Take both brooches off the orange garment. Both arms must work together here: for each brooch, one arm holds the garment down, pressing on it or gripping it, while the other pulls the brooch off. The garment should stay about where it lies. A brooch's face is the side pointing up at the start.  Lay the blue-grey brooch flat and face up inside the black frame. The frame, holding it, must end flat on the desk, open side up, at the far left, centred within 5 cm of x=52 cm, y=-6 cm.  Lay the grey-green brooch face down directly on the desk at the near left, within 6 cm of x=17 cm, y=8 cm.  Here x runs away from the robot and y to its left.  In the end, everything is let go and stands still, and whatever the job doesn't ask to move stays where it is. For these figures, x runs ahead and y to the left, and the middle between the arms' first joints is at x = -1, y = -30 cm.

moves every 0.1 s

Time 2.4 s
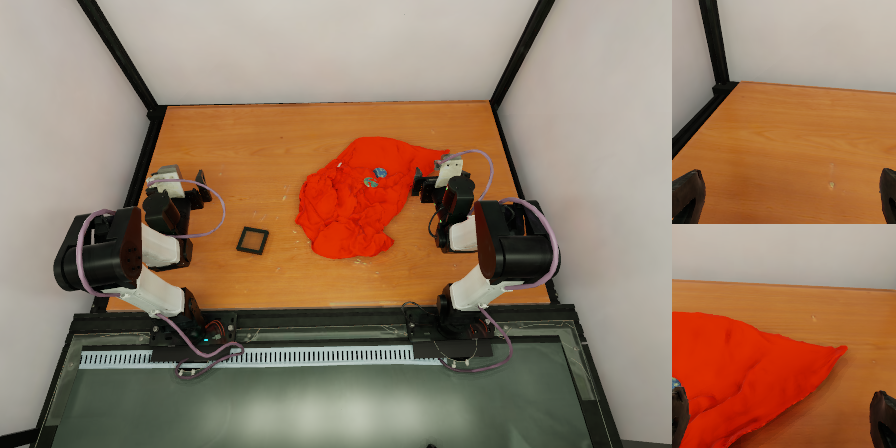C561 R561689397497526596600499503090 L395686391486513598599498514089

R497501502496502501500 L512501502497503500500
R493503504493504503500 L524503505494506500500
R489503507489506505500 L537503508491509500487
R486496512489509506500 L543498511490510500487
R490494512490509505500 L534495511492507501492
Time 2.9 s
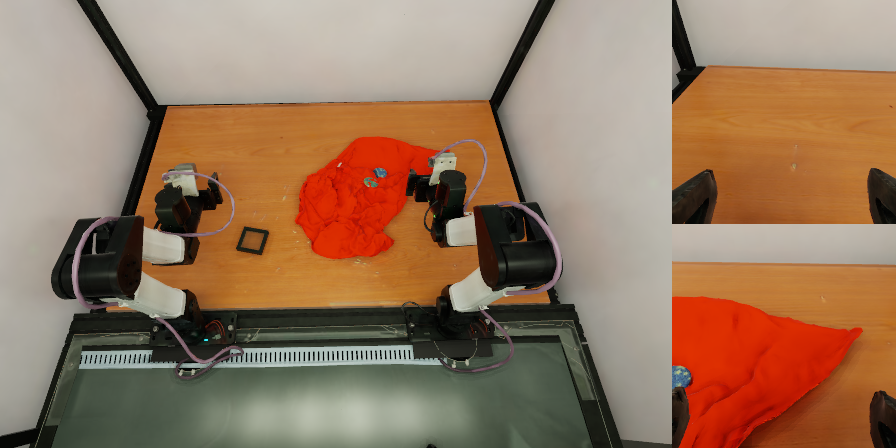C561 R557691398498537593600502501090 L407688392497523597600498503077

R492498509488511505493 L533498511491507501491
R493503506486512505493 L534503510489507501491
R491503506486512505495 L537503510488507500494
R489500508486512506500 L541500511488508500491
R490502507485512506500 L541500511488508500491
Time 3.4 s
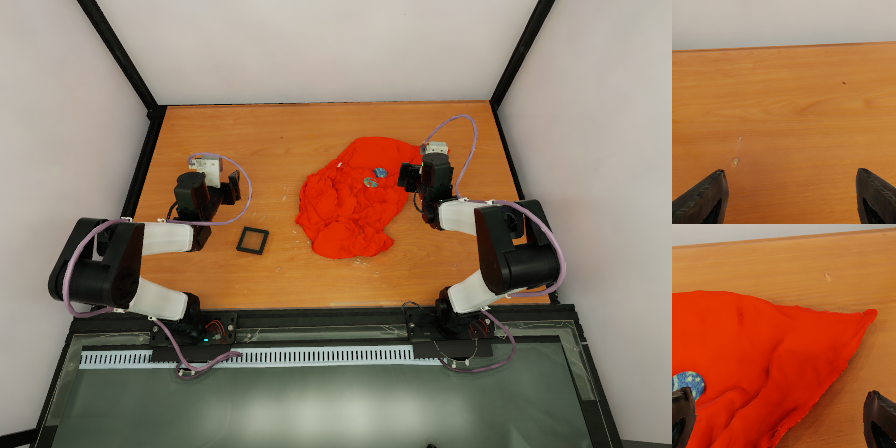C561 R553691401504551586599507491084 L422690395509536593600499490063

R491505506484512505500 L539501510488507499494
R490509504483512505494 L540503510488508499491
R490511503482512505494 L540507509486508499491
R490509502483512505500 L540509509486508499494
R489507502484512504500 L542507509486509499491
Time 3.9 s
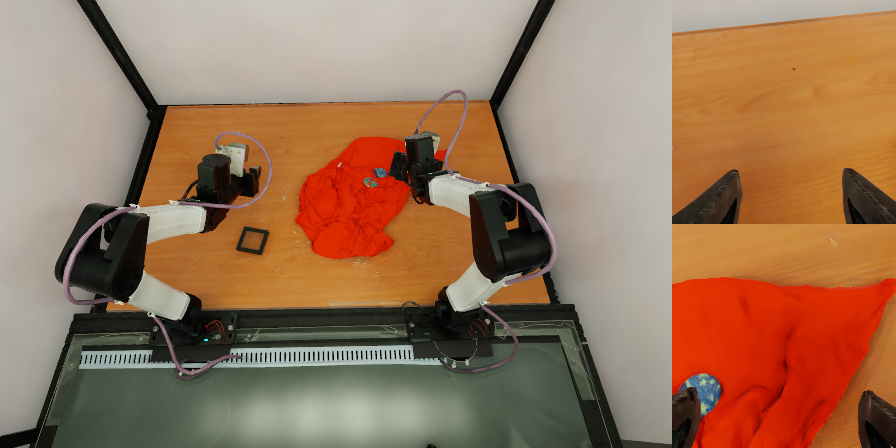C561 R549693404509565575597511480078 L436691399520548586598498479051

R489507502484512504500 L544506509486509499491
R488506501484511504500 L544505508486509499494
R489506501483511504493 L546505507486510498491
R489506500483511503493 L546505506485510498491
R488505500483511503500 L544506505486510498494
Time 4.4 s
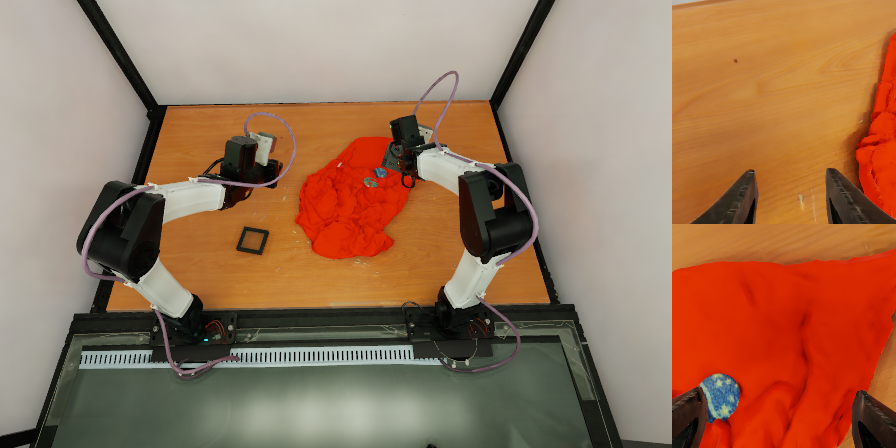C561 R544695408512580559593512466072 L454693404530561573594494466034

R486506499483511503500 L546506505485510498491
R486506497482511503500 L547506504485511498491
R486506496483510504500 L546505504485511499494
R485506495482509504494 L547505503485511499491
R484506494482509505494 L547505502484511499491
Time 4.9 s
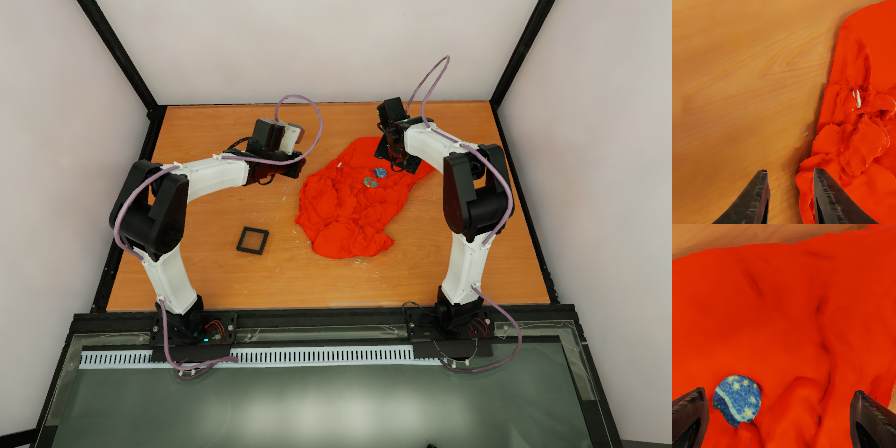C561 R539697411514589543588509453068 L471695408540571559589487455019

R483506495482508505500 L545505501485511499494
R482506494482509505500 L546506500484511499492
R482506492481508505500 L543507498484511499492
R483505491482508504500 L540506498485510499500
R486503488485506503500 L529505495487508499500
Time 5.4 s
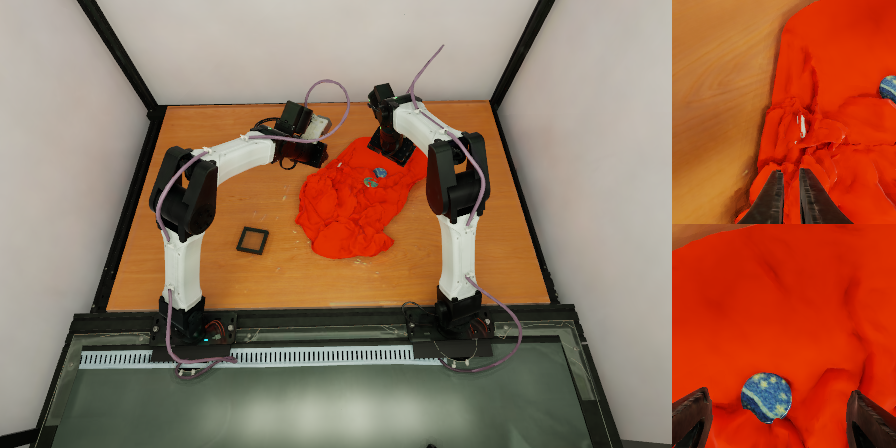C561 R534699415511596526582506443066 L487697412547577542582479447008

R488503486486505502494 L523504493489507500492
R489501486488504502494 L520502493490506500492
R489500490489503502500 L521500496492506499500
R489501490490503501500 L520500496493506499500
R491501490491502501500 L517501495493505499500
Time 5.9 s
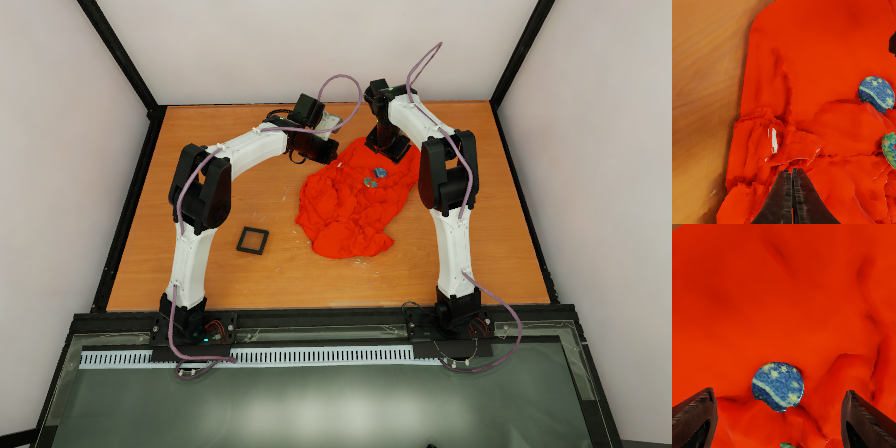C561 R532700415508598517579504439061 L494698413549581533579475445000

R492501489492502500500 L513501494494504500500
R492500490493501500500 L512499495495504499500
R492499492493502500500 L513499495495504499500
R492498493494502500500 L514498497496505499500
R493499492494501500500 L514498497496504499500
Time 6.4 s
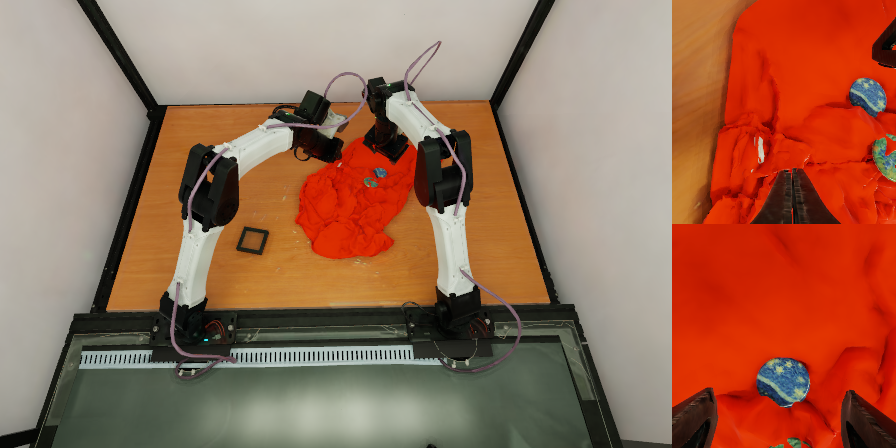C561 R531700415507599512577502437061 L497698413550582529578472444000

R494499490494501499500 L510499495496504499500
R495499490495500499500 L507499494497503499500
R495499492496500499500 L505498494498503499500
R495499491496500499500 L505496496499503499500
R495499492496500499500 L505496496499503499500
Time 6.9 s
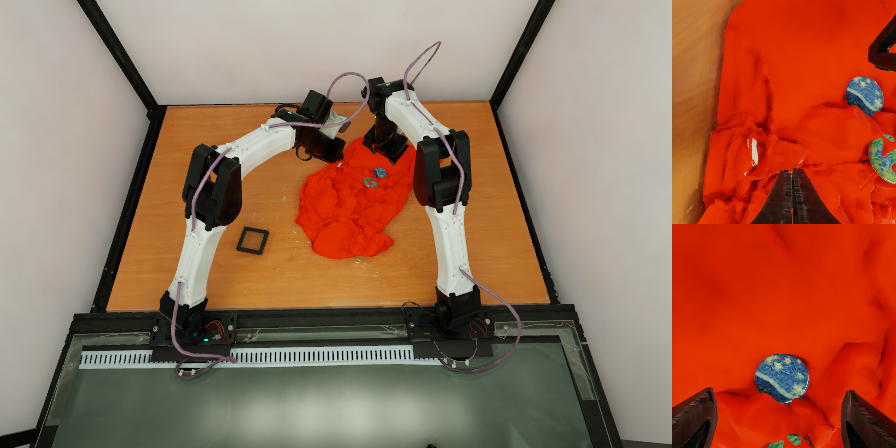C561 R530701415507599510577501436061 L498699413550583527578471444000

R495499492497500499500 L505496496
R495498493497500499500 L506496497
R496499493497500499500 L506496497
R495498493497500499500 L505496498
R495498493497499499500 L504498497
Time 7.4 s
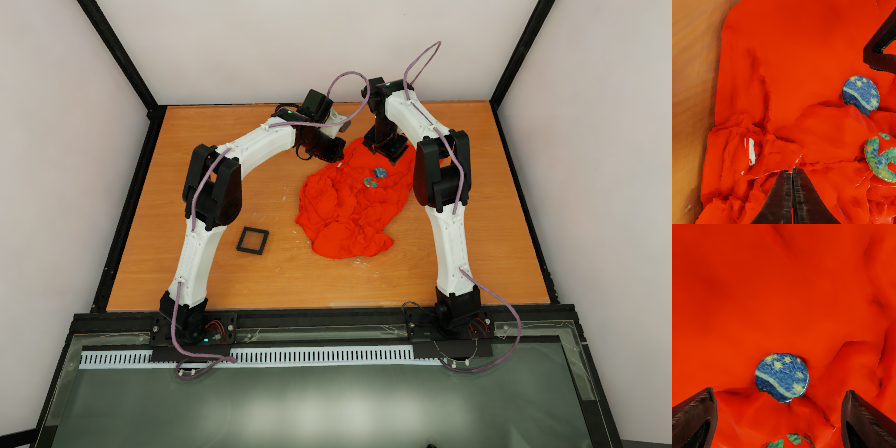C561 R530701415507599510577501436061 L498698412550582526577471443000

R496498493497499499500 L504499497
R496498493497500499500 L504498498
R496498493497500499500 L504498498
R496498493497499499500 L504498498
R496498493497499499500 L504499498
R496498493497499499500 L504498498
R496498493497499498500 L504498498
R496498493497500498500 L503499499
R496499494 L503499499
R496500494 L503499499
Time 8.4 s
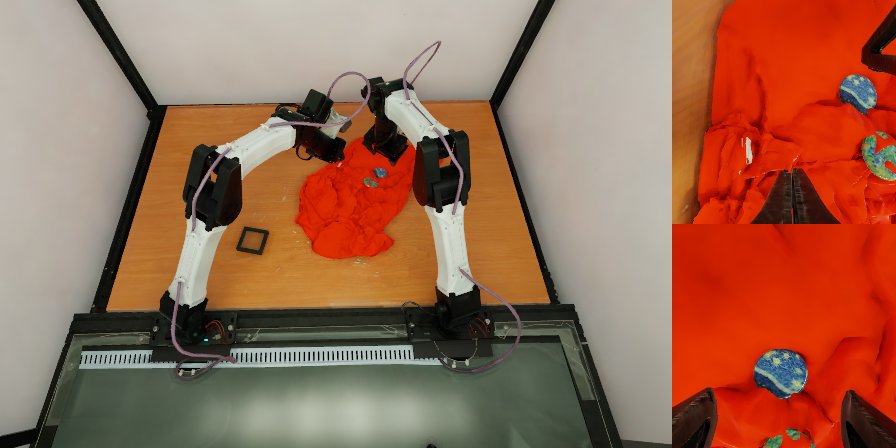C561 R530700414507599509577500436061 L498698412551582525576471443000

R496500495 L503499499
R497499495 L503499499
R497499495 L503499499
R497499496 L503499499
R497499496 L503499499
R497499496 L502499499
R497499496
R497499496
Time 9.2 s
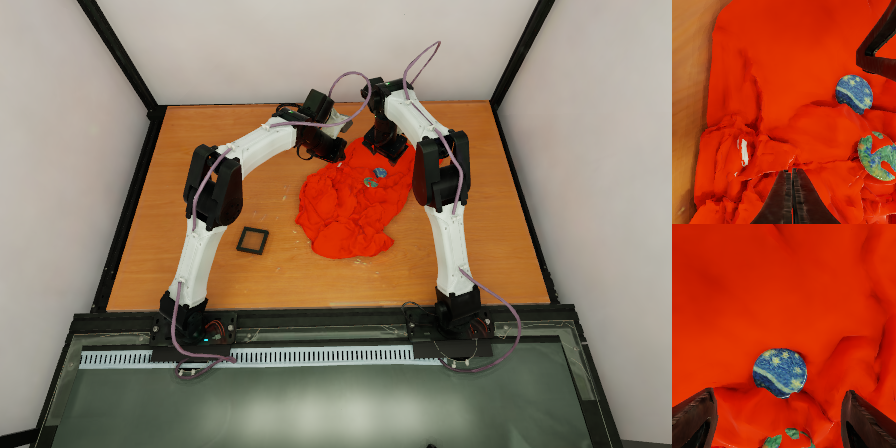C561 R530700414507599508577500436061 L499698412551582525576470442000

R497499496
R496499496
R495505494 L497505499
R493511493 L494509499
R491518491499499499500 L492516498
R491523490 L490521497
R491522493 L492520499
R492514499 L495515502503499498500
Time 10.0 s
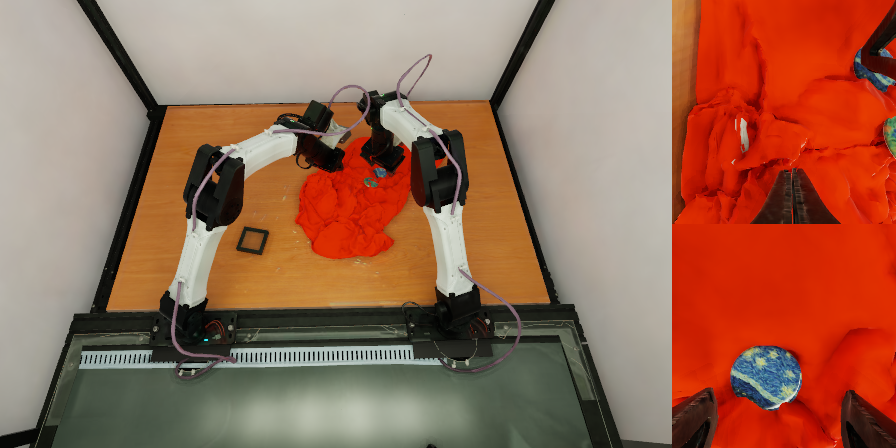C561 R529709410508600504577496437061 L497706409550584521576470442000

R493507502504501501500 L497506505504499497500
R494505502503501500500 L497504506504499497500
R495505501 L496503506503499498500
R496505499 L496505505503499498500
R496505497 L495504504
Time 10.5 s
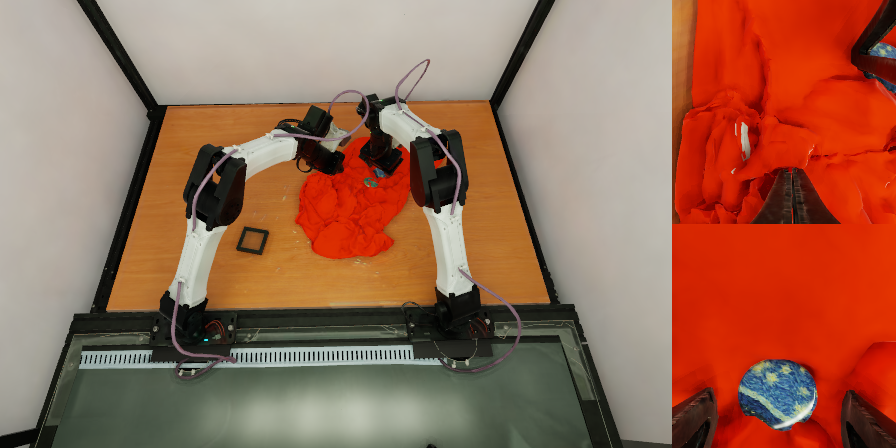C561 R528712411507600507577498436061 L498709409551583523575470441000

R497507496 L494507503
R497507497 L494506503
R497508497 L493506503
R497508496 L493507503
R497508496 L493507502
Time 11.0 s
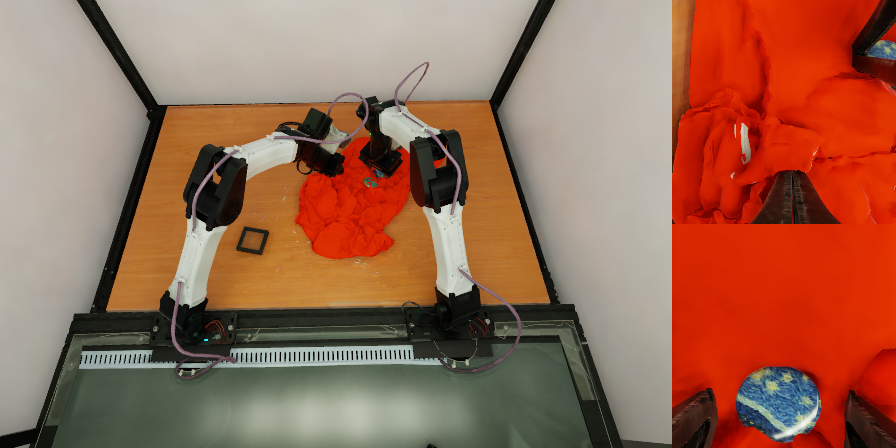C561 R528713412507599507577499436061 L498710409552582523575470441000

R498507496 L492506502
R498506495 L492506502
R498505495 L492506502
R498505495 L491506502
R498505495 L491506502
R498505496 L491506501
R498505496 L491506501
R498505496 L491506501
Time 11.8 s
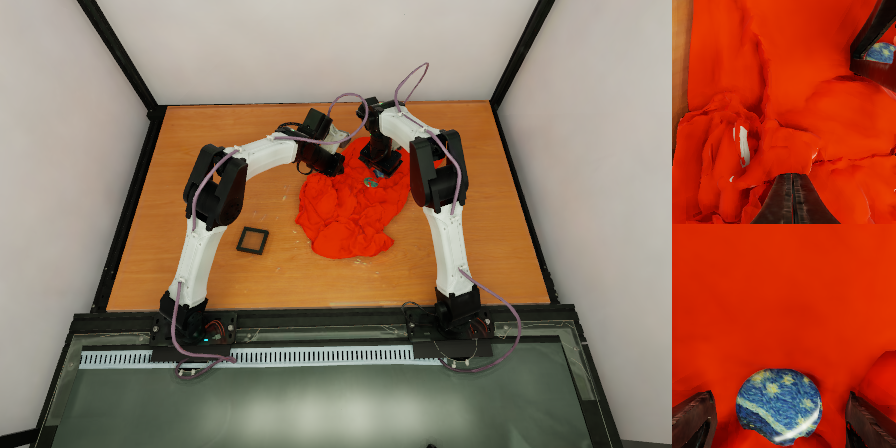C561 R528714412507599508577499436061 L498710409553582524574470440000

R498505496 L491506501
R498505496 L491506501
R498505496 L491506501
R498505496 L491506500499498503500
R498505496 L492506500499498503500
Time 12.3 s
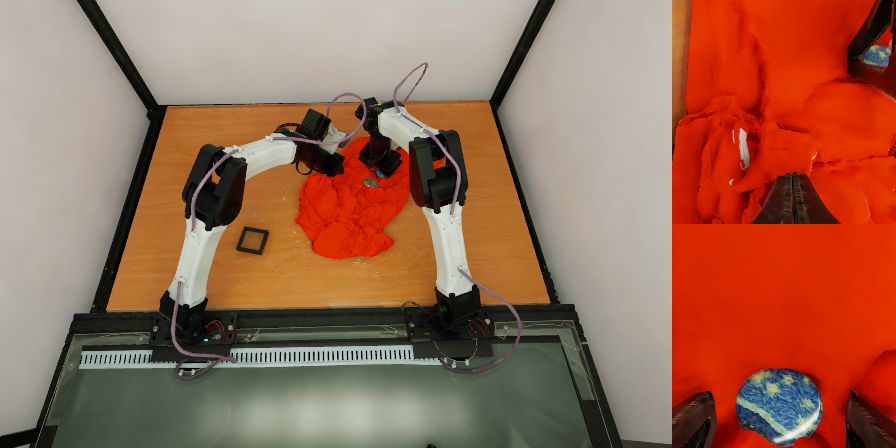C561 R528714412508599508577499436061 L498710409555580524573468440000

R498504496 L491506500499498503500
R498505496 L491506500499498503500
R498505496499499501495 L491506500499497503500
R498505496499499501495 L491506500500497504500
R498505496499500501491 L491506501500497504500
R498505496498499501491 L491506500499498504500
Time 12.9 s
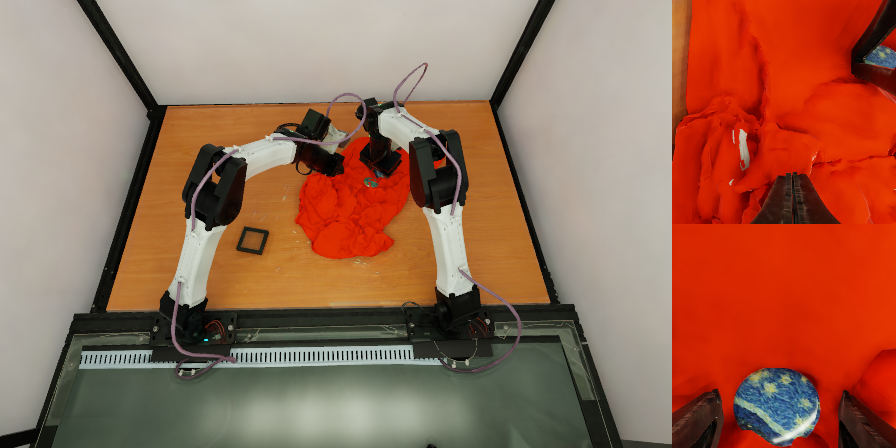C561 R528714412509599509577499436053 L498710409555580524573468440000

R497505496498499501491 L491506500499498503500
R497505497498499501491 L491506500499498503500
R497505497498499501491 L491506500499498503500
R497505497498499501491 L491506500499497504500
R498505496498500501491 L491506500499497504500
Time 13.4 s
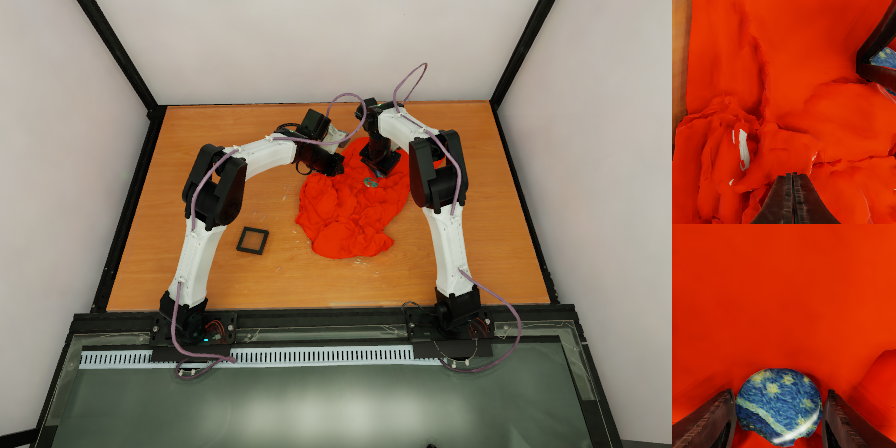C561 R528714412509599509577499436042 L498710410555580524573468440000

R498505496498500501495 L491506500499497504500
R498505496498500501495 L491506500499498503500
R497498497499500502495 L491506500499498503500
R497491498501500502506 L491506500499498503500
R496481500503499503500 L491506500499497504500
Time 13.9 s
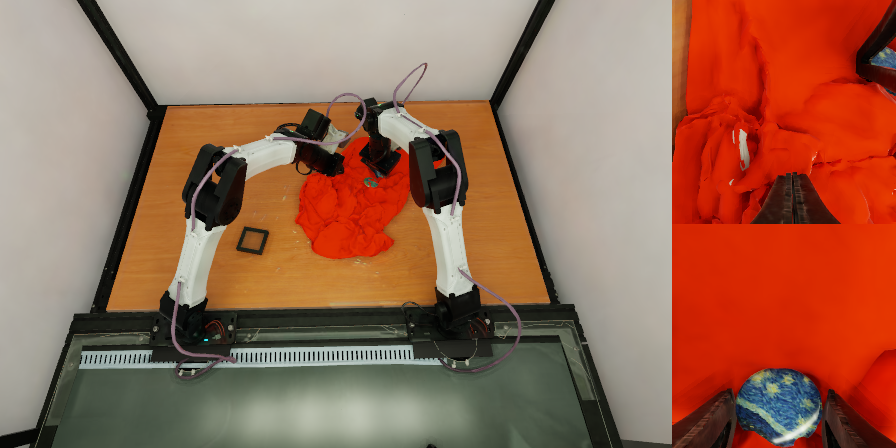C561 R528714412509599509577499436042 L498710410555580524573468440000

R496471502506499504500 L491506500499497504500
R495463503508499504500 L491506500499498503500
R495456505509499505500 L492506500499498503500
R494453506510499505500 L492506499499498503500
R494451507510499505500 L492505500499498503500
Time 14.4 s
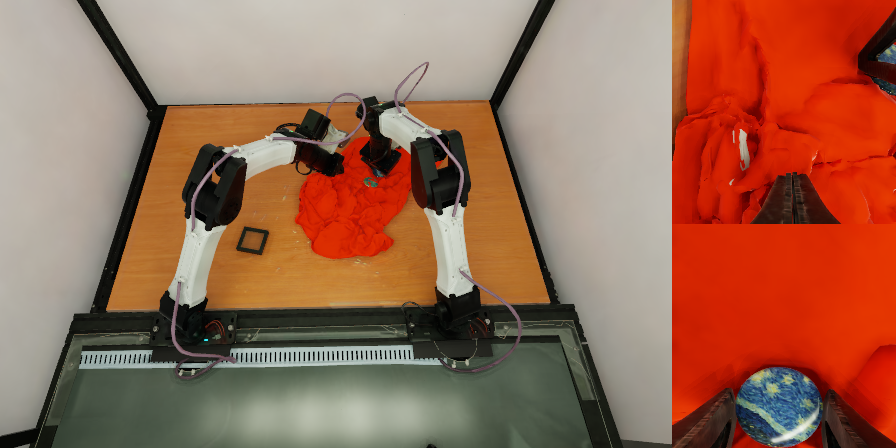C561 R528711412507599512577502436042 L498710410555580524573468440000

R495456506509499505500 L492505499499498503500
R497466505507500503500 L492505499499498503500
R499475503505500502500 L492505499499498503500
R500477503504500502500 L492506499499498503500
R500478503504500502500 L492506499499498503500
R500478503504500502500 L492505499499498503500
R500477503504500502500 L492505499499498504500
R501477503504500502500 L492506499499498504500
R501477503504500502500 L492505499499498504500
R501477503504500502500 L492506499499498504500
R501477503504500502500 L492506499499498504500
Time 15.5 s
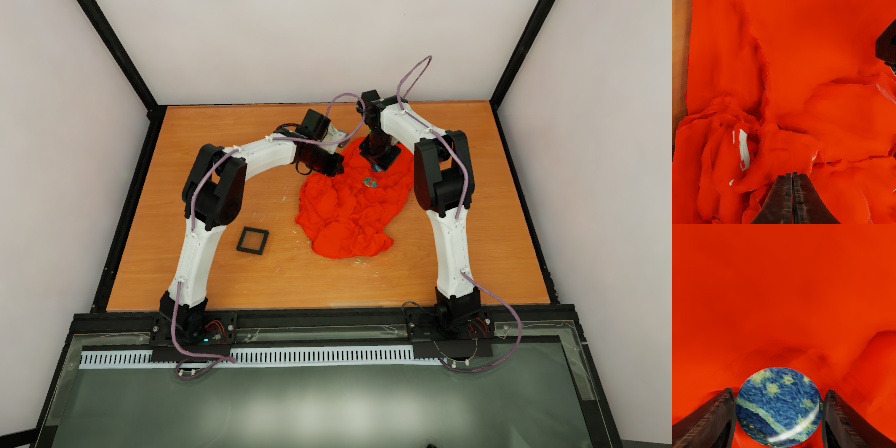C561 R526707413505599516577506437042 L498710410555580524573468440000

R501477503504500501500 L492505499499498504500
R501478503504500501500 L492506499499498504500
R501481504504500501500 L492506499499498504500
R501486504503500501500 L492505499499498504500
R501488504 L492505499499498504500
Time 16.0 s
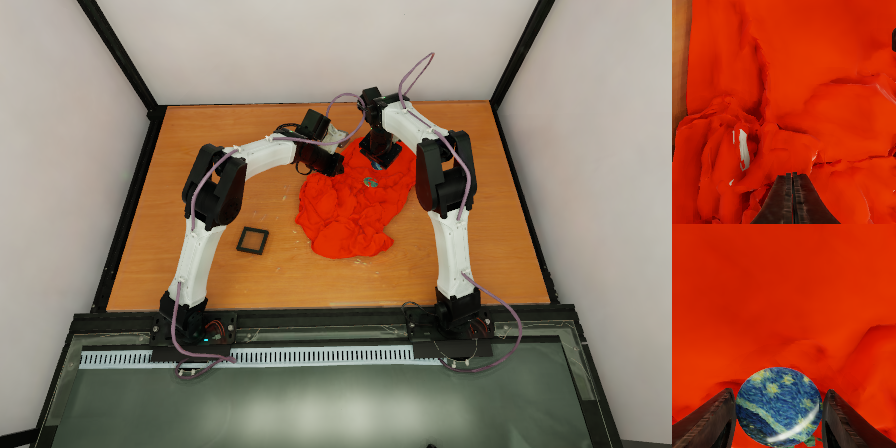C561 R526704413504599517577508437042 L498710410555580524573468440000

R501488504 L492506499499498504500
R501488504 L492506499499498504500
R501488505503500501500 L492505499499498504500
R501488505503500501500 L492505499499498504500
R501488505503500501500 L492505499499498504500
R501488505503500501500 L492506499499498504500
R501488505503500501500 L492505499499498504500
R501489505503500500500 L492506499499498503500
R501490504 L492506499499498503500
R501494503 L492505499499498504500
R502498501 L492505499499498504500
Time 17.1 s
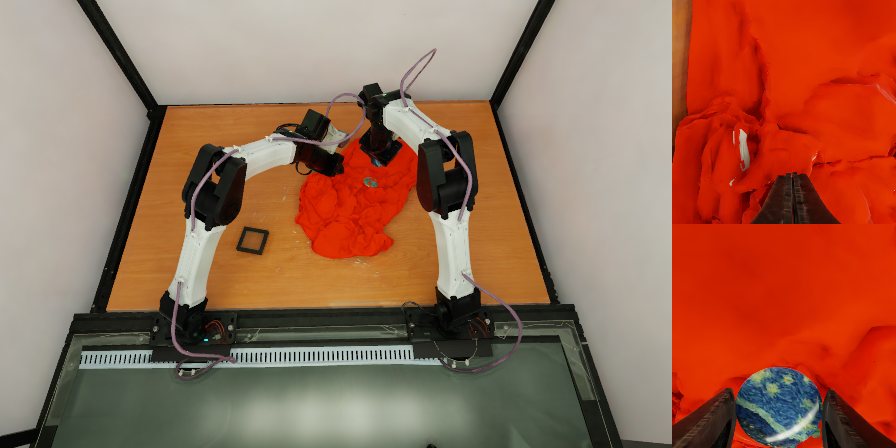C561 R526701413503598519577510437042 L498710410555580524573468440000

R502499501 L492505499499498504500
R502500501 L492506499499498504500
R502500501 L492506499499498504500
R502499501500497499500 L494493500501498502500
R502497502501494499500 L496481501503499500500
R502495502501490499500 L498467502505499498500
R503493503501486498500 L501452504507500495500
R503494502500488499500 L502454504507500495500
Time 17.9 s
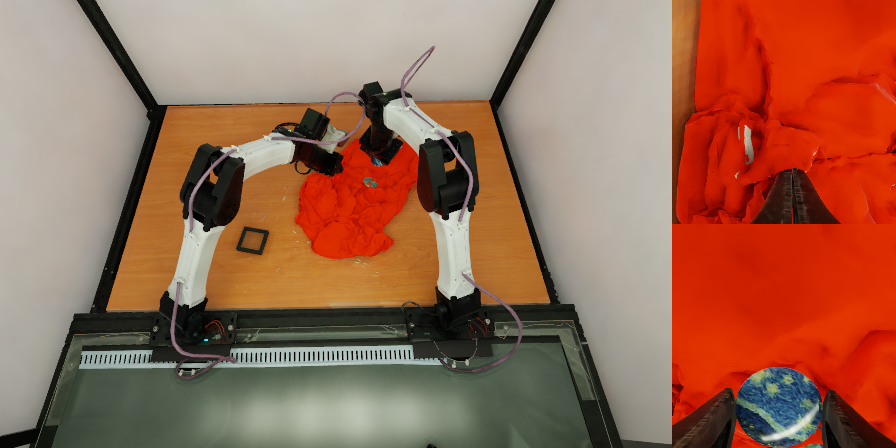C561 R526700413502598519582509443042 L497708410554580526574469440000

R504495502500487498500 L505447505508500493500
R505494502500485498500 L506445505509501493500
R504493502501482498500 L505448504508501493500
R503491502501481498500 L504450504508501493500
R494491497501480498500 L496454501507500495500
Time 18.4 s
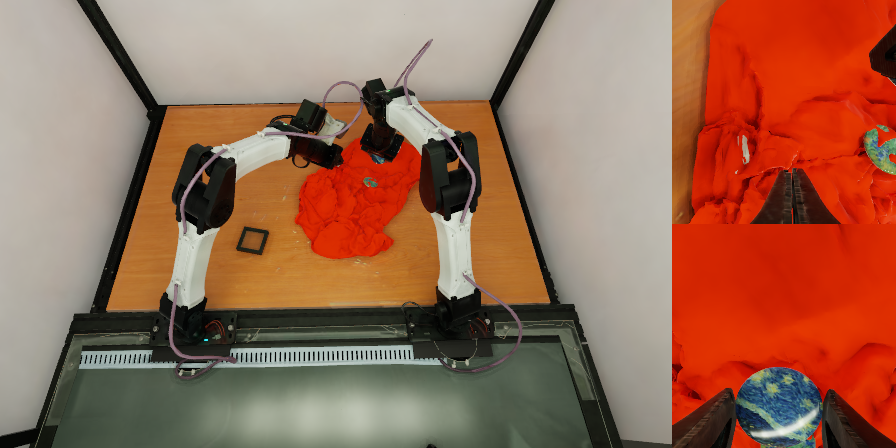C561 R526697414500598520590509458042 L498700411556577529573470439000

R486493492501480498500 L488458498506499496500
R474496484500481498500 L474464493504497499500
R463499477500481498500 L465470489502496501500
R462504475499483498500 L467474491502496501500
R463507475499485498500 L465477490501496502500
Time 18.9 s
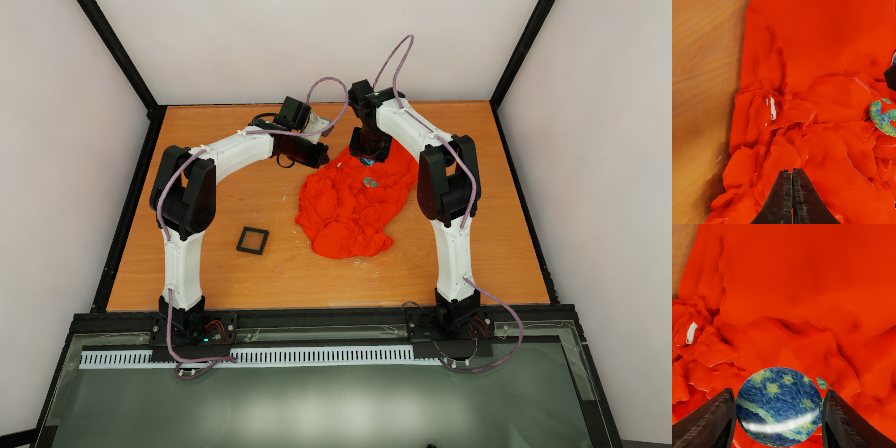C561 R517693409497598522597508476042 L488695407553579531576471442000

R466507477499487498500 L464481489501497502500
R465507478500487498500 L460484486500496503500
R474506484500490498500 L471483490501497502500
R473506483501490498500 L471482491501497502500
R472506483501490498500 L470482491501498502500
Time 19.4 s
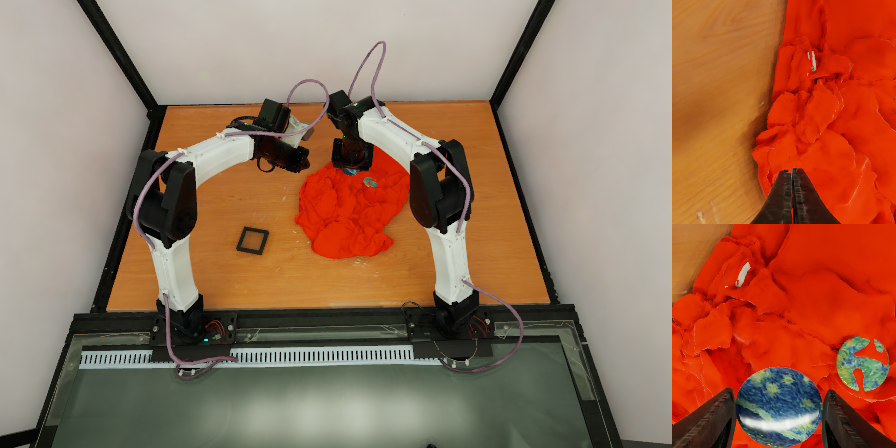C561 R504693400495598520599507491042 L473695402547583531581474447000

R467506479501489498500 L461486486500497504500
R474505484501491498500 L469485490501497503500
R473505484501491497500 L469485490501497503500
R474505484501491497500 L470486488501498503500
R469504481502490497500 L462490484499497504500
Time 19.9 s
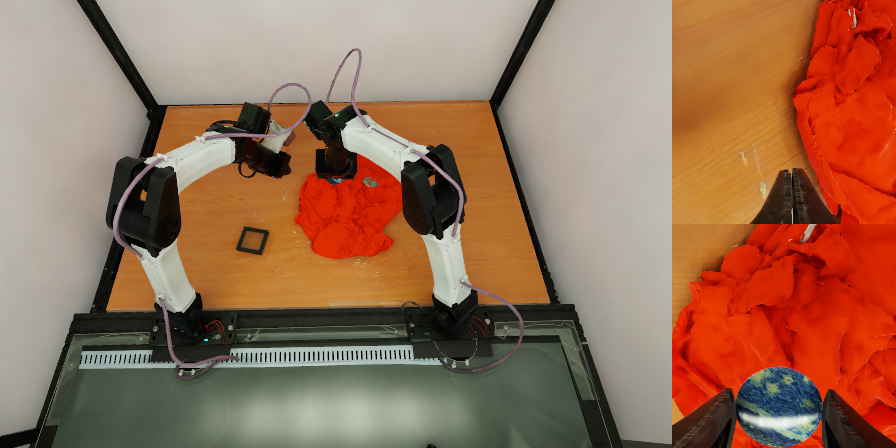C561 R493693392492598519600507503042 L460695397540587530585477452000

R475504485502491497500 L469489489500497503500
R474504485502491496500 L470488488500497503514
R473503487502491496500 L470489486500498503507
R468503485502490496500 L463492481499497504506
R475507487501492496500 L471490486500497503500
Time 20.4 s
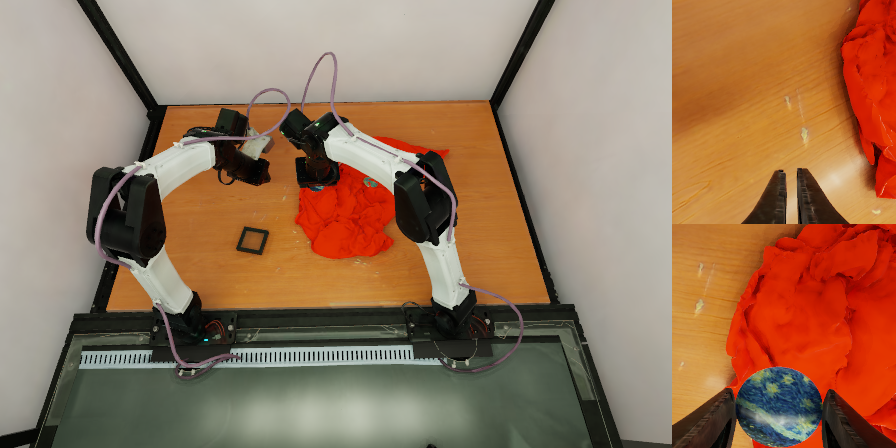C561 R480689385488597521598509515042 L445695391534590528589480458005

R475515485500492494500 L471490485500497504517
R476520484499492493500 L472491482499498504516
R470520482499490492500 L465495477498497505510
R476518485500492493500 L472493482499497504500
R475517484500491493500 L472493482499497504518
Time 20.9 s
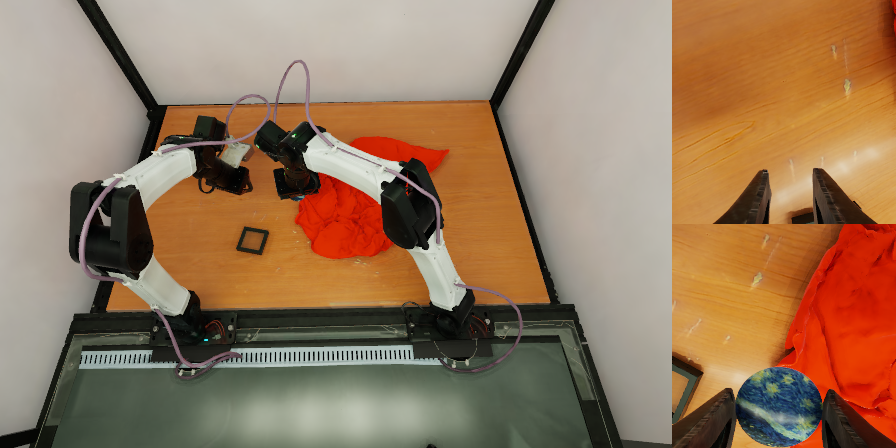C561 R469689377486597520596508526042 L434695384527592527592484464024

R476517484500491493500 L472494480499498504518
R470517484501490493500 L465497475498497505511
R477519486500491493500 L472496481498497504500
R476521483500491492500 L473495481499498504517
R476521483500490492500 L473496480498498505517
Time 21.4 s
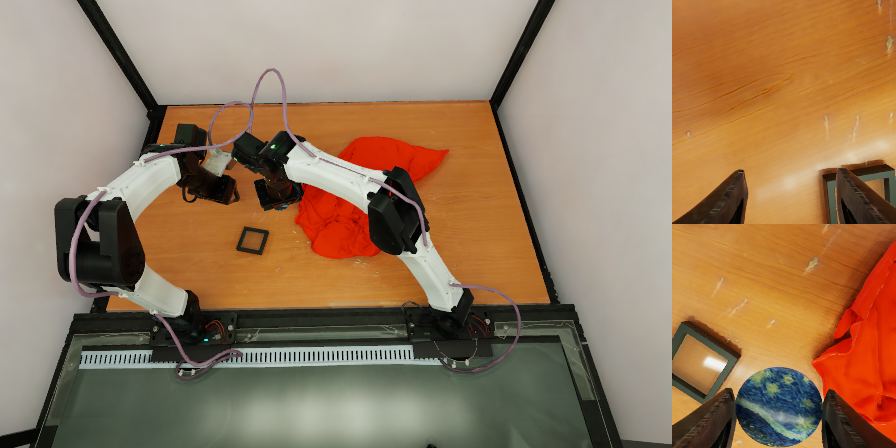C561 R459688371485597519593507535042 L423695378521594525594488468045

R470520482501489493500 L465498474497497506511
R477521485501491493500 L472496480498498504500
R479525484500491492500 L473496480498498504517
R480527485500491492500 L472498479498499505517
R477529486501491492500 L468500476497498505511
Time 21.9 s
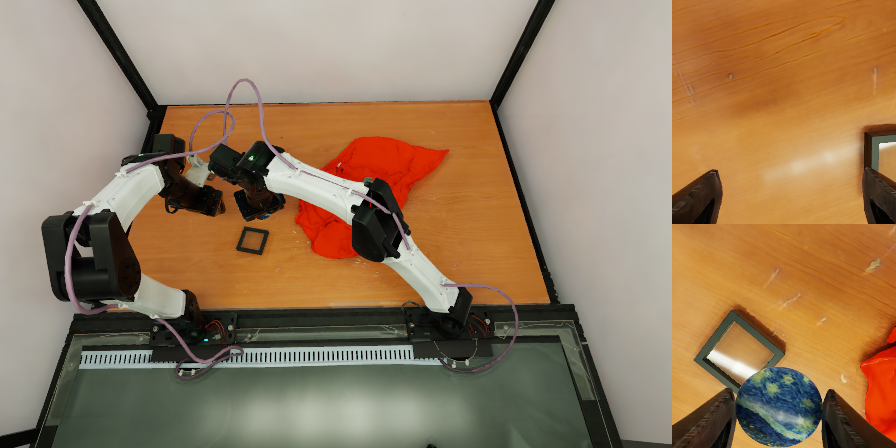C561 R447689364483597518589507545042 L410697369514597522596492474072

R482529487501492492500 L474498480497498504500
R486531488501493492500 L479497483498499504517
R491530492501494492500 L484497486498500503516
R493529496501496493500 L484498485498499503510
R494529497501496493500 L485497487499499503500
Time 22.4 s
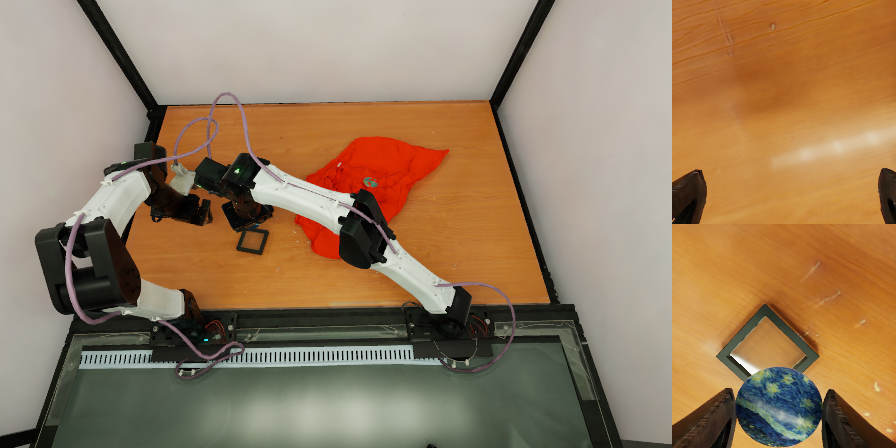C561 R441693360484597517586505551042 L401697363508598519597496478088

R495528496501496493500 L489497489
R496526496502496494500 L492497491
R497526498502497494500 L493496492499500501500
R498526499502497494500 L494497493
R498528500502498495500 L494497493499500501500
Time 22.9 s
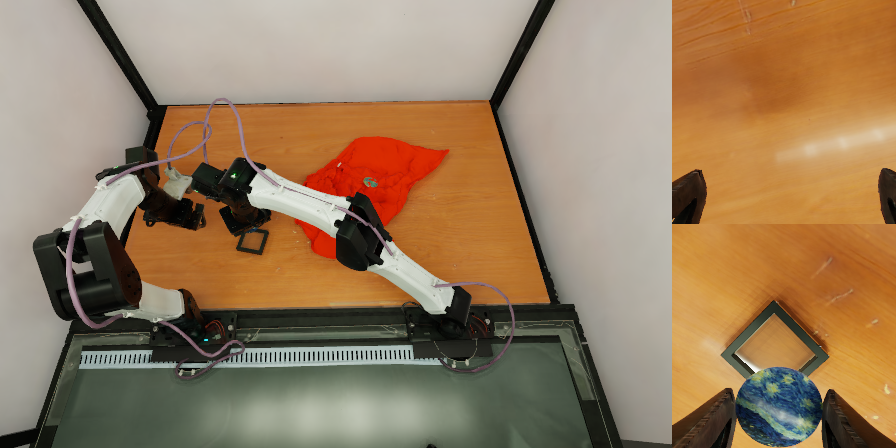C561 R440694358484597517585505553042 L398698361506598518598498479088

R498530500502498495500 L494496493
R498530500501498495500 L496496493
R498523501502498496500 L498496495
R496519502502498497500 L500496496
R497519502502498496500 L501496497
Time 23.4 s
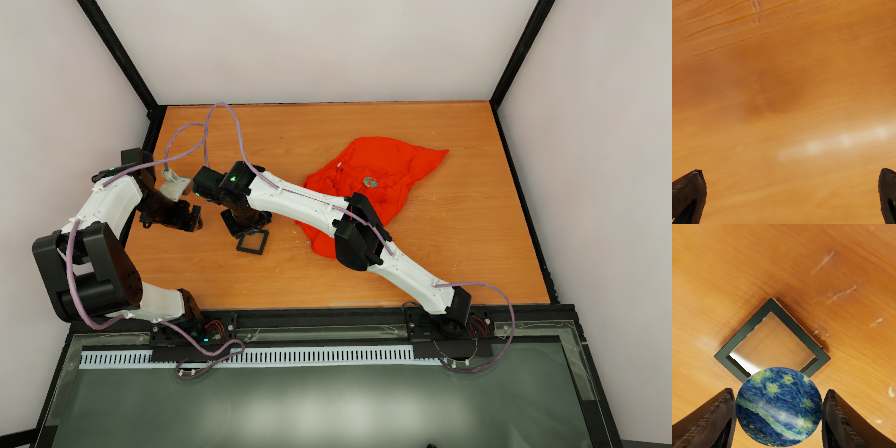C561 R440697358486598516585504553042 L396698359506598518598498478088

R497519501502498496500 L501496497
R497519501502498496500 L502496497
R499521500502498495500 L502496497
R499521501502498495500 L501496498
R499521501502498495500 L501497498
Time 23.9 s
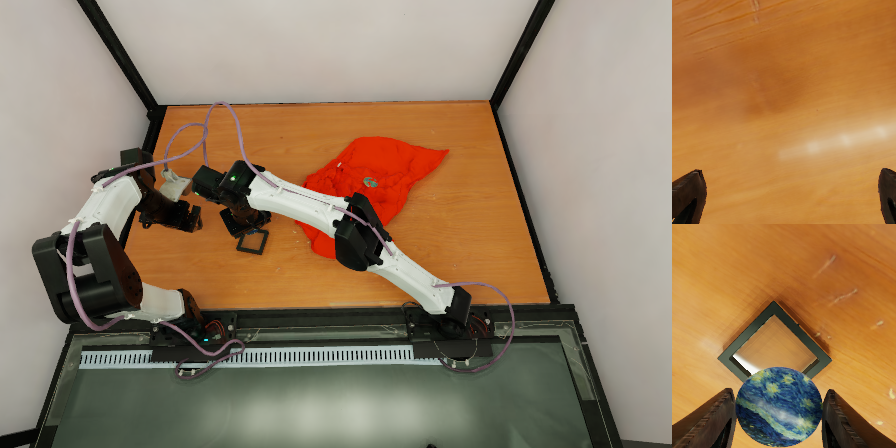C561 R440696358485597517585504553042 L396697359506598518598498478088

R499521501502498495500 L501497498
R500521501502498495500 L501497499
R499521501502498495500 L501497499
R499520500501498496500 L501497499
R499517500501498497500 L501497499
R499515501501499497500 L501497499
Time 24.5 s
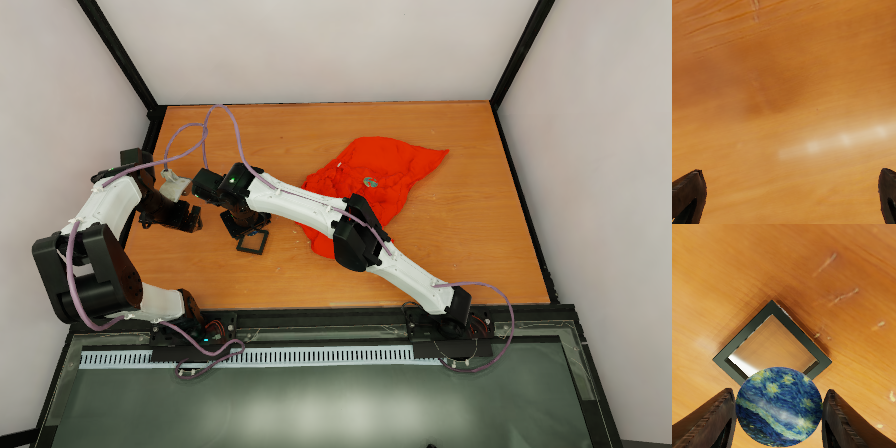C561 R440698358486598517584502554042 L396697359506598518598498478088

R499515501501499497500 L501497499
R499515501501499497500 L501497499
R499515501501499497500 L501497499
R499515501501499497500 L501498500
R499515501501499497500
R499513500
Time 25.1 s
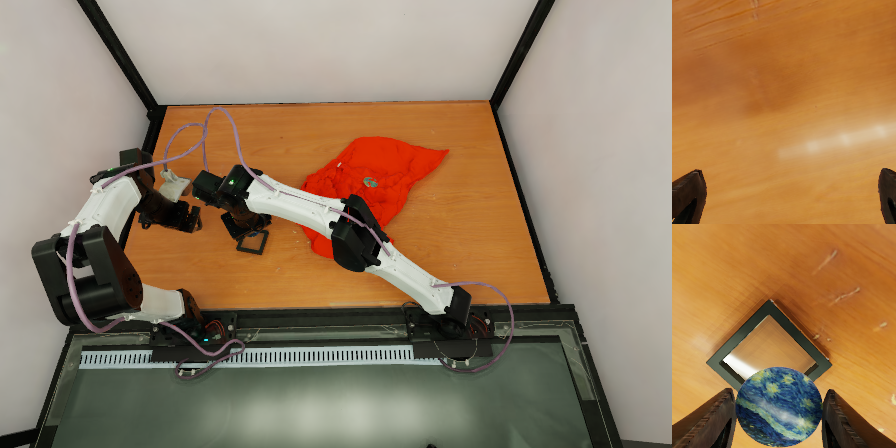C561 R440700358488598517584501554042 L396697358506598518598498478088

R499507500
hold
hold
hold
hold
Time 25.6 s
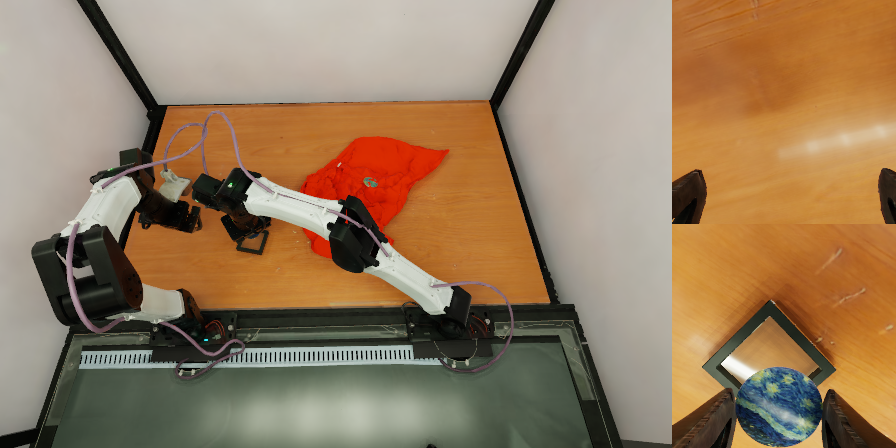C561 R439702358489598518584500555042 L396697358506598518598498478088

hold
hold
hold
R500497500
R500497500
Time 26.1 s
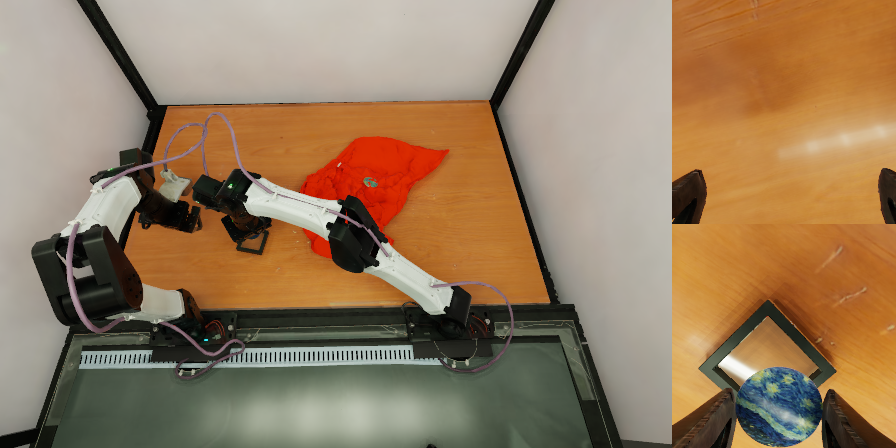C561 R440703358489598518584499555042 L396697358506598518598498478088

R500496501
R497500500
R495502499
R493507499
R490513499
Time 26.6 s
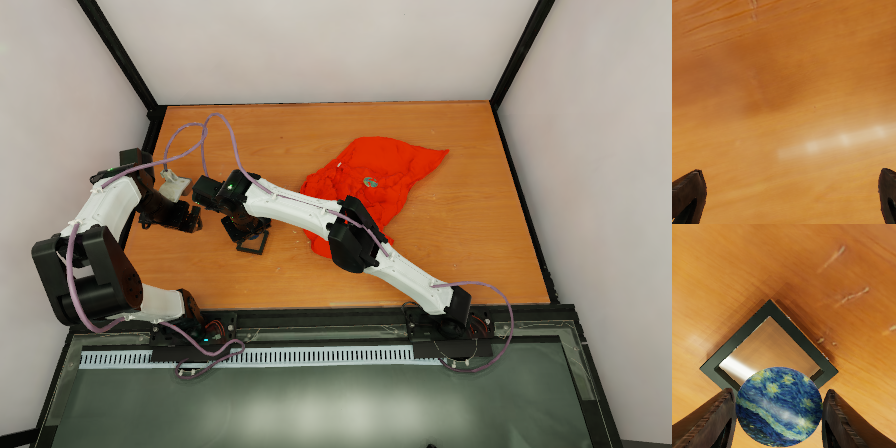C561 R439703358489598518584499555042 L396697358506598518598498478088

R491518499
R493521500
R495519501
R497515501
R497513501
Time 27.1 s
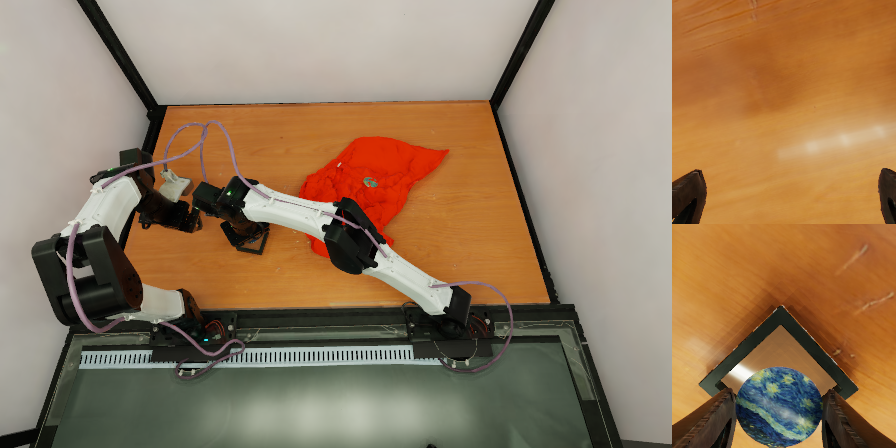C561 R437707358488598518583500555042 L396697358506598518598498478088

R498514500
R499517500
R500514499
R498509500
R498508500
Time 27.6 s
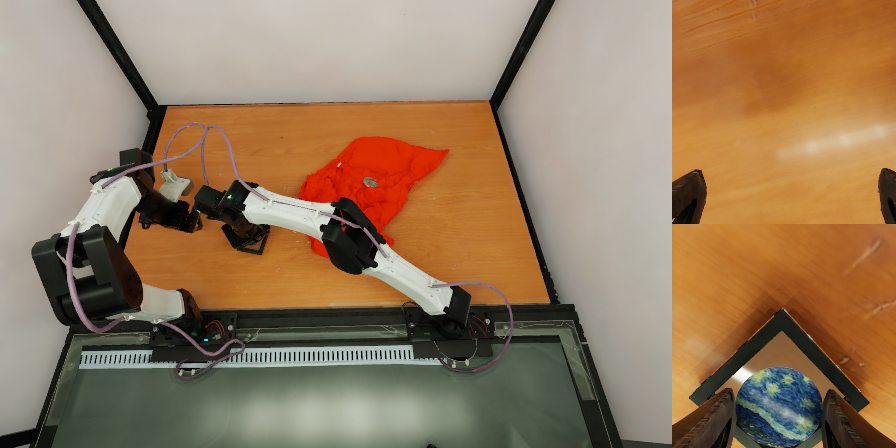C561 R437711358488598518583500555042 L396697358506598518598498478088

R499507500
R500506500
R499504500
R500504499
R500503499
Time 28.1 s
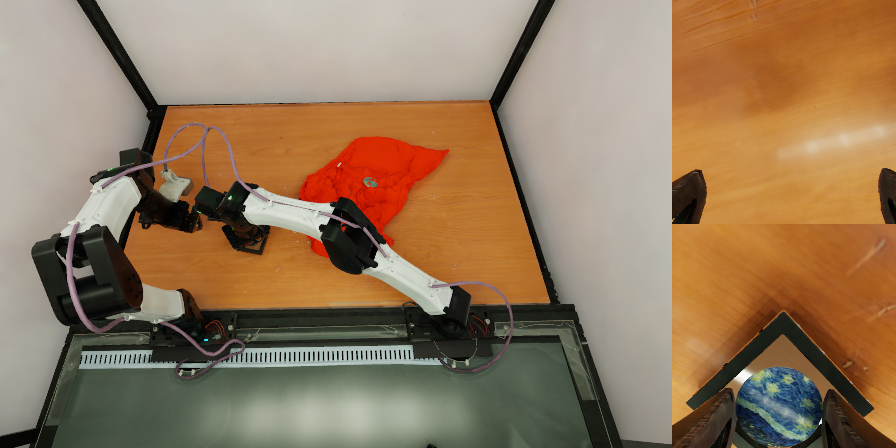C561 R437712358488598518583500555042 L396697358506598518598498478088

R500504499
R500503499
R500503499
R500503499
R500503499
R500503499
R500503499
R500503499
R500503499
R500503499
R500503499
R500503500
R501503500
R501503500
R501503500
R501503500
R501503500
R501503500
R501503500
R501503500
R501503500500500500514
R501503500500500500509
R501502500500500500505
hold
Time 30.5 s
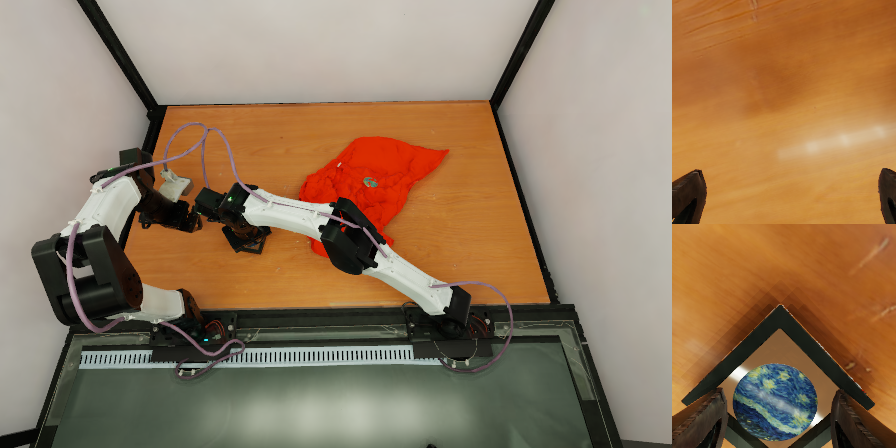C561 R437712358488598519583499555051 L396697359506598518598498478088

hold
hold
hold
R499489500500500502500
R498478501501500505500
R496465501502500507500
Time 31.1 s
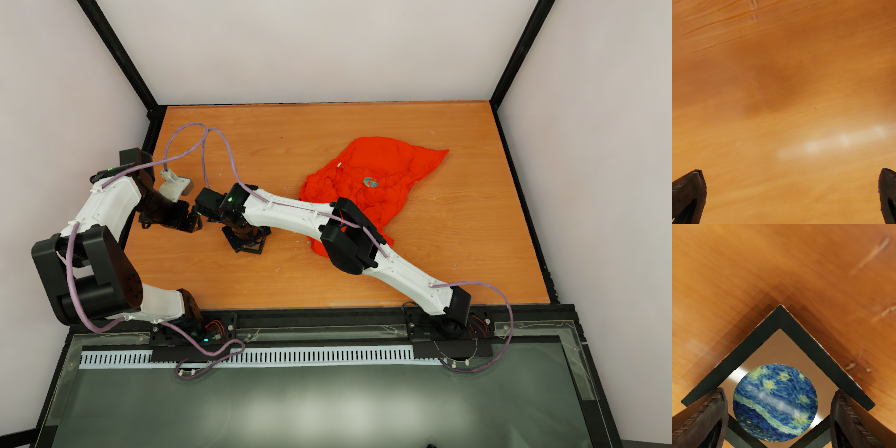C561 R437712358488597519583500555051 L396697359506598518598498478088

R494452502502500510500
R495445503503501511500
R496441504503501512500
R507446508500504511500
R518455511498507509500
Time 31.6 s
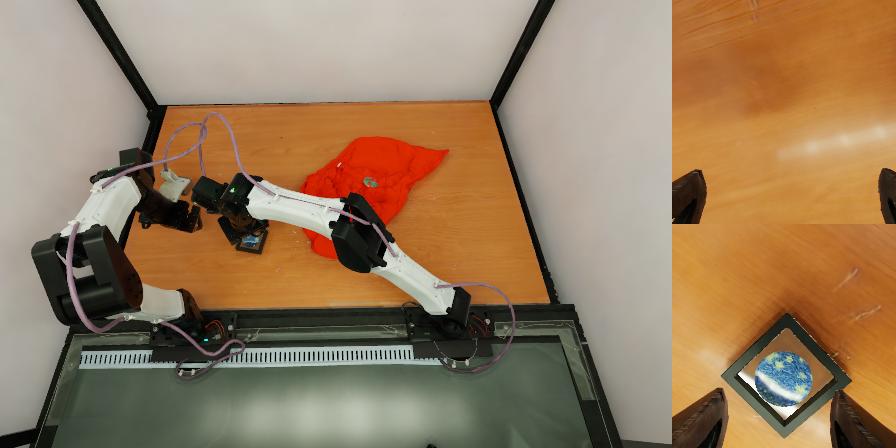C561 R437700358481596522583504555051 L396697359506598518598498478088

R531467517494511507500
R538473522493513506500 L501500500
R537475525493514507500
R537475525493514507500 L504500499
R535475522492514507500 L506500498
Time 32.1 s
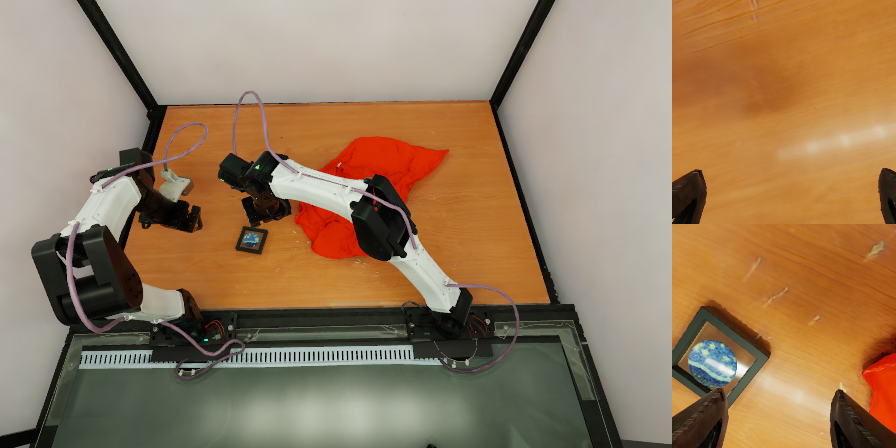C561 R452696366484597517591508541051 L396697359506598518598498478088

R536475519492514507500 L509501498
R526479513493510506500 L508501498
R530480512493511505500 L512501496
R533480512492511505500 L515502494
R541481513491513504500 L520502492
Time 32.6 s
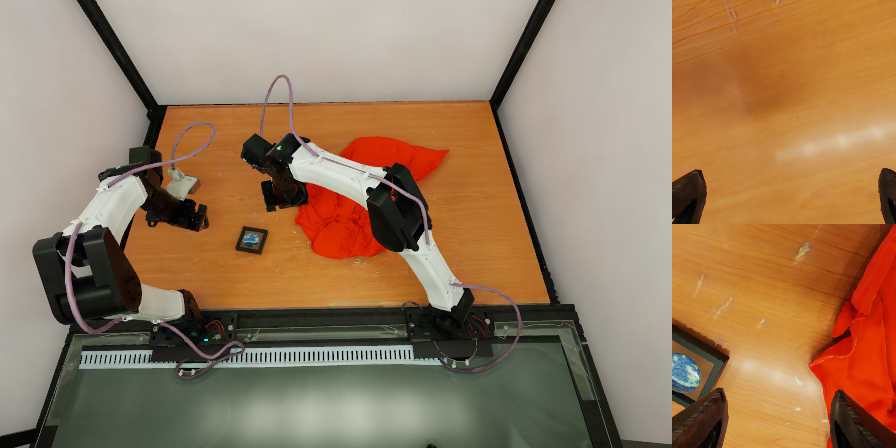C561 R463694372484598513595512527051 L401697360507598518597497476088

R533480510492510504500 L514502491499497502500
R535481513492511504500 L515504489499496502500
R536483512492512504500 L516505488498496502500
R541485511490513503500 L521506487498496502500
R533485507492510503500 L515505488499496501500
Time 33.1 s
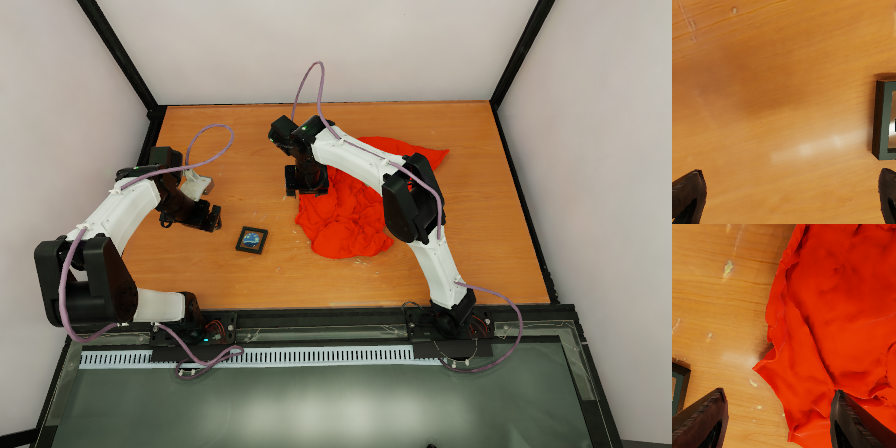C561 R476692380485599508598514512051 L410697359507598518597498475088

R534486509492510503500 L514505488499496502500
R537488509492511504500 L515505489499496502500
R542489511490513504500 L520505489499496502500
R532488507492510504500 L515505490500497501500
R533487509492511504505 L513506489500495502500
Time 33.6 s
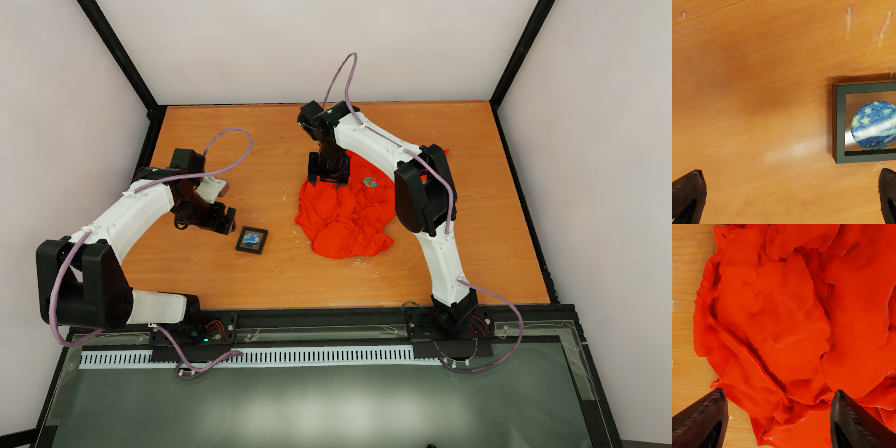C561 R488693386485599503599515498051 L418697358508598517597497475088

R534489510492511503505 L513505489500495502500
R538490511491512504500 L519505489500496502500
R530490508493510504500 L514505491500497502500
R532491511492511504500 L512506491500496502500
R532493513492511503500 L512506491500495502500
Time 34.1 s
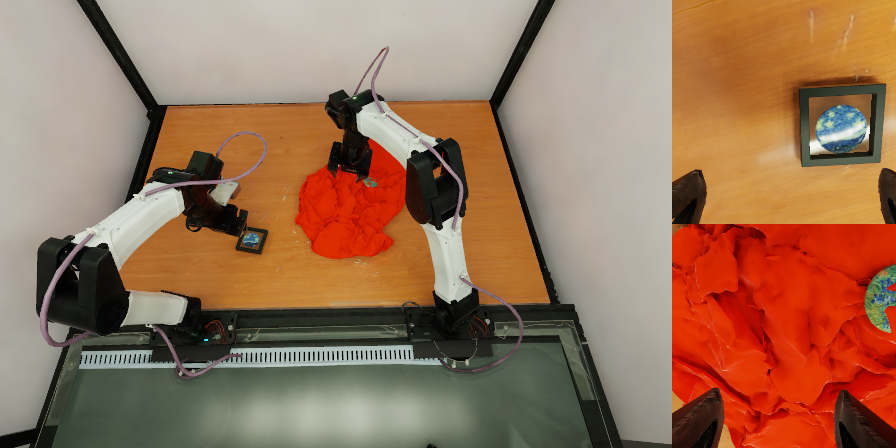C561 R502693392486599499598514483055 L425697356508598518597497476088

R532494513491511504500 L515507490499495503500
R527497510491509503500 L512507491499496502500
R525500506490508503506 L508507492499496503500
R521499504491507503506 L505507494499495503500
R517498503492506503500 L505507495499496503500
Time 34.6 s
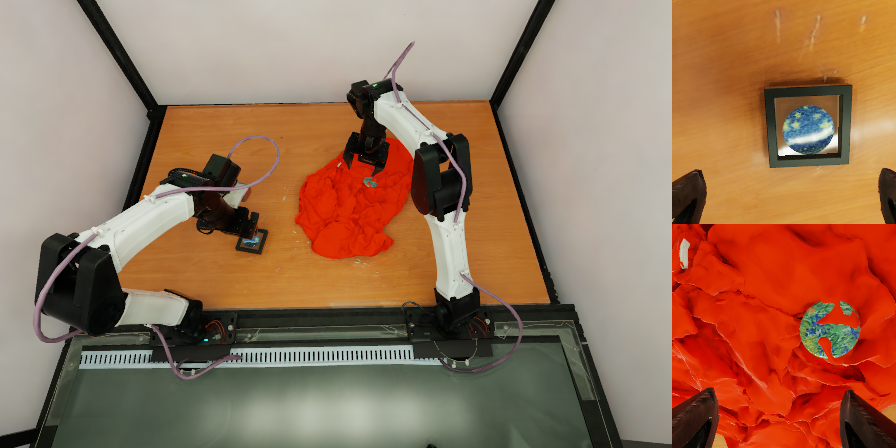C561 R513693398485599494594513470060 L433698354508598518597497477088

R516497503493505503500 L505507495499497503500
R514497502494505503500 L502505497500497503500
R511497501494504503500 L501504498501497503500
R510497500494504503500 L500503498501497503500
R509497501495503503500 L500504499501498503500
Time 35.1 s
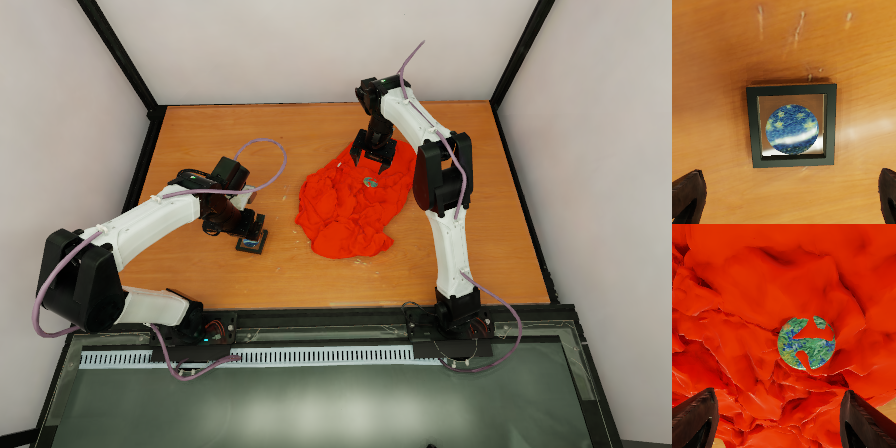C561 R517694401485598492593512465060 L436698353507598517597497478088

R510497501495504503500 L500504498500498503500
R510497500495504503500 L500504499500498503500
R508496500495503504500 L499503499501498503500
R505496499495502504500 L498502500501498503500
R503496498496502504500 L497501501501498502500
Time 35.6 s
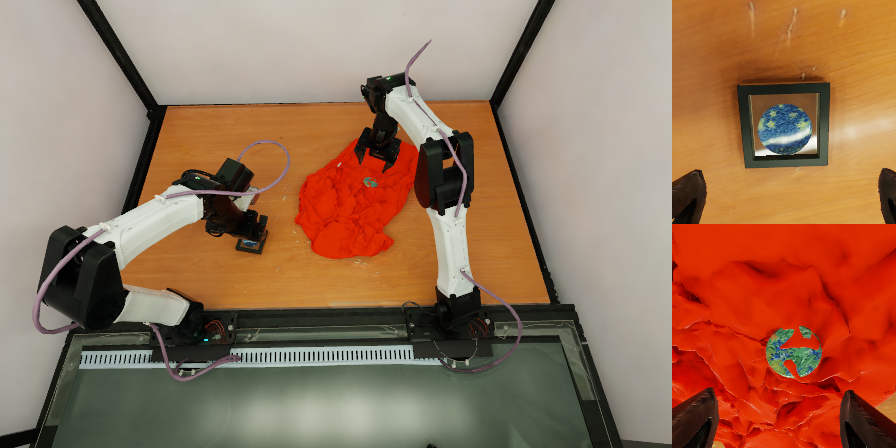C561 R520694402484598491592511462060 L437699353507598517597497478088

R501496497496501503500 L496501501501498502500
R501496496496501503500 L496501501501498502500
R501496496496501503500 L496501500501498502500
R501496497497501503500 L496501501501498503500
R501496497497501503500 L496501500501499503500
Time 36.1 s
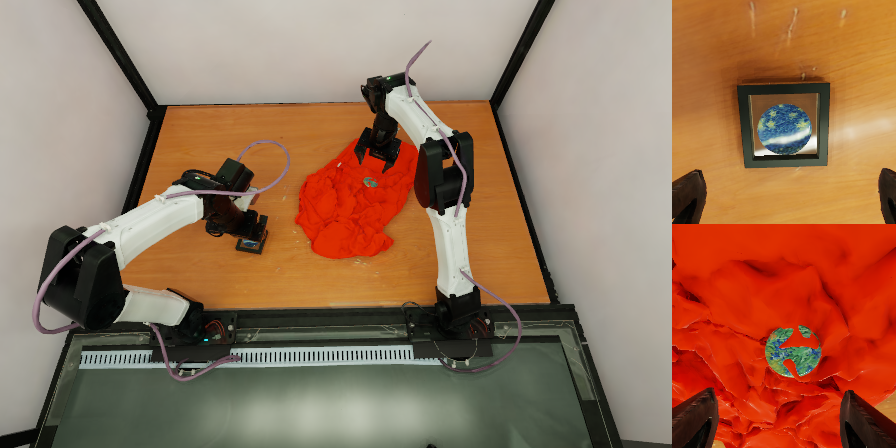C561 R520694402484598490592511462060 L437699353507598517598497478088

R501496497497501503500 L496501501501499503500
R501496497497501503500 L496501501
R501496497497501503500 L496501500
R501496497497501503500 L496501501
R501496498497501503500 L496501501
R501497499498501502500 L496501501
L496501501
L496500501
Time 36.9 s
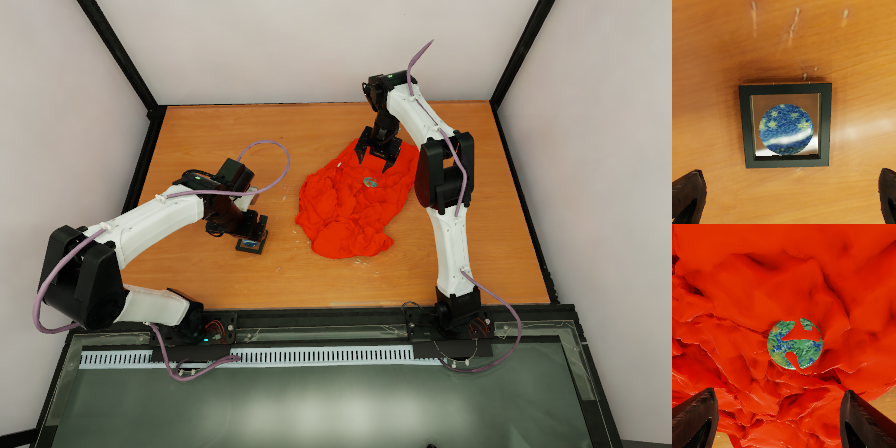C561 R520693401482598489591512461060 L437699353506598517598498478088

L496501500
L497501500
L498501499
hold
hold
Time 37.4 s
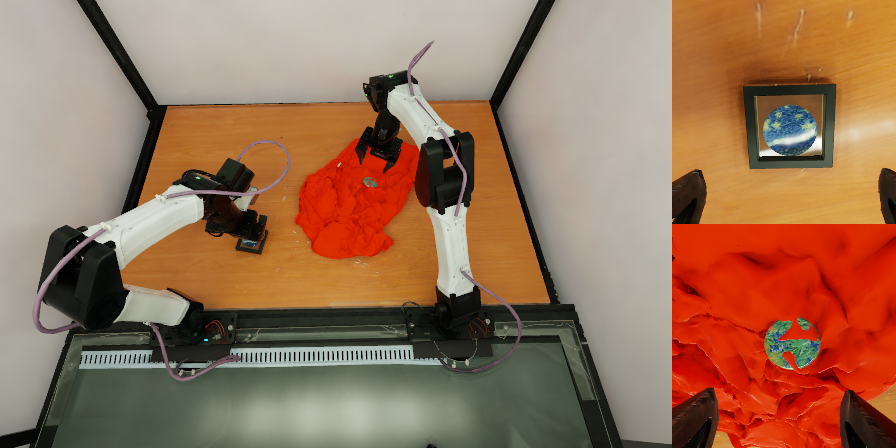C561 R520693401482598488591512460060 L436699353505598518598499479088

hold
hold
hold
hold
hold
L500509500
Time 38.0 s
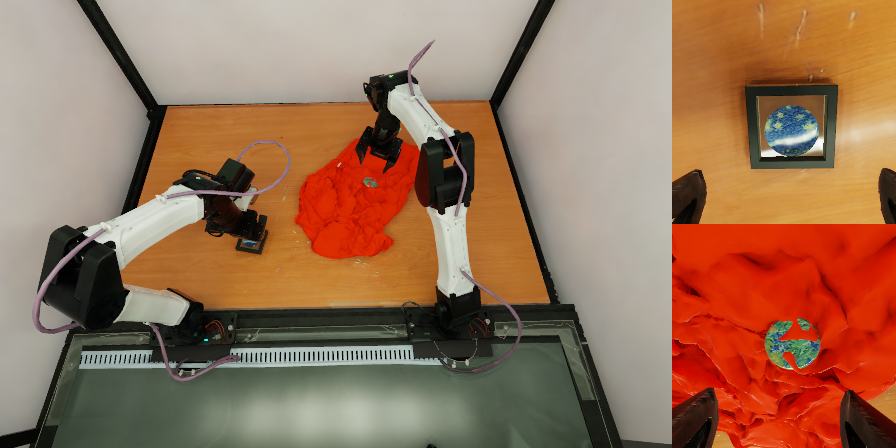C561 R520693401482598488591512460060 L436699353504598518598500479088

L501517502
L501526502500499500500
L501530502
L502527503
L503517505
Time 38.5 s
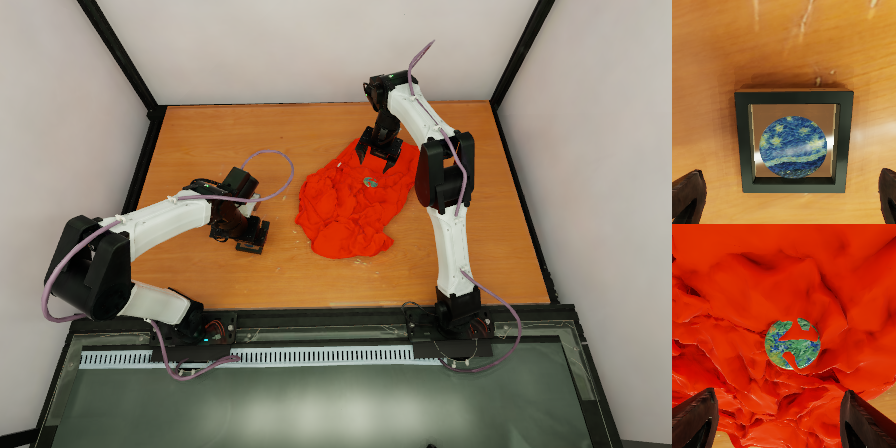C561 R520693401482598488591512460060 L436707354503598517598500480088

L503514505
L501513504
L500515501
L499515500
L499513500
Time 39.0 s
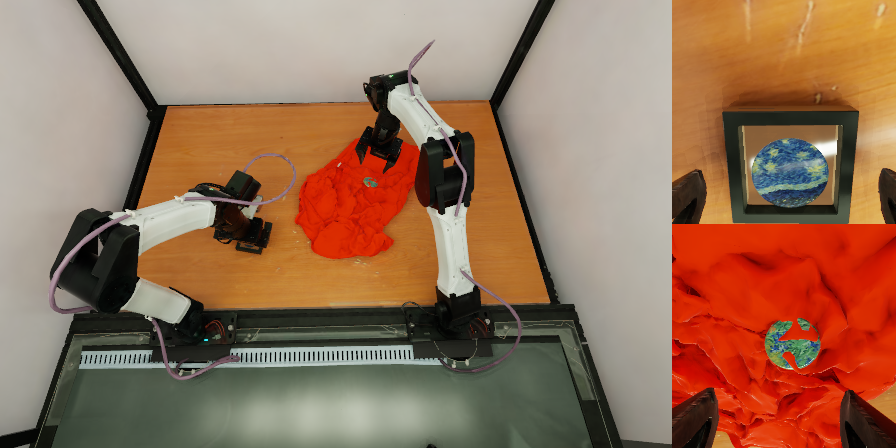C561 R520693401482598488591512460060 L437711355504598519598500480088

L499512500
L499512500
L499511499
L498508498
L498506498
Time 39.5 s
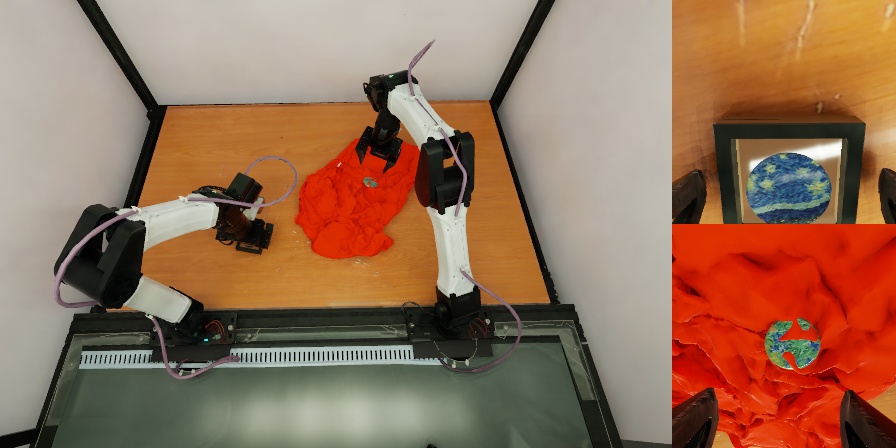C561 R520693401482598488591512460060 L437714356505598519598499480088

L498504498
L498504497
L497504497
L497504497
L497504497
L497504497
L497504497
L498504497
L499503497
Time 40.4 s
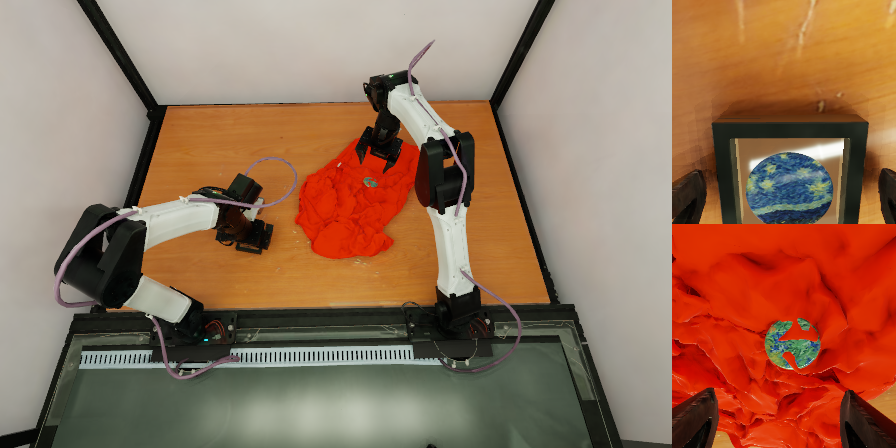C561 R520693401482598488591512460060 L437714355504598519598500480088

L499502498
hold
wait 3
L500501500499500500495
L500500500500500500495
L500500500500500500491
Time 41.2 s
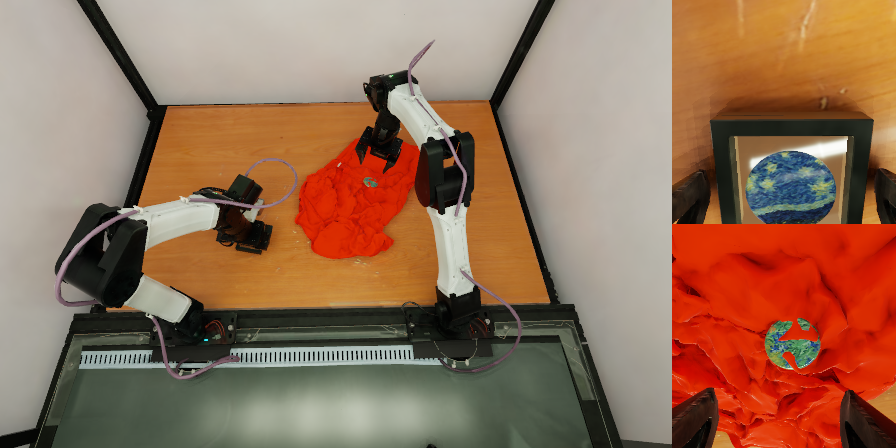C561 R520693401482598488591512460060 L437715355504598518598500480083

L501500500500500500491
L501500500500500500491
L500500500500500500491
L500500500500500500491
L500500500500500500491
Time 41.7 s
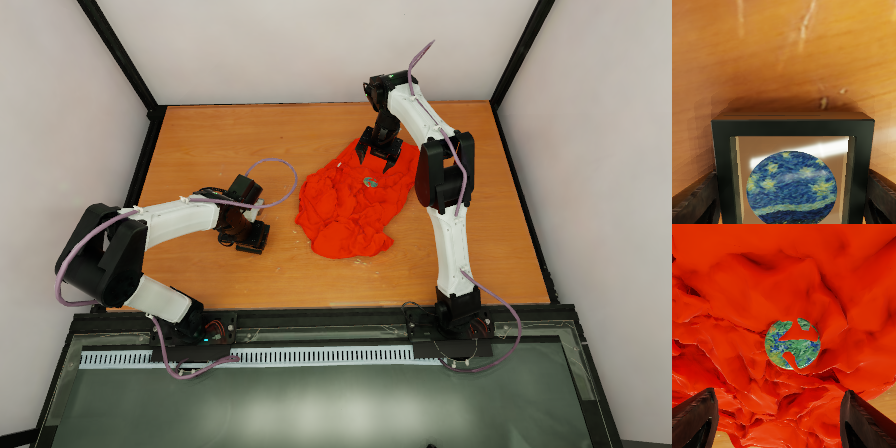C561 R520693401482598488591512460060 L437715355504598518598500480070

L500500500500500500491
L500500500500500500495
L500500500500500500495
L501495502502500499495
L502490503503500498506
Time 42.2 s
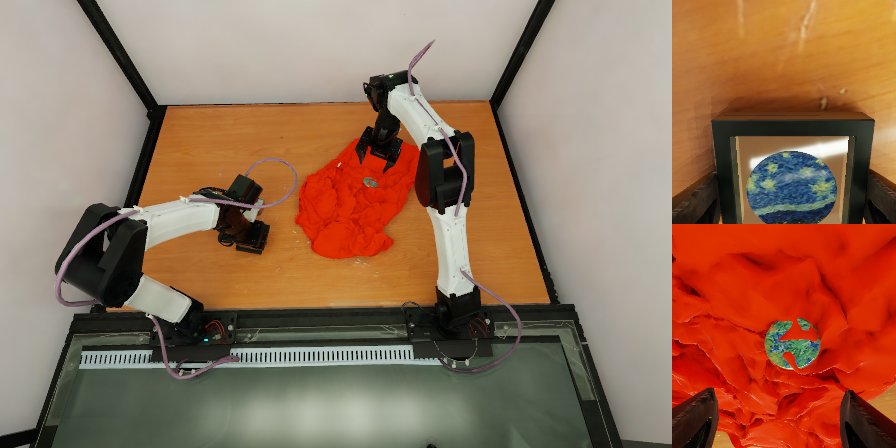C561 R520693401482598488591512460060 L437715355504598518598500480069

L503482506506500496500
L504475508509500495500
L503470516509500494500
L501471521508499495500
L497475533505498496500
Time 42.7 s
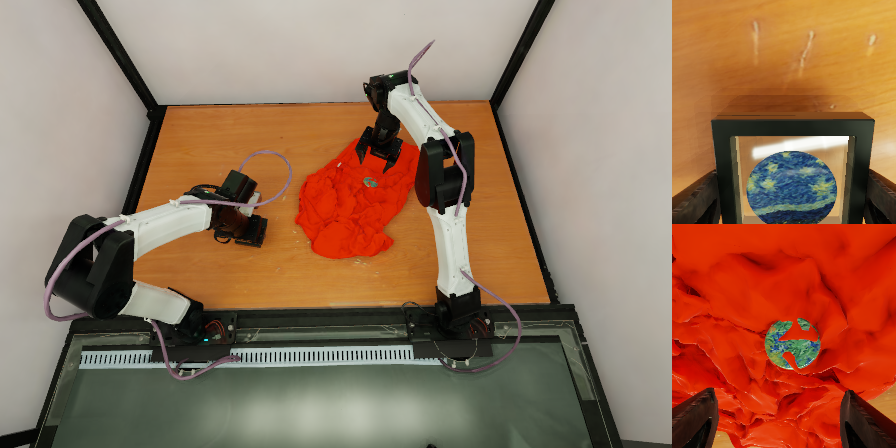C561 R520693401482598488591512460060 L437709359507596526598497482069

L497476543504498497500
L499480539502499497500
L498486538500500499500
L496488538498500499500
L494487544498500500500
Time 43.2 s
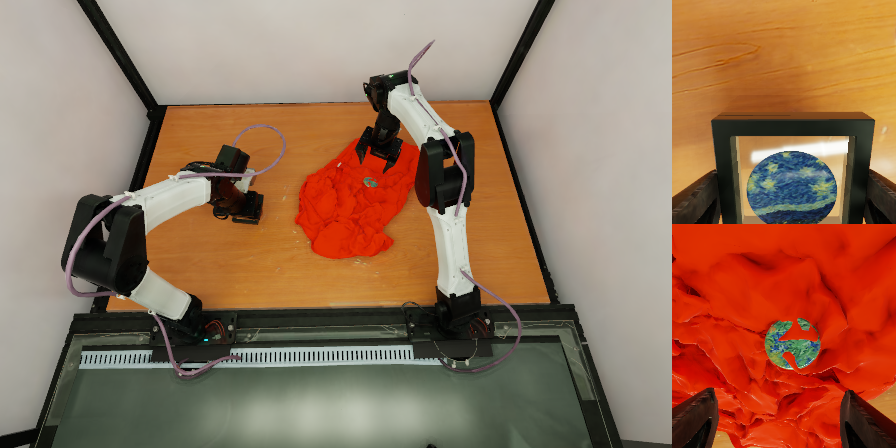C561 R520693401482598488591512460060 L434705374506596528599497488069

L496489533
L496490531499501499500
L496491532498500499500
L494490543497499499500
L493492549498498500500
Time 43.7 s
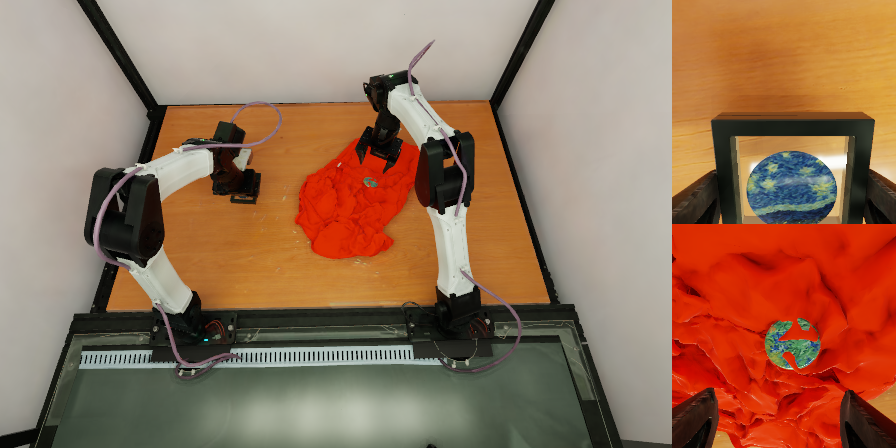C561 R520693401482598488591512460060 L431704389504596526600498492069

L493493546497499500500
L493495543496499500500
L492496542496498500500
L492498542496498500500
L492499541496498500500
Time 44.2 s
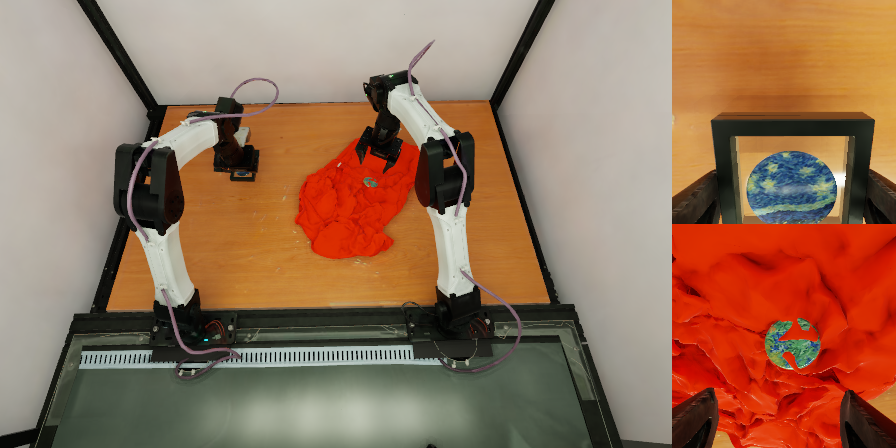C561 R520693401482598488591512460060 L427705408502597524600499497069

L495497526497499500500
L494499526496499500500
L493499526496499500500
L494499534497498500500
L493505529497498500500
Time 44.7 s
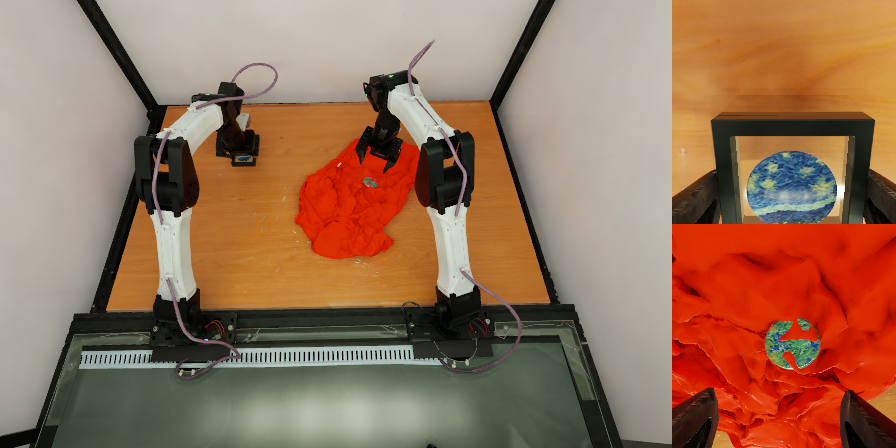C561 R520693401482598488591512460060 L425707423501598522600499500069

L493508518495499500500
L494507512496499500500
L495503508497500500500
L496502504
L497501503
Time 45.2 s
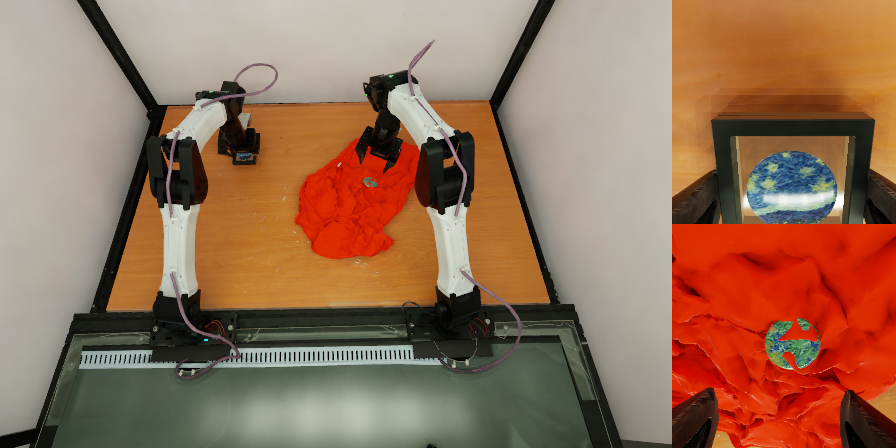C561 R520693401482598488591512460060 L424712427500598518600500502069

L497502503
L497502504
L497501505
L498502505
L498504505
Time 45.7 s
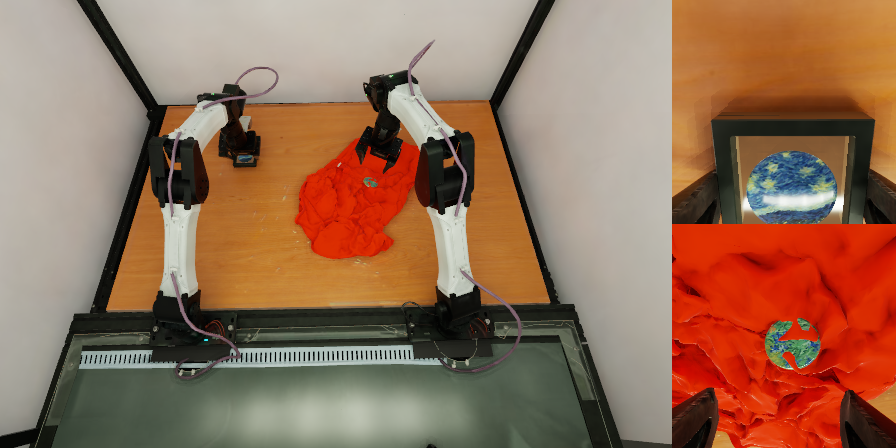C561 R520693401482598488591512460060 L424715427500599517600500502069

L498501506
L498501505
L498501503
L498501502
L498501502
L498501502
L498501502
L498501502
L498500502
L498500502
L498500502
L498500502
L498500502
L497500502
L498500502
L498500502
L499500502
L499500502
L499500502
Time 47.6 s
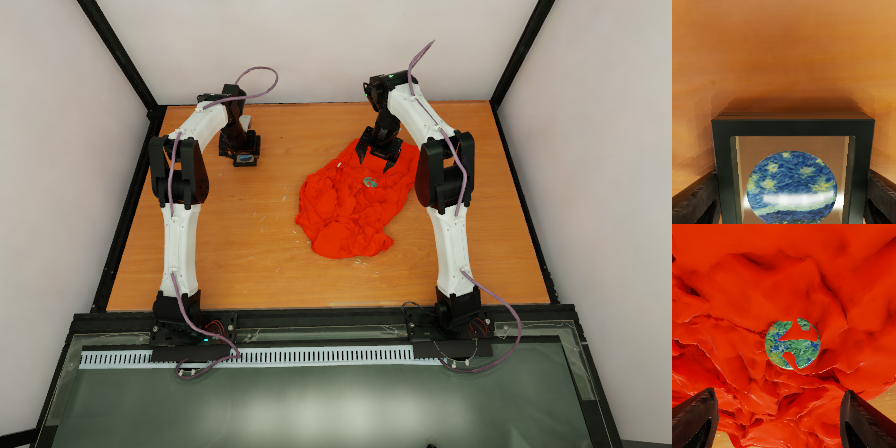C561 R520693401482598488591512460060 L424715428500598518600500502069

hold
hold
hold
hold
hold
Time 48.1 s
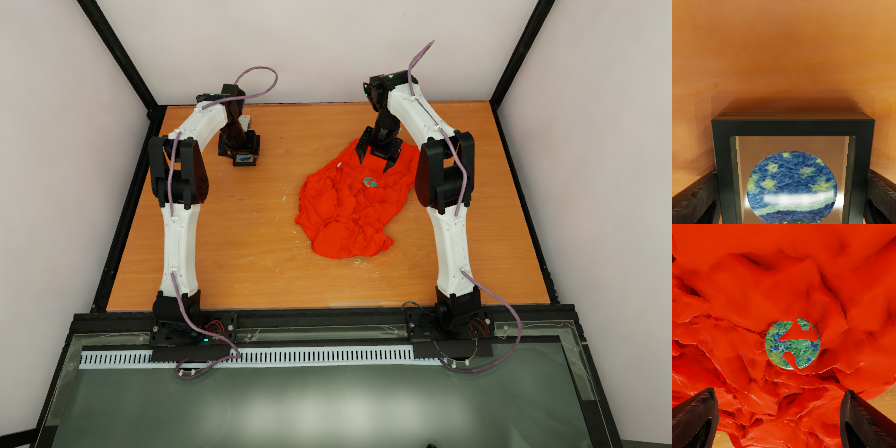C561 R520693401482598488591512460060 L423715428500598518600500501069

hold
hold
hold
hold
L500500499500499500517
L500500499500499500517
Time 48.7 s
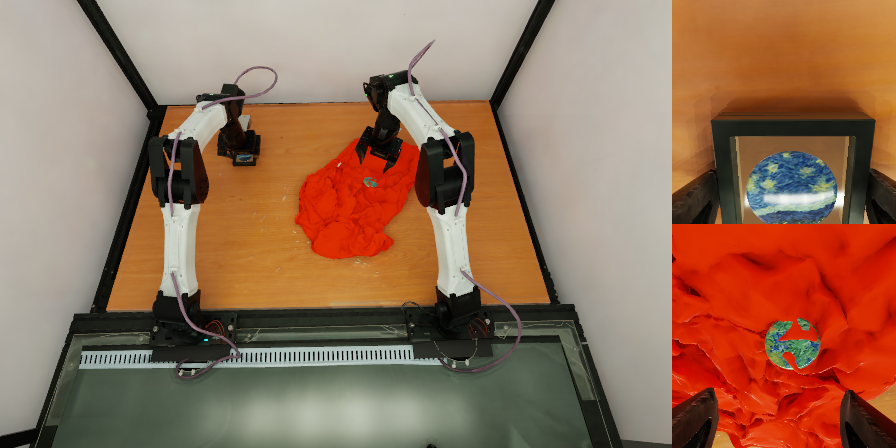C561 R520693401482598488591512460060 L423715428500598518600500501079

L500499499500499500512
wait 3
L501486501503499499500
L502474503505500499500
L502460505508500498500
L502447506511500498500
L504438507513500498500
L505433506514501497500
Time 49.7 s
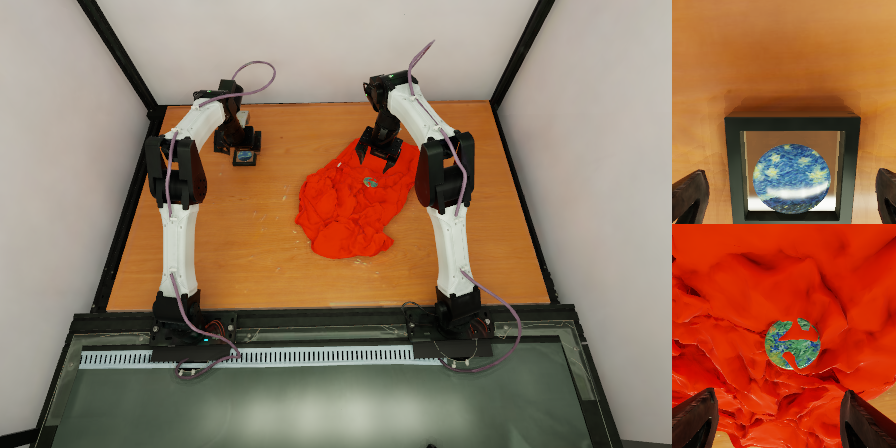C561 R520693401482598488591512460060 L423709429501597523600499501085

L516440500511505496495
L527452494508509496495
L539464487505513495491
L549471481503517495491
L553473478502519494491
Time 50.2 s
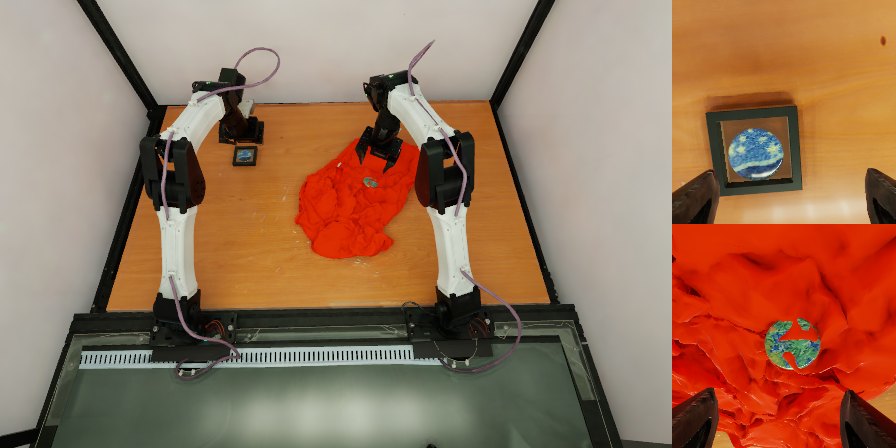C561 R520693401482598488591512460060 L432700429507596528600495492073

L553473478502519494491
L551473478502519494491
L549474477501519494491
L538475480501515495491
L539474479501516494491
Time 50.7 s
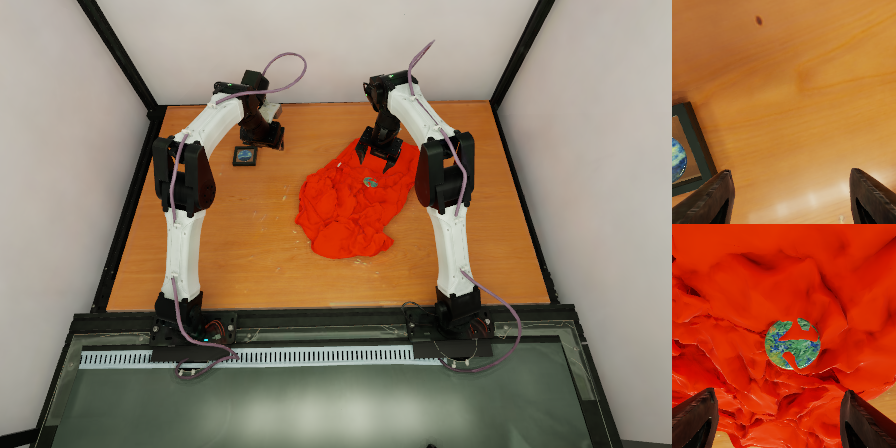C561 R520693401482598488591512460060 L447699424516596524596490474059

R500501500 L541472480502516494491
R500502499 L547471479502518493491
L541470482503515494491
R500505499 L544470482503516493491
R500508498 L543474481501517493491
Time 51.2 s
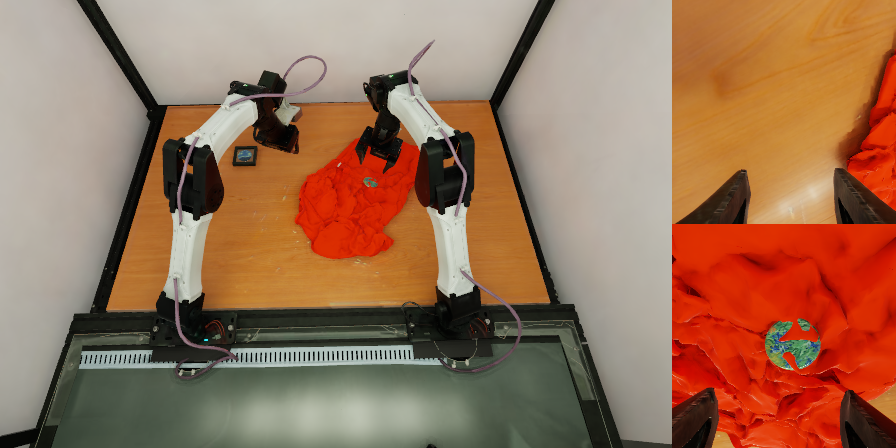C561 R520694401482598488591512460060 L462696418525595520589485457041

R500511498 L547475480501519493491
R500509498 L539480483500516494491
R499509499 L541493478498517495491
R499511499 L541502475495517496491
R498513498 L545503474495519496491
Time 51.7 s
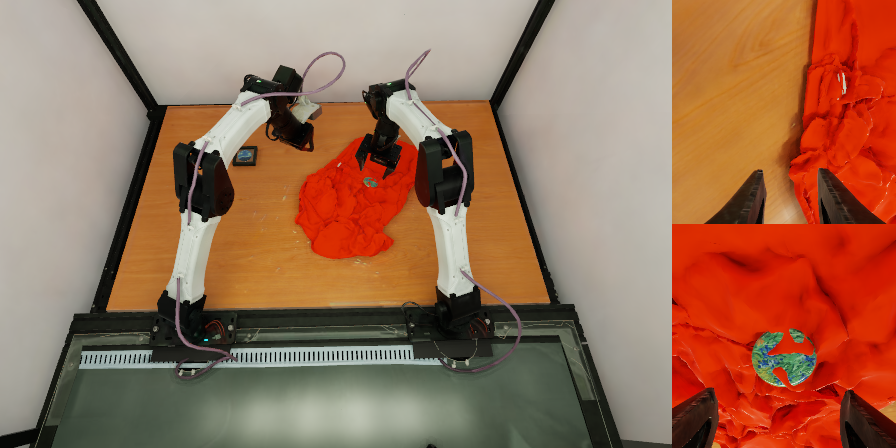C561 R521699400483597485591510460060 L474691415534593517580481443026

R498512499 L550503474496521495491
R497510501504500502500 L551505472496523494491
R496506502504500502500 L543506474496520494491
R496505502504500502500 L536512476496519495492
R495504503504500502500 L531517478496517495494
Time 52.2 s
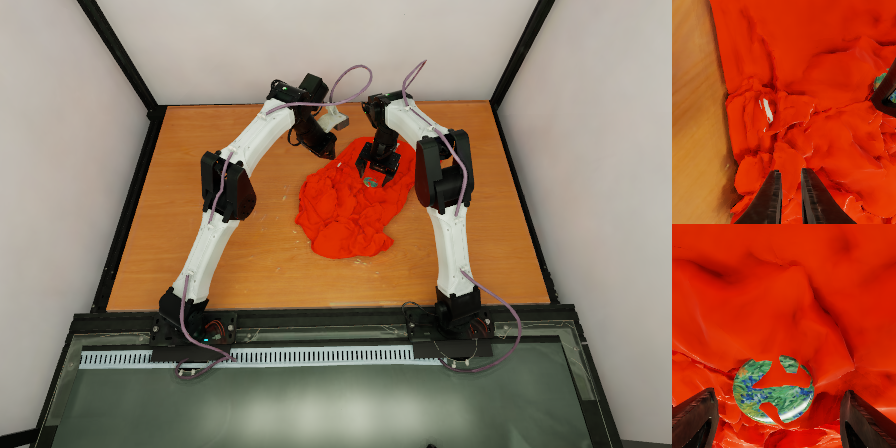C561 R521706399483597485591510460060 L491696410541591506564476427008

R495506501504500501500 L524519482497514496495
R495506500503500501500 L519520484498511496495
R495504500503500501500 L514519489499508496500
R495501500503500501500 L511518492500506496500
R496500499 L512500497503504495500
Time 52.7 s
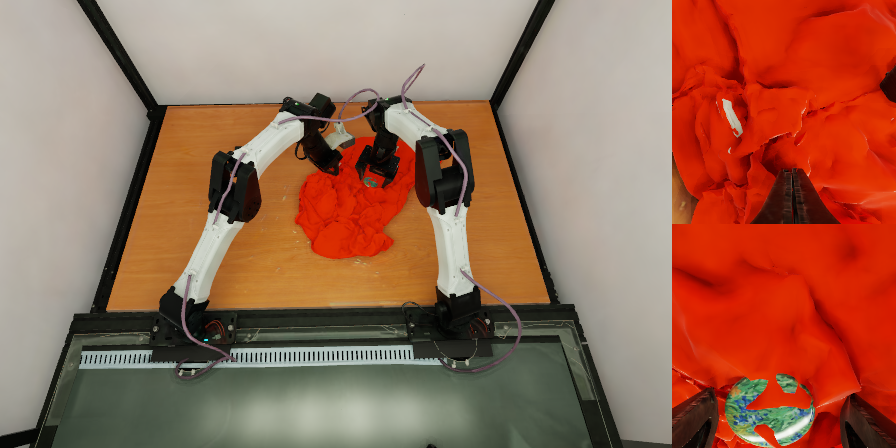C561 R521709399483597485591510460060 L493709406540591497558472424000

R496500499 L512494499504504494500
R496500499 L511491499504503494506
R496500499 L510494498504503495500
R496500499 L509495498503503495500
R496500499 L508497498503503496500
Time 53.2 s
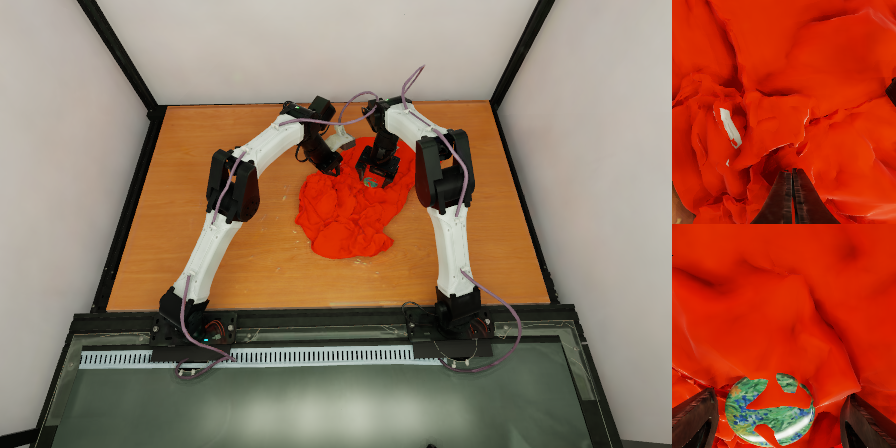C561 R521709399482597486591511460060 L494711406543590498557472423000

R496499499 L507500498503503496500
R496498499 L506501497502503497500
R496496499 L506501497502503497500
R496497499 L505502497502503498500
R497497499 L505502497501502498500
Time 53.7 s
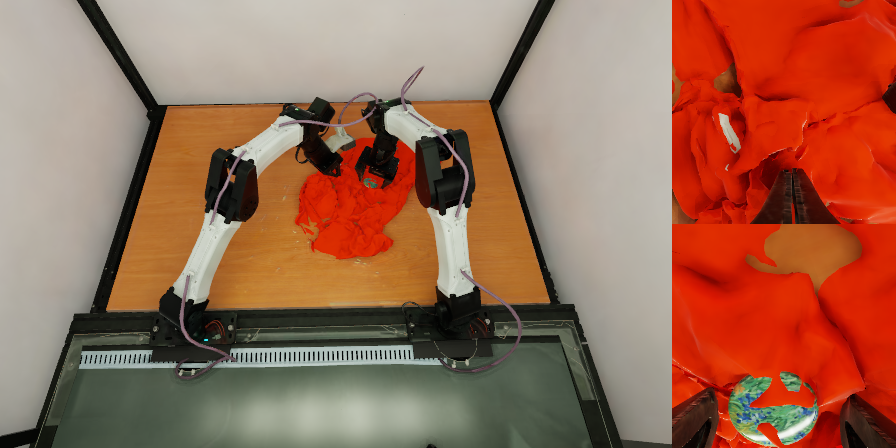C561 R520710399482598487591511460060 L495711407544590499556471422000

R498496499 L504502497501502498500
R498496499 L504502496
R498497499 L504502496
R498497499 L504502496
R498497499 L503502496
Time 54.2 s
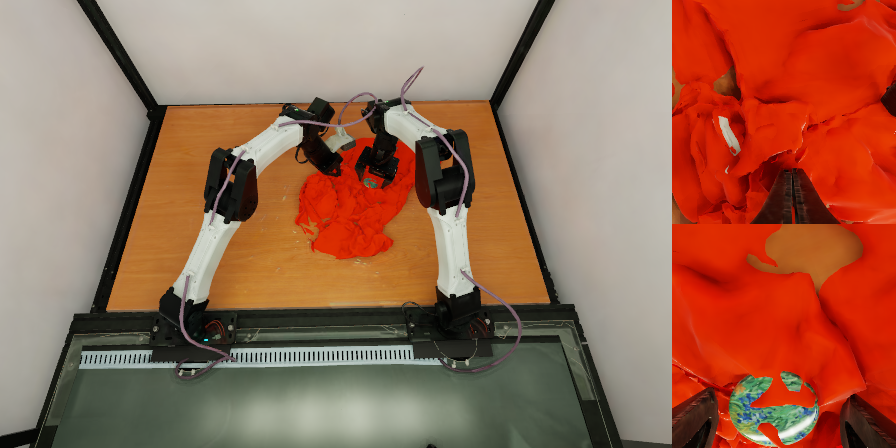C561 R520710399482598487591511461060 L495711407545589499555471422000

R498497499 L503502496
R498497499 L504502496
R498497499 L504502495
R498497499 L504502495
R499497499 L503502496
R499497499 L503502496
R499497500 L503502496
R499497500 L503502496
R499497500 L503502496
R499497500 L503502496
R499497500 L503502495
R500497500 L503502495
R500497500 L503502495
R500497500 L503502496
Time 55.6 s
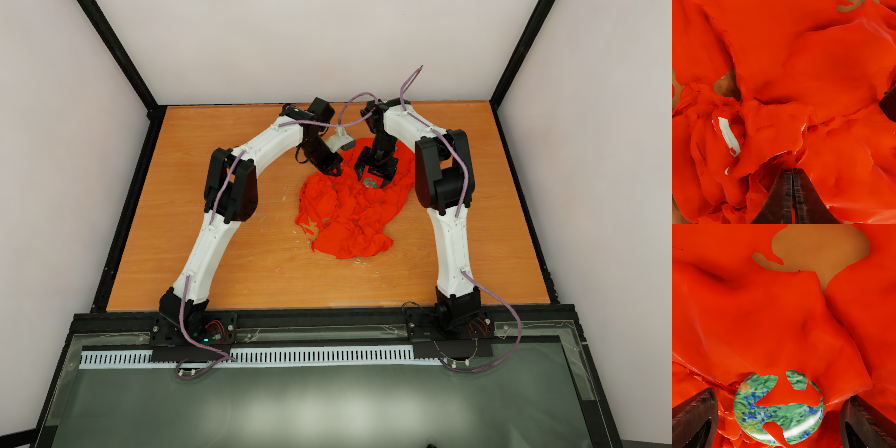C561 R520710399482598487591512461060 L495711407545589499555471422000

R500497500 L503502496
R500497500 L503502495
R500497500 L503502495
R500497500 L503502496
R500497500 L502502496
R500498500500500501495 L502502496
R500498500500500500495 L503502495
R500498500500500500491 L503502495
R500499500500500500491 L503502495
R500499500500500500491 L502502495
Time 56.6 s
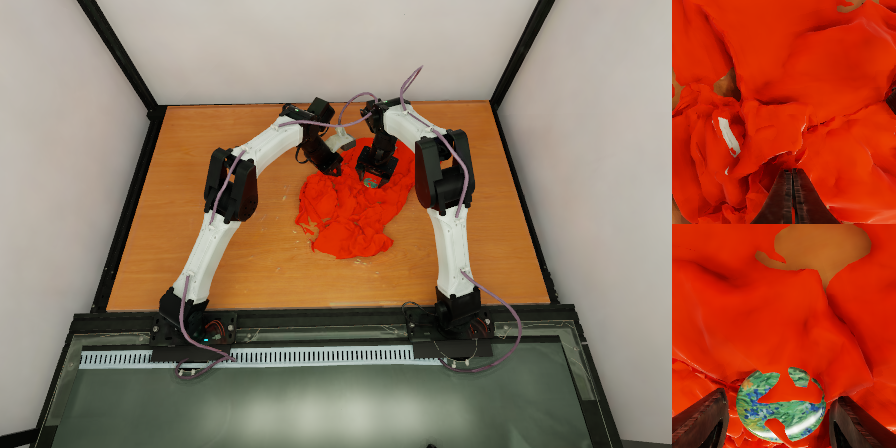C561 R520709399482598488591512460048 L495711407545589499555471422000

R501499500500500500491 L502502495
R501499500500500500491 L502502495
R500499500500500501491 L502502495
R500499500500500501491 L503502495
R500499500500500501495 L503502495
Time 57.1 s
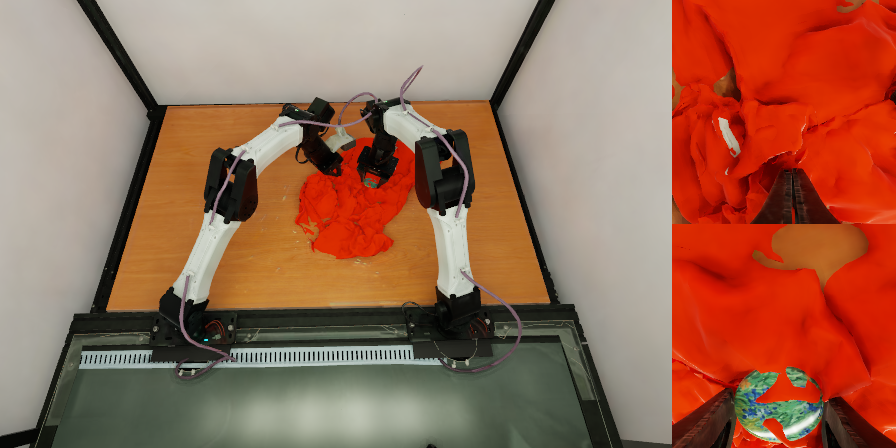C561 R520709399482598487591511460042 L495711407546589499555471422000

R500499500500500501495 L502502495
R499493501502500501495 L502502495
R499487502503500502506 L502502495
R499477503506500503500 L502502495
R498469505508500503500 L502502495
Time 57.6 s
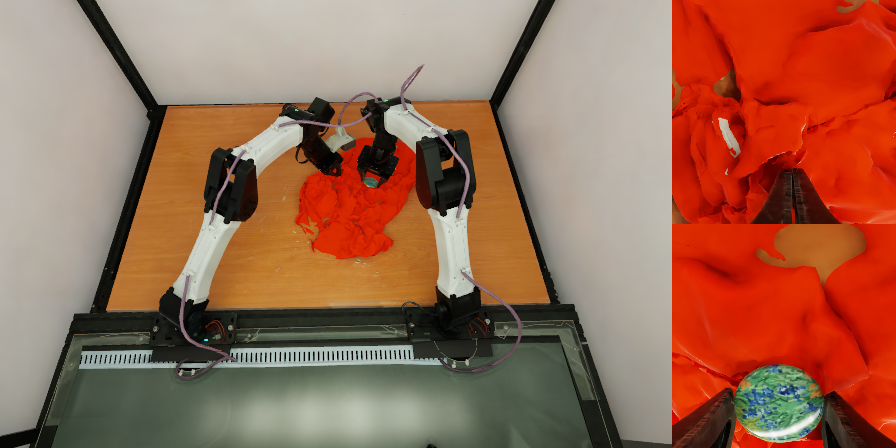C561 R520707399482598490591513461042 L495711407546589499555471422000

R498465506509500504500 L502502495
R498469505508500503500 L502502495
R499482503505500502500 L502502495
R499490502503500501500 L502502495
R499496502 L501502495
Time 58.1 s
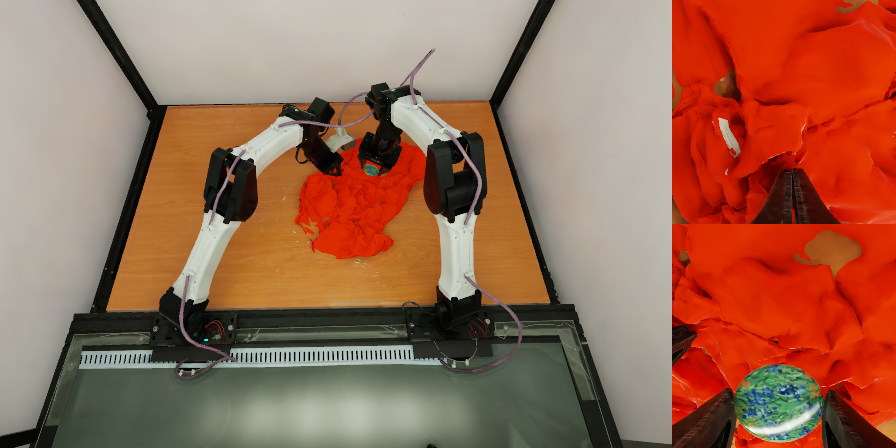C561 R519696401478598499590520462042 L495711407546589500555471422000

L501502495
L501502495
L501502495
L501502495
L501502495
L501502495
L501502495
R499498501501499504500 L502490497502502500500
R499496501502498508500 L502477499504501498500
R499493501503497513500 L503463501506501496500
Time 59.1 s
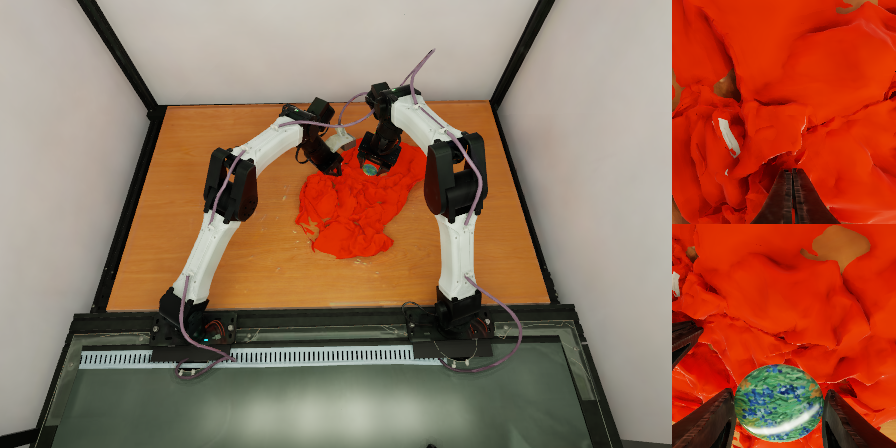C561 R518696400475597499590523463042 L495711407546589500555471422000

R501490501505496517500 L503449504508500494500
R501488500506495520500 L503441504510500494500
R499487500508495523500 L504435504511500493500
R492488496508494524500 L504439502510501493500
R486488493509493525500 L502448500509501493500
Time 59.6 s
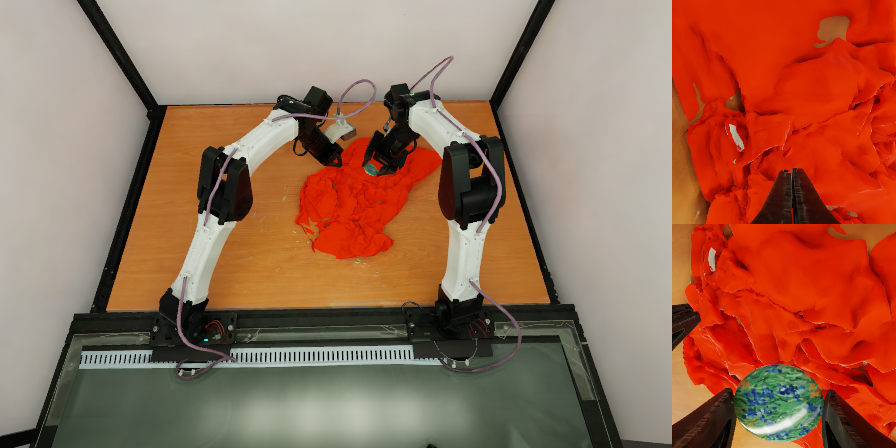C561 R518692397453589501583544465042 L496701409550587506554474420000

R478488488510492526500 L495458493509502491514
R475487485510493527500 L489464487510503488508
R474486484511493527500 L481464481513505482515
R472484485511494527500 L479458484518506476508
R478487493510495521500 L489457494518505477507
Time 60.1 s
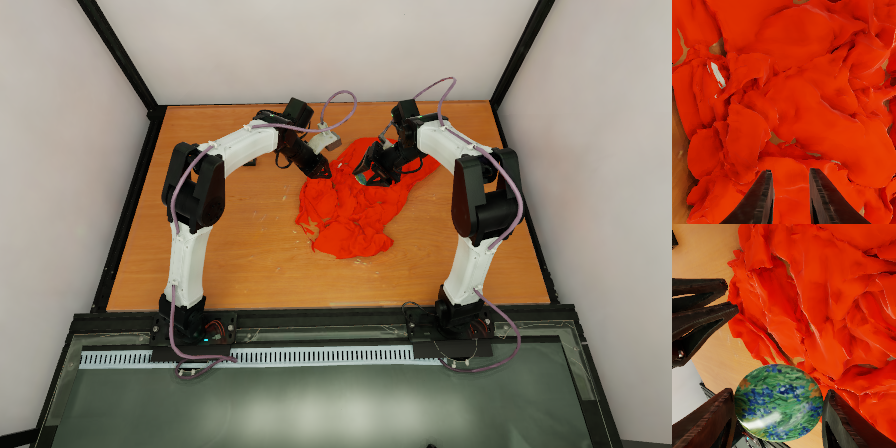C561 R510689388431572503569567474042 L486700398556583508551473419018

R477487492509496521500 L491457495520506475513
R475488490509495521500 L493462492521508474512
R478491488507496519500 L491471485517508478508
R476488487507495520500 L486467485518508477513
R475485488508496522500 L486462487521509474513
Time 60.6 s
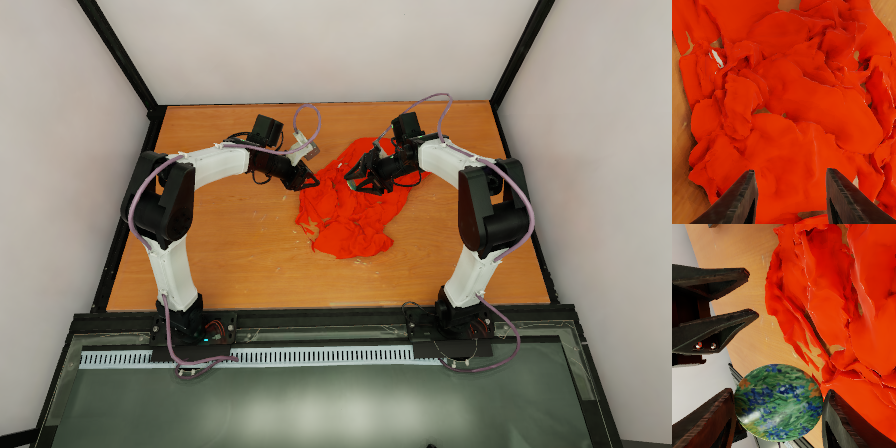C561 R503687383418557504555581480042 L478698392571568516544474414038

R479488488507496519500 L488465485519509477508
R476487488507495520500 L485465482519509476513
R474485491509495522500 L485464481521510475513
R477487492508496519500 L487468481518510478508
R475488492508495520500 L483468479519510477513
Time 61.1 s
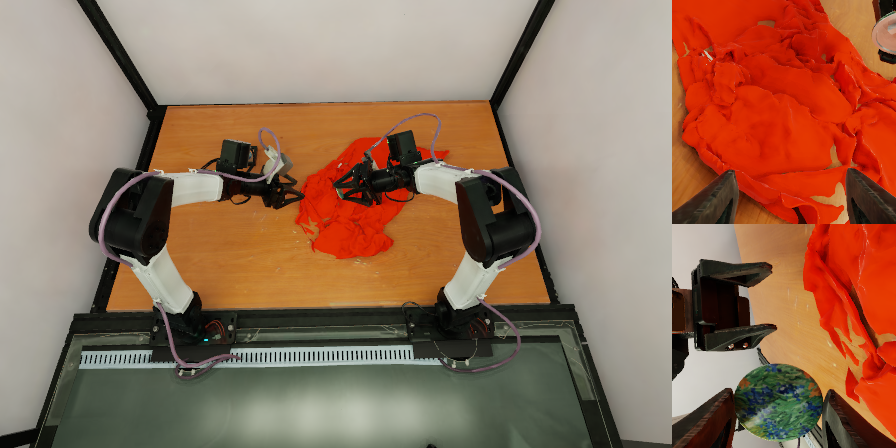C561 R496686377408540503539591484042 L469696384585549521535477409057

R474485495509495521500 L484467480521510476513
R476486497509496520500 L484471477519510479508
R474490496509496520500 L488468478519510478513
R475493499508496519500 L494463480520511479513
R476496499507496517500 L495464479519510479508
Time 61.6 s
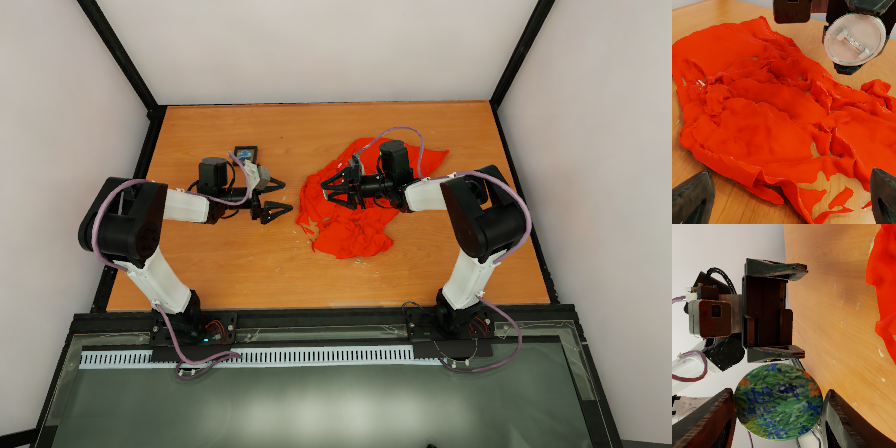C561 R486683375402520502520598490042 L462694377594527522527485405079

R480495499507496516500 L499465481516509481500
R484493499507497514500 L503467485514508484500
R488494498507498512500 L506473487511508486500
R491496496506498510500 L505478489509507488500
R493498496505499508500 L507482489506506490500
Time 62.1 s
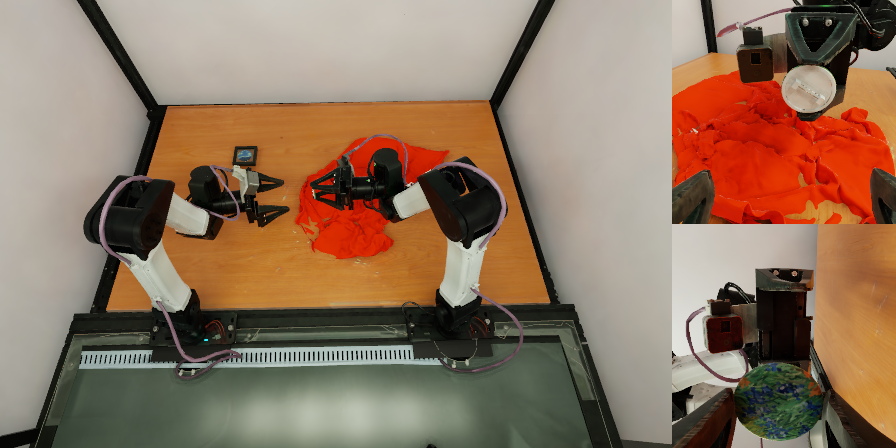C561 R480681374400506499506600495042 L462687373598509519520494402080

R494501497504499507500 L508482490505505492500
R495504497503499506500 L509482491505504493500
R497505498503500504500 L508486492504504495500
R499505498502500502500 L505491493502503497500
R501504499 L503495494
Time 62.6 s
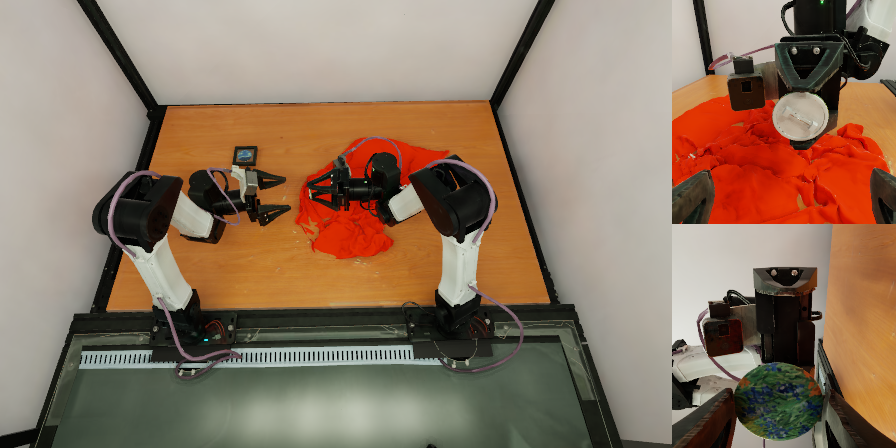C561 R478681374400501498501600496042 L464683373598502518518499402080

R501505499 L502496494
R502505499 L502497494
R502505499 L503497495
R502505499 L503497495
R501505499 L503497495
R501505499 L503497495
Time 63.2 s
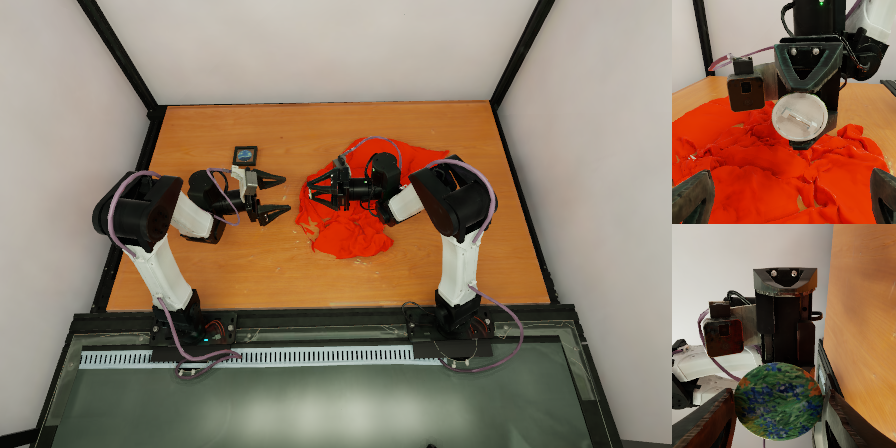C561 R478680374400501498501600497042 L464683372598502518518500402080

R501506499 L503497495
R502507499 L502497495
R502507499 L501498497
R501507499 L500498498
R501507499 L500497499
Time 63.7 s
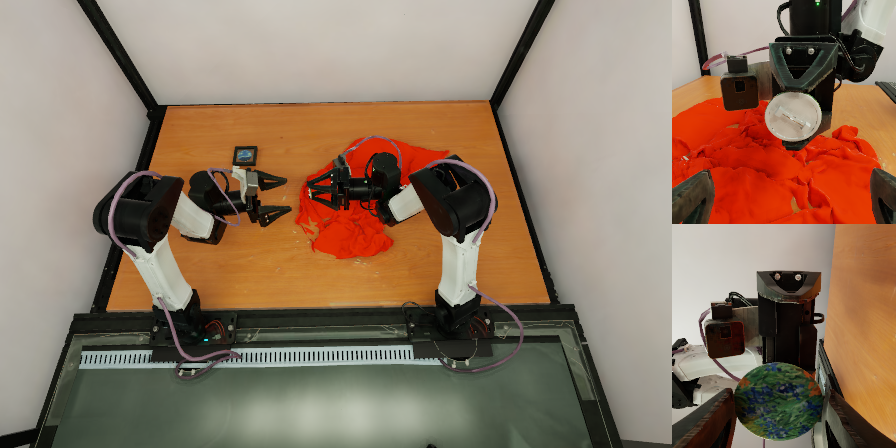C561 R478680374400501498501600498042 L465683371599501516516498401080

R501508499 L500498499
R502508499 L500498499
R501508499 L500498499
R501508499 L500498499
R501508499 L500498499
R502508499 L500498499
R502508499 L500498499
R501507500 L500498499
R501506500 L500498500
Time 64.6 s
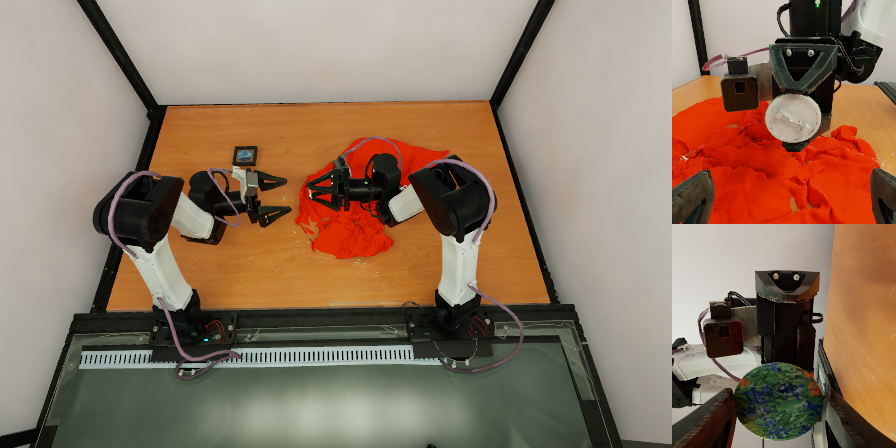C561 R478681374400501498501600498042 L465683371599501516516498401080

R501505500 L500498500
R501505500 L500497500
R501506500 L500498500
R501506500 L506494501
R501505500 L513490501
R501506500 L520488503
R501506500 L524488506
R501506500 L517492511499497500500
R501506500 L515496514498496500500
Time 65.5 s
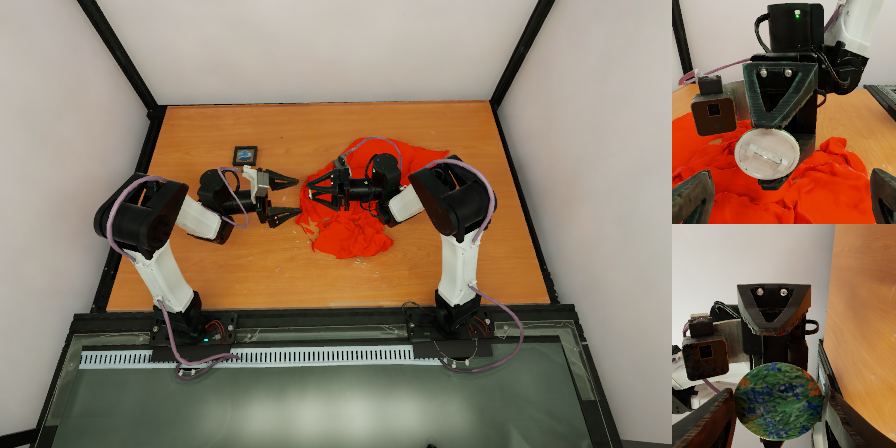C561 R478681374400501498501600498042 L472680369599501511511499401080

R501506500 L513498515498495500500
R501505500 L515499514499496500500
R501503500 L512501513499496500500
L509504513498496501500
L507508514498496501500
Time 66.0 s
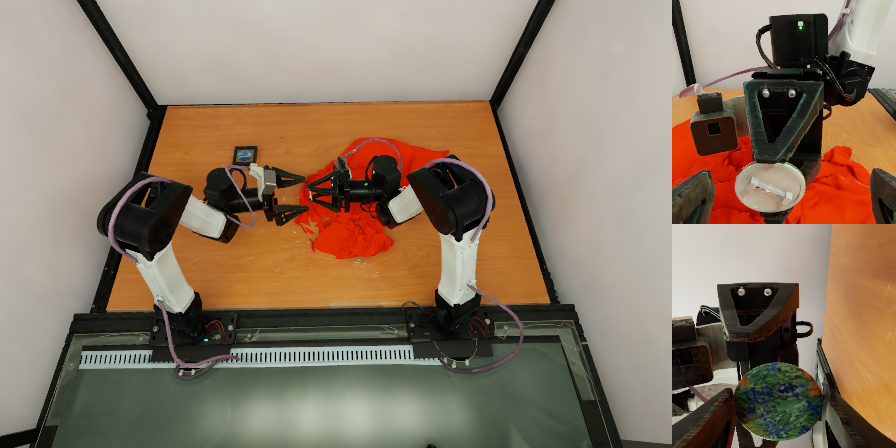C561 R478682373400501498501600497042 L476679369599500512512500401080

L508510513498496501500
L509511513498497501500
L508510512499497501500
L507507513500497500500
L505505512500497500500
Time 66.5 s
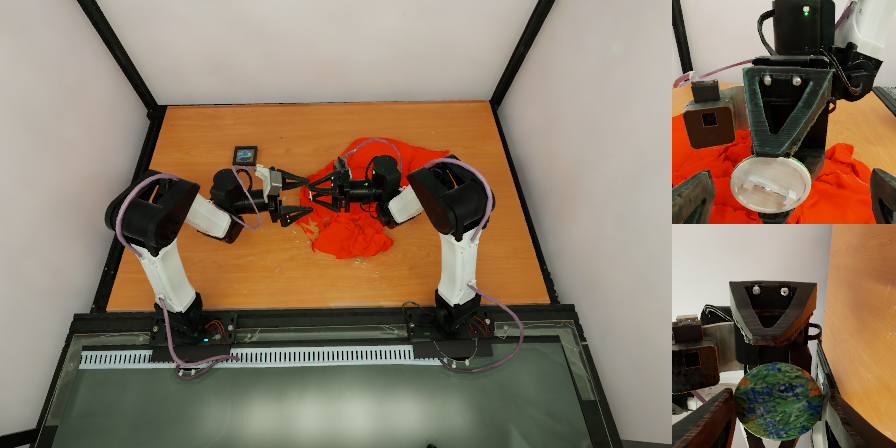C561 R478682373400501498501600497042 L479682370599502512512497401080

L504503511501497500500
L503501511501497500500
L502500511501497500500
L502500511501497500500
L502500510501497500500
L502500510501497500500
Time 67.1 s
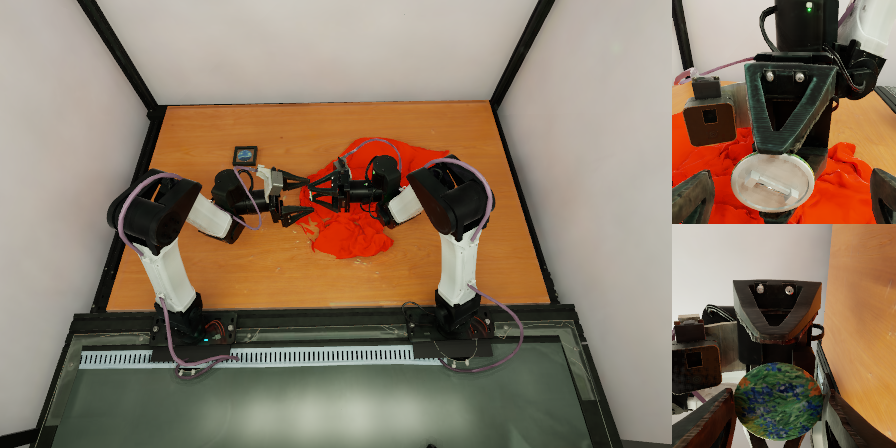C561 R478682373400501498501600497042 L479682370599502513513497401080

L502500510
L502500510
L502500510
L502501508
L501503505
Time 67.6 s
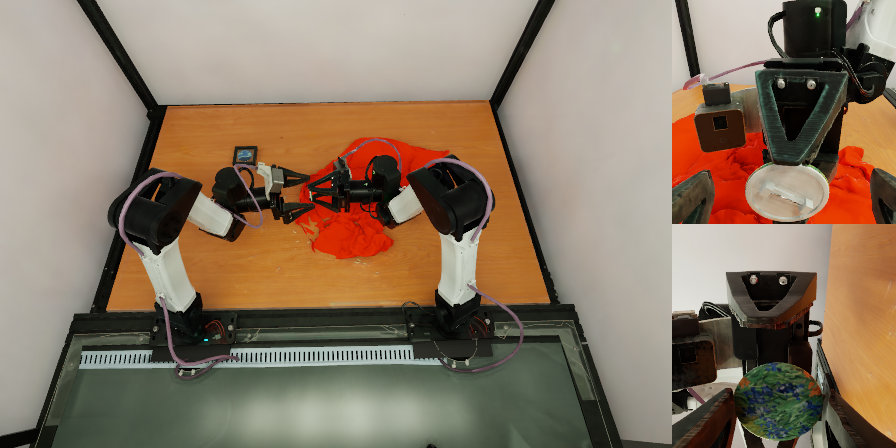C561 R478682373400501498501600497042 L479682372599501515515498401080

L500504502
L500503501
L500503501
L500503501
L500502501
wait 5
L500502500
hold
hold
L500502500500500500495
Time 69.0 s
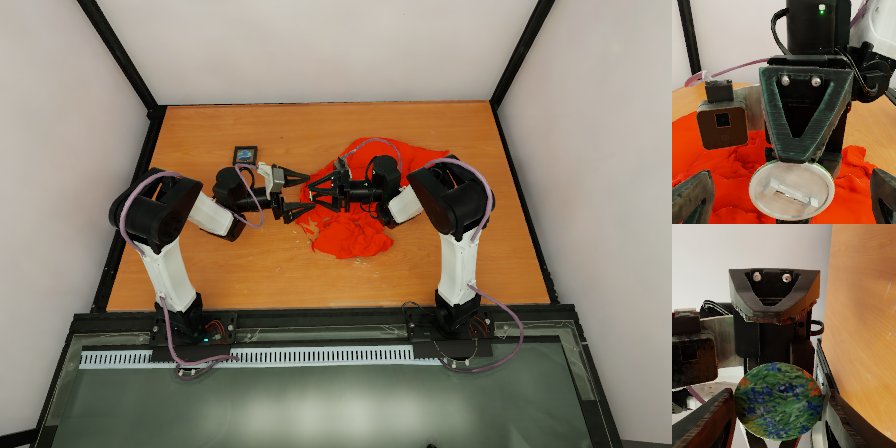C561 R478682373400501498501600498042 L479682373599501515515498401079

L500502500500500500495
L500501500501500500491
L500499500501500500491
L500498500501500500491
L500498500501500500491
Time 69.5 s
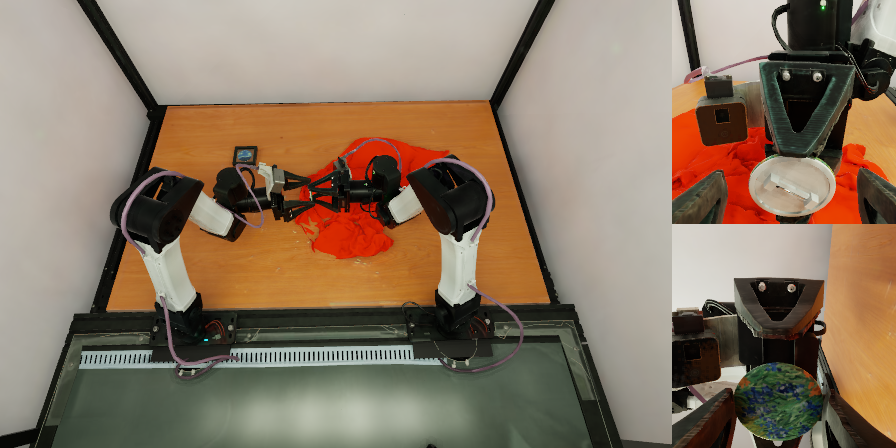C561 R478682373400501498501600498042 L480683373599502515515497401064

L500498500501500500491
L500498500502500500491
L500498500502500499491
L500498500502500499491
L500498500502500499491
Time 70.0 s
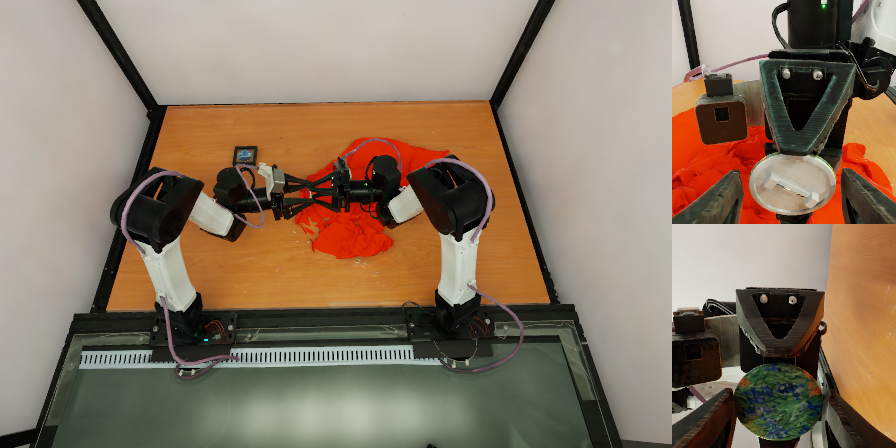C561 R478682373400501498501600498042 L480683373599502515515497401048

L500497500502500499491
L500497500502500499491
L500496500502500499491
L500496500502500499491
L500497500502500499495
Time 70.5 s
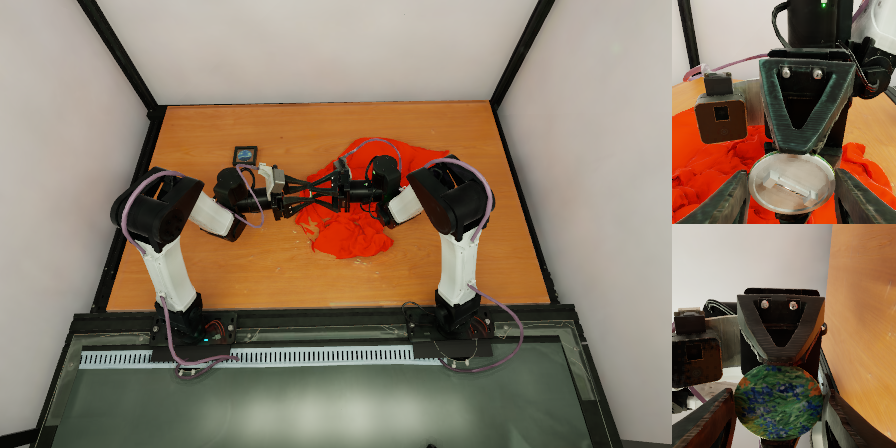C561 R478682373400501498501600498042 L480683373599502515515497401042

L500497500502500499495
L500496500502500499495
L500497500502500499506
L500497500
L500496500
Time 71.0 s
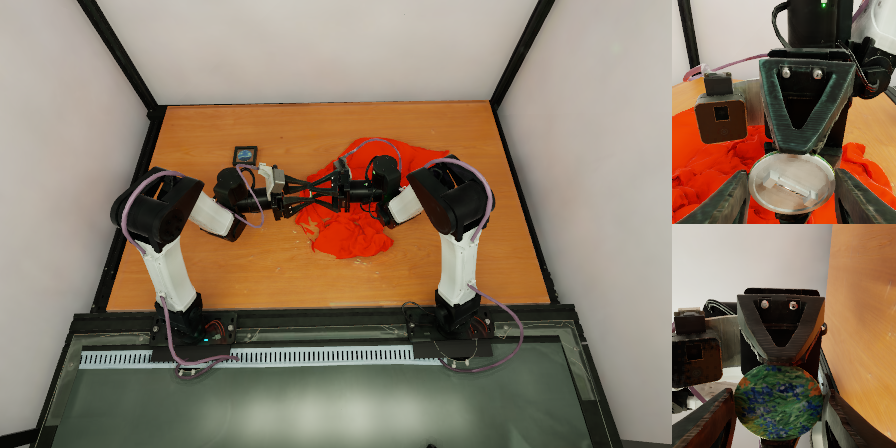C561 R478682373400501498501600498042 L480683373599502515515497401042

L500496500
L500497500
L500496500
L499497500
L500497500
L500497500
L500496500
L500496500
L500497500
L500497500
L499496500
L500496500
L500497500
L500496500
L500497500
L500497500
L500497500
L500497500
L500496500
L499497500
L500497500
R500500500500500500524 L500497500
R500500500500500500524 L500497500
R500500500500500500516 L499497500
L500497500
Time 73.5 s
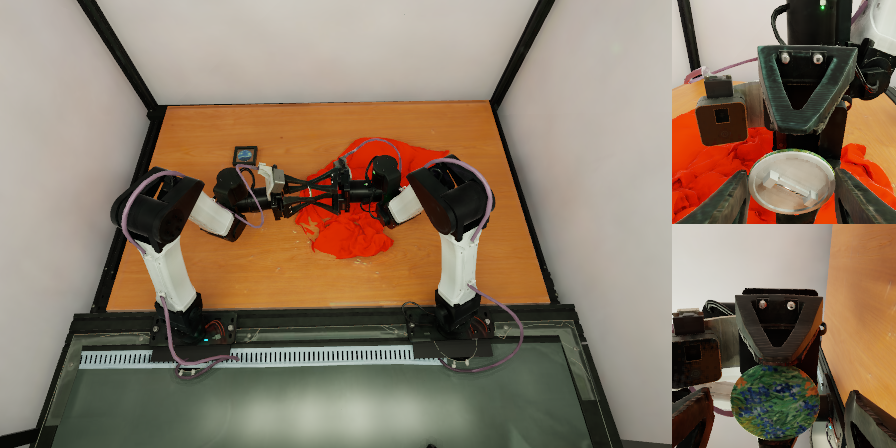C561 R478682373400501498501600498065 L480683373599502515515498401042

L500498500
hold
R507500501 L491499498
R515500502 L483499497500500501500
R527500503500501500500 L470501493499500505500
R536498504501502501500 L459503488497499509500
R541495502502502501500 L454503480496500514500
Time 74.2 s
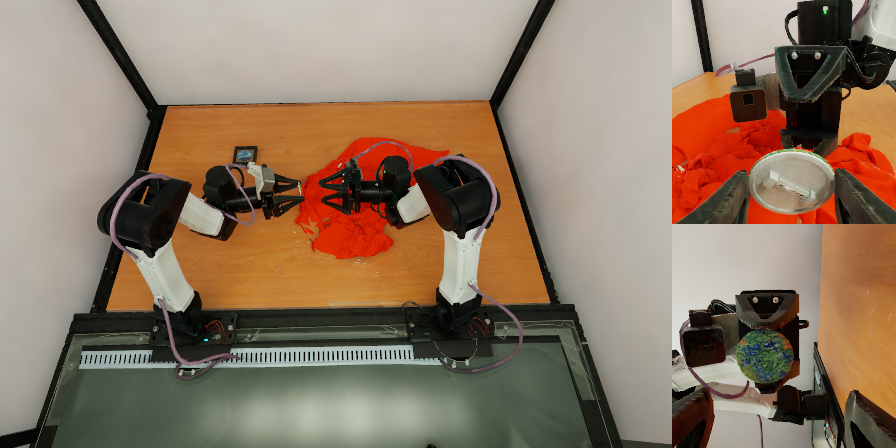C561 R487685376400502502502600494065 L471682374598506520520499402042

R542490501504501502500 L455506475494501518500
R532486498505500502500 L466514475492502516500
R528484497505499502500 L465525471487502519500
R526486496505499501500 L462528471484502521500
R519488495504498501500 L467520473486502517500
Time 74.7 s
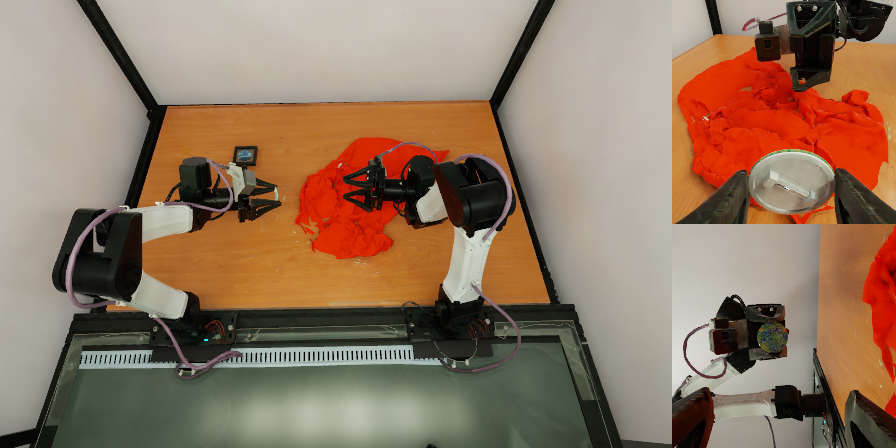C561 R500684378400501508501600495065 L457683370594526523524500403042

R515489496504499501500 L463516469487502519500
R512490496503499501500 L459516466487501521500
R507490495503498501500 L466514468488501517500
R504490495503498500500 L465514465488501518500
R501490496503498500500 L464513463487501519500
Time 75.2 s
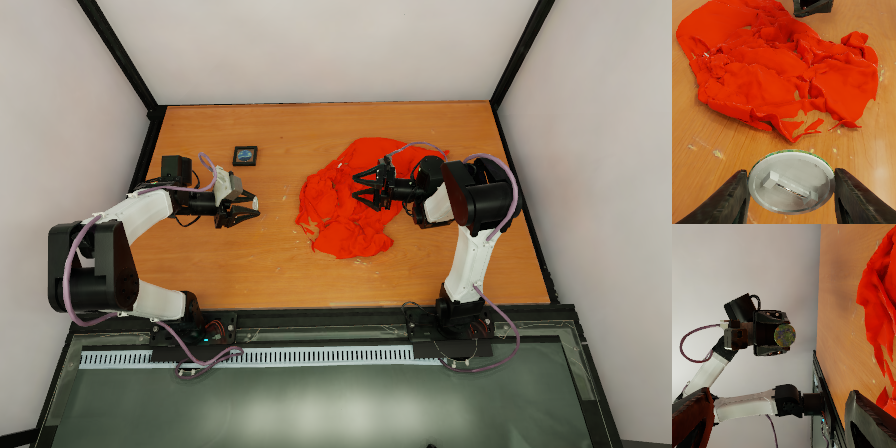C561 R505684379400501509500600496065 L445686365586546522526497403042

R500490496502498500500 L469508469490500516500
R499493496 L466505469490500517500
R499494497 L465506467490500518500
R500494497 L469504471490500515500
R500494497 L467504471490499516500
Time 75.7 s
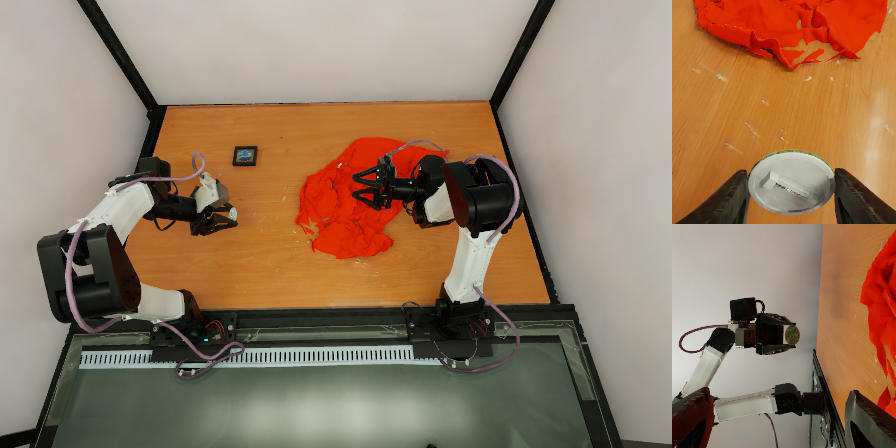C561 R505683379400500508500600497065 L429689359570568520531496405042

R500494497 L466505469489500517500
R500494497 L471503472491499514500
R500494498 L468502471491499516500
R500495498 L466503469490499517500
R499497499 L471501473491499514500
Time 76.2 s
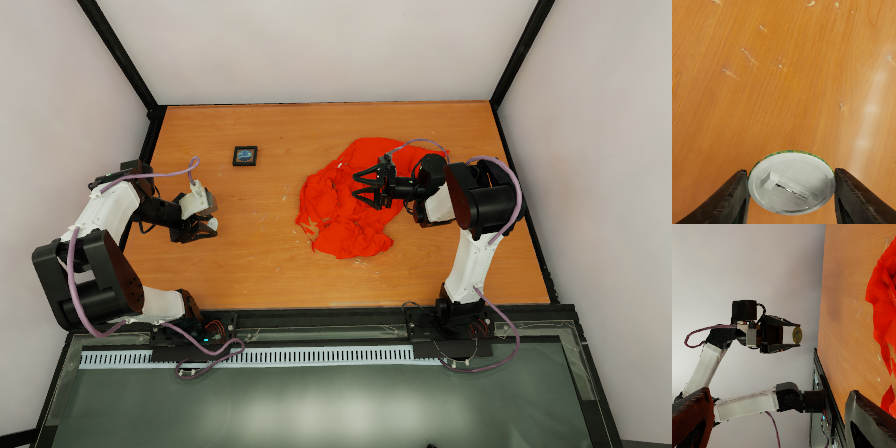C561 R505682378400500508500600498065 L415692353553583517535497406042

L468504472490498516500
L466506471489499517500
L472504474490499514500
L471509475490498516500
L470514475490498518500
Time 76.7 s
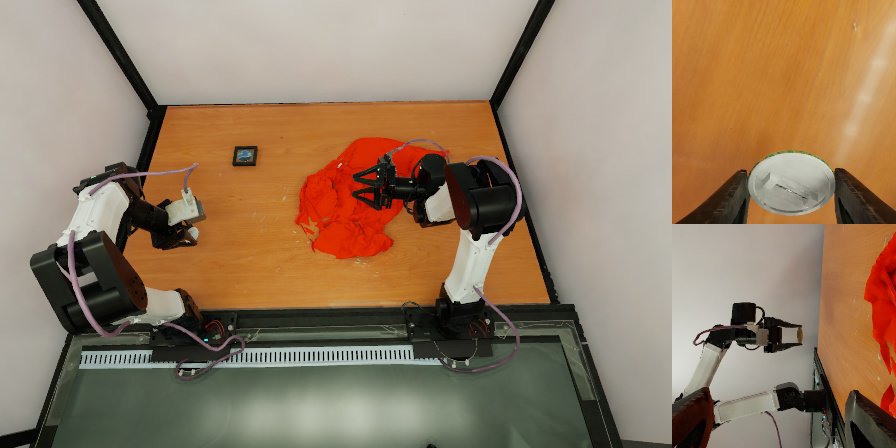C561 R505682378400500508500600497065 L404694349535593511538497408042

L477513477491498514500
L475521478491497516500
L475529479491497517500
L480526480492497514500
L481528483492497513500
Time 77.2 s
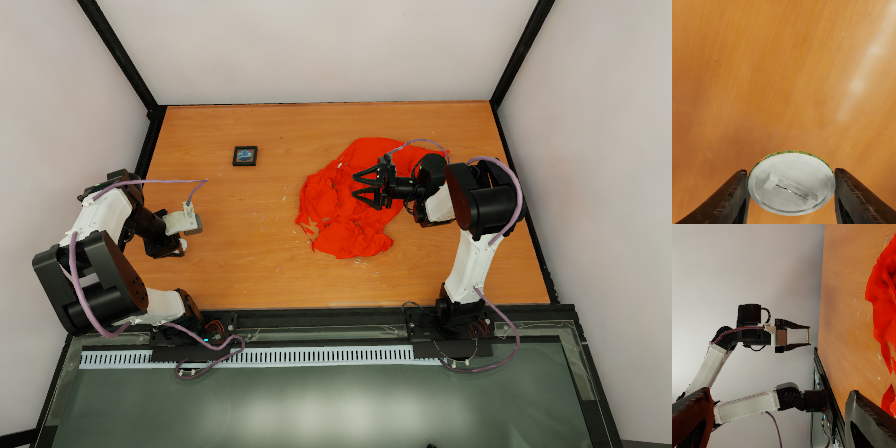C561 R505682378400500508500600497065 L393701344512599504540499408042

L482530486493496513500
L486534486493496510500
L490535485493496508500
L495528489495496504500
L499523490496497502500
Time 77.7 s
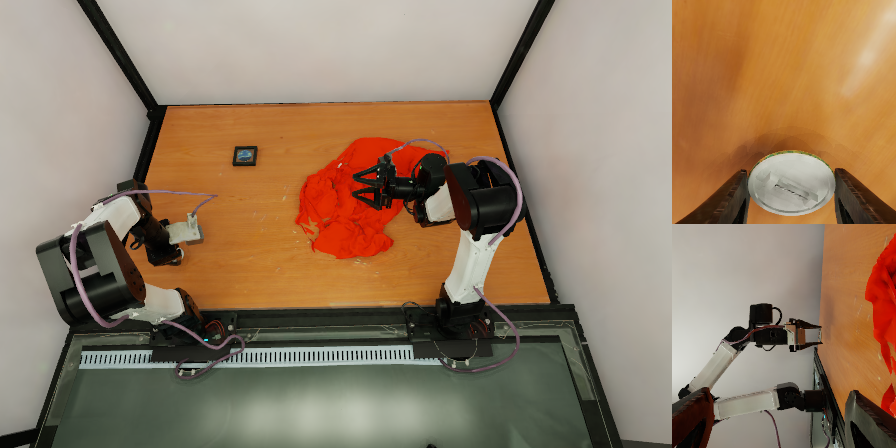C561 R505682378400500508500600497065 L388710342500600500542500409042

L502517491497497500500
L505513489496498499500
L506509488496498498500
L507508487495498497500
L507507485495498497500
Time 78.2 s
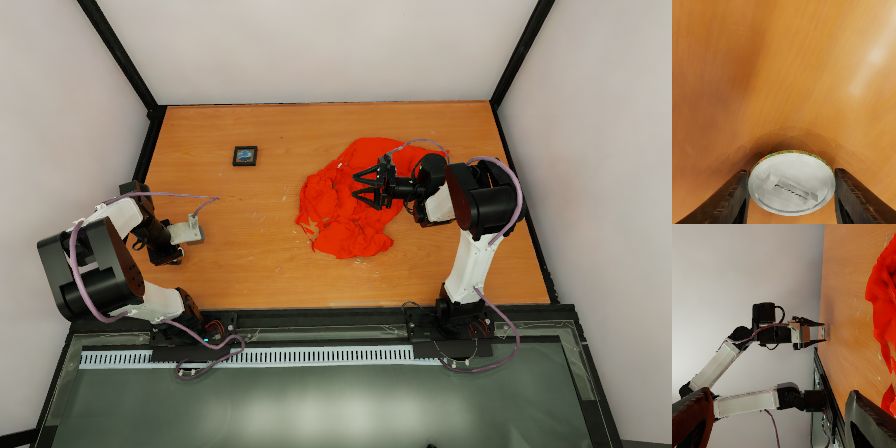C561 R505682378400500508500600497065 L386713344497600502542503409042

L508507484494498497500
L508507483494498497518
L508507483494498497518
L508507483494498497513
L508506483494498497500
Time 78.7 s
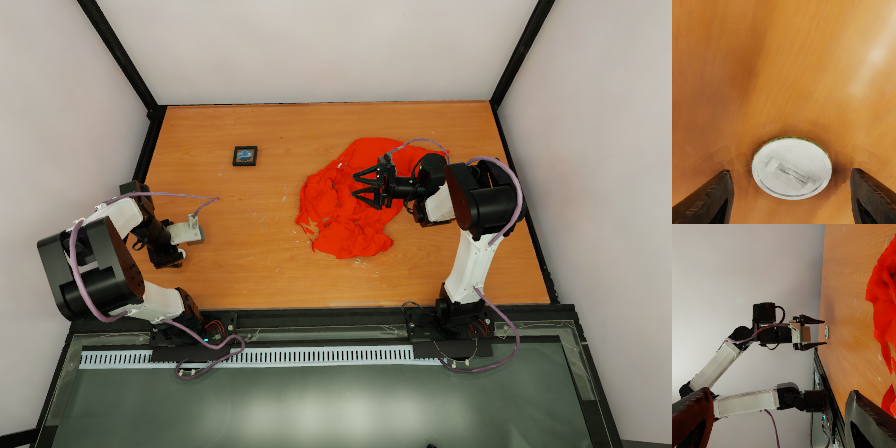C561 R505682378400500508500600497065 L386713344497600502542503409059

L508506483494498496500
L508505485495498497500
L507494487495498497500
L507484487495498497500
L507472488495498497500
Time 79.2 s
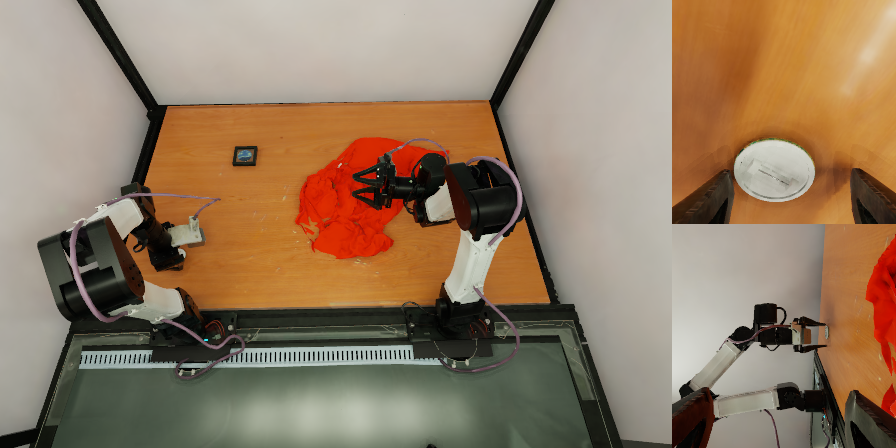C561 R505682378400500508500600497065 L387713342499600499543500410059

L505464491497499498500
L505464492498499498500
L506470488496499497500
L507476486495499497500
L507480486495499497500
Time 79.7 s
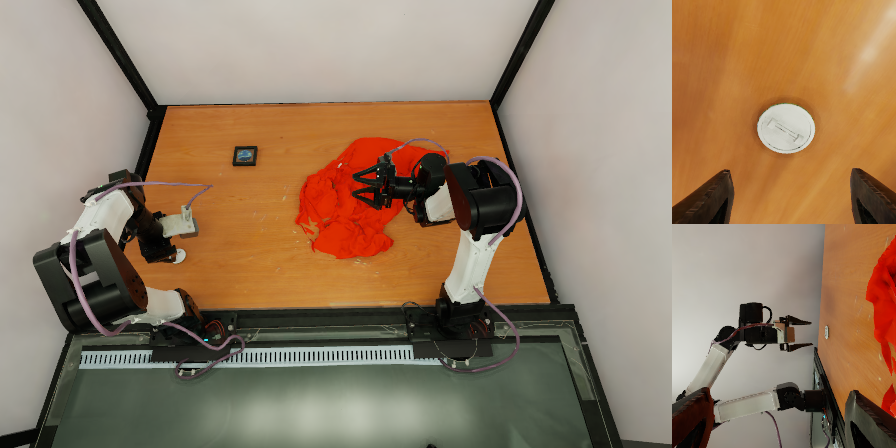C561 R505682378400500507500600497065 L387702343498600501543501410059

L506482488496499497500
L506483489496499497500
L505486490497499498500
L505487490497499498500
L505487490497499498500
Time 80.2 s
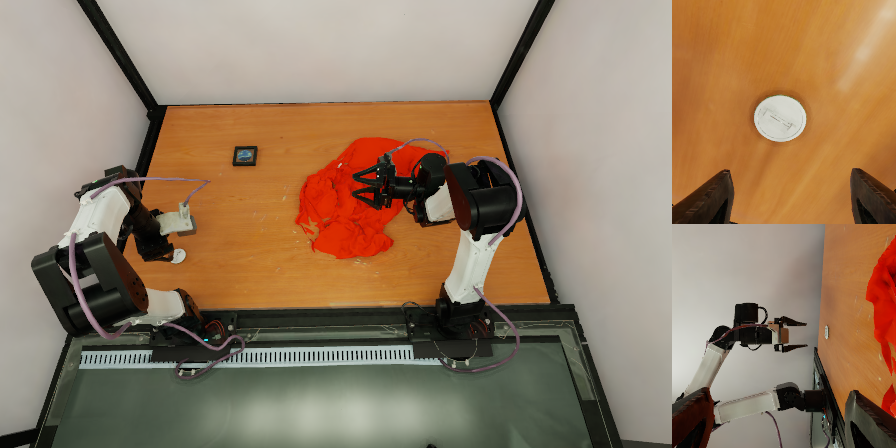C561 R505682378400500507500600497065 L387698342499600499543499410059

L505485492498499498500
L504487493
L505490492
L505492491498499498500
L505493492
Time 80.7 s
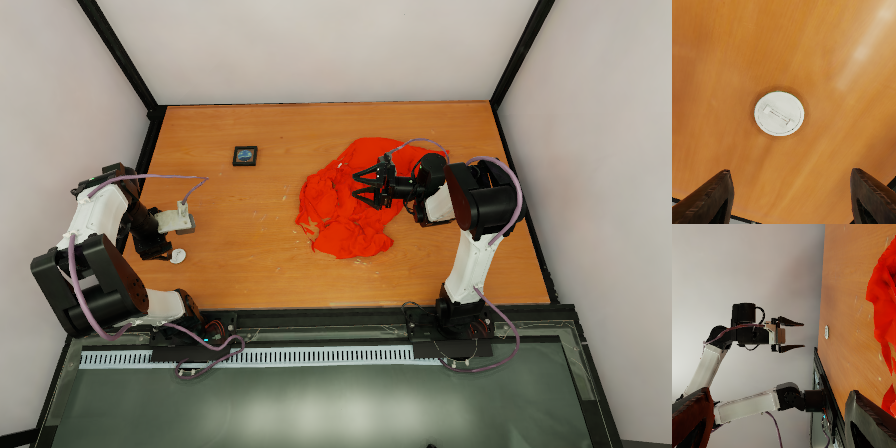C561 R505682378400500507500600497065 L387697342499600499543499410059

L504493492
L504493493
L504493493
L504493493
L504493494
L504493494
L504494494
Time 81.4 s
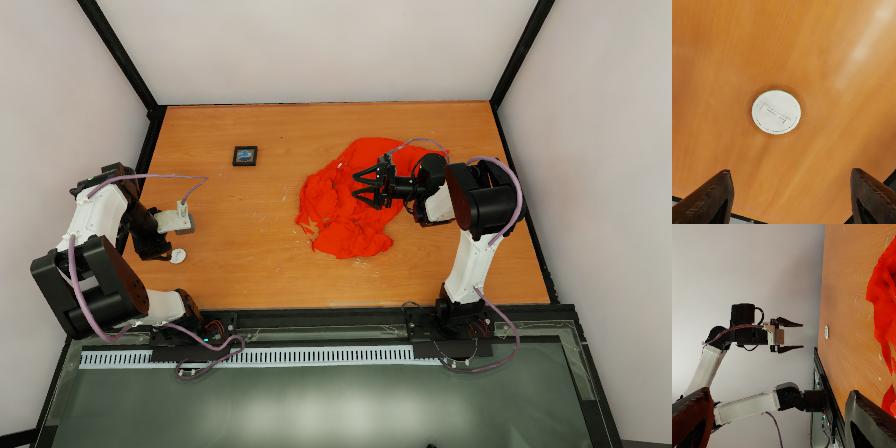C561 R505682378400500507500600497065 L387696341499600498543499410059

L503496495
L503497495
L503497496
L503497496
L503497496
L503497496
L503497496
L503497496
L503497498
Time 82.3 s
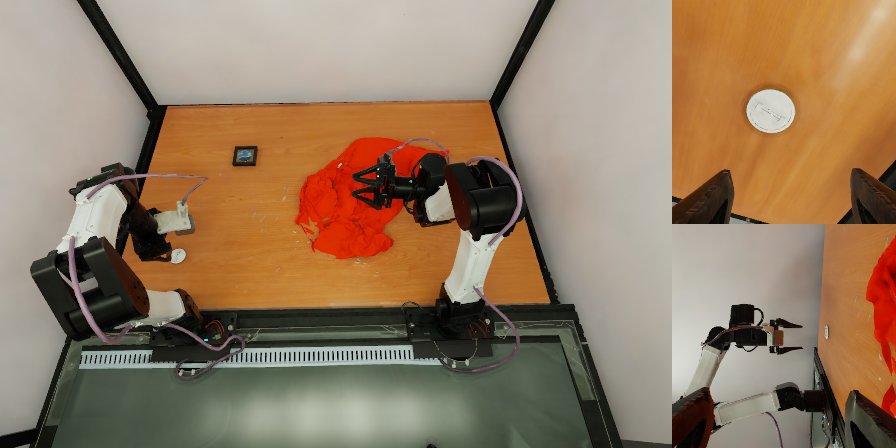C561 R505682378400500507500600497065 L388695340500600497543498410059

L502498499
hold
hold
hold
hold
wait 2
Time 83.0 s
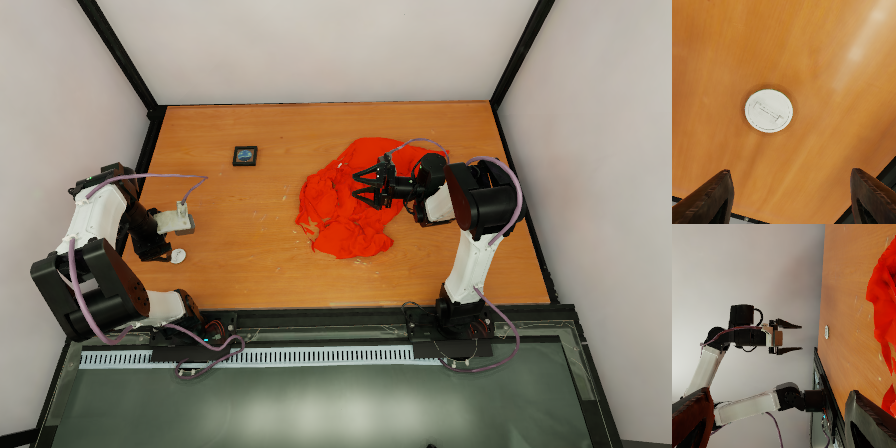C561 R505682378400500507500600497065 L388695340500600497544498410059

hold
hold
hold
hold
hold
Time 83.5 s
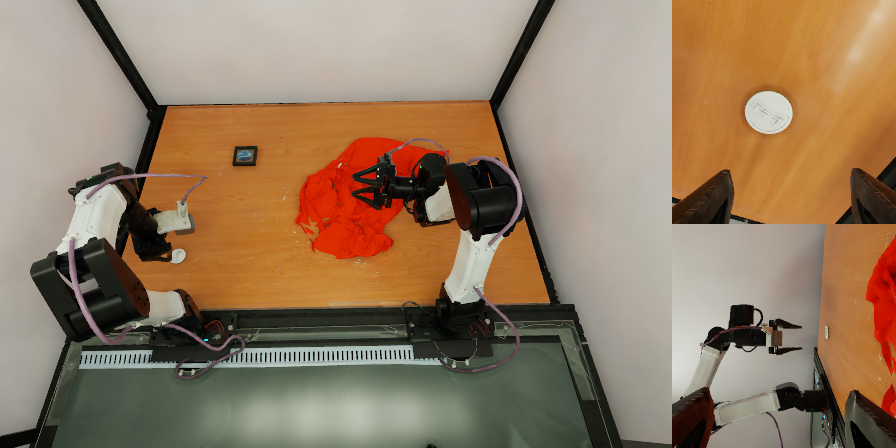C561 R505682378400500507500600497065 L388695340500600497544497410059

hold
hold
hold
hold
hold
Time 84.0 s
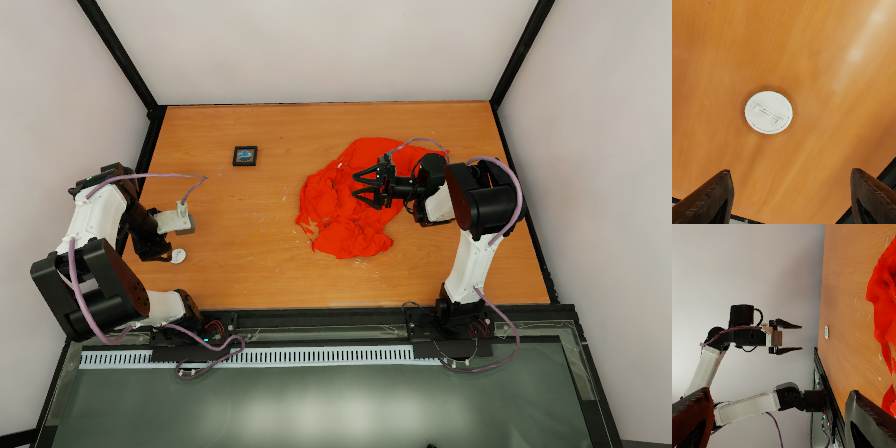C561 R505682378400500507500600497065 L388695340500600497544497410059

done
